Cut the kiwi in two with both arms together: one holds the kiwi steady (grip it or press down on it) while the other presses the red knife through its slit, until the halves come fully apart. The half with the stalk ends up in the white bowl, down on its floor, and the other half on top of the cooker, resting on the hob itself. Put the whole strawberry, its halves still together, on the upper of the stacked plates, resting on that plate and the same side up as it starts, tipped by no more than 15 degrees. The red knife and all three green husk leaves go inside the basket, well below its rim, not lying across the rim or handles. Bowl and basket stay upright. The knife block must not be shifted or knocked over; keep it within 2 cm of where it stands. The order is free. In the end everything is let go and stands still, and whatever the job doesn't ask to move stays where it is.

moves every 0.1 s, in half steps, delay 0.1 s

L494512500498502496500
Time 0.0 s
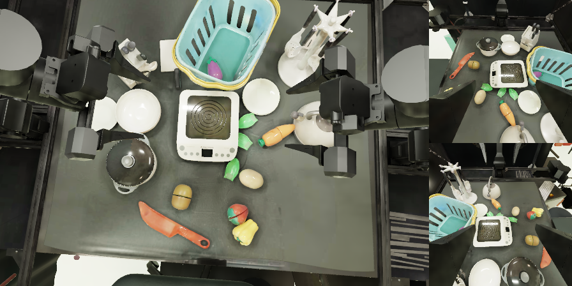C580 R468610281576564492492497400086 L526615278425566507507497600086

L478540502493508488500
L460580503486516477500
L450620506484526467500
L450648504483532461500
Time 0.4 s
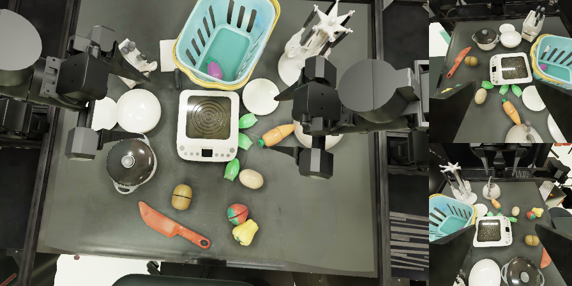C580 R468610281576564492492497400086 L521627278433574508514503599086

L460662503485534459500
L476662502489534459500
L490644501494530466500
L496612502496524474500
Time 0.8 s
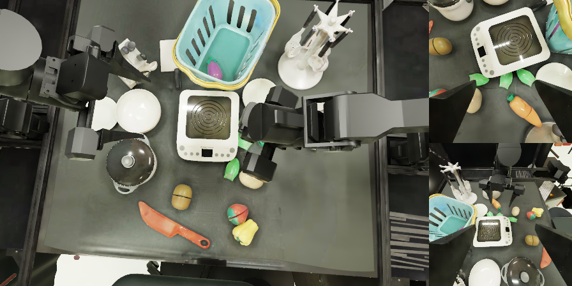C580 R468610281576564492492497400086 L515658278460591513538503592086

L500570502499516484500
L500526502500508494500
hold
hold
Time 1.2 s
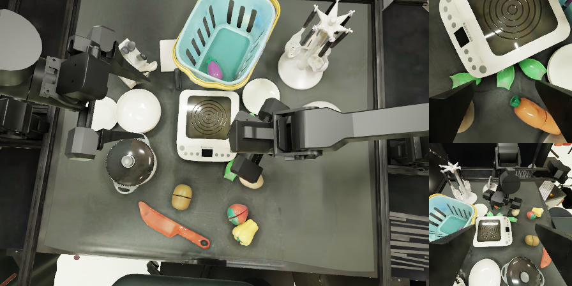C580 R468610281576564492492497400086 L515671278471594516546500589086

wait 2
L498500500500500500495
L498502500500500500495
L500504500500500500492
L500508500500500500492
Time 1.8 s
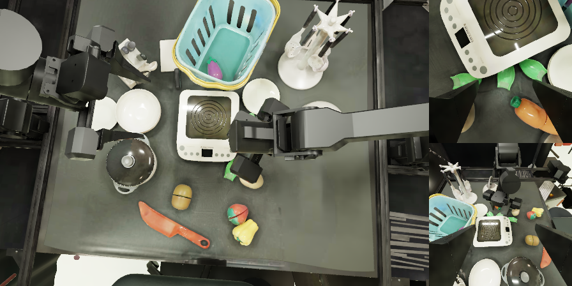C580 R468610281576564492492497400086 L515671278470594516546500589078

L502512502500502498492
L504516506500504498492
L504520506502502498495
L502522502500500500492
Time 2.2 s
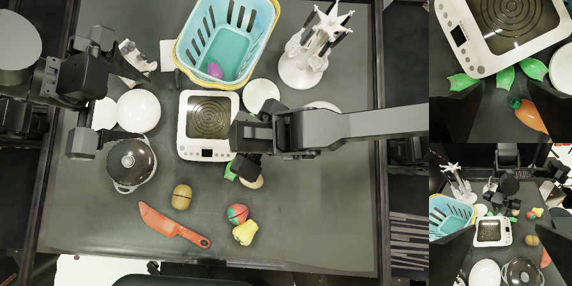C580 R468610281576564492492497400086 L515673279471594516548500588063

L500520502500500500492
L500520502500500498492
L500520502500500498492
L502522502500500500492
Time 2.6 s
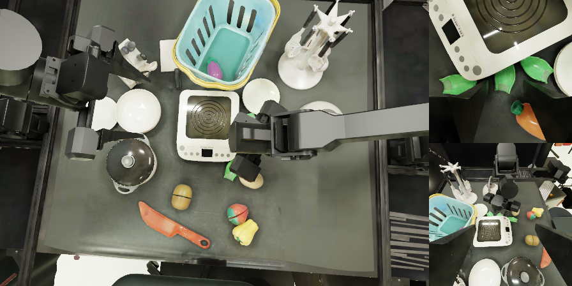C580 R468610281576564492492497400086 L515677279471594516548500588047

L500518502502500500493
L500514500502500500492
L500512500
L500512500
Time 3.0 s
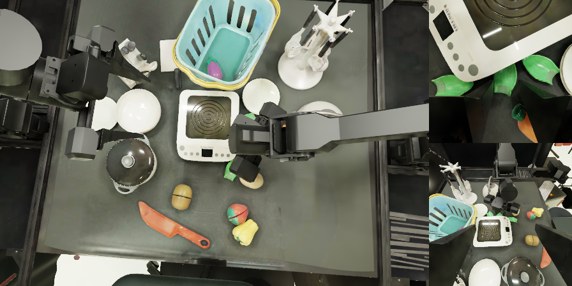C580 R468610281576564492492497400086 L515680279471594516548500588036

L500508502500500498495
L502504502500500498495
L500504500500500500492
L502504500500500500492
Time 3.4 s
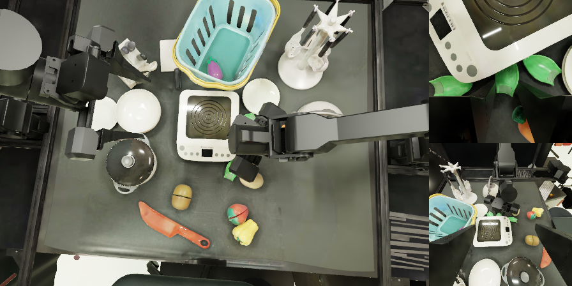C580 R468610281576564492492497400086 L515680279471594517548499588029

L502504500500500498495
L502504502500500498492
L502504500500500498495
L502502500500500500495
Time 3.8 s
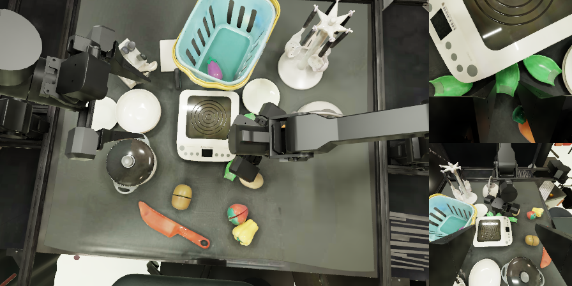C580 R468610281576564492492497400086 L515680279470594517548499588027

L508500503500500500506
L514498505
L517496509
L515496509
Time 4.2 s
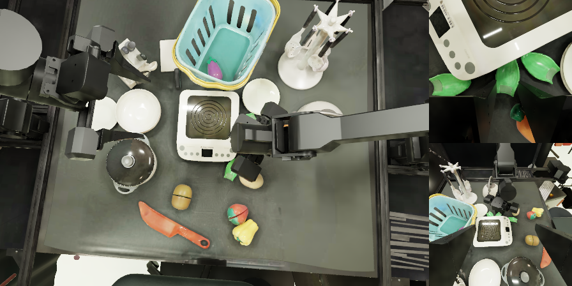C580 R468610281576564492492497400086 L517680280470594516548500588026

L510496505
L508494503
L506492506
L508492505
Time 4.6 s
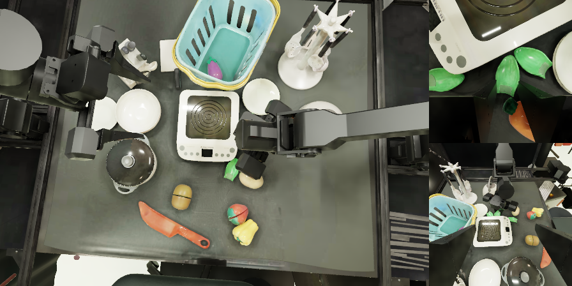C580 R468610281576564492492497400086 L519680281471594516548500588026

L506486504
L502478500
L498472500
L498472500
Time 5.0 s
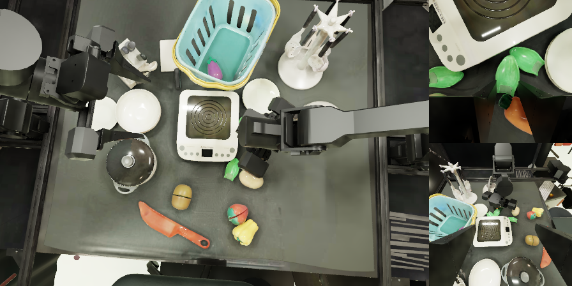C580 R468610281576564492492497400086 L520677281471594516548500588026

L498480500
L498490500
hold
hold
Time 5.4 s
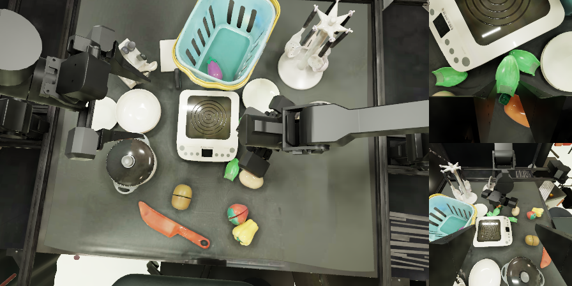C580 R468610281576564492492497400086 L520674281471594516548500588026

L489480509500500504500
L466432531499498518500
L440362560501494536500
L438300589506490550500
L457258605514488557500
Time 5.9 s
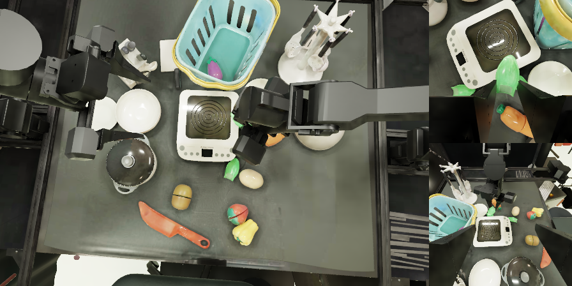C580 R468610281576564492492497400086 L512657290456588516545507589026

L492242607524490558500
L523256593530492552500
L541300567529494540500
L535372538522496524500
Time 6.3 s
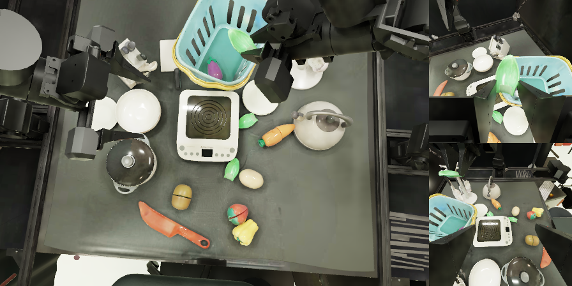C580 R468610281576564492492497400086 L510609310426563524536508593026

L517450515511498509500
L504490502
hold
hold
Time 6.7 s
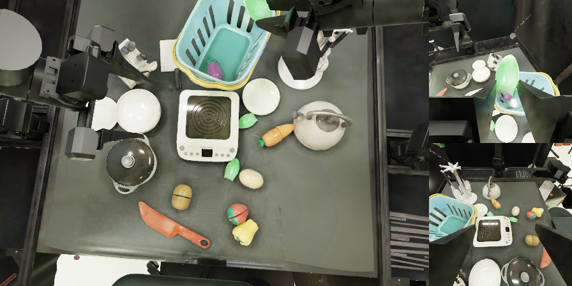C580 R468610281576564492492497400086 L513598313421555526534504594026

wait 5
L496508504500502498500
L483532519497502490500
L466564535493504480500
L453596549492506471500
L450624560489506465500
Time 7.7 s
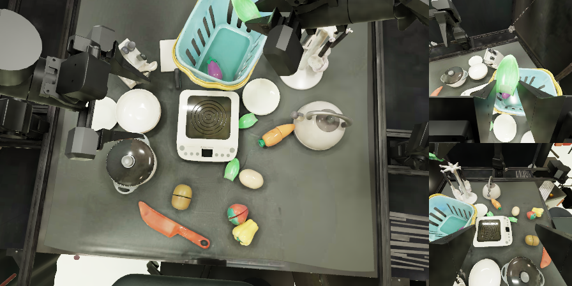C580 R468610281576564492492497400086 L509606318427563526536504593026

L453644568487506461500
L461660569487506459500
L470672562485506457500
L482670555485506459500
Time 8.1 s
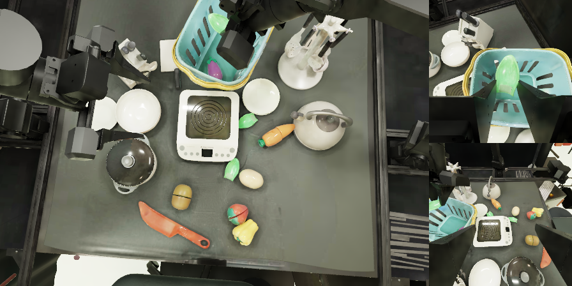C580 R468610281576564492492497400086 L501636331448583522541502591026

L495658546485504463500
L505638536488502469500
L508606526490502477500
L507564514495500486500
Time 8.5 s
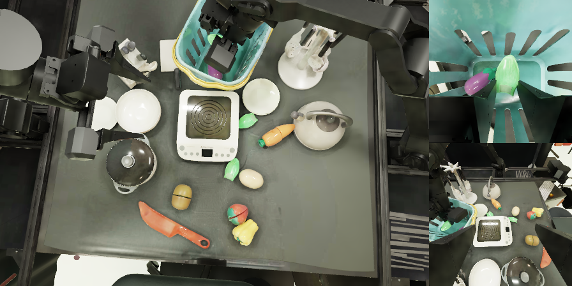C580 R468610281576564492492497400086 L501667339470594514544500590026

L502522504
hold
hold
hold
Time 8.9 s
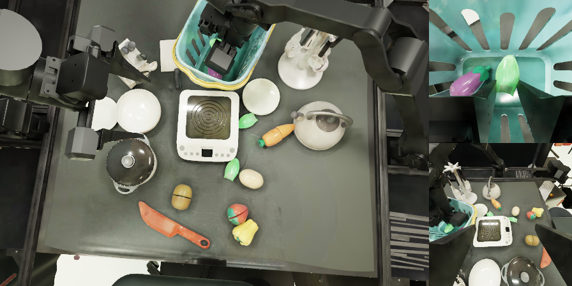C580 R468610281576564492492497400086 L501672340474596513543500590026

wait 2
L500502500500500500540
L500500500500500500540
L500502500500500500529
L500498500500500500507
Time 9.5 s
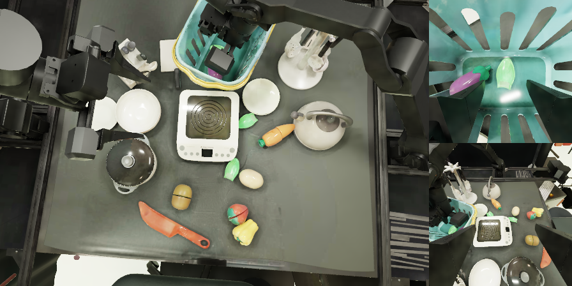C580 R468610281576564492492497400086 L501672340474596513543500590064

hold
hold
hold
hold
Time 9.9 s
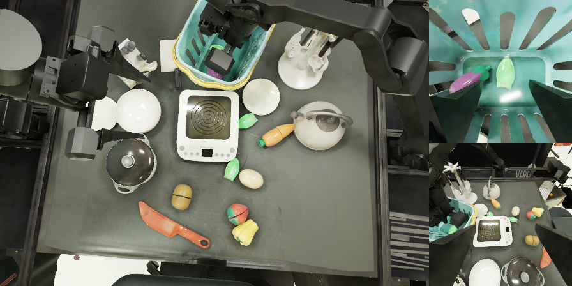C580 R468610281576564492492497400086 L501672340474596513543500590067

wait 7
L492464497503506508500
L477368490510516525500
L474260474518526549500
L493198456519532563500
L520218446512530561500
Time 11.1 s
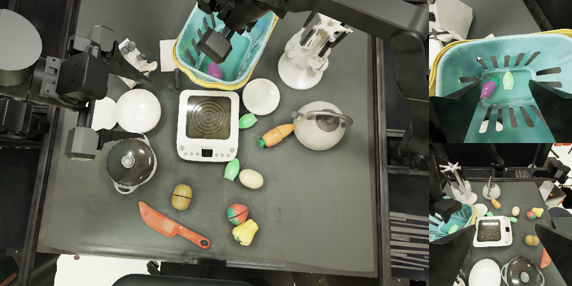C580 R468610281576564492492497400086 L497640337456586525554503584067

L529312456505518544500
L519422481501508520500
L504490496
L500506500
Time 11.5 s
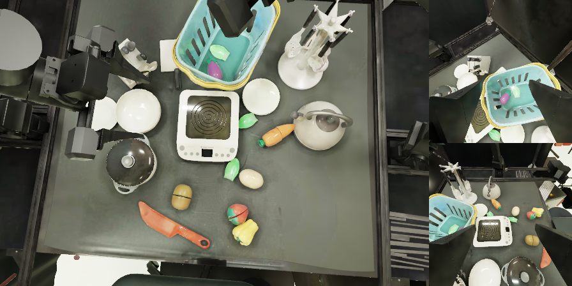C580 R468610281576564492492497400086 L500607331439571535561514578067

hold
hold
hold
L491520483494498496500
L469570434483496487500
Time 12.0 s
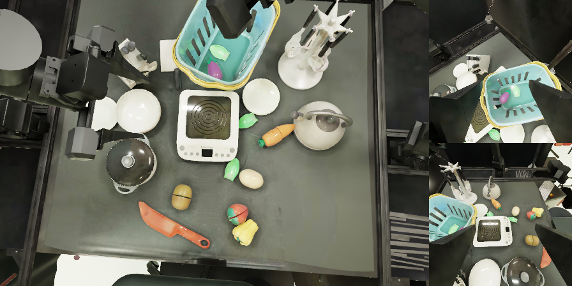C580 R468610281576564492492497400086 L500608330440572535562514578067

L452636367470494472500
L458688309465494458500
L490710278468496450500
L530706275478496447500
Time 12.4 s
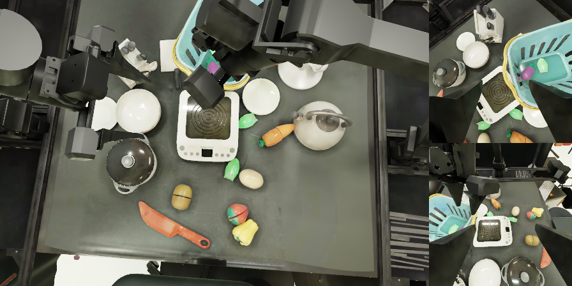C580 R468610281576564492492497400086 L493636301456588518562515577067

L562680299488498451500
L573636348495500460500
L556582412500500474500
L524530468501500490500
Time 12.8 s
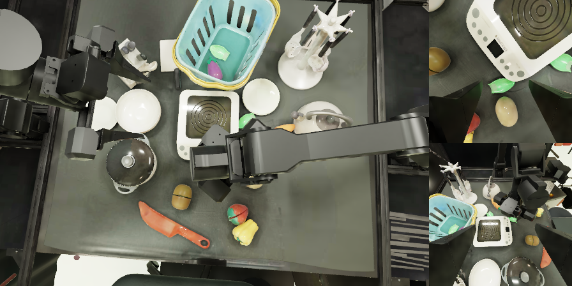C580 R468610281576564492492497400086 L505668264486598511564501577067

L504506494
hold
hold
hold
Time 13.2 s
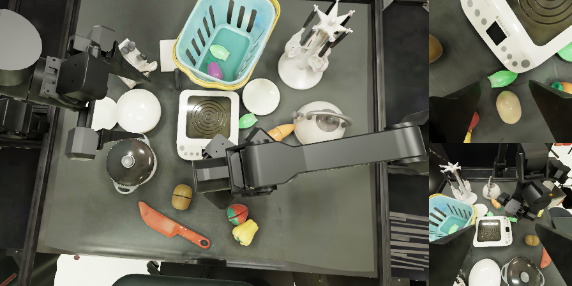C580 R468610281576564492492497400086 L507670262488599511564499577067

L500508500
L498516500500502500500
L498522500500504500500
L500522500
L500522498500504500500
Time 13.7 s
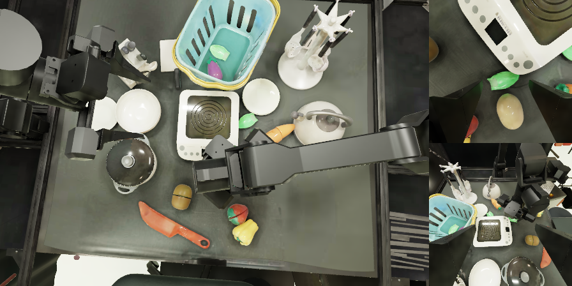C580 R468610281576564492492497400086 L506673262488599511565499576067

L500520498
L498522498500504500500
L500522500
L500518500
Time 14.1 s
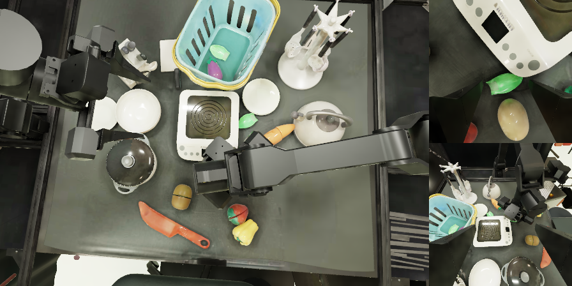C580 R468610281576564492492497400086 L506677262488599512567499575067

L500514500
L500512500
L500512500
L500508500500500500495
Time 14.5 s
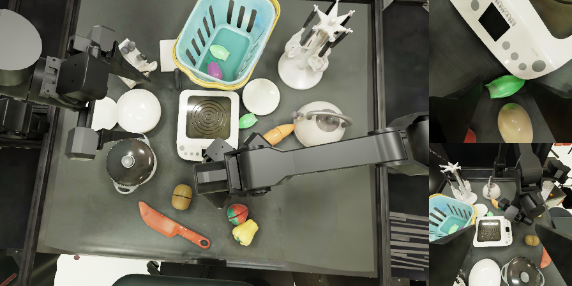C580 R468610281576564492492497400086 L506680262488599512567499574067

L500502500500500500495
L502502500500500500492
L502502500500500498492
L502502500500500498492
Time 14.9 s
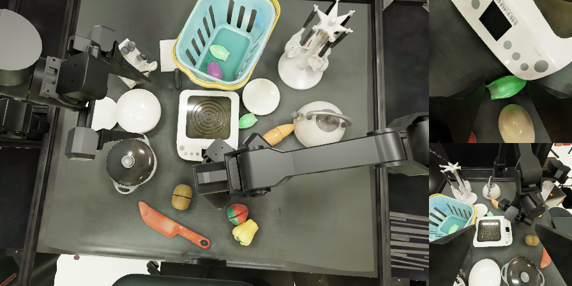C580 R468610281576564492492497400086 L506681262488599512567499575057

L502502500500500500492
L500502500500500500495
L500500500500500500492
L500500500500500500495
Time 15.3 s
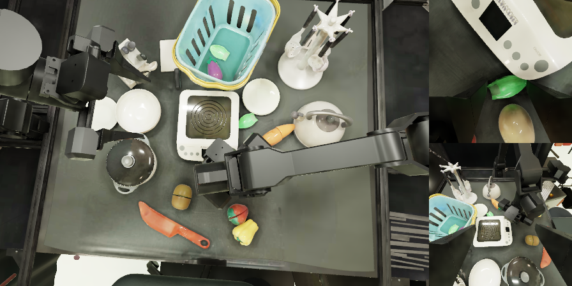C580 R468610281576564492492497400086 L506681262488599512567499575053

L502502500500500500495
L502502494500500498506
L499498488
L499498492
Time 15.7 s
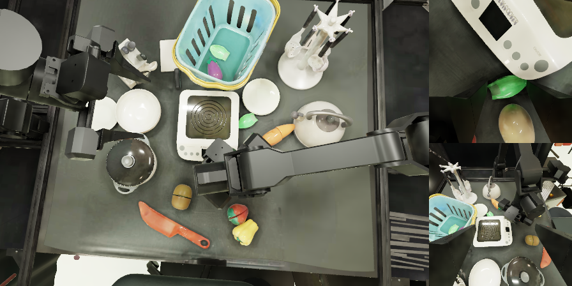C580 R468610281576564492492497400086 L506681261488599512567499574053

L499498490
L497498490
L497498488
L499488492
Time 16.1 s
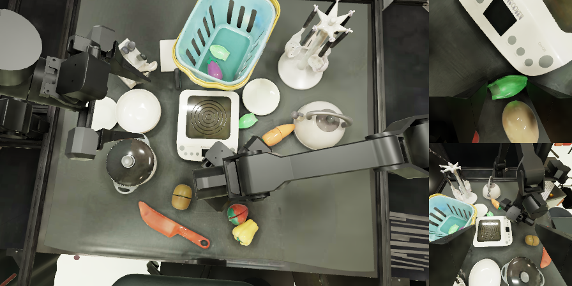C580 R468610281576564492492497400086 L506680260489599512567498574053

L500478498
L498472500
L498470500
L498480500
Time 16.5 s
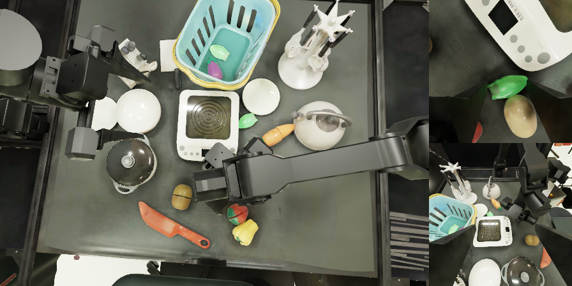C580 R468610281576564492492497400086 L506677259489599512567498574053

L498490498
hold
hold
L496444498497492508500
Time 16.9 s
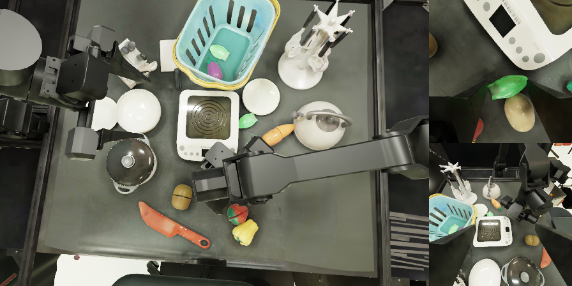C580 R468610281576564492492497400086 L506676259489599512567498574053

L502346498493474521500
L510318497494468525500
L510396499497480514500
L502478500
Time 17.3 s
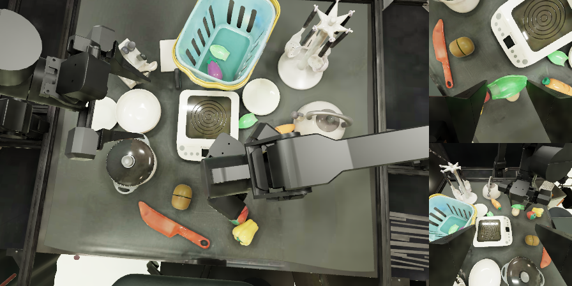C580 R468610281576564492492497400086 L507650259476597506555509583053

L500504500
hold
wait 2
L493496515500502502500
L480488558502504504500
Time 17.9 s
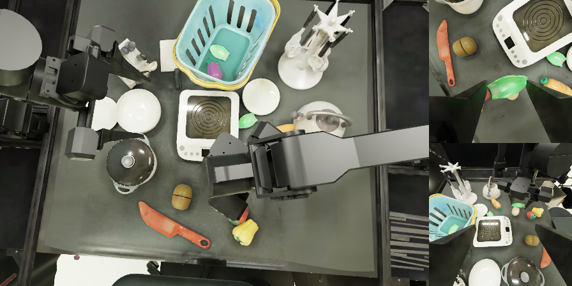C580 R468610281576564492492497400086 L507650259476597505554509584053

L464478613503504510500
L460470665505506514500
L468464699507506516500
L488460719511508517500
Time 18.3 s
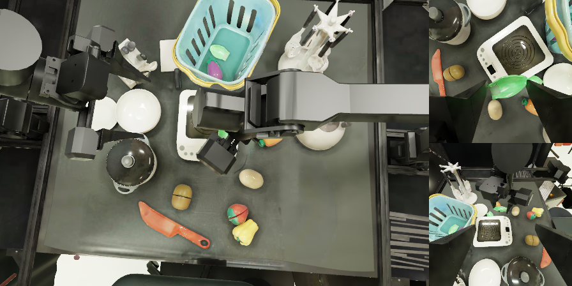C580 R468610281576564492492497400086 L500645284469595508557511582053

L512460720513508515500
L528462698515506513500
L535468658515506509500
L527480596510504505500
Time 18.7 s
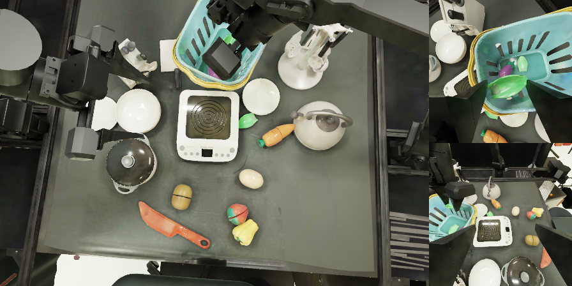C580 R468610281576564492492497400086 L503638326460590518560510580053

L509492535
L498500504
hold
hold
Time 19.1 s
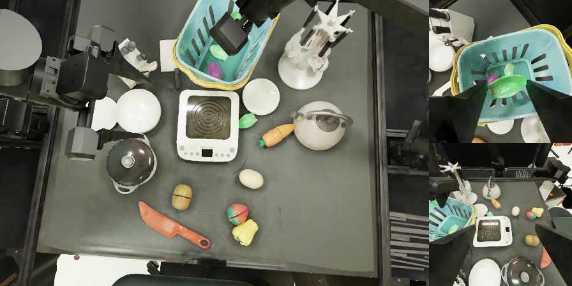C580 R468610281576564492492497400086 L505636334459589521560509579053

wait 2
L490520507502496498500
L470572522504486494500
L448632536505476488500
L445670540507472483500
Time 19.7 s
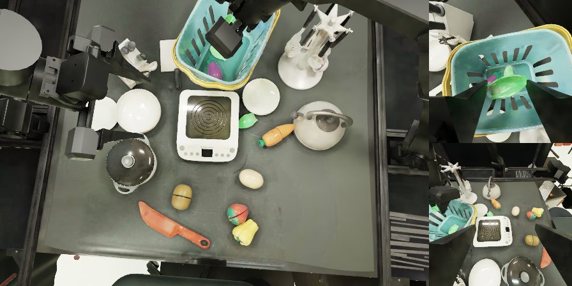C580 R468610281576564492492497400086 L501645337460589520556506583053

L458664533507474483500
L475614520505482490500
L491546509502492496500
L498508502
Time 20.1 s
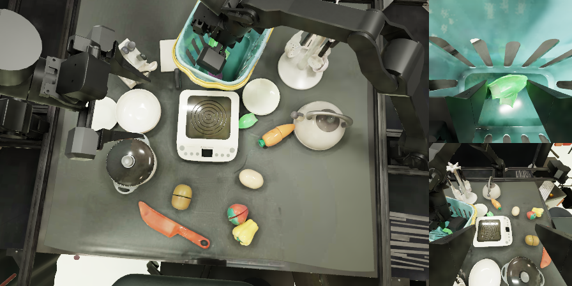C580 R468610281576564492492497400086 L495673342466592517542499591053

hold
hold
hold
L500500498500500500514
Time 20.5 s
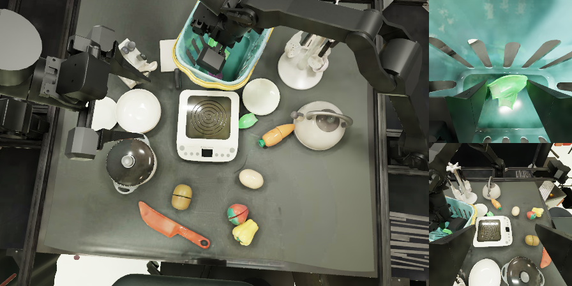C580 R468610281576564492492497400086 L494673342466592517542499591053

L500500500500500502512
L500500500500500500506
hold
hold
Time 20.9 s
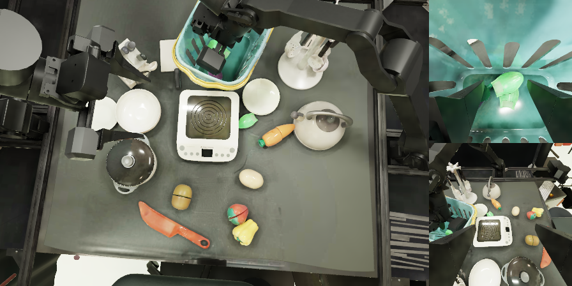C580 R468610281576564492492497400086 L494673342465592517542499591063

hold
hold
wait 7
L506480496502494500500
L523430484508480497500
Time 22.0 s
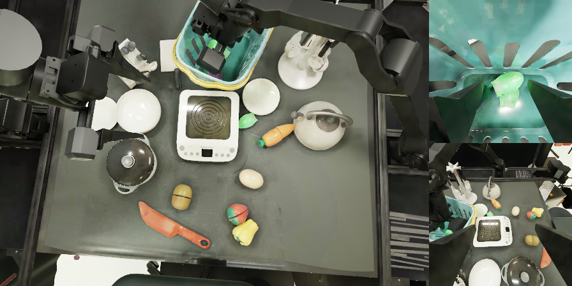C580 R468610281576564492492497400086 L495673342465592517542499591064

L546378469516466495500
L561352456522458492500
L565364453520458493500
L550412468514472495500
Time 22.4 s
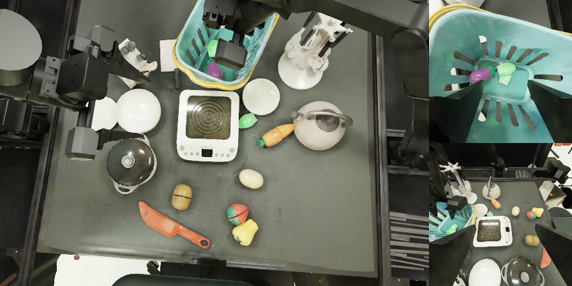C580 R468610281576564492492497400086 L503649336464592518519489598064

L523464486506488498500
L504496496
hold
hold
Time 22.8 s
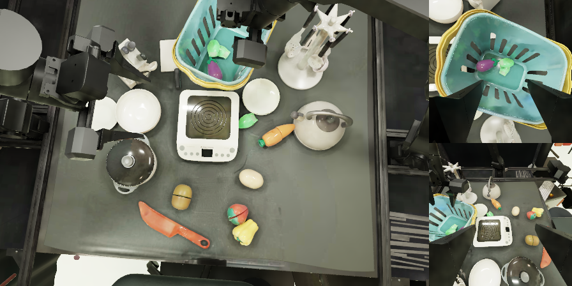C580 R468610281576564492492497400086 L507641333464591518510484598064

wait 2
L497500490502494498500
L493502464510478493500
L489504429519456487500
L489504401529436480500
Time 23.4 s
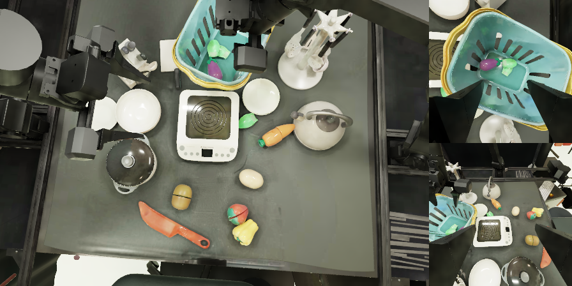C580 R468610281576564492492497400086 L507641328465592518499481598064

L492504384534424477500
L499504380538420477500
L508504385538422477500
L511502401535430479500
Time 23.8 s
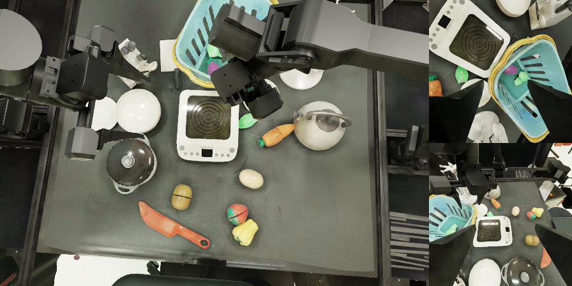C580 R468610281576564492492497400086 L505641305468592522447464577064

L513502425527444484500
L509500455515466491500
L505500482506486496500
hold
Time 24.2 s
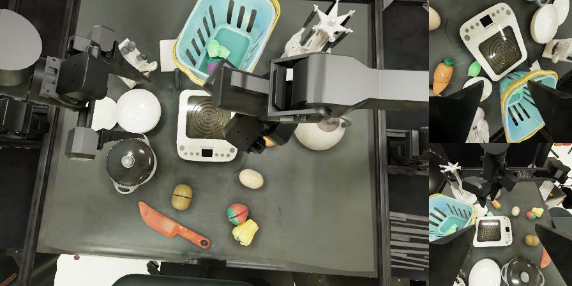C580 R468610281576564492492497400086 L507641292468592524422460548064

hold
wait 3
L506540502507492483500
L529622506518470445500
L555682506526450412500
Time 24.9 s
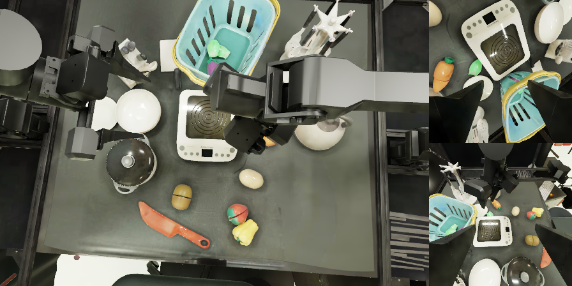C580 R468610281576564492492497400086 L508647293475593526417465543064

L556654504518454420500
L530570502507478461500
L506512502501496492500
hold
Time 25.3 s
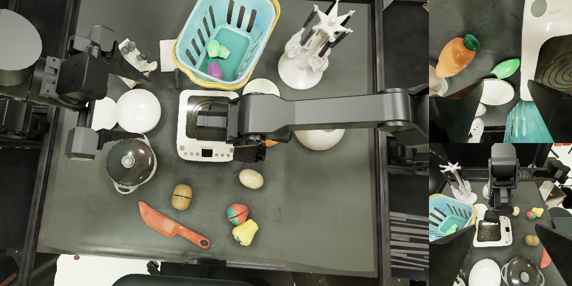C580 R468610281576564492492497400086 L517670293507594533402501518064

hold
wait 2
L500500500500500500495
L500500498500500500495
L500502500500500500492
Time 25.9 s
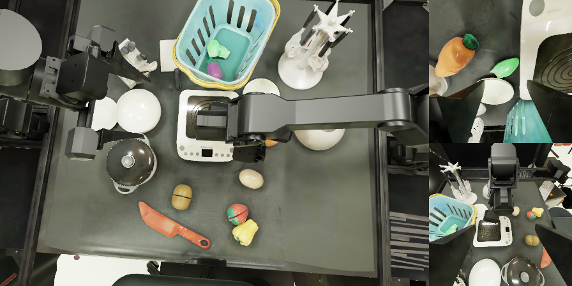C580 R468610281576564492492497400086 L517670293507594533402501519059

L500500500500500500492
L500500500500500500492
L500500500500500500492
L500498500500500500495
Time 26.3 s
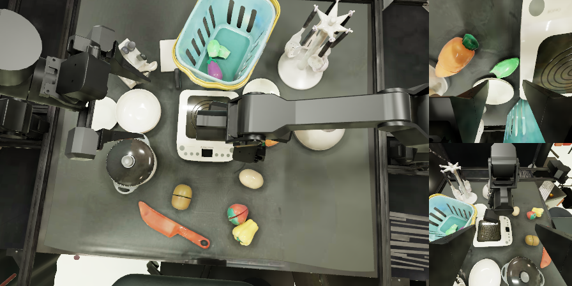C580 R468610281576564492492497400086 L517670293507594533402501519043

L500500500500500500492
L500500500500500500492
L500500500500500500492
L500500500500500500492
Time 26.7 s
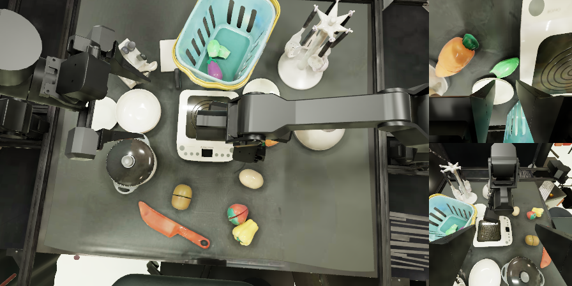C580 R468610281576564492492497400086 L517670293507594533402501519029

L500500500500500500495
L500500500500500500492
L500502500500500500492
L500500500500500500494
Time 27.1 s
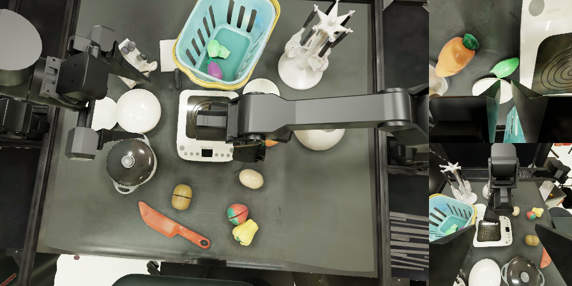C580 R468610281576564492492497400086 L517670293507594533402501519013

L500500500500500500495
L500498500500500500495
L500500500500500500496
hold
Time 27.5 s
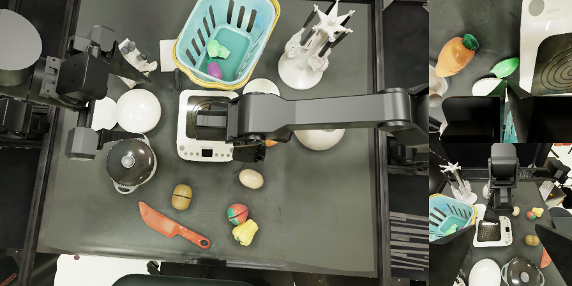C580 R468610281576564492492497400086 L517670293507594533402501519001

hold
L500508498500500500506
L500516500
L498520500
L498520500
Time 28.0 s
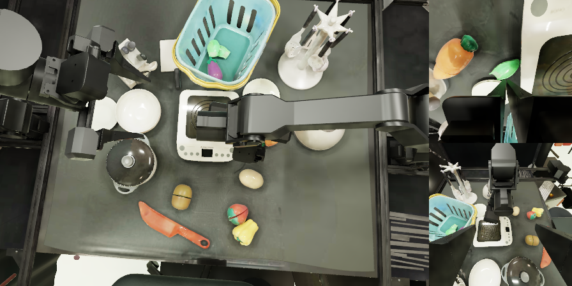C580 R468610281576564492492497400086 L517671293507594533402501519001

L498520500
L500520500
L498520500
L498522500
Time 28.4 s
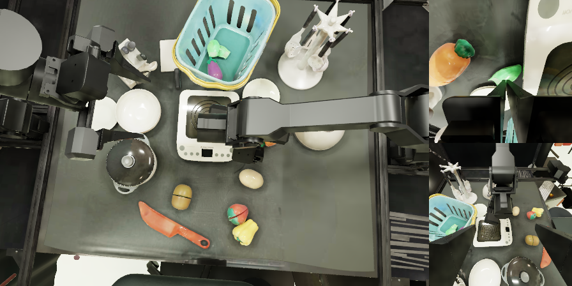C580 R468610281576564492492497400086 L517675293507594533402501519001

L498516500
L500512500
L500510500
L500514498
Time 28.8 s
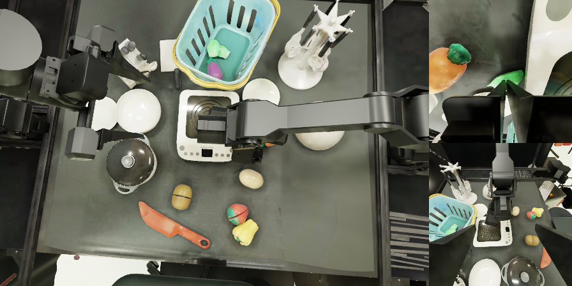C580 R468610281576564492492497400086 L517678293507594533402501519001

L506510494
L513504487
L517502483
L515504483
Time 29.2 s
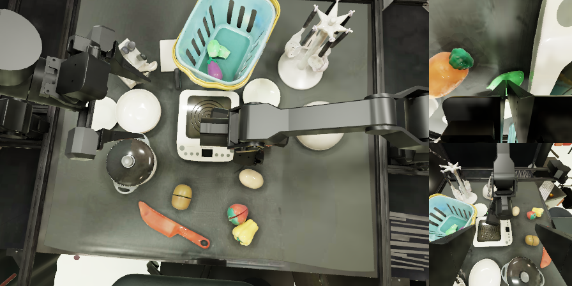C580 R468610281576564492492497400086 L518679292507594534402500519001

L509502489
L506492496
L502482498
L500478498500500500540
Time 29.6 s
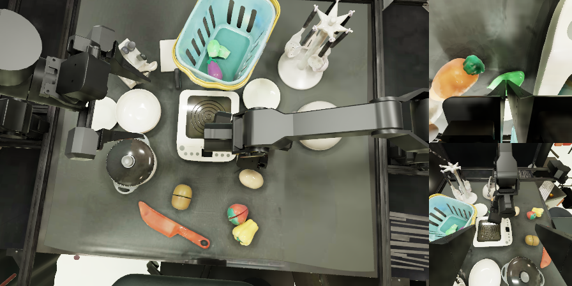C580 R468610281576564492492497400086 L519679290507594534402500519001

L498478500500500502540
L500478500500500502529
L500478500500500500507
L500478500
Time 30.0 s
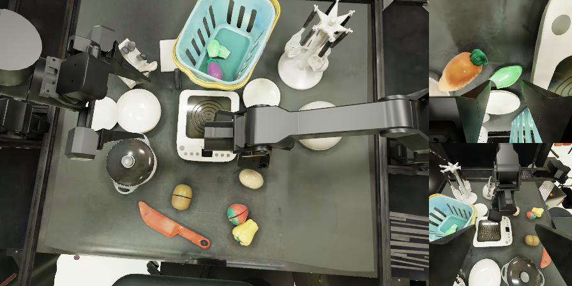C580 R468610281576564492492497400086 L519675290506594533402500519043

L500480500
L498488500
L498496500
hold
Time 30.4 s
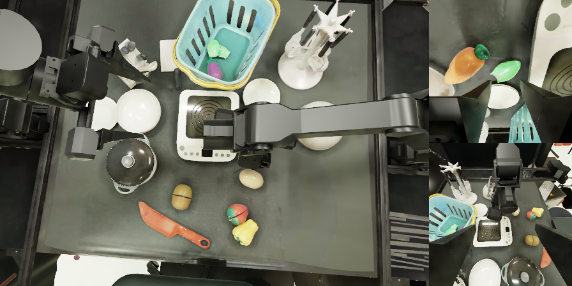C580 R468610281576564492492497400086 L520672290507594533402501519041

hold
L500498500500504506500
L500496500499512514500
L498492500496524526500
L498490500493536539500
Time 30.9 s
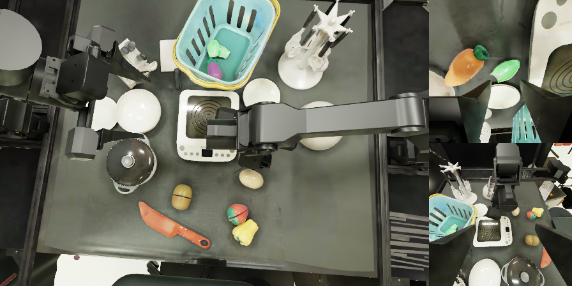C580 R468610281576564492492497400086 L520671290503594533403495524041

L500488500489542547500
L504486500488546551500
L506484498484548553500
L508484497482546553500
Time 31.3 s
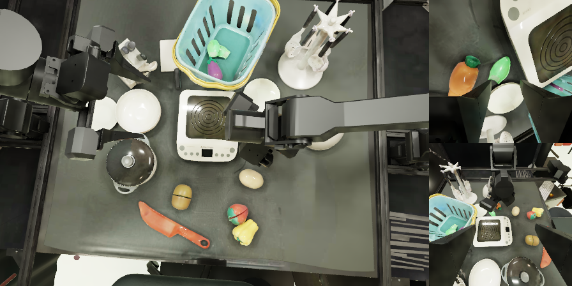C580 R468610281576564492492497400086 L520669290482594529421468552041

L508482499480542550500
L508484499481536541500
L508488499484528531500
L506492498491516519500
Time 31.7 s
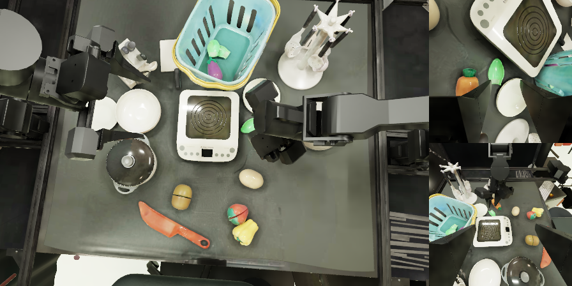C580 R468610281576564492492497400086 L522666290460588526452456576041

L502496498497506508500
hold
hold
hold
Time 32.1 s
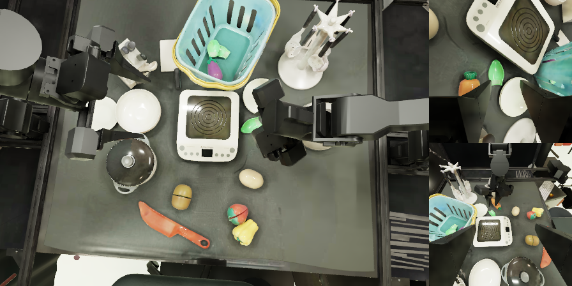C580 R468610281576564492492497400086 L523665289457586526458455579041

hold
L496504500490506503500
L490518503471520508500
L482530503445534514500
L480532503431544515500
L482524503435542513500
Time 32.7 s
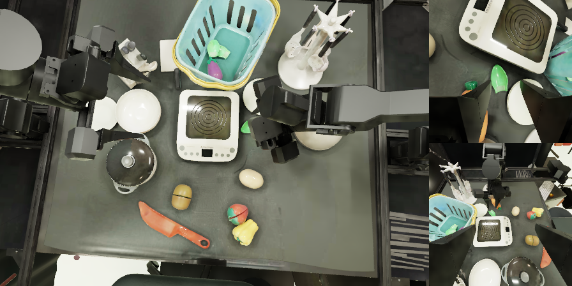C580 R468610281576564492492497400086 L520669290454588512476475594041

L488516503457528509500
L494506500480510503500
hold
hold
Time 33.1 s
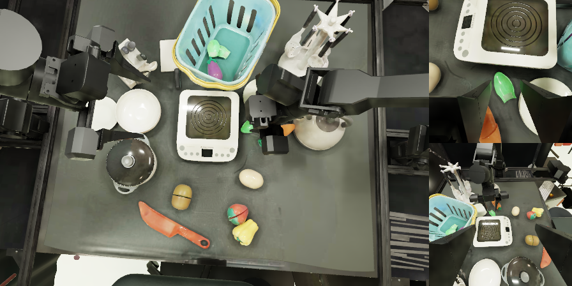C580 R468610281576564492492497400086 L518671290450587497494499600041

hold
hold
L500510500
L502520500
L500524500
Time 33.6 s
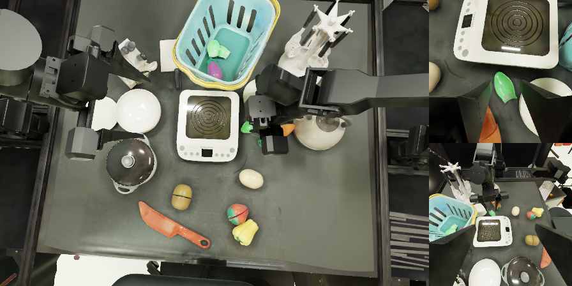C580 R468610281576564492492497400086 L518672290451587497493499600041

L502524498
L500514498
L502514500
L500514502500502500500
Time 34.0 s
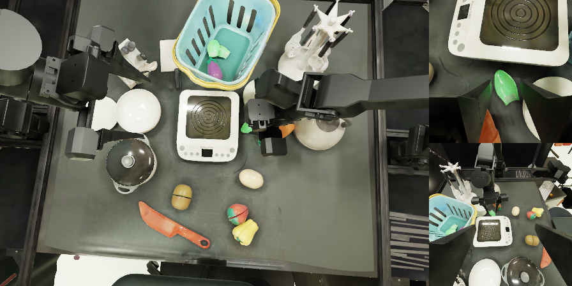C580 R468610281576564492492497400086 L518676290451587497493499600041

L500516500
L500510500
L500512500
L500512500
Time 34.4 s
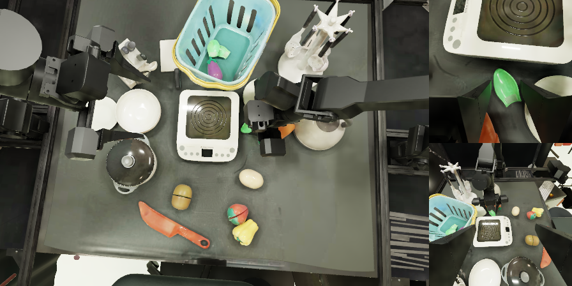C580 R468610281576564492492497400086 L518679290451587497494499600041

L500512500
L500506502
L502504500502500500495
L500502500500500500495
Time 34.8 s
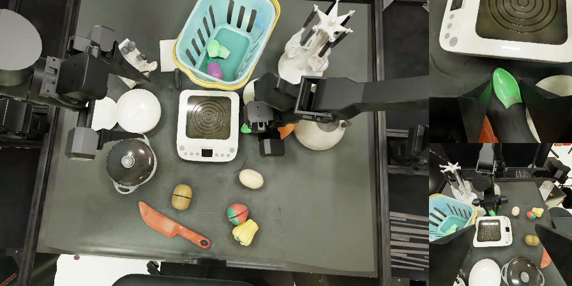C580 R468610281576564492492497400086 L518680290450587498494499600040

L500502498500500500492
L500502500500500500492
L502504500500500498492
L502502500500500498492
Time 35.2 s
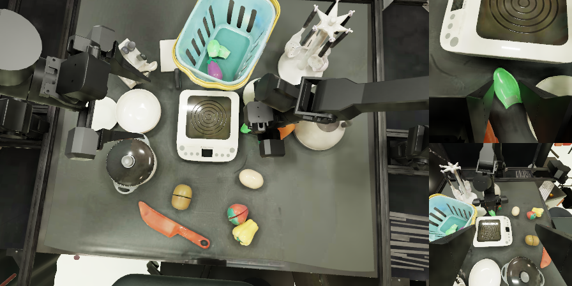C580 R468610281576564492492497400086 L518680290450587498494499600033

L500502500500500500495
L500502500500500500495
L502492500500500500506
L502482500
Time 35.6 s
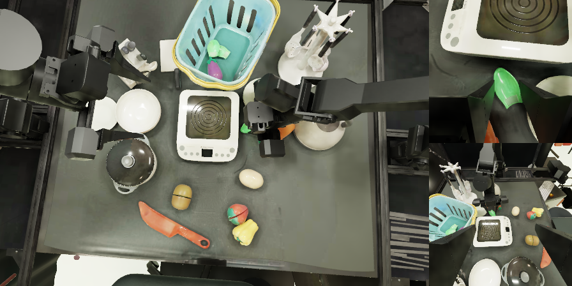C580 R468610281576564492492497400086 L518680290450587498494499600032

L500476500
L500472500
L500482500
L500492500
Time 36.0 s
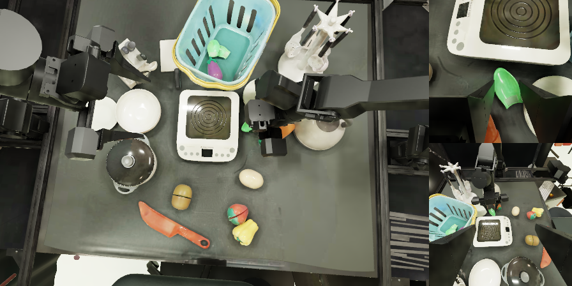C580 R468610281576564492492497400086 L519676290451587498494499600032

hold
hold
L498480506504504502500
L499430518512510505500
L504374532521520509500
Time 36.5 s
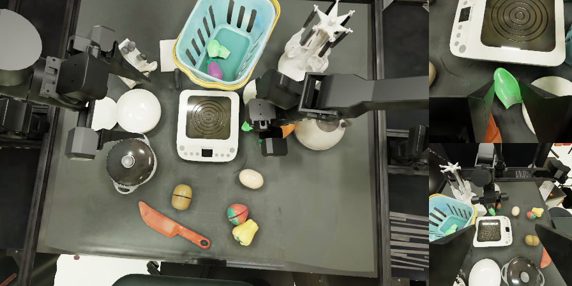C580 R468610281576564492492497400086 L518673290450587500495497600032

L521342535525524512500
L532348530523522512500
L532398520517516509500
L517456509506508504500
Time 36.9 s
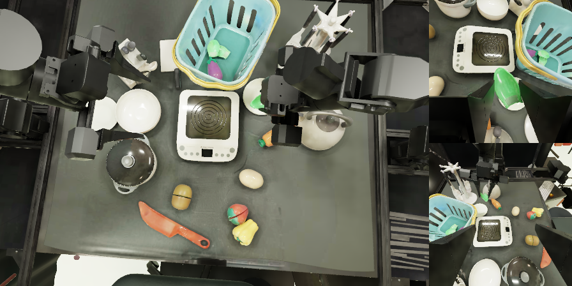C580 R468610281576564492492497400086 L522645297445581521510481598032

L504492502
hold
hold
hold
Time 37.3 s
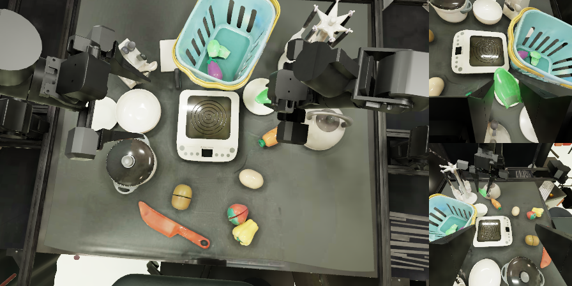C580 R468610281576564492492497400086 L523642297445580523512480597032

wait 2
L495498508
L476496530496506500500
L454494561490512501500
L438498591484516501500
L436504613482520503500
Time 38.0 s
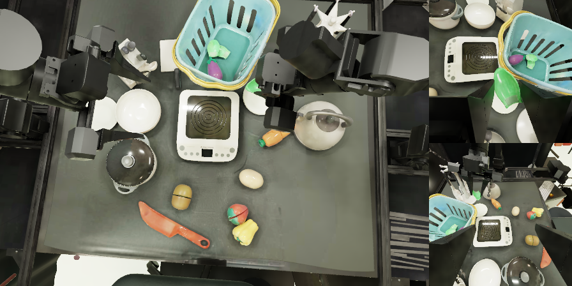C580 R468610281576564492492497400086 L517641306446581523517484597032

L443510624482520505500
L455516622484518505500
L469518602488514505500
L483514563492508503500
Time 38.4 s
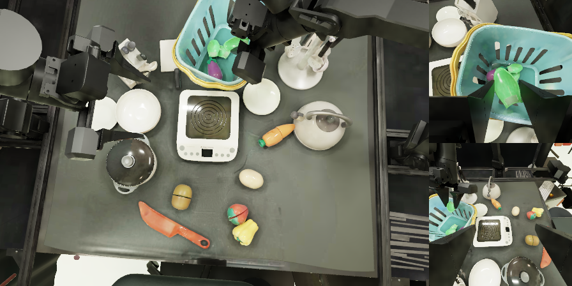C580 R468610281576564492492497400086 L506644330446582520531497595032

L494506527
L498500506
hold
hold
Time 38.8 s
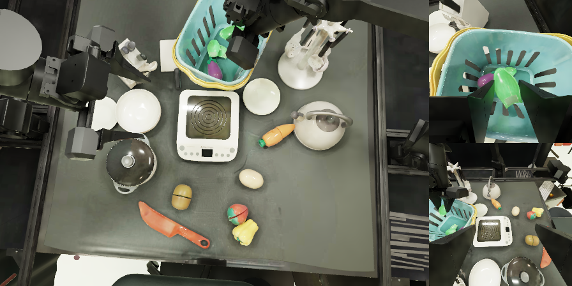C580 R468610281576564492492497400086 L505646335447582520534499594032

hold
L494510502498502498500
L481536513493506490500
L470568524491508481500
L464596529490512473500
L468604528490512471500
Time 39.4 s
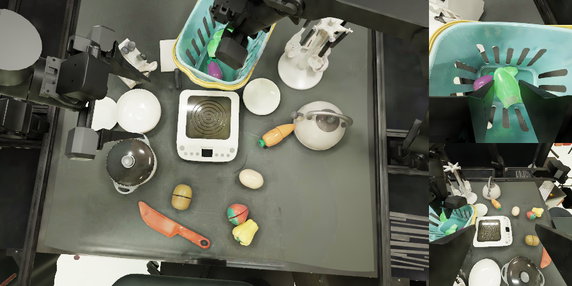C580 R468610281576564492492497400086 L501655338455587517537500593032

L475596520492510474500
L489566511495506484500
L496530504498504494500
L498504502
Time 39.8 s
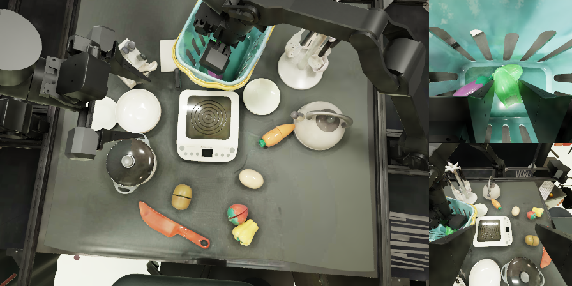C580 R468610281576564492492497400086 L497672341469594515542499591032

hold
hold
hold
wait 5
L502500500500500500533
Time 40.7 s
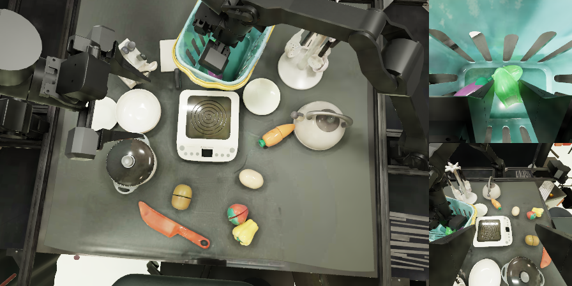C580 R468610281576564492492497400086 L497672341469594516543499590032

L500498502500500500533
L500500498500498500521
hold
hold
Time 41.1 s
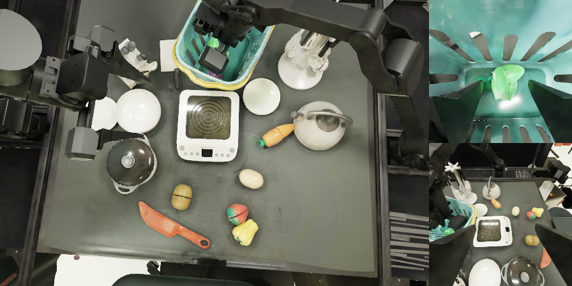C580 R468610281576564492492497400086 L497672341469594516543499591065

hold
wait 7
L496474500502504504500
L491406493507512516500
L495328484514522529500
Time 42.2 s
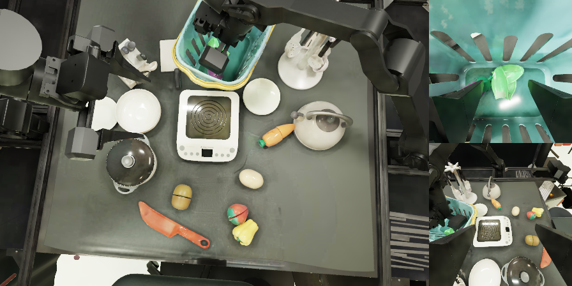C580 R468610281576564492492497400086 L497668341468593517544499590065

L506286473517526539500
L518302469513524537500
L520368474506516526500
L509446487503508512500
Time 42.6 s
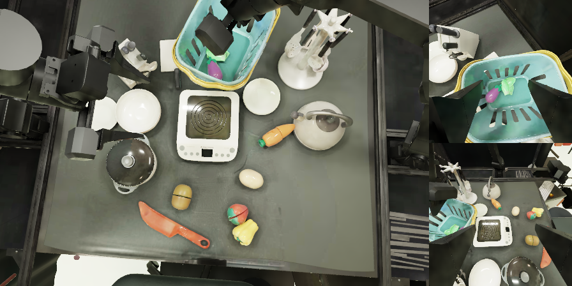C580 R468610281576564492492497400086 L497630336451581532557502582065

L502494498
L500506500
hold
hold
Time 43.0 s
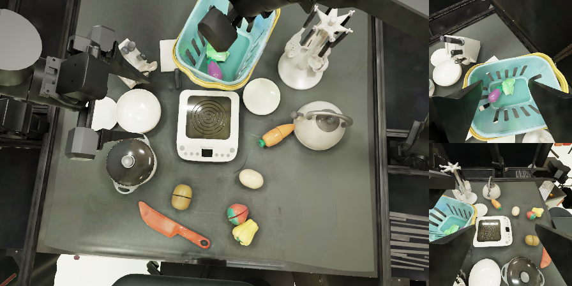C580 R468610281576564492492497400086 L498627335450579534559503581065

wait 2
L493504488498500500500
L483518459494498498500
L468536416490498497500
L461558374485498493500
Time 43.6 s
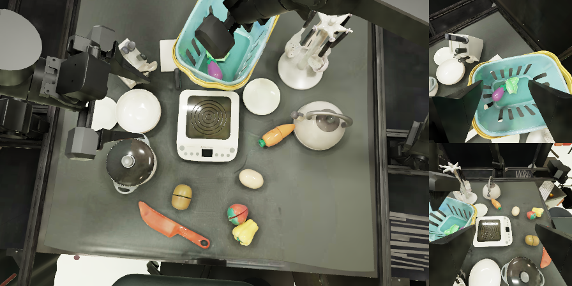C580 R468610281576564492492497400086 L496629330450580532559505581065

L460568338483496493500
L471576314483496491500
L489584296485498491500
L511586291489498489500
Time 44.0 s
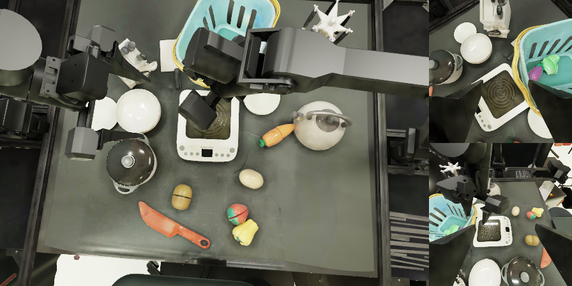C580 R468610281576564492492497400086 L489642296454586522557510581065

L533584295491498489500
L552580308493498490500
L566574331495500492500
L570564357498500494500
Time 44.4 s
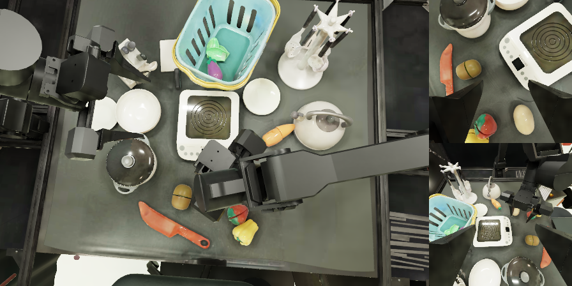C580 R468610281576564492492497400086 L497659255460590517557509582065

L566550389500498496500
L555536422
L535522455
L515508483
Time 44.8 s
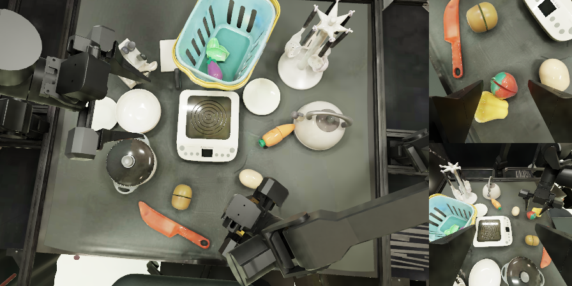C580 R468610281576564492492497400086 L509668235462591517556508583065

L504502498
hold
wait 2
L498510500500500500495
L496518502500500498495
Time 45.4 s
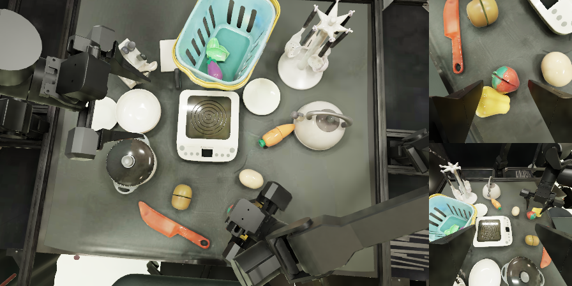C580 R468610281576564492492497400086 L510668234462591517556508582062

L496524502
L494522502
L496514500
L498514500
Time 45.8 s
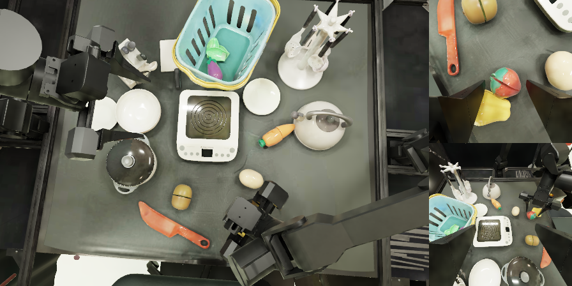C580 R468610281576564492492497400086 L509672234463591517557508582059

L498516500
L498516502
L498512500
L498514500
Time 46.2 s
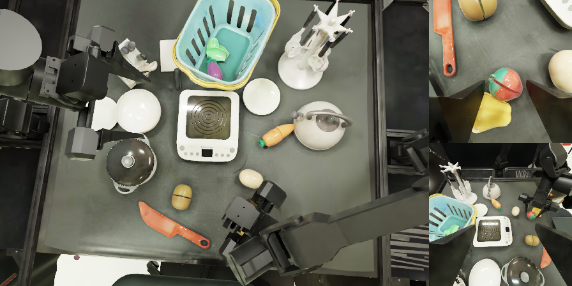C580 R468610281576564492492497400086 L509675234463591517557508582059

L498514502
L498514500
L500510500
L500506500500500500495
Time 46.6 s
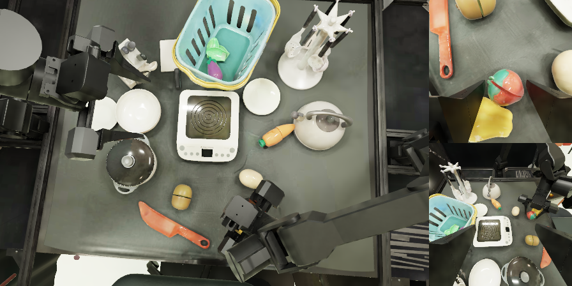C580 R468610281576564492492497400086 L508677235462591517557508582059

L500502500500500500495
L502504500500500500495
L502502500500500500495
L502502500500500500495
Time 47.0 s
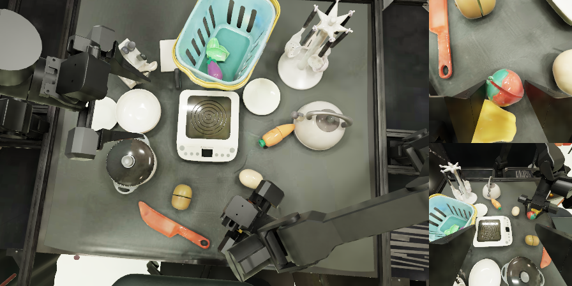C580 R468610281576564492492497400086 L508677235462591517557508582052

L500500500500500500495
L502502500500500498495
L500500500500500500495
L500500500500500500495
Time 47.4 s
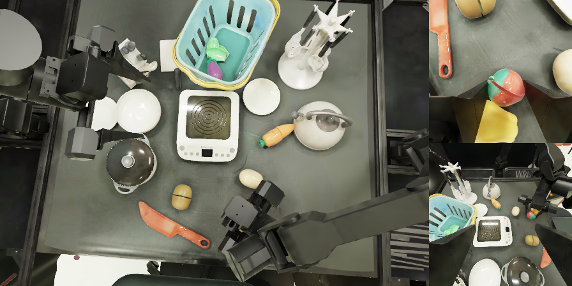C580 R468610281576564492492497400086 L508677235462591517557508582048

L500500500500500500495
L500500500500500500495
L500492500500500500508
L500480502
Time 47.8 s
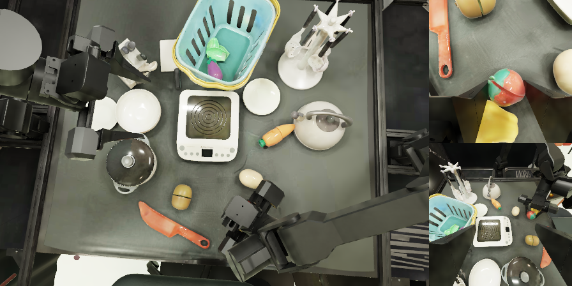C580 R468610281576564492492497400086 L508677235462591517557508582047

L500474498
L500470498
L500484498
L498494500
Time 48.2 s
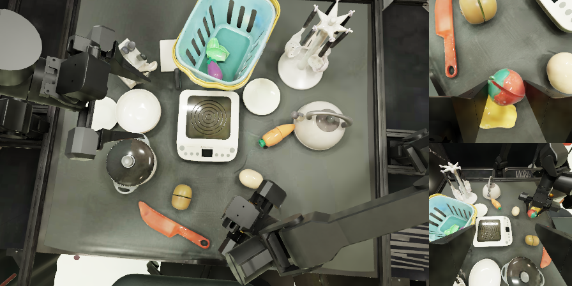C580 R468610281576564492492497400086 L509673235463591517557508582047

hold
hold
L494490527500504502500
L485466597502514506500
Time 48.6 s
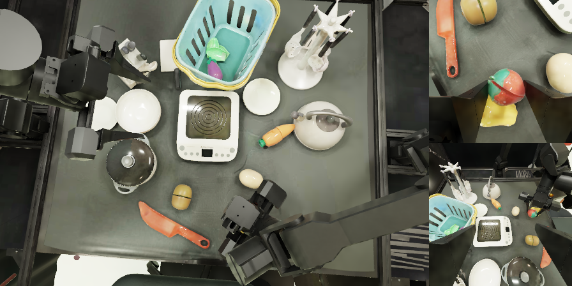C580 R468610281576564492492497400086 L508672235463591517557508582047

L486442673507526508500
L499430715509534509500
L520436699509532509500
L524456633507522508500
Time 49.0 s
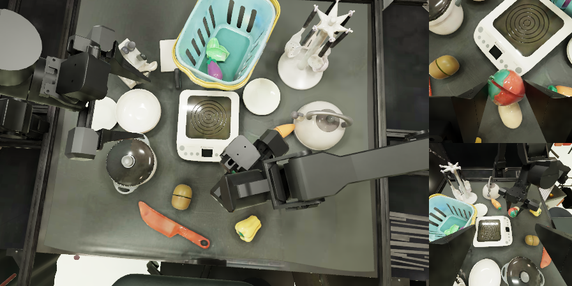C580 R468610281576564492492497400086 L507661269462588528571508570047

L512482553504508504500
L503496510
hold
hold
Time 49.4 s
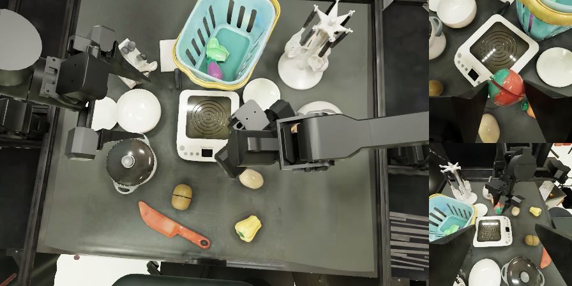C580 R468610281576564492492497400086 L509658280462587532575508566047

hold
L515516535498514498500
L554554614498544494500
L596582668497566492500
L594570640498558494500
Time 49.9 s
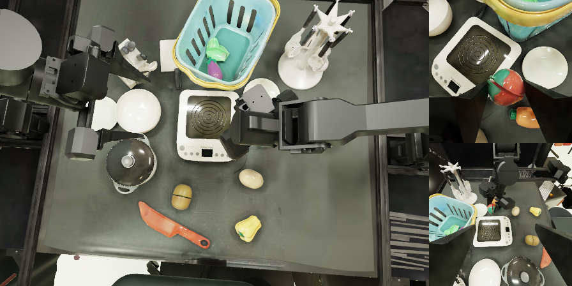C580 R468610281576564492492497400086 L517664294471588538586507551047

L550534561498528496500
L509506509
hold
hold
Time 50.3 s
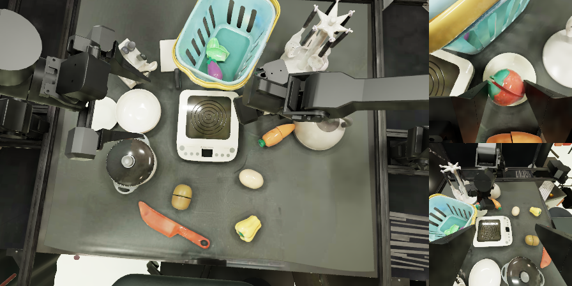C580 R468610281576564492492497400086 L526670307480589542594505534047

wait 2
L500504502
L500508500
L500510500
L500506502
L500508502
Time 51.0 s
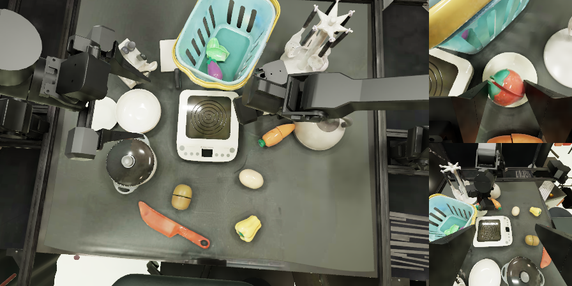C580 R468610281576564492492497400086 L526671307480589542594505533047

L500508500
L502512500
L500508502
L500508502
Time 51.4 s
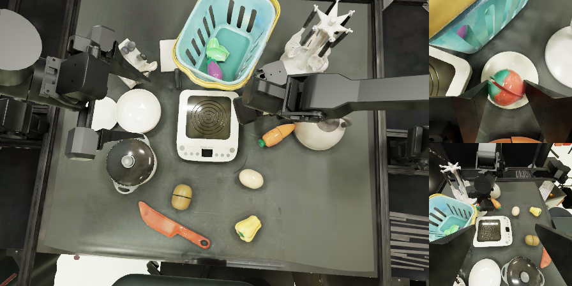C580 R468610281576564492492497400086 L526673307480589542594505533047

L500510500
L500510500
L500508498
L500504500502500500516
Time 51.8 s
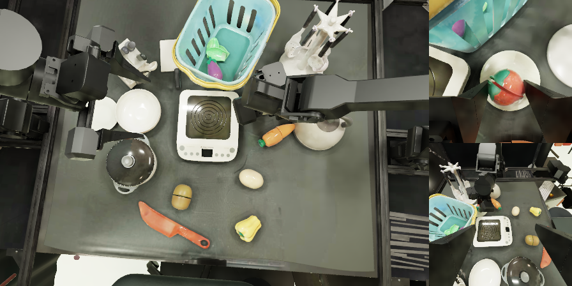C580 R468610281576564492492497400086 L526675307480589542594505533047

L502504500500500500516
L500500500500500500508
hold
hold
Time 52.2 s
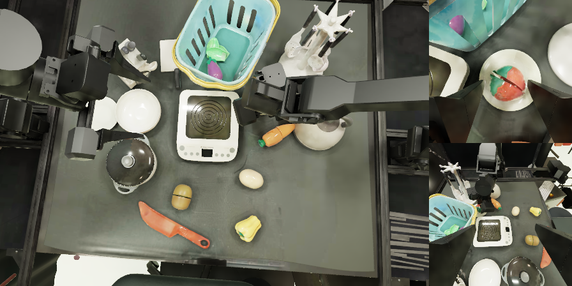C580 R468610281576564492492497400086 L526675307480589542594505533063

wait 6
R505508492500502502500
R522526472501506508500
R540558439501514518500
R552586408502520526500
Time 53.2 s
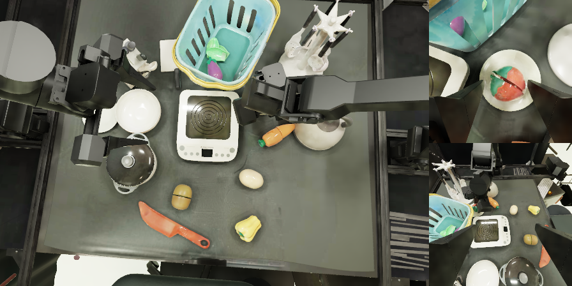C580 R471613277573567490488497401086 L526675307480589542594505533063

R552614384504524532500
R542632365506526534500
R524648354510528533500
R502652356512528531500
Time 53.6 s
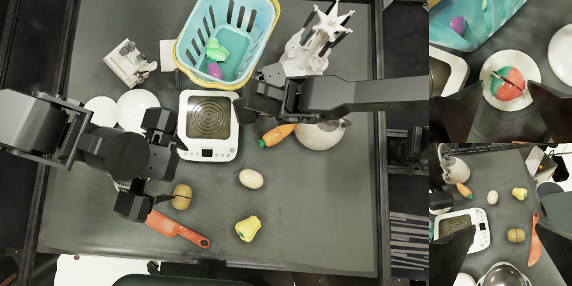C580 R479637253554582481472496404086 L526675307480589542594505533063

R485650369514526529500
R474630390514522523500
R472604418513516517500
R480564451507510510500
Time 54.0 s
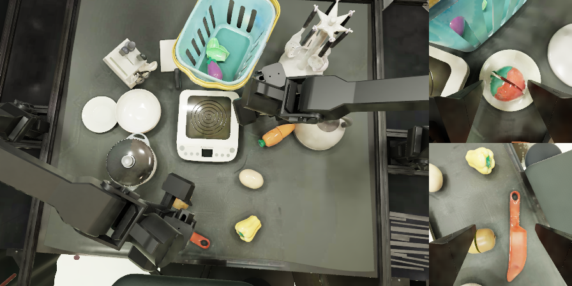C580 R476665228535592482456499410086 L526675307480589542594505533063

R491526483502504504500
R500506498
hold
hold
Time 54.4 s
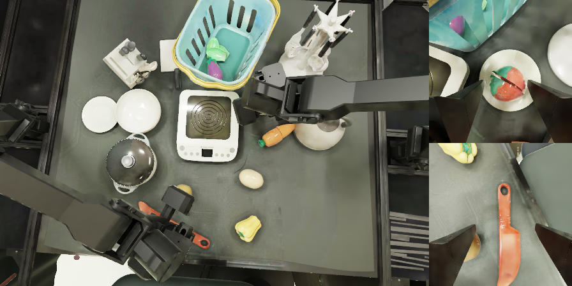C580 R474671224532593483454499411086 L526675307481589542594505533063

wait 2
R502510498500500502492
R502520498502500504492
R504524498502498504485
R504522498502500502485
R504512498500500502485
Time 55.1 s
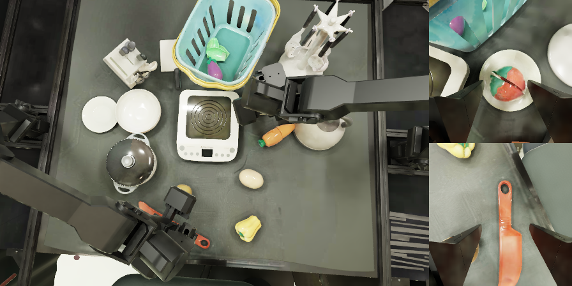C580 R474675224530594484454499411063 L526675307481589542594505533063

R502512498500500502485
R504514496500500502492
R502514498502500502496
R504512500502500500491
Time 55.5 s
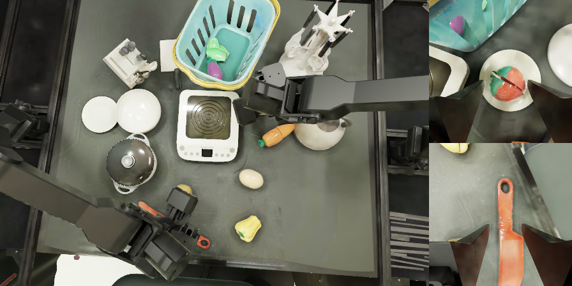C580 R475677223528595485454499411044 L526675307481589542594505533063

R502512500
R502512500500500500506
R500512500
R500508500
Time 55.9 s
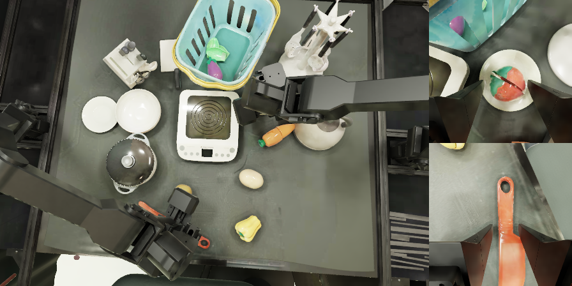C580 R475679223528595485454499411037 L526675307481589542594505533063

R500504502500500500492
R500502500500500500492
R500502500500500500485
R500500500500500500485
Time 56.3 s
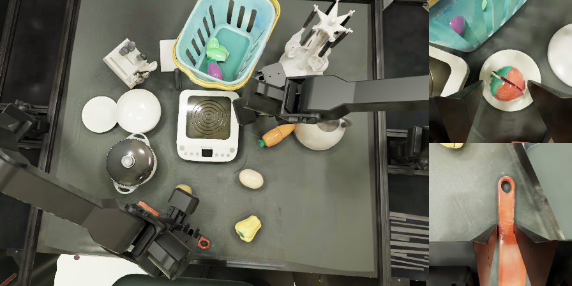C580 R475680223529595484454499411023 L526675307481589542594505533063

R500500500500500500487
R500502500500500502488
R500502500500500500492
R498500500500500500492
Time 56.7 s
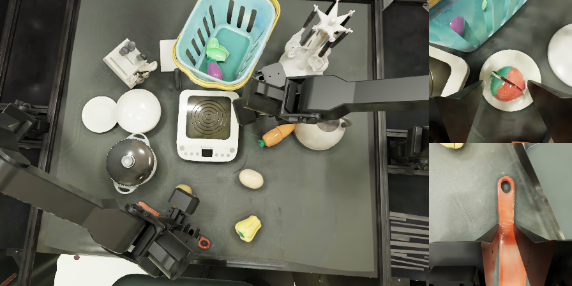C580 R476680223528595485454499411018 L526675307480589542594505533063

R500490502500500500492
R500480500
R498474500
R500472500
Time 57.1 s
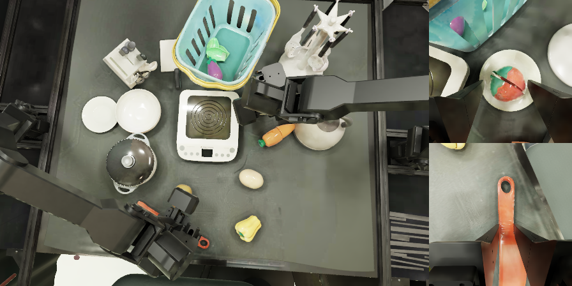C580 R475678223528595485454499411018 L526675307480589542594505533063

R500482498
R502494498
hold
hold
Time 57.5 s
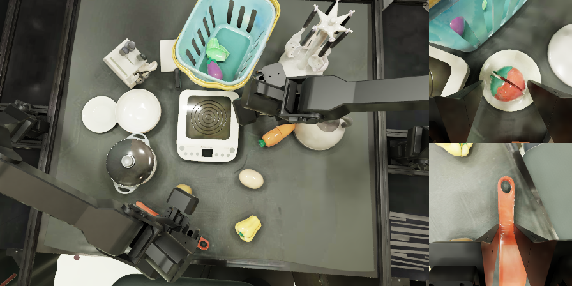C580 R475676223528595485454499411018 L526675307480589542594505533063

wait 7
R527436516497482488490
R571296565489444461490
R581178619479416437490
R541282589485444457490
R509364566488464473490
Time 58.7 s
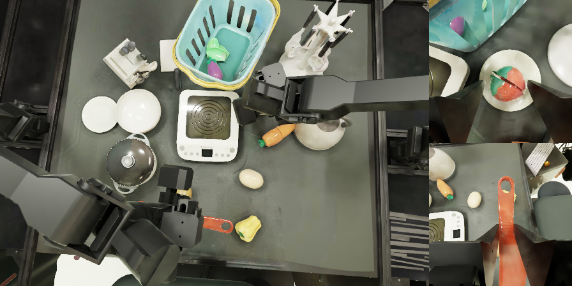C580 R487634237558581493490499401018 L526675307480589542594505533063

R498448528495484490490
R501468514498492494490
R500500502
R500504500
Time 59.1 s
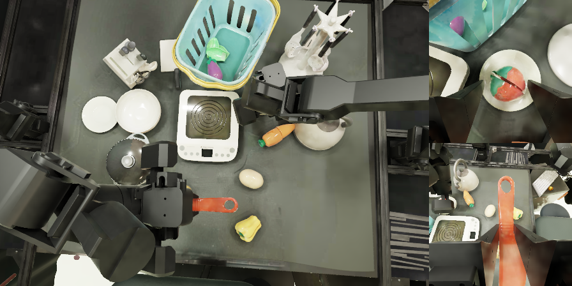C580 R488623242564577497500496400018 L526675307480589542594505533063

hold
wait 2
L498494494500496502500
L495474480502486504500
L493446462506474504500
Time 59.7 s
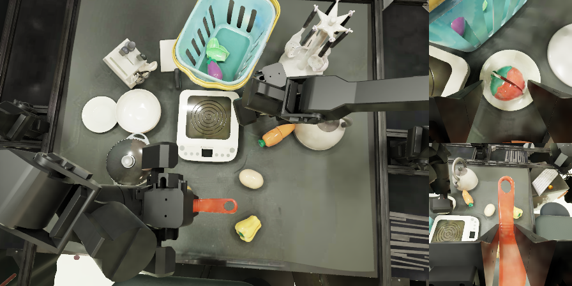C580 R488624242563577497500496400018 L525674307479588542593506535063

L494420442510460505500
L501402428513450509500
L510390417515442511500
L526386412519438513500
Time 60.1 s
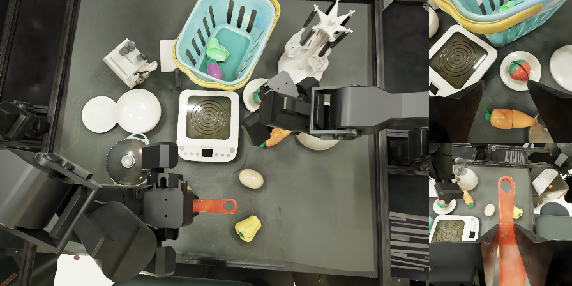C580 R488624242563577497500496400018 L524657295462584539579507561063

L538386411521436515500
L550394414521436515500
L561402423521440517500
L564414435521444517500
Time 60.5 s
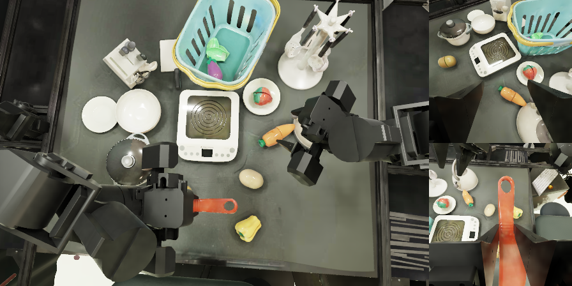C580 R488624242563577497500496400018 L532634277438574528544503590063

L562430447521452517500
L557446460517460515500
L544464473513470511500
L527480486508484505500
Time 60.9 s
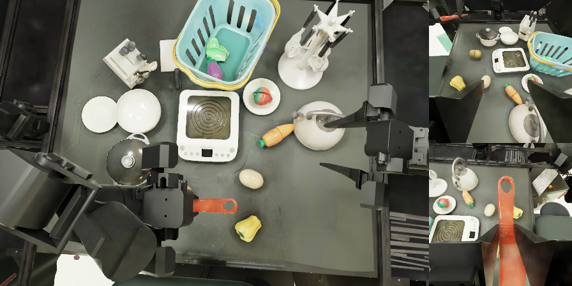C580 R488624242563577497500496400018 L544621267424563514513494599063

L512492495504494502500
hold
hold
hold
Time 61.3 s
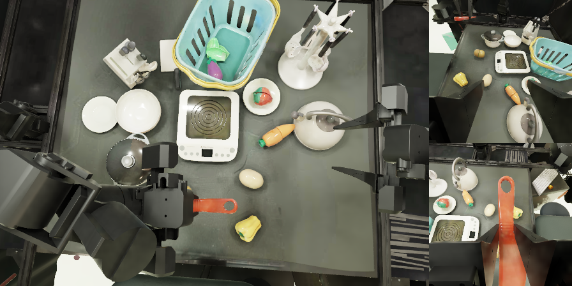C580 R488624242563577497500496400018 L546619266422562512508491599063

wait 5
L488496495498498502500
L454490479498496506500
L413482460497494512500
L381478440495492516500
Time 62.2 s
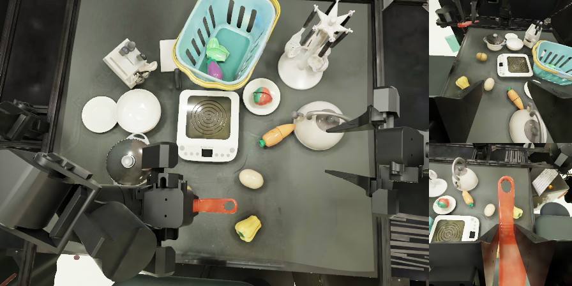C580 R488624242563577497500496400018 L540618263420559510507493600063

L365484430495492518500
L364492424493492519500
L377502429493492519500
L401508439495494514500
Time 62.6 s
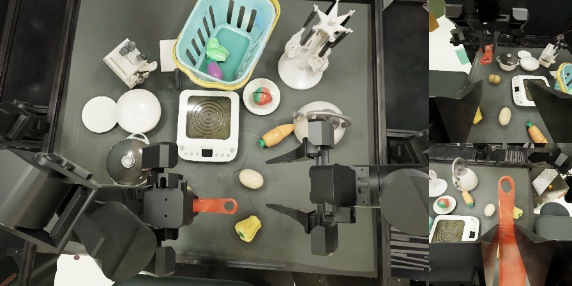C580 R488624242563577497500496400018 L514616250413549503502497600063

L439510460499496508500
L475504484
L496502498
hold
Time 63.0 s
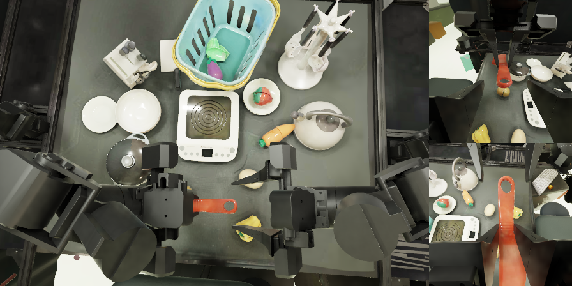C580 R488624242563577497500496400018 L503618243411545500500499600063

hold
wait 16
L494504498500500500475
L486506499500500502475
L484506497500500502488
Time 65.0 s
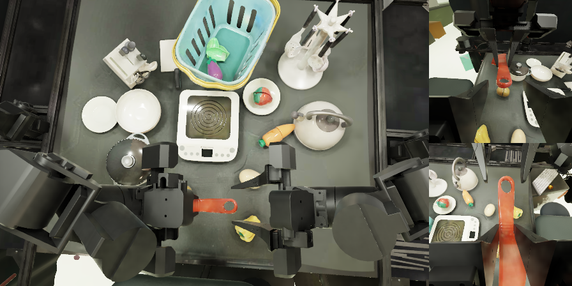C580 R488624242563577497500496400018 L502618243411545500500499600039

L484508499500500502509
L484508501
L484508499
L486504499
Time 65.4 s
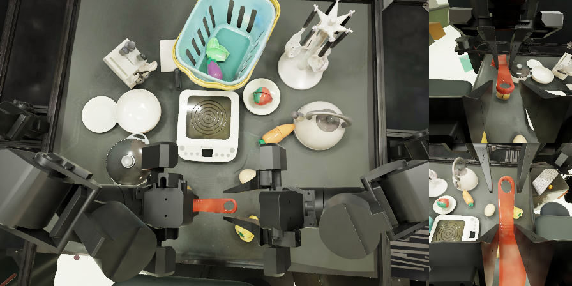C580 R488624242563577497500496400018 L499620243410544501500498600037

L486502499
L488502501
L488502501
L490502501
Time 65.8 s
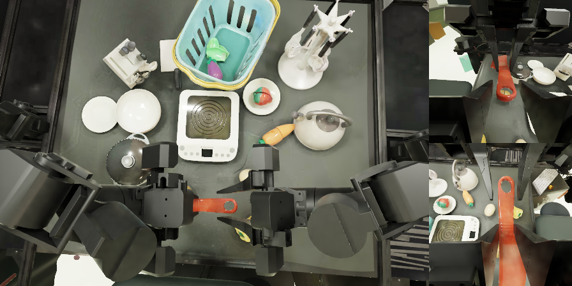C580 R488624242563577497500496400018 L497621243410544501500499600037

L494502498
L494500498
L492504501
L490502501
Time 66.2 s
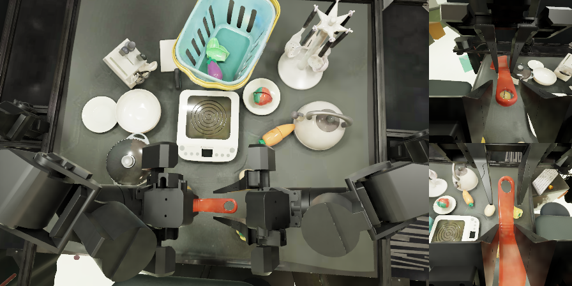C580 R488624242563577497500496400018 L495621243410544501500498600037

L490500501
L492502499
L492504499
L492504499
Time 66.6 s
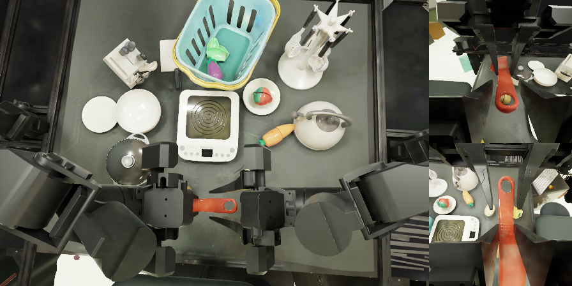C580 R488624242563577497500496400018 L494622243410544501500499600037

L494500500
L494500500
L492500499
L494502498
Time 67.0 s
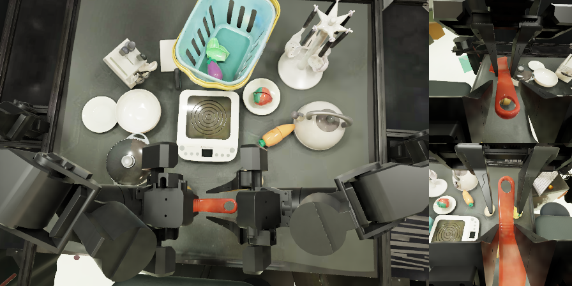C580 R488624242564577497500496400018 L492622243410544501500498600037

L496500500500500500463
L498500502500500500463
L500498500500500500478
L500500502500502500482
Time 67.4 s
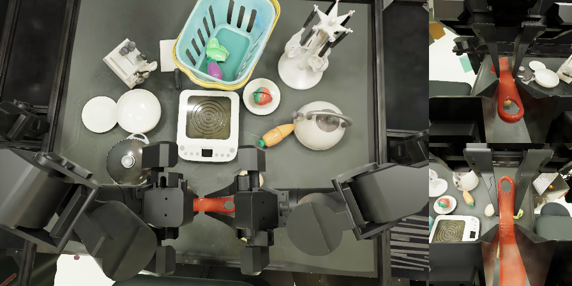C580 R488624243563577497500496400018 L492623242410544500499499600019

L500500502500502500482
L500500500500500500482
hold
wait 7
R500500498500500500526
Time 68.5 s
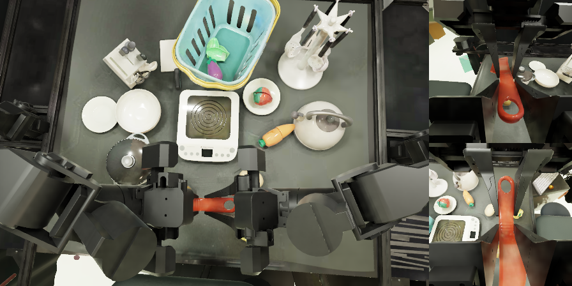C580 R488624243564577498500497400018 L492623242410544500500499600019

R500500498500500500526
R500498500500500500519
hold
hold
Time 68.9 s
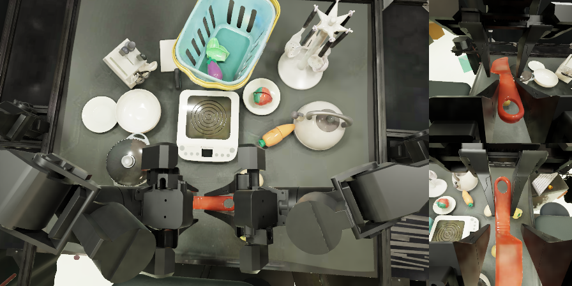C580 R488623242564577497500496400043 L492623243410544501500498600019

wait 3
R494490500
R490484501
R488482503500500500524
R490480501498500498524
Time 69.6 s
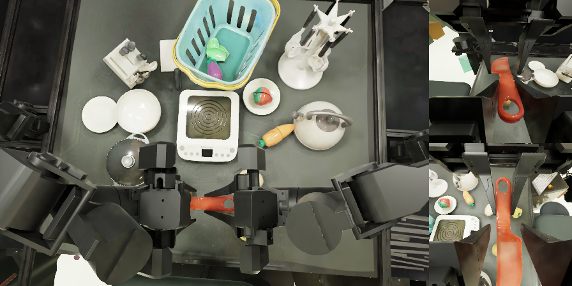C580 R487622242563577497499497400049 L492623243410544501500498600019

R490484501500498500512
R490482501
R490484501
R490484501
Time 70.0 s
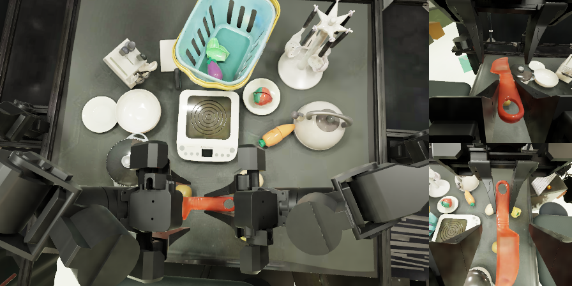C580 R485619242563577497500497400068 L492623243410544501500498600019

R494488502
R498494500
hold
hold
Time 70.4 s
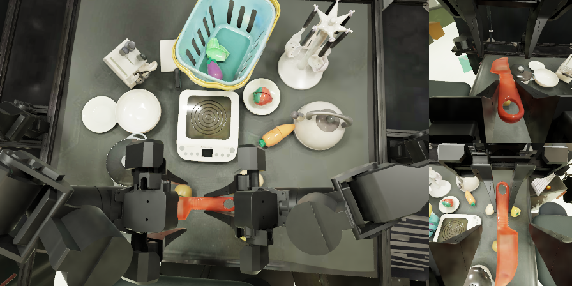C580 R484617242563577497500497400068 L492623243410544501500498600019

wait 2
L500504500506496500490
L502508498516494497490
L504512498526490494490
L506516498532486494490
L508518497538482493490
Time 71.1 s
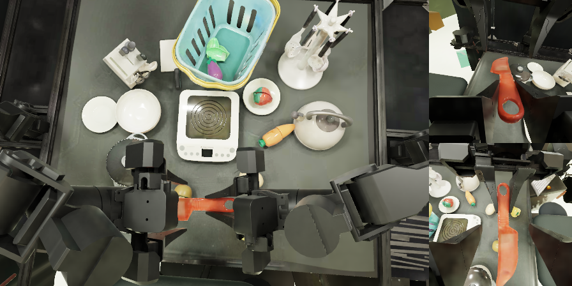C580 R484617242563577498500497400068 L492624242411546501494486599019

L510522495543480491490
L510522497547478489490
L510524497551476488490
L512524497553474488490
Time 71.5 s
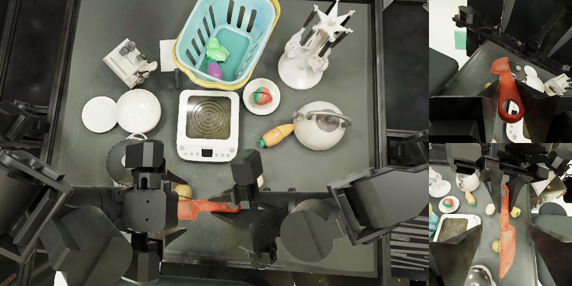C580 R484617242563577497500497400068 L494628242414551502478459588019

L512524499553472488490
L512526499553470488490
L512526499553470486490
L512524499553470486490
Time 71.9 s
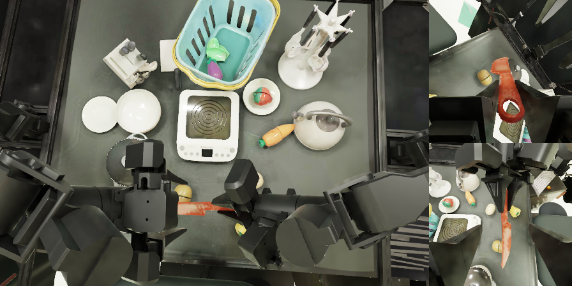C580 R484617242563577497500497400068 L496633242418557504457434561019

L514522497549470488490
L512522499547470489490
L512520499543472489490
L510516499537474489490
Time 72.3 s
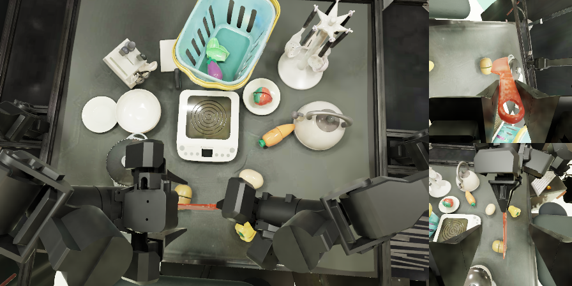C580 R484617242563577498500497400068 L499637242422562506441423526019

L508514499531478490490
L508510499526482492490
L506508500520486495490
L504506500512492497490
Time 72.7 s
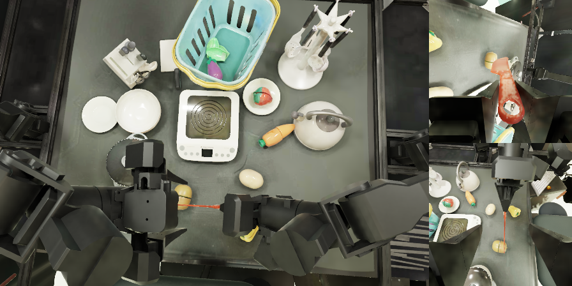C580 R484617242563577498500497400068 L501639241425566507434425501019

hold
hold
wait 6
R500504502496498502500
R500512506490494505500
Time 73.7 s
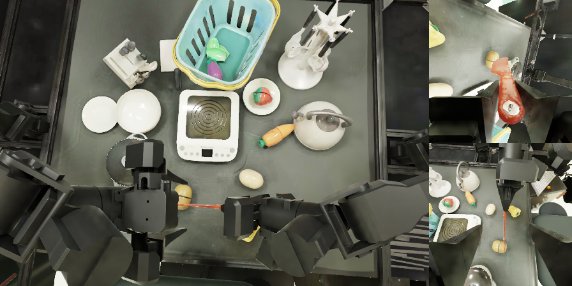C580 R484617242563577497500496400068 L501640241425566508434425497019

R503524514481486511500
R503538520473476520500
R502546526466468525500
R500552528460460529500
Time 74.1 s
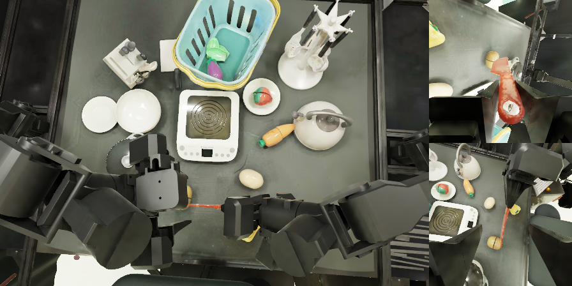C580 R484622245556582493514482403068 L501640241425566508434425497019

R498554532456454533500
R496554532452450536500
R494550532453448538500
R492546531455446537500
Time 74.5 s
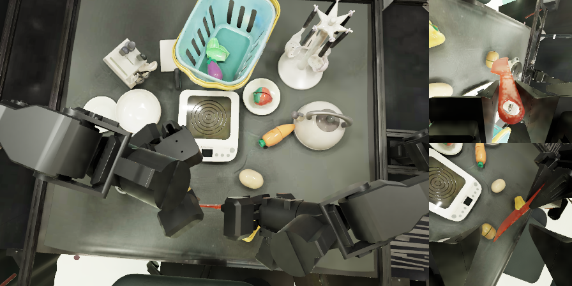C580 R484632252541590483550462422068 L501640241425566508434425497019

R490540531457446537500
R490534527460450535500
R492528523464454533500
R493520519470462528500
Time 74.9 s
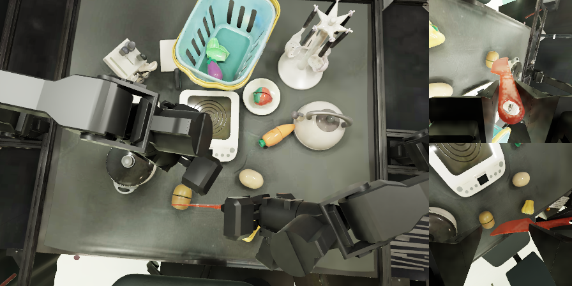C580 R482640258527591469583462459068 L501640241425566508434425497019

R495514516478472522500
R497508508487484513500
R498502502496494504500
hold
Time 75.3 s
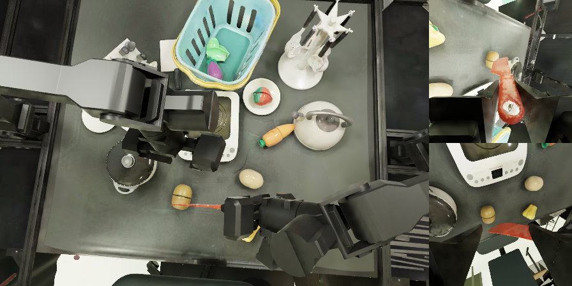C580 R482642261521590461593469479068 L501640241425566508434425497019

hold
hold
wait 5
R499532488499494512500
R491602459503484538500
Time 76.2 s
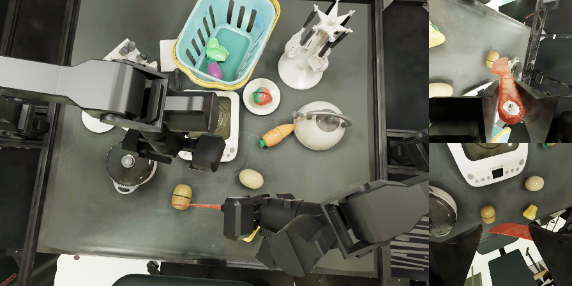C580 R481643260520590461593470479068 L501640241425566508434425497019

R477660433508476560500
R472642444510478551500
R484564475506488524500
R498512496
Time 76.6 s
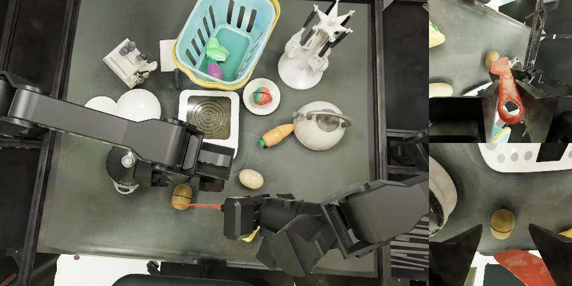C580 R477668250496594467600502492068 L501640241425566508434425497019

hold
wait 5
R500506498
R498516496
R500522494500498500500
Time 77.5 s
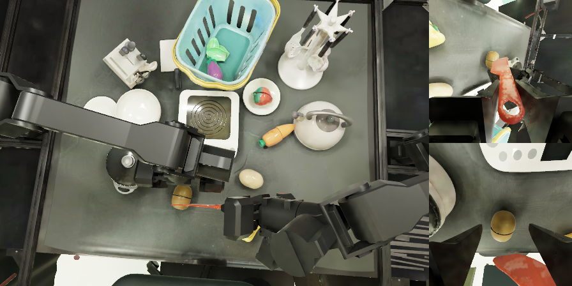C580 R477669250496594467600502492068 L501640241425566508434425497019

R498524494
R500524494500496500500
R498524494
R500516496
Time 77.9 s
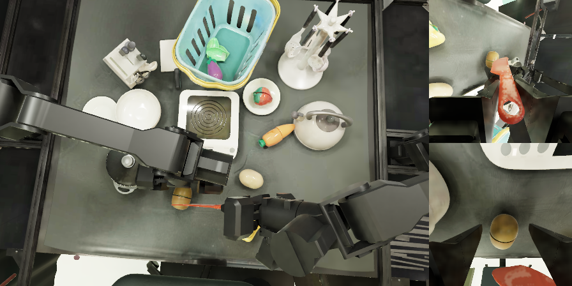C580 R477674249496594467600502494068 L501640241425566508434425497019

R500510498
R500510498
R498512498
R498514498
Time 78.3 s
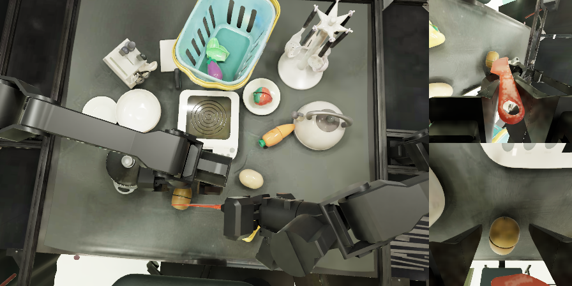C580 R477676249497594467600502494068 L501640241425566508434425497019

R500508498500500502460
R500504498500500502460
R502500500500500500460
R500502500500500500463
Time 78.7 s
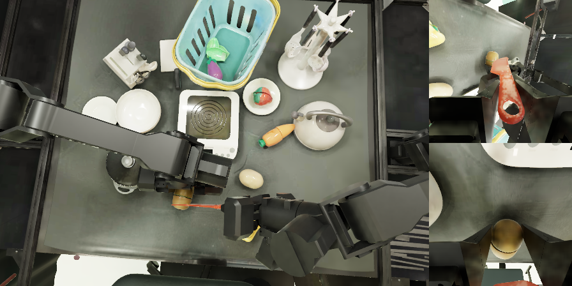C580 R476677248496594467600502494037 L501640241425566508434425497019

R500502500500500500464
R500500500500500500464
R500500502500498500464
R500496500
R500494498
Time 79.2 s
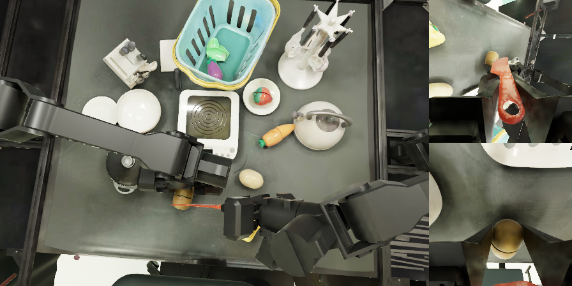C580 R476677248496594467600502495036 L501640241425566508434425497019

R500494500498490500490 L496502504
R498498500500480500490 L495506508
R498500500500480500490 L493506509
R498498500500482500490 L492506505
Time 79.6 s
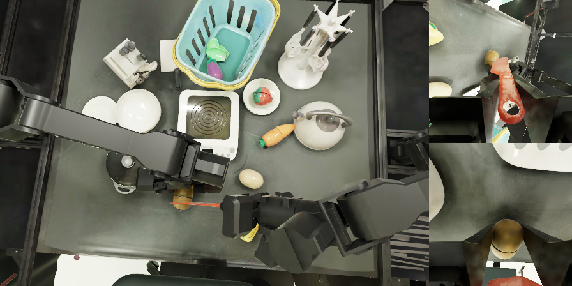C580 R476677248499594467600503503036 L500640242425566508434425497019

R498498500500482500490 L494506504
R498500500500482500490 L494504504
R498500500500486500490 L496506504498500500490
R500502502500492500490 L494504504
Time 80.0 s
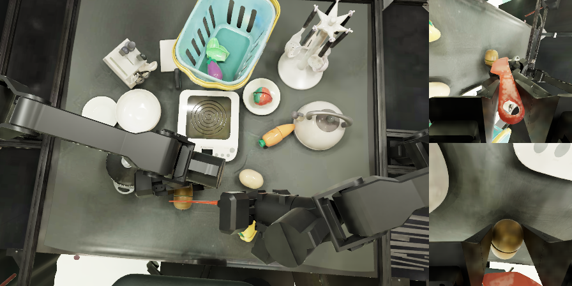C580 R476677249502595467599503515036 L499641243425566508434425497019

R500502500 L494504504
R500502500 L494504504
R500504500 L494504504
L494506504
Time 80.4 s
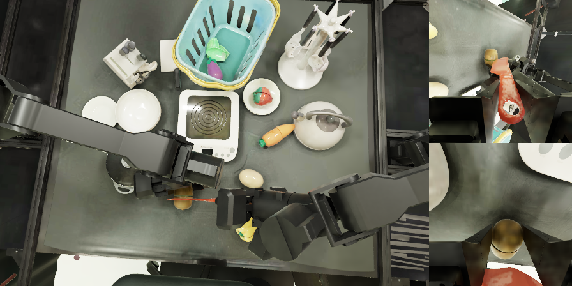C580 R476677249503594467598503517036 L498642245425566508434425498019

L494504504
L494506504
L494506504
L496502502
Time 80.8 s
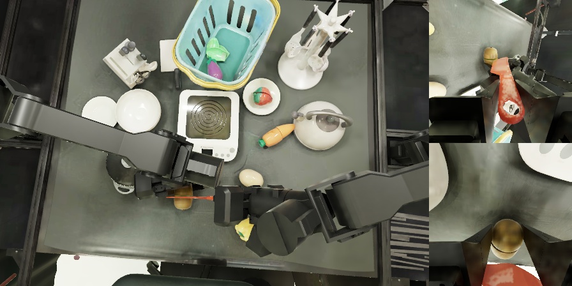C580 R476677248503594467598502517036 L497643246425566508434425498019

hold
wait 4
L502508498
L506516498
L504516500
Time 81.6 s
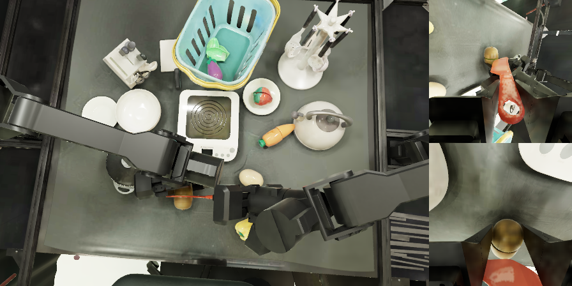C580 R476677248503594467598502517036 L497644246425566507434425497019

L502512502
L500508500
L500510500
L500514500
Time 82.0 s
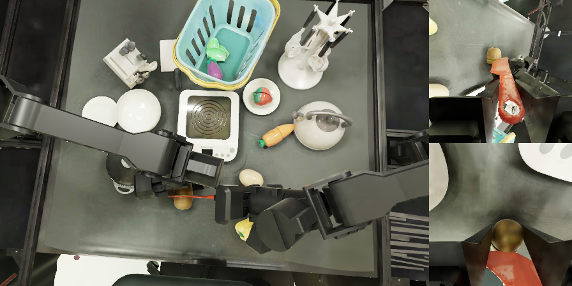C580 R476677248503594467598502517036 L498647246425566507434425497019

L500514500
L500514500
L500512500
L498512500
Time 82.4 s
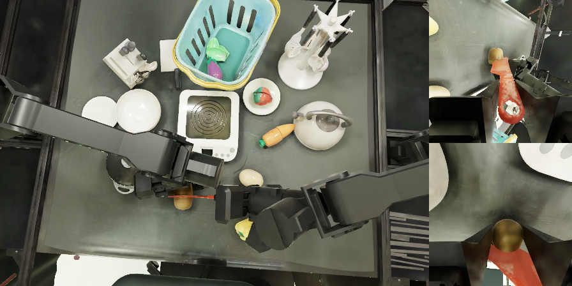C580 R476677248503594467598502517036 L498649246425566507434425498019

L500514500
L500514500
L502514500
L502516502
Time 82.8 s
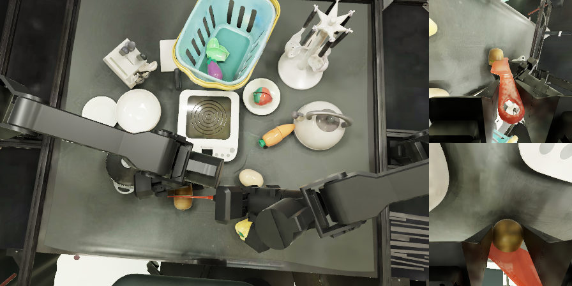C580 R476677249503594467598502517036 L497650246424565507435424498019

L502516500
L500514500
L500508500
L500506500
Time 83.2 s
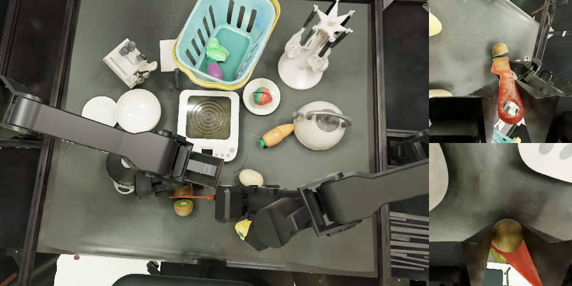C580 R476677249503594467598502517036 L498653246425566507434425497019

L500508500
L500510500
L500510500
L500506500
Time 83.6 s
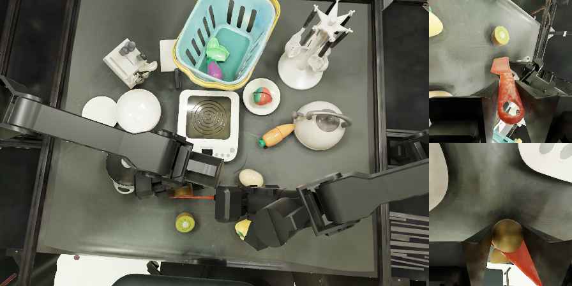C580 R476677249503594467598502517036 L498654246425566507434425497019

hold
hold
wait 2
L504492498
L508484495
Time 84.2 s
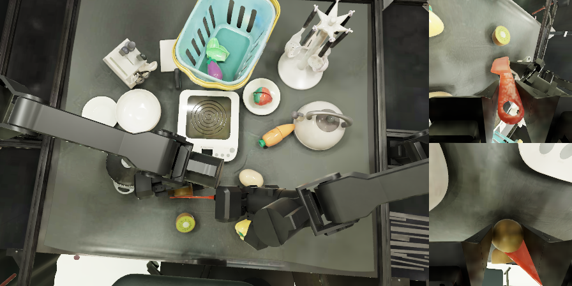C580 R476677249503594467598502517036 L498655246425566507434425497019

L510476493
L510474493
L504486496
L500492498
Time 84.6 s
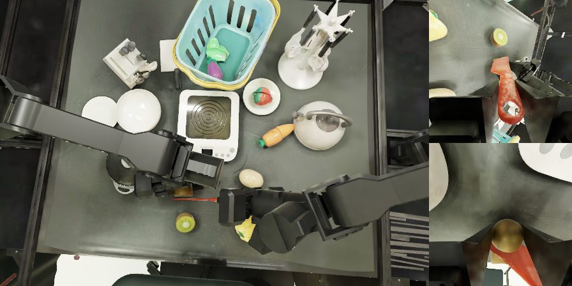C580 R476677248503594467598502517036 L499651244425566507434425497019

hold
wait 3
L498476500498502504490
L500418496495500512490
L506334496492498525490
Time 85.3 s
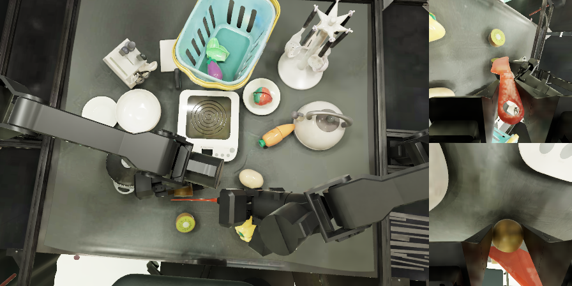C580 R476677248503594467598502517036 L499647244424565507435424498019

L528270502490496533490
L561240516489496539490
L594244527489494539490
L613276536490496535490
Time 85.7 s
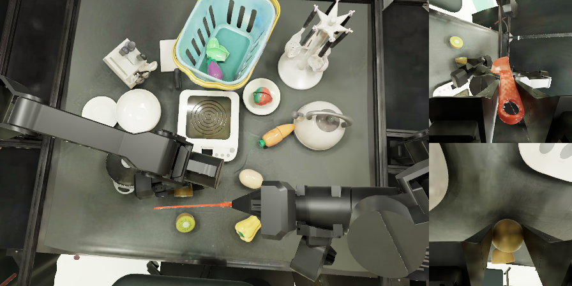C580 R476677248503594467598502517036 L506602245411546501454411503019

L609328536492496529490
L576398527495498518490
L533460512499498508490
L506494504
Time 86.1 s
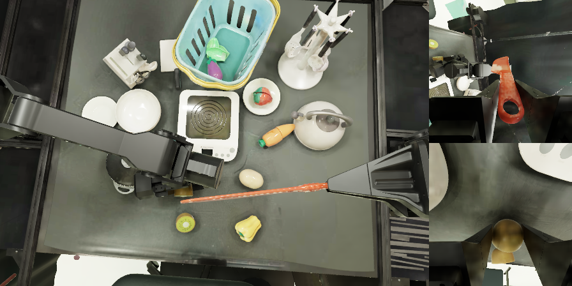C580 R476677248503594467598502517036 L523571251404529498471405506019

hold
hold
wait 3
L492508507500504496490
L468530530503514488490
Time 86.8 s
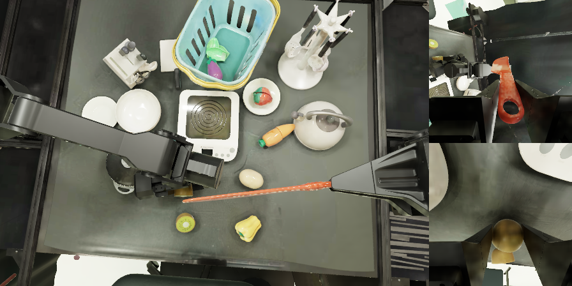C580 R476677248503594467598502517036 L523571251404529497471405506019

L436562563508524475490
L415592602511534463490
L412620641511544451490
L422642676506550445490
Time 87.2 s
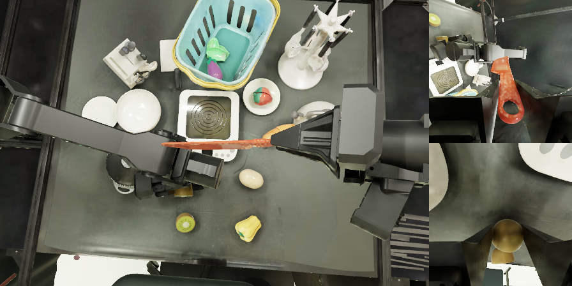C580 R476677248503594467598502517036 L511585267413547517454412508019

L446656700500552442490
L477662714494554442490
L511658710490552445490
L538646690486548449490
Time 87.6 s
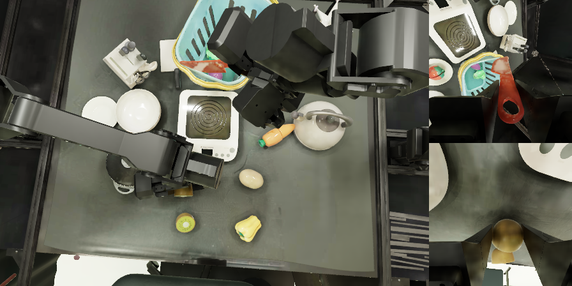C580 R476677248503594467598502517036 L503617308450576542429436531019

L554626659485540457490
L553594617488530469490
L535558568491518483490
L514524525496508494490
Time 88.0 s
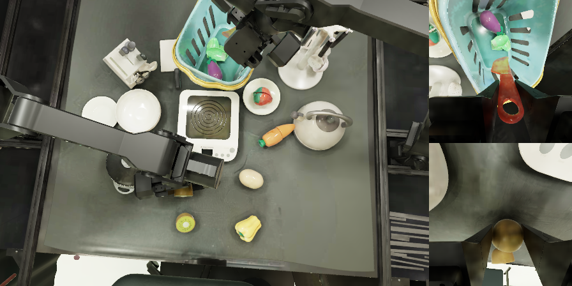C580 R476677248503594467598502517036 L514640337484589543426460555019

L502504504
hold
hold
hold
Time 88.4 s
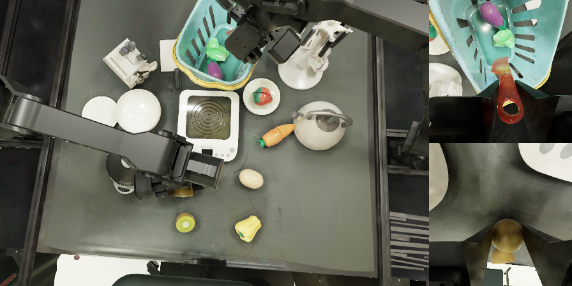C580 R476677248503594467598502517036 L515641338485590542427462556019

hold
L500510502500500500508
L500520500
L500524500
L498524500
L492518497
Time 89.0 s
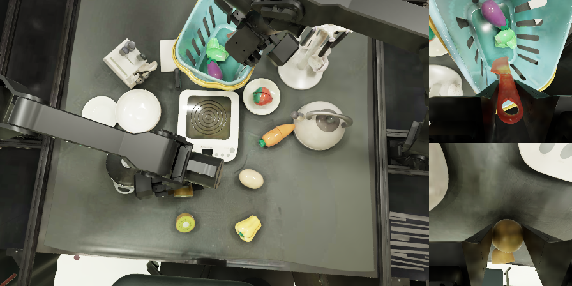C580 R476677248503594467598502517036 L515645338486590542427462556020

L487510491498498500500
L485506487496496500500
L483504487496496500500
L483508487494496500500
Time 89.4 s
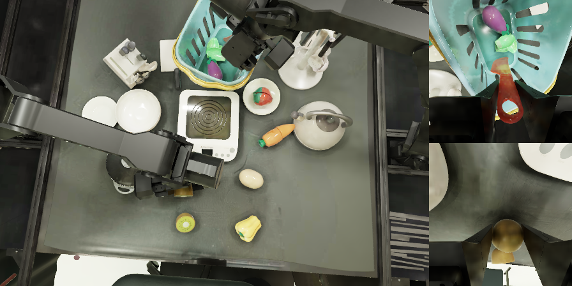C580 R476677248503594467598502517036 L512647337485590541426462556020

L485510489494496500500
L485510487496496500500
L485512487496496498500
L485516487496496498500
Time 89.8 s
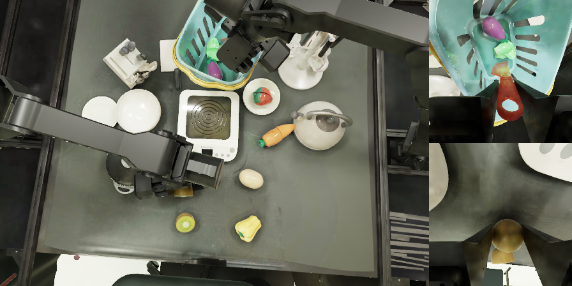C580 R476677248503594467598502517036 L509647335483591538425463555020

L487516489494498498500
L487518491494498498500
L485516489494496498500
L487520489496496498500
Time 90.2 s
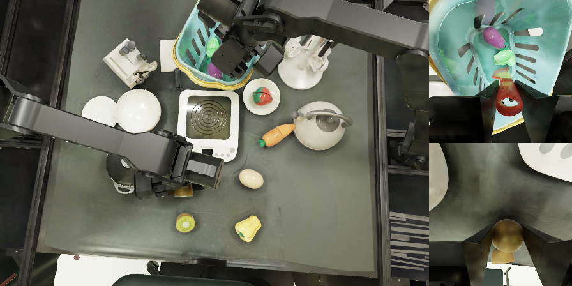C580 R476677248503594467598502517036 L506649332481592535424464554020

L487522491496496498500
L489524491494496498500
L489524493494498498508
L494516494
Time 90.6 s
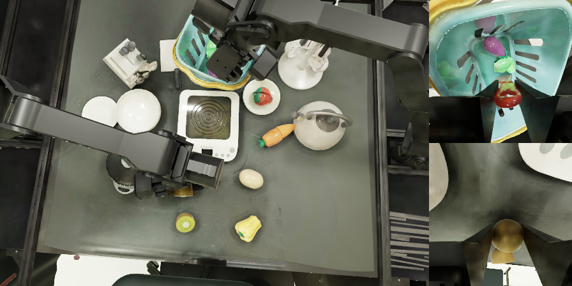C580 R476677248503594467598502517036 L503651330480592532423465553021

L496518494496498496500
L498520496
L496518494498498498500
L496518494496498498500
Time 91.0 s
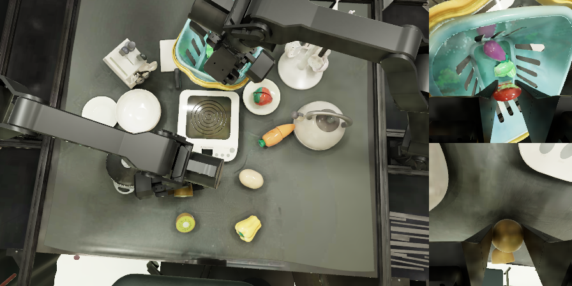C580 R476677248503594467598502517036 L502653329480593531422466553021

L496516496
L496514498
L496512496498498500500
L496508496
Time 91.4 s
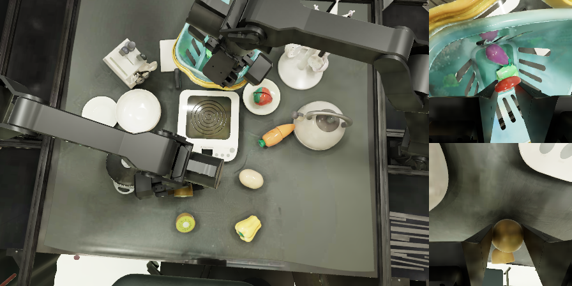C580 R476677248503594467598502517036 L501657328480594528421468553021

L498504498
hold
L500500500500500498517
L500502500500500498516
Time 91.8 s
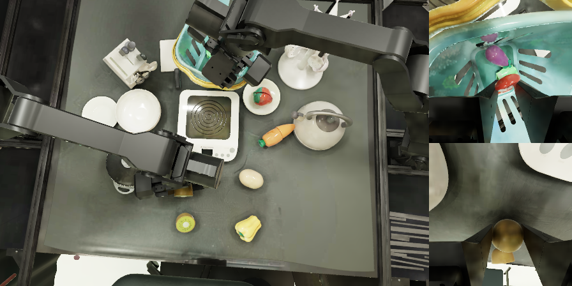C580 R476677248503594467598502517036 L501657328480594528421468553025

L500502500500500500508
hold
hold
hold
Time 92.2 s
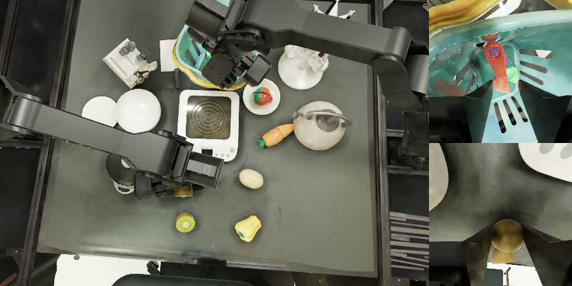C580 R476677248503594467598502517036 L501658328481594528421468553036

hold
L502492498
L504486496
L504482494
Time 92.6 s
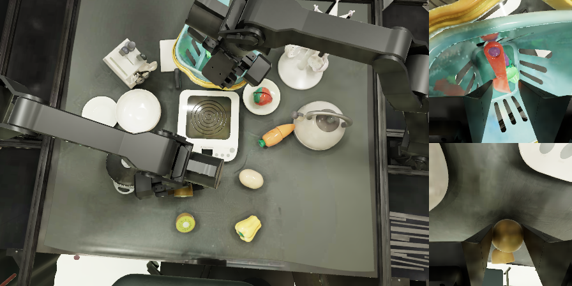C580 R476677248503594467598502517036 L501657328481594528421468553036

L504482494
L502490496
L502496500
hold
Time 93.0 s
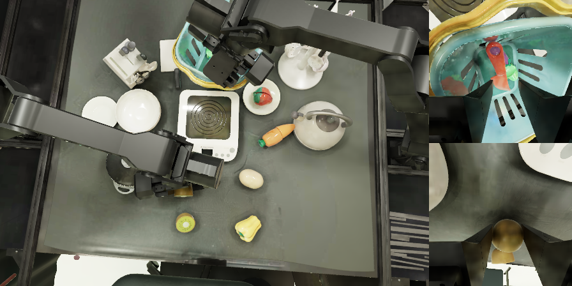C580 R476677248503594467598502517036 L501654327480594528421468552036

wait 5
L510460521501506510500
L534388554504518526500
L545364565506522532500
L529420534505512520500
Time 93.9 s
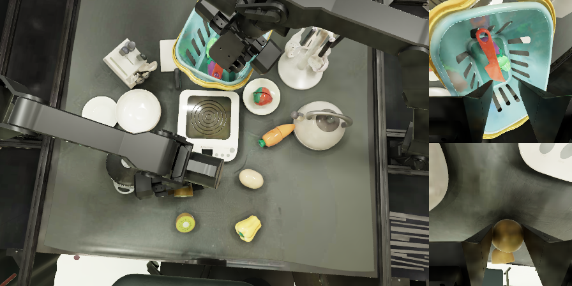C580 R476677248503594467598502517036 L505641334473591531429459557036

L506484504
L498508496
hold
hold
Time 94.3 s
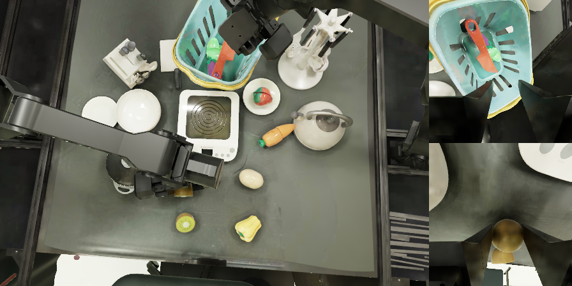C580 R476677248503594467598502517036 L507635336469589534433454559036

hold
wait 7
R502490500
R500480500
R500476500
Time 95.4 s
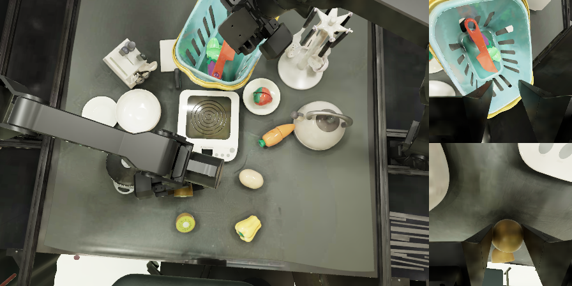C580 R476676248503595468598503517036 L507635337469589534433455559036

R500476500
R500486500
R500494500
hold
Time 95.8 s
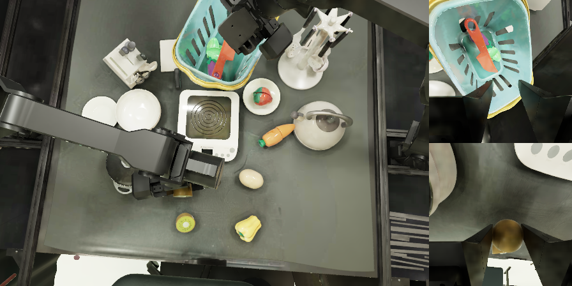C580 R476673248503595468598503517036 L507635337469589534433455559036

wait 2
R507496512504502494490
R519484543517512483490
R534468576534520469490
R539456595544524467490
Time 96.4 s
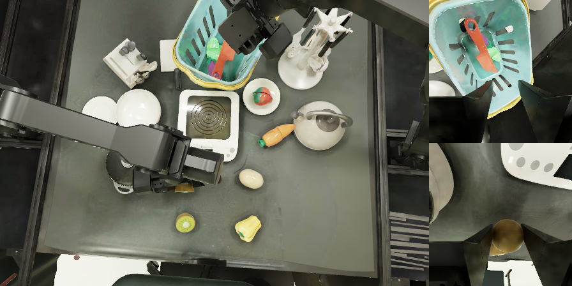C580 R478671254509596474599494512036 L507635337469589534433454559036

R533452592544522471490
R521464565531516482490
R508484527514508493490
R502496506
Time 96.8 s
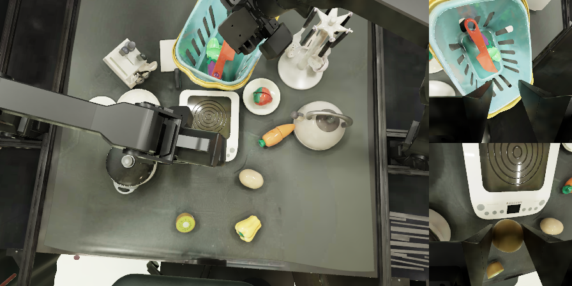C580 R484663269523597496597476495036 L507635337469589534433454559036

hold
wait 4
R509500515508502497490
R526506558526506492490
R544508605543510491490
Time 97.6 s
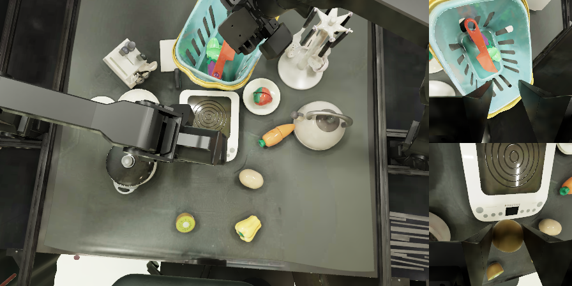C580 R485663271525597499597475492036 L507635337469589534433454559036

R546506633554512492490
R537500626552512498490
R522498587538508501490
R509498535516504501490
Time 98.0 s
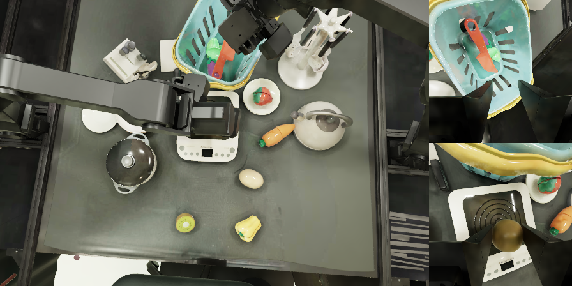C580 R493664295529591528594477476036 L507635337469589534433454559036

R502500506
hold
hold
hold
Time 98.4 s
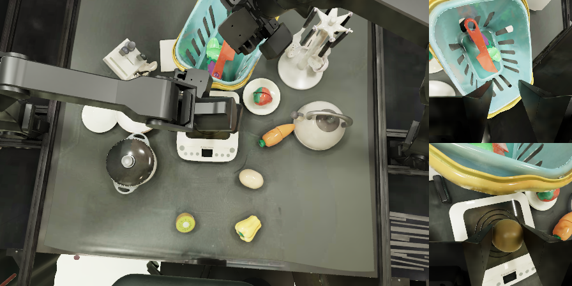C580 R493664297530590531594478474036 L507635337469589534433454559036

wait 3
R500504500500504500490
R502506502502508500490
R504508500502512500490
R504508502500512500490
R502510502500512500490
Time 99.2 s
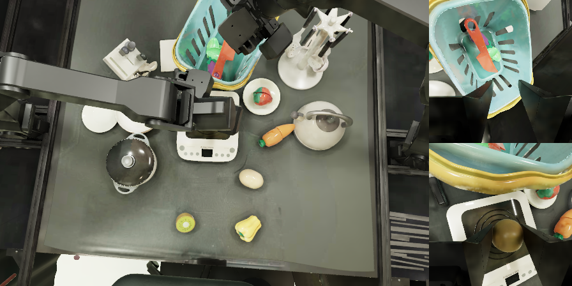C580 R494665297532590530592478469036 L507635337469589534433454559036

R500506502500506500490
R500506500
R500506500
R500510500
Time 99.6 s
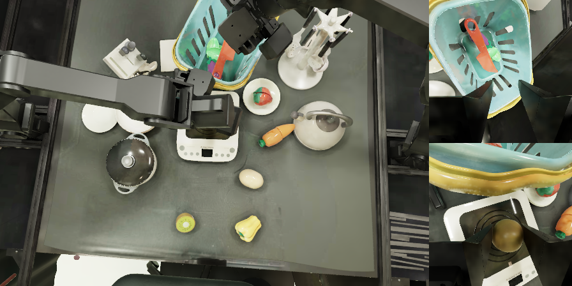C580 R494666297533590529591478465036 L507635337469589534433454559036

R500510500
R500506500500500500530
R498506500500500502530
R498506500500500502529
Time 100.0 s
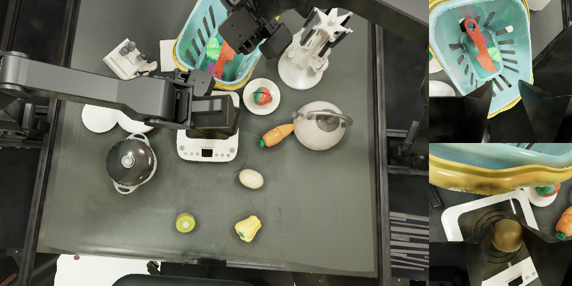C580 R494667297533590529591477465047 L507635337469589534433454559036

R498502500500500500508
hold
hold
hold
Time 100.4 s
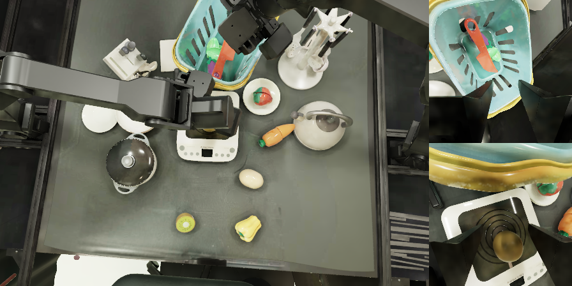C580 R494668297533590529591478465066 L507635337469589534433454559036

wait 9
R498492494500508504500
R494468474503526510500
R485440455505546518500
R474422440506560522500
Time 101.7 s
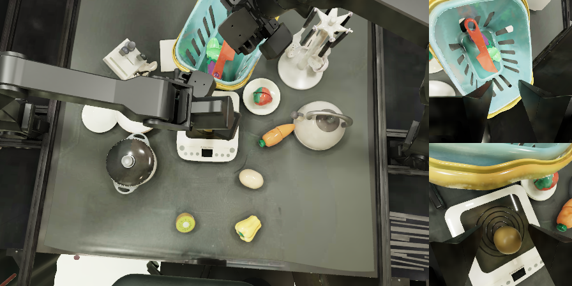C580 R493664294532591526588482455066 L507635337469589534433455559036

R466416440506564522500
R464428448503556518500
R472452468503538512500
R487480487500516504500
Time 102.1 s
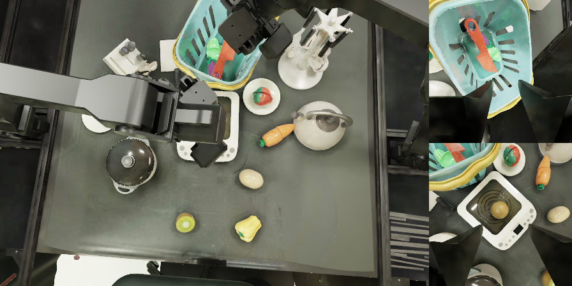C580 R487649283528595516564494423066 L507635337469589534433455559036

R498496498
hold
hold
hold
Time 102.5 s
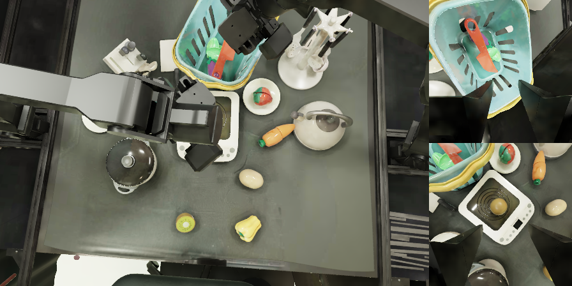C580 R486647282528595515561495421066 L507635337469589534433454559036

R504508474498512506500
R510530415499540518500
R504560339498576530500
R487582290497600538500
R460592282497604540500
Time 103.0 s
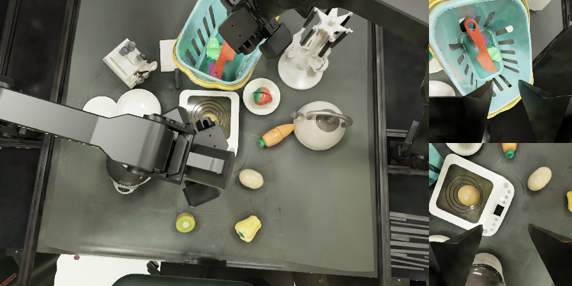C580 R487656260517598506530500405066 L507635337469589534433454559036

R445584316499590536500
R453556381498558522500
R479524453499524510500
R497504492
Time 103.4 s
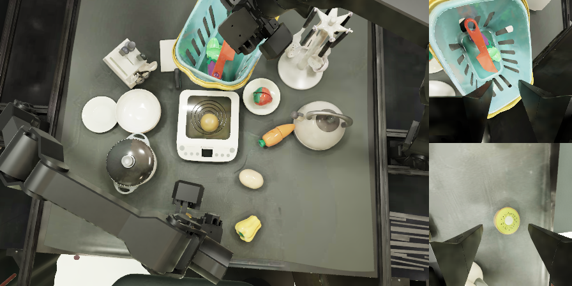C580 R477670229498600499478499403066 L507635337469589534433455559036

hold
hold
hold
hold
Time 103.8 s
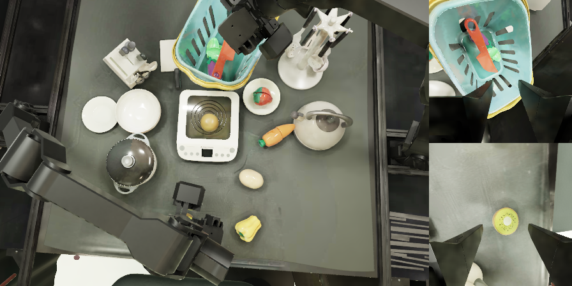C580 R477670229497600499477499403066 L507635337469589534433455559036

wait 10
R500506500500512498500
R500510500500524498500
R498512496500530500500
R500510496500530500500
R500516498500518500500
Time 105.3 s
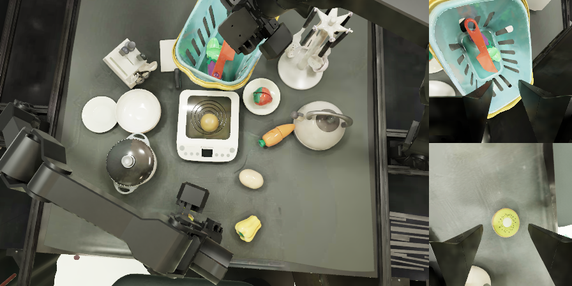C580 R477672229497600500462499407066 L507635337469589534433454559036

R500518500
R498514500
R500512498
R502512500
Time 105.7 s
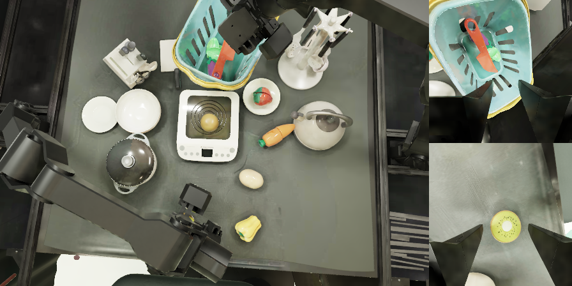C580 R477675228497600500457499410066 L507635337469589534433454559036

R500514500
R498512498
R498512500
R500512500
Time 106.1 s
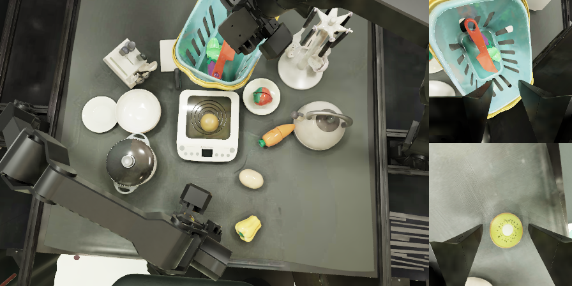C580 R477677228497600500457499410066 L507635337469589534433454559036

R500510500
R500506498
R500502500500498500495
R500500498500500500495
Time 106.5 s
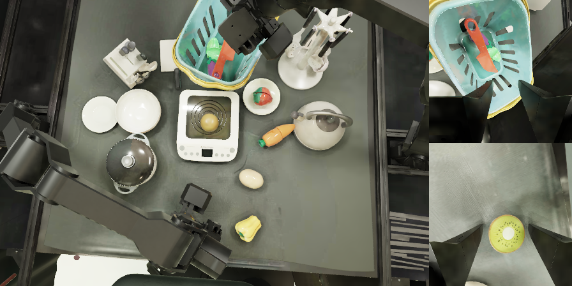C580 R477679228497600500457499410063 L507635337469589534433455559036

R500500498500500500492
R500500500500500500492
R500500500500500500492
R500500500500500500492
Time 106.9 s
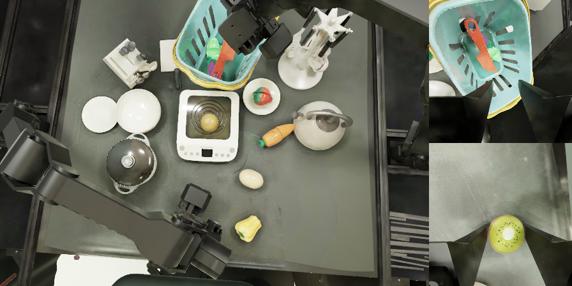C580 R477679228497600500457499409049 L507635337469589534433455559036

R500500500500500500492
R500500500500500500492
R500500500500500500495
R500500500500500500492
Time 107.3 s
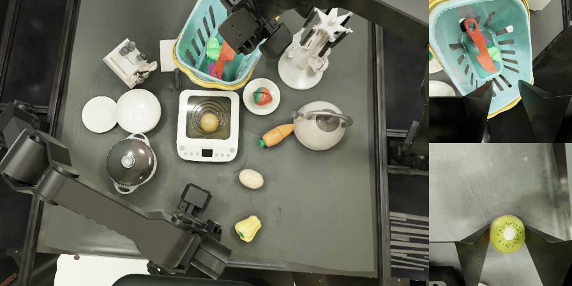C580 R477679228497600500457499409042 L507635337469589534433455559036

R500500500500500500492
R500500500500500500495
R500500500500500500492
R500502500500500500495
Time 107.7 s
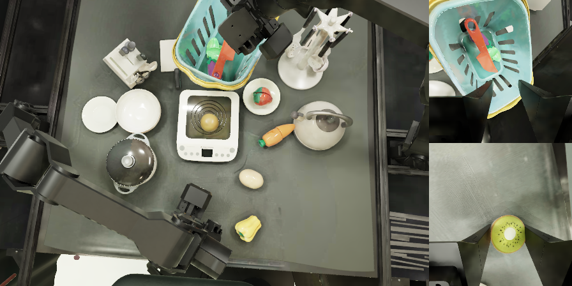C580 R477679228497600500458499409040 L507635337469589534433455559036

R500500500500500500495
R498490500500500500506
R500480500
R500474500
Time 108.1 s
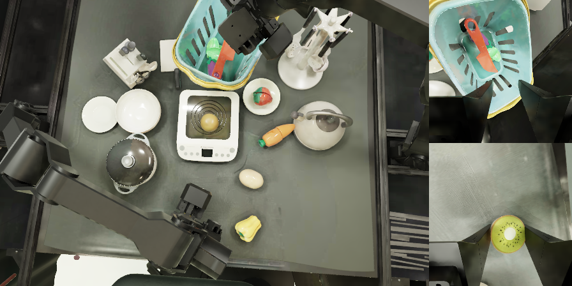C580 R477678228497600500457499410040 L507635337469589534433455559036

R502472500
R500482500
R500492500
hold
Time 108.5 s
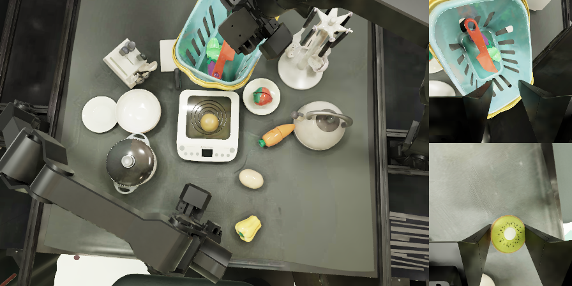C580 R477674228497600500457499410040 L507635337469589534433455559036

hold
R502496506
R502492526500504500500
R502484554502510500500
R500478584504516502500
R497472602506518502500
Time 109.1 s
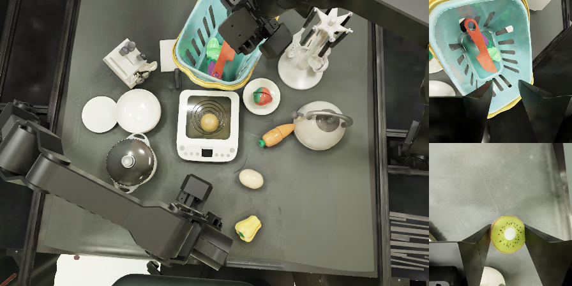C580 R477672236497600501454499411040 L507635337469589534433455559036

R488470617506520504500
R475470626504524504500
R463472627504526506500
R455476624504524506500
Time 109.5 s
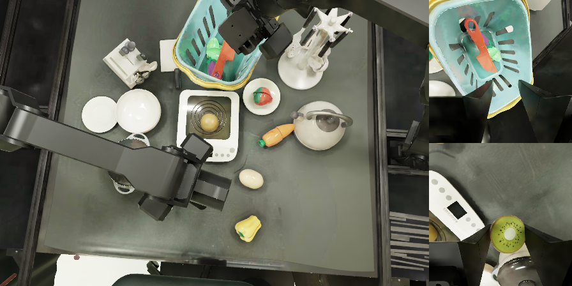C580 R474666259495600504441500419040 L507635337469589534433455559036

R448478614504524506500
R443484602502524506500
R444488586502520506500
R449494568500516506500
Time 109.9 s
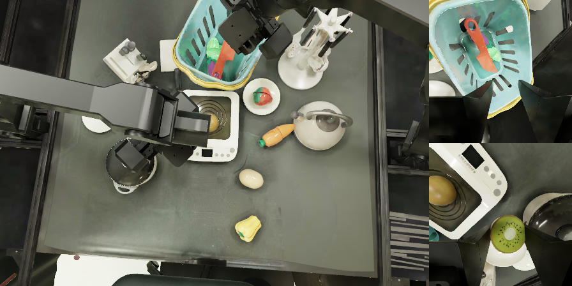C580 R464661281492599507428499430040 L507635337469589534433455559036

R459496547500514504500
R474496528500510502500
R489498511
hold
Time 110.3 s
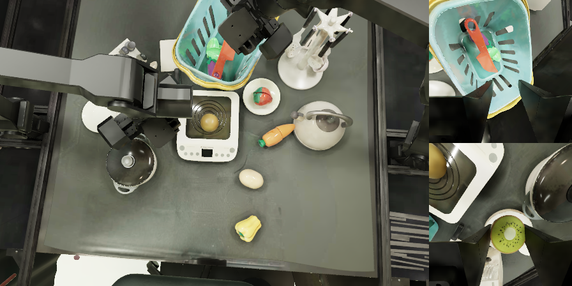C580 R457660290491599508423498436040 L507635337469589534433455559036

hold
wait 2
R496508504502504500500
R481526517504520500500
R464546531506536502500
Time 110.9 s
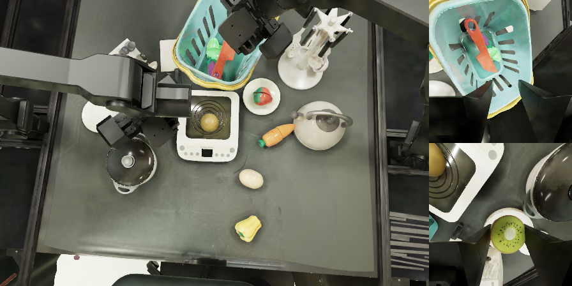C580 R456661291491599509421498438040 L507635337469589534433455559036

R455556539508544503500
R452554536508540505500
R466538525506528504500
R485514509502512502500
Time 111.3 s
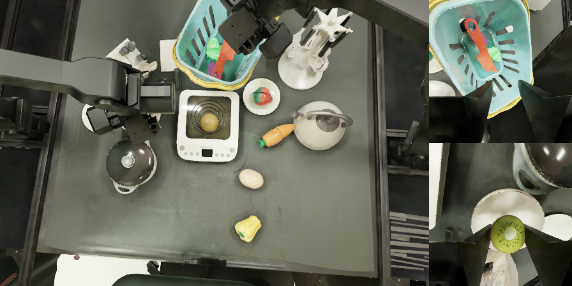C580 R447671298492598516408498462040 L507635337469589534433455559036

hold
hold
hold
hold
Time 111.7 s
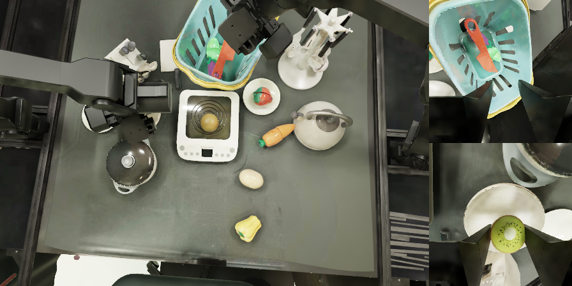C580 R446672298492598516407498464040 L507635337469589534433455559036

hold
R502504502
R502508502
R500510500
R500508500
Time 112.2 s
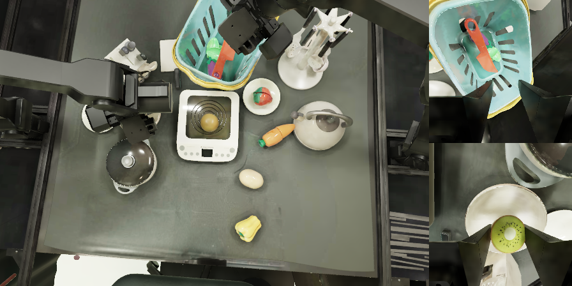C580 R446673298492598516407499464040 L507635337469589534433455559036

R500508500
R500510500
R498512500
R500510500
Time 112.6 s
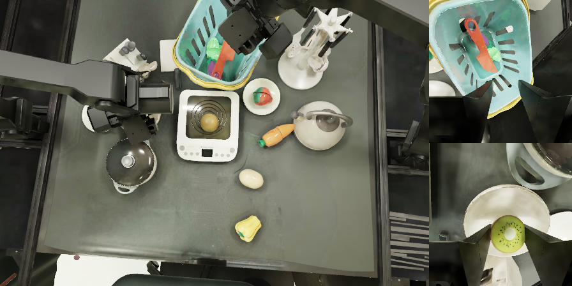C580 R446674298492598516407499464040 L507635337469589534433455559036

R498510500
R498510500
R498510500
R500510498
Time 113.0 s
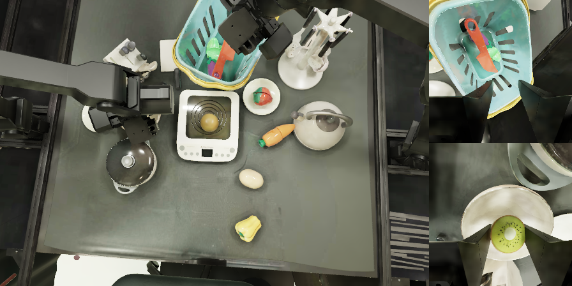C580 R446676299492598516407499464040 L507635337469589534433455559036

R500506500500500500520
R498504500500500500520
R498502500500500500511
hold
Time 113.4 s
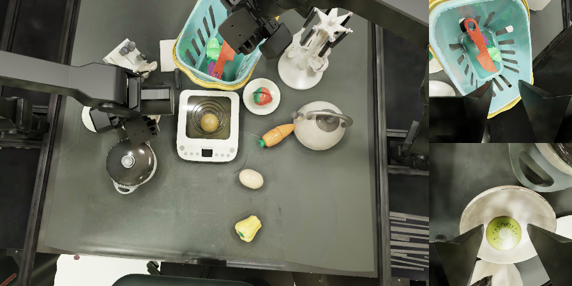C580 R446677299492598516407499464061 L507635337469589534433455559036

hold
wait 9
R504484494502502498500
R509454479503506492500
R512446475505508490500
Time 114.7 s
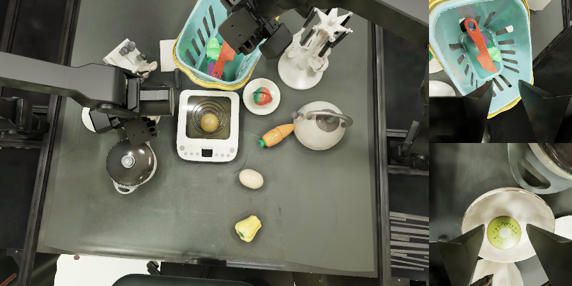C580 R447675297494598517406501466060 L507635337469589534433455559036

R505470488504504494500
R502492498
hold
hold
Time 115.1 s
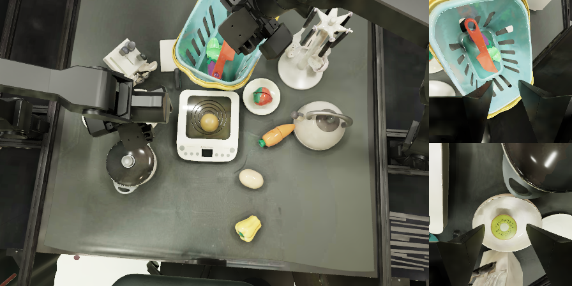C580 R448670295498598519405505468060 L507635337469589534433455559036

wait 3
R526468504503500486500
R571402513507498455500
R579380516508498447500
R541430509504498470500
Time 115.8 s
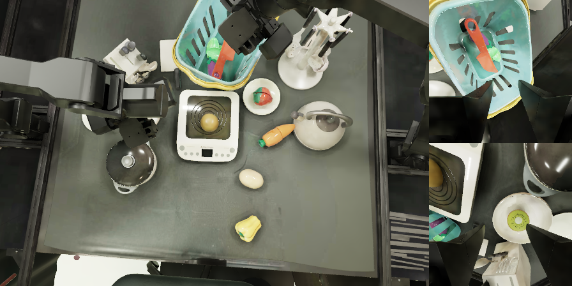C580 R456658296515596522408522468060 L507635337469589534433455559036

R508484501500500494500
hold
hold
hold
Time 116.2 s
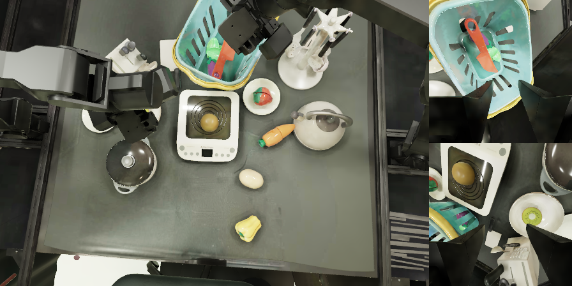C580 R459653297523595523410530467060 L507635337469589534433455559036

hold
hold
hold
hold
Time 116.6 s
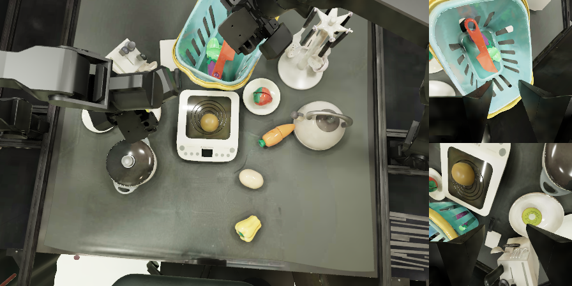C580 R459653297523595523410530467060 L507635337469589534433455559036

hold
hold
hold
hold
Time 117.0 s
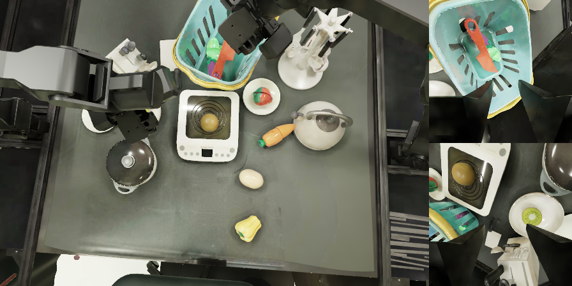C580 R459653297523595523410530467060 L507635337469589534433455559036

hold
hold
hold
hold
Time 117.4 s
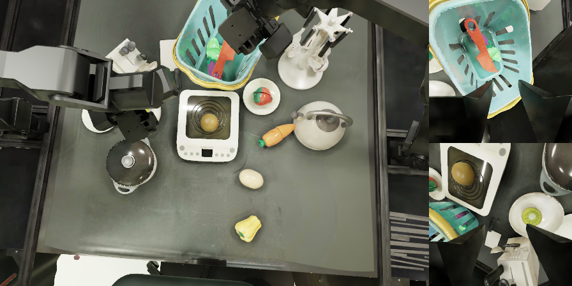C580 R459653297523595523410530467060 L507635337469589534433455559036

done
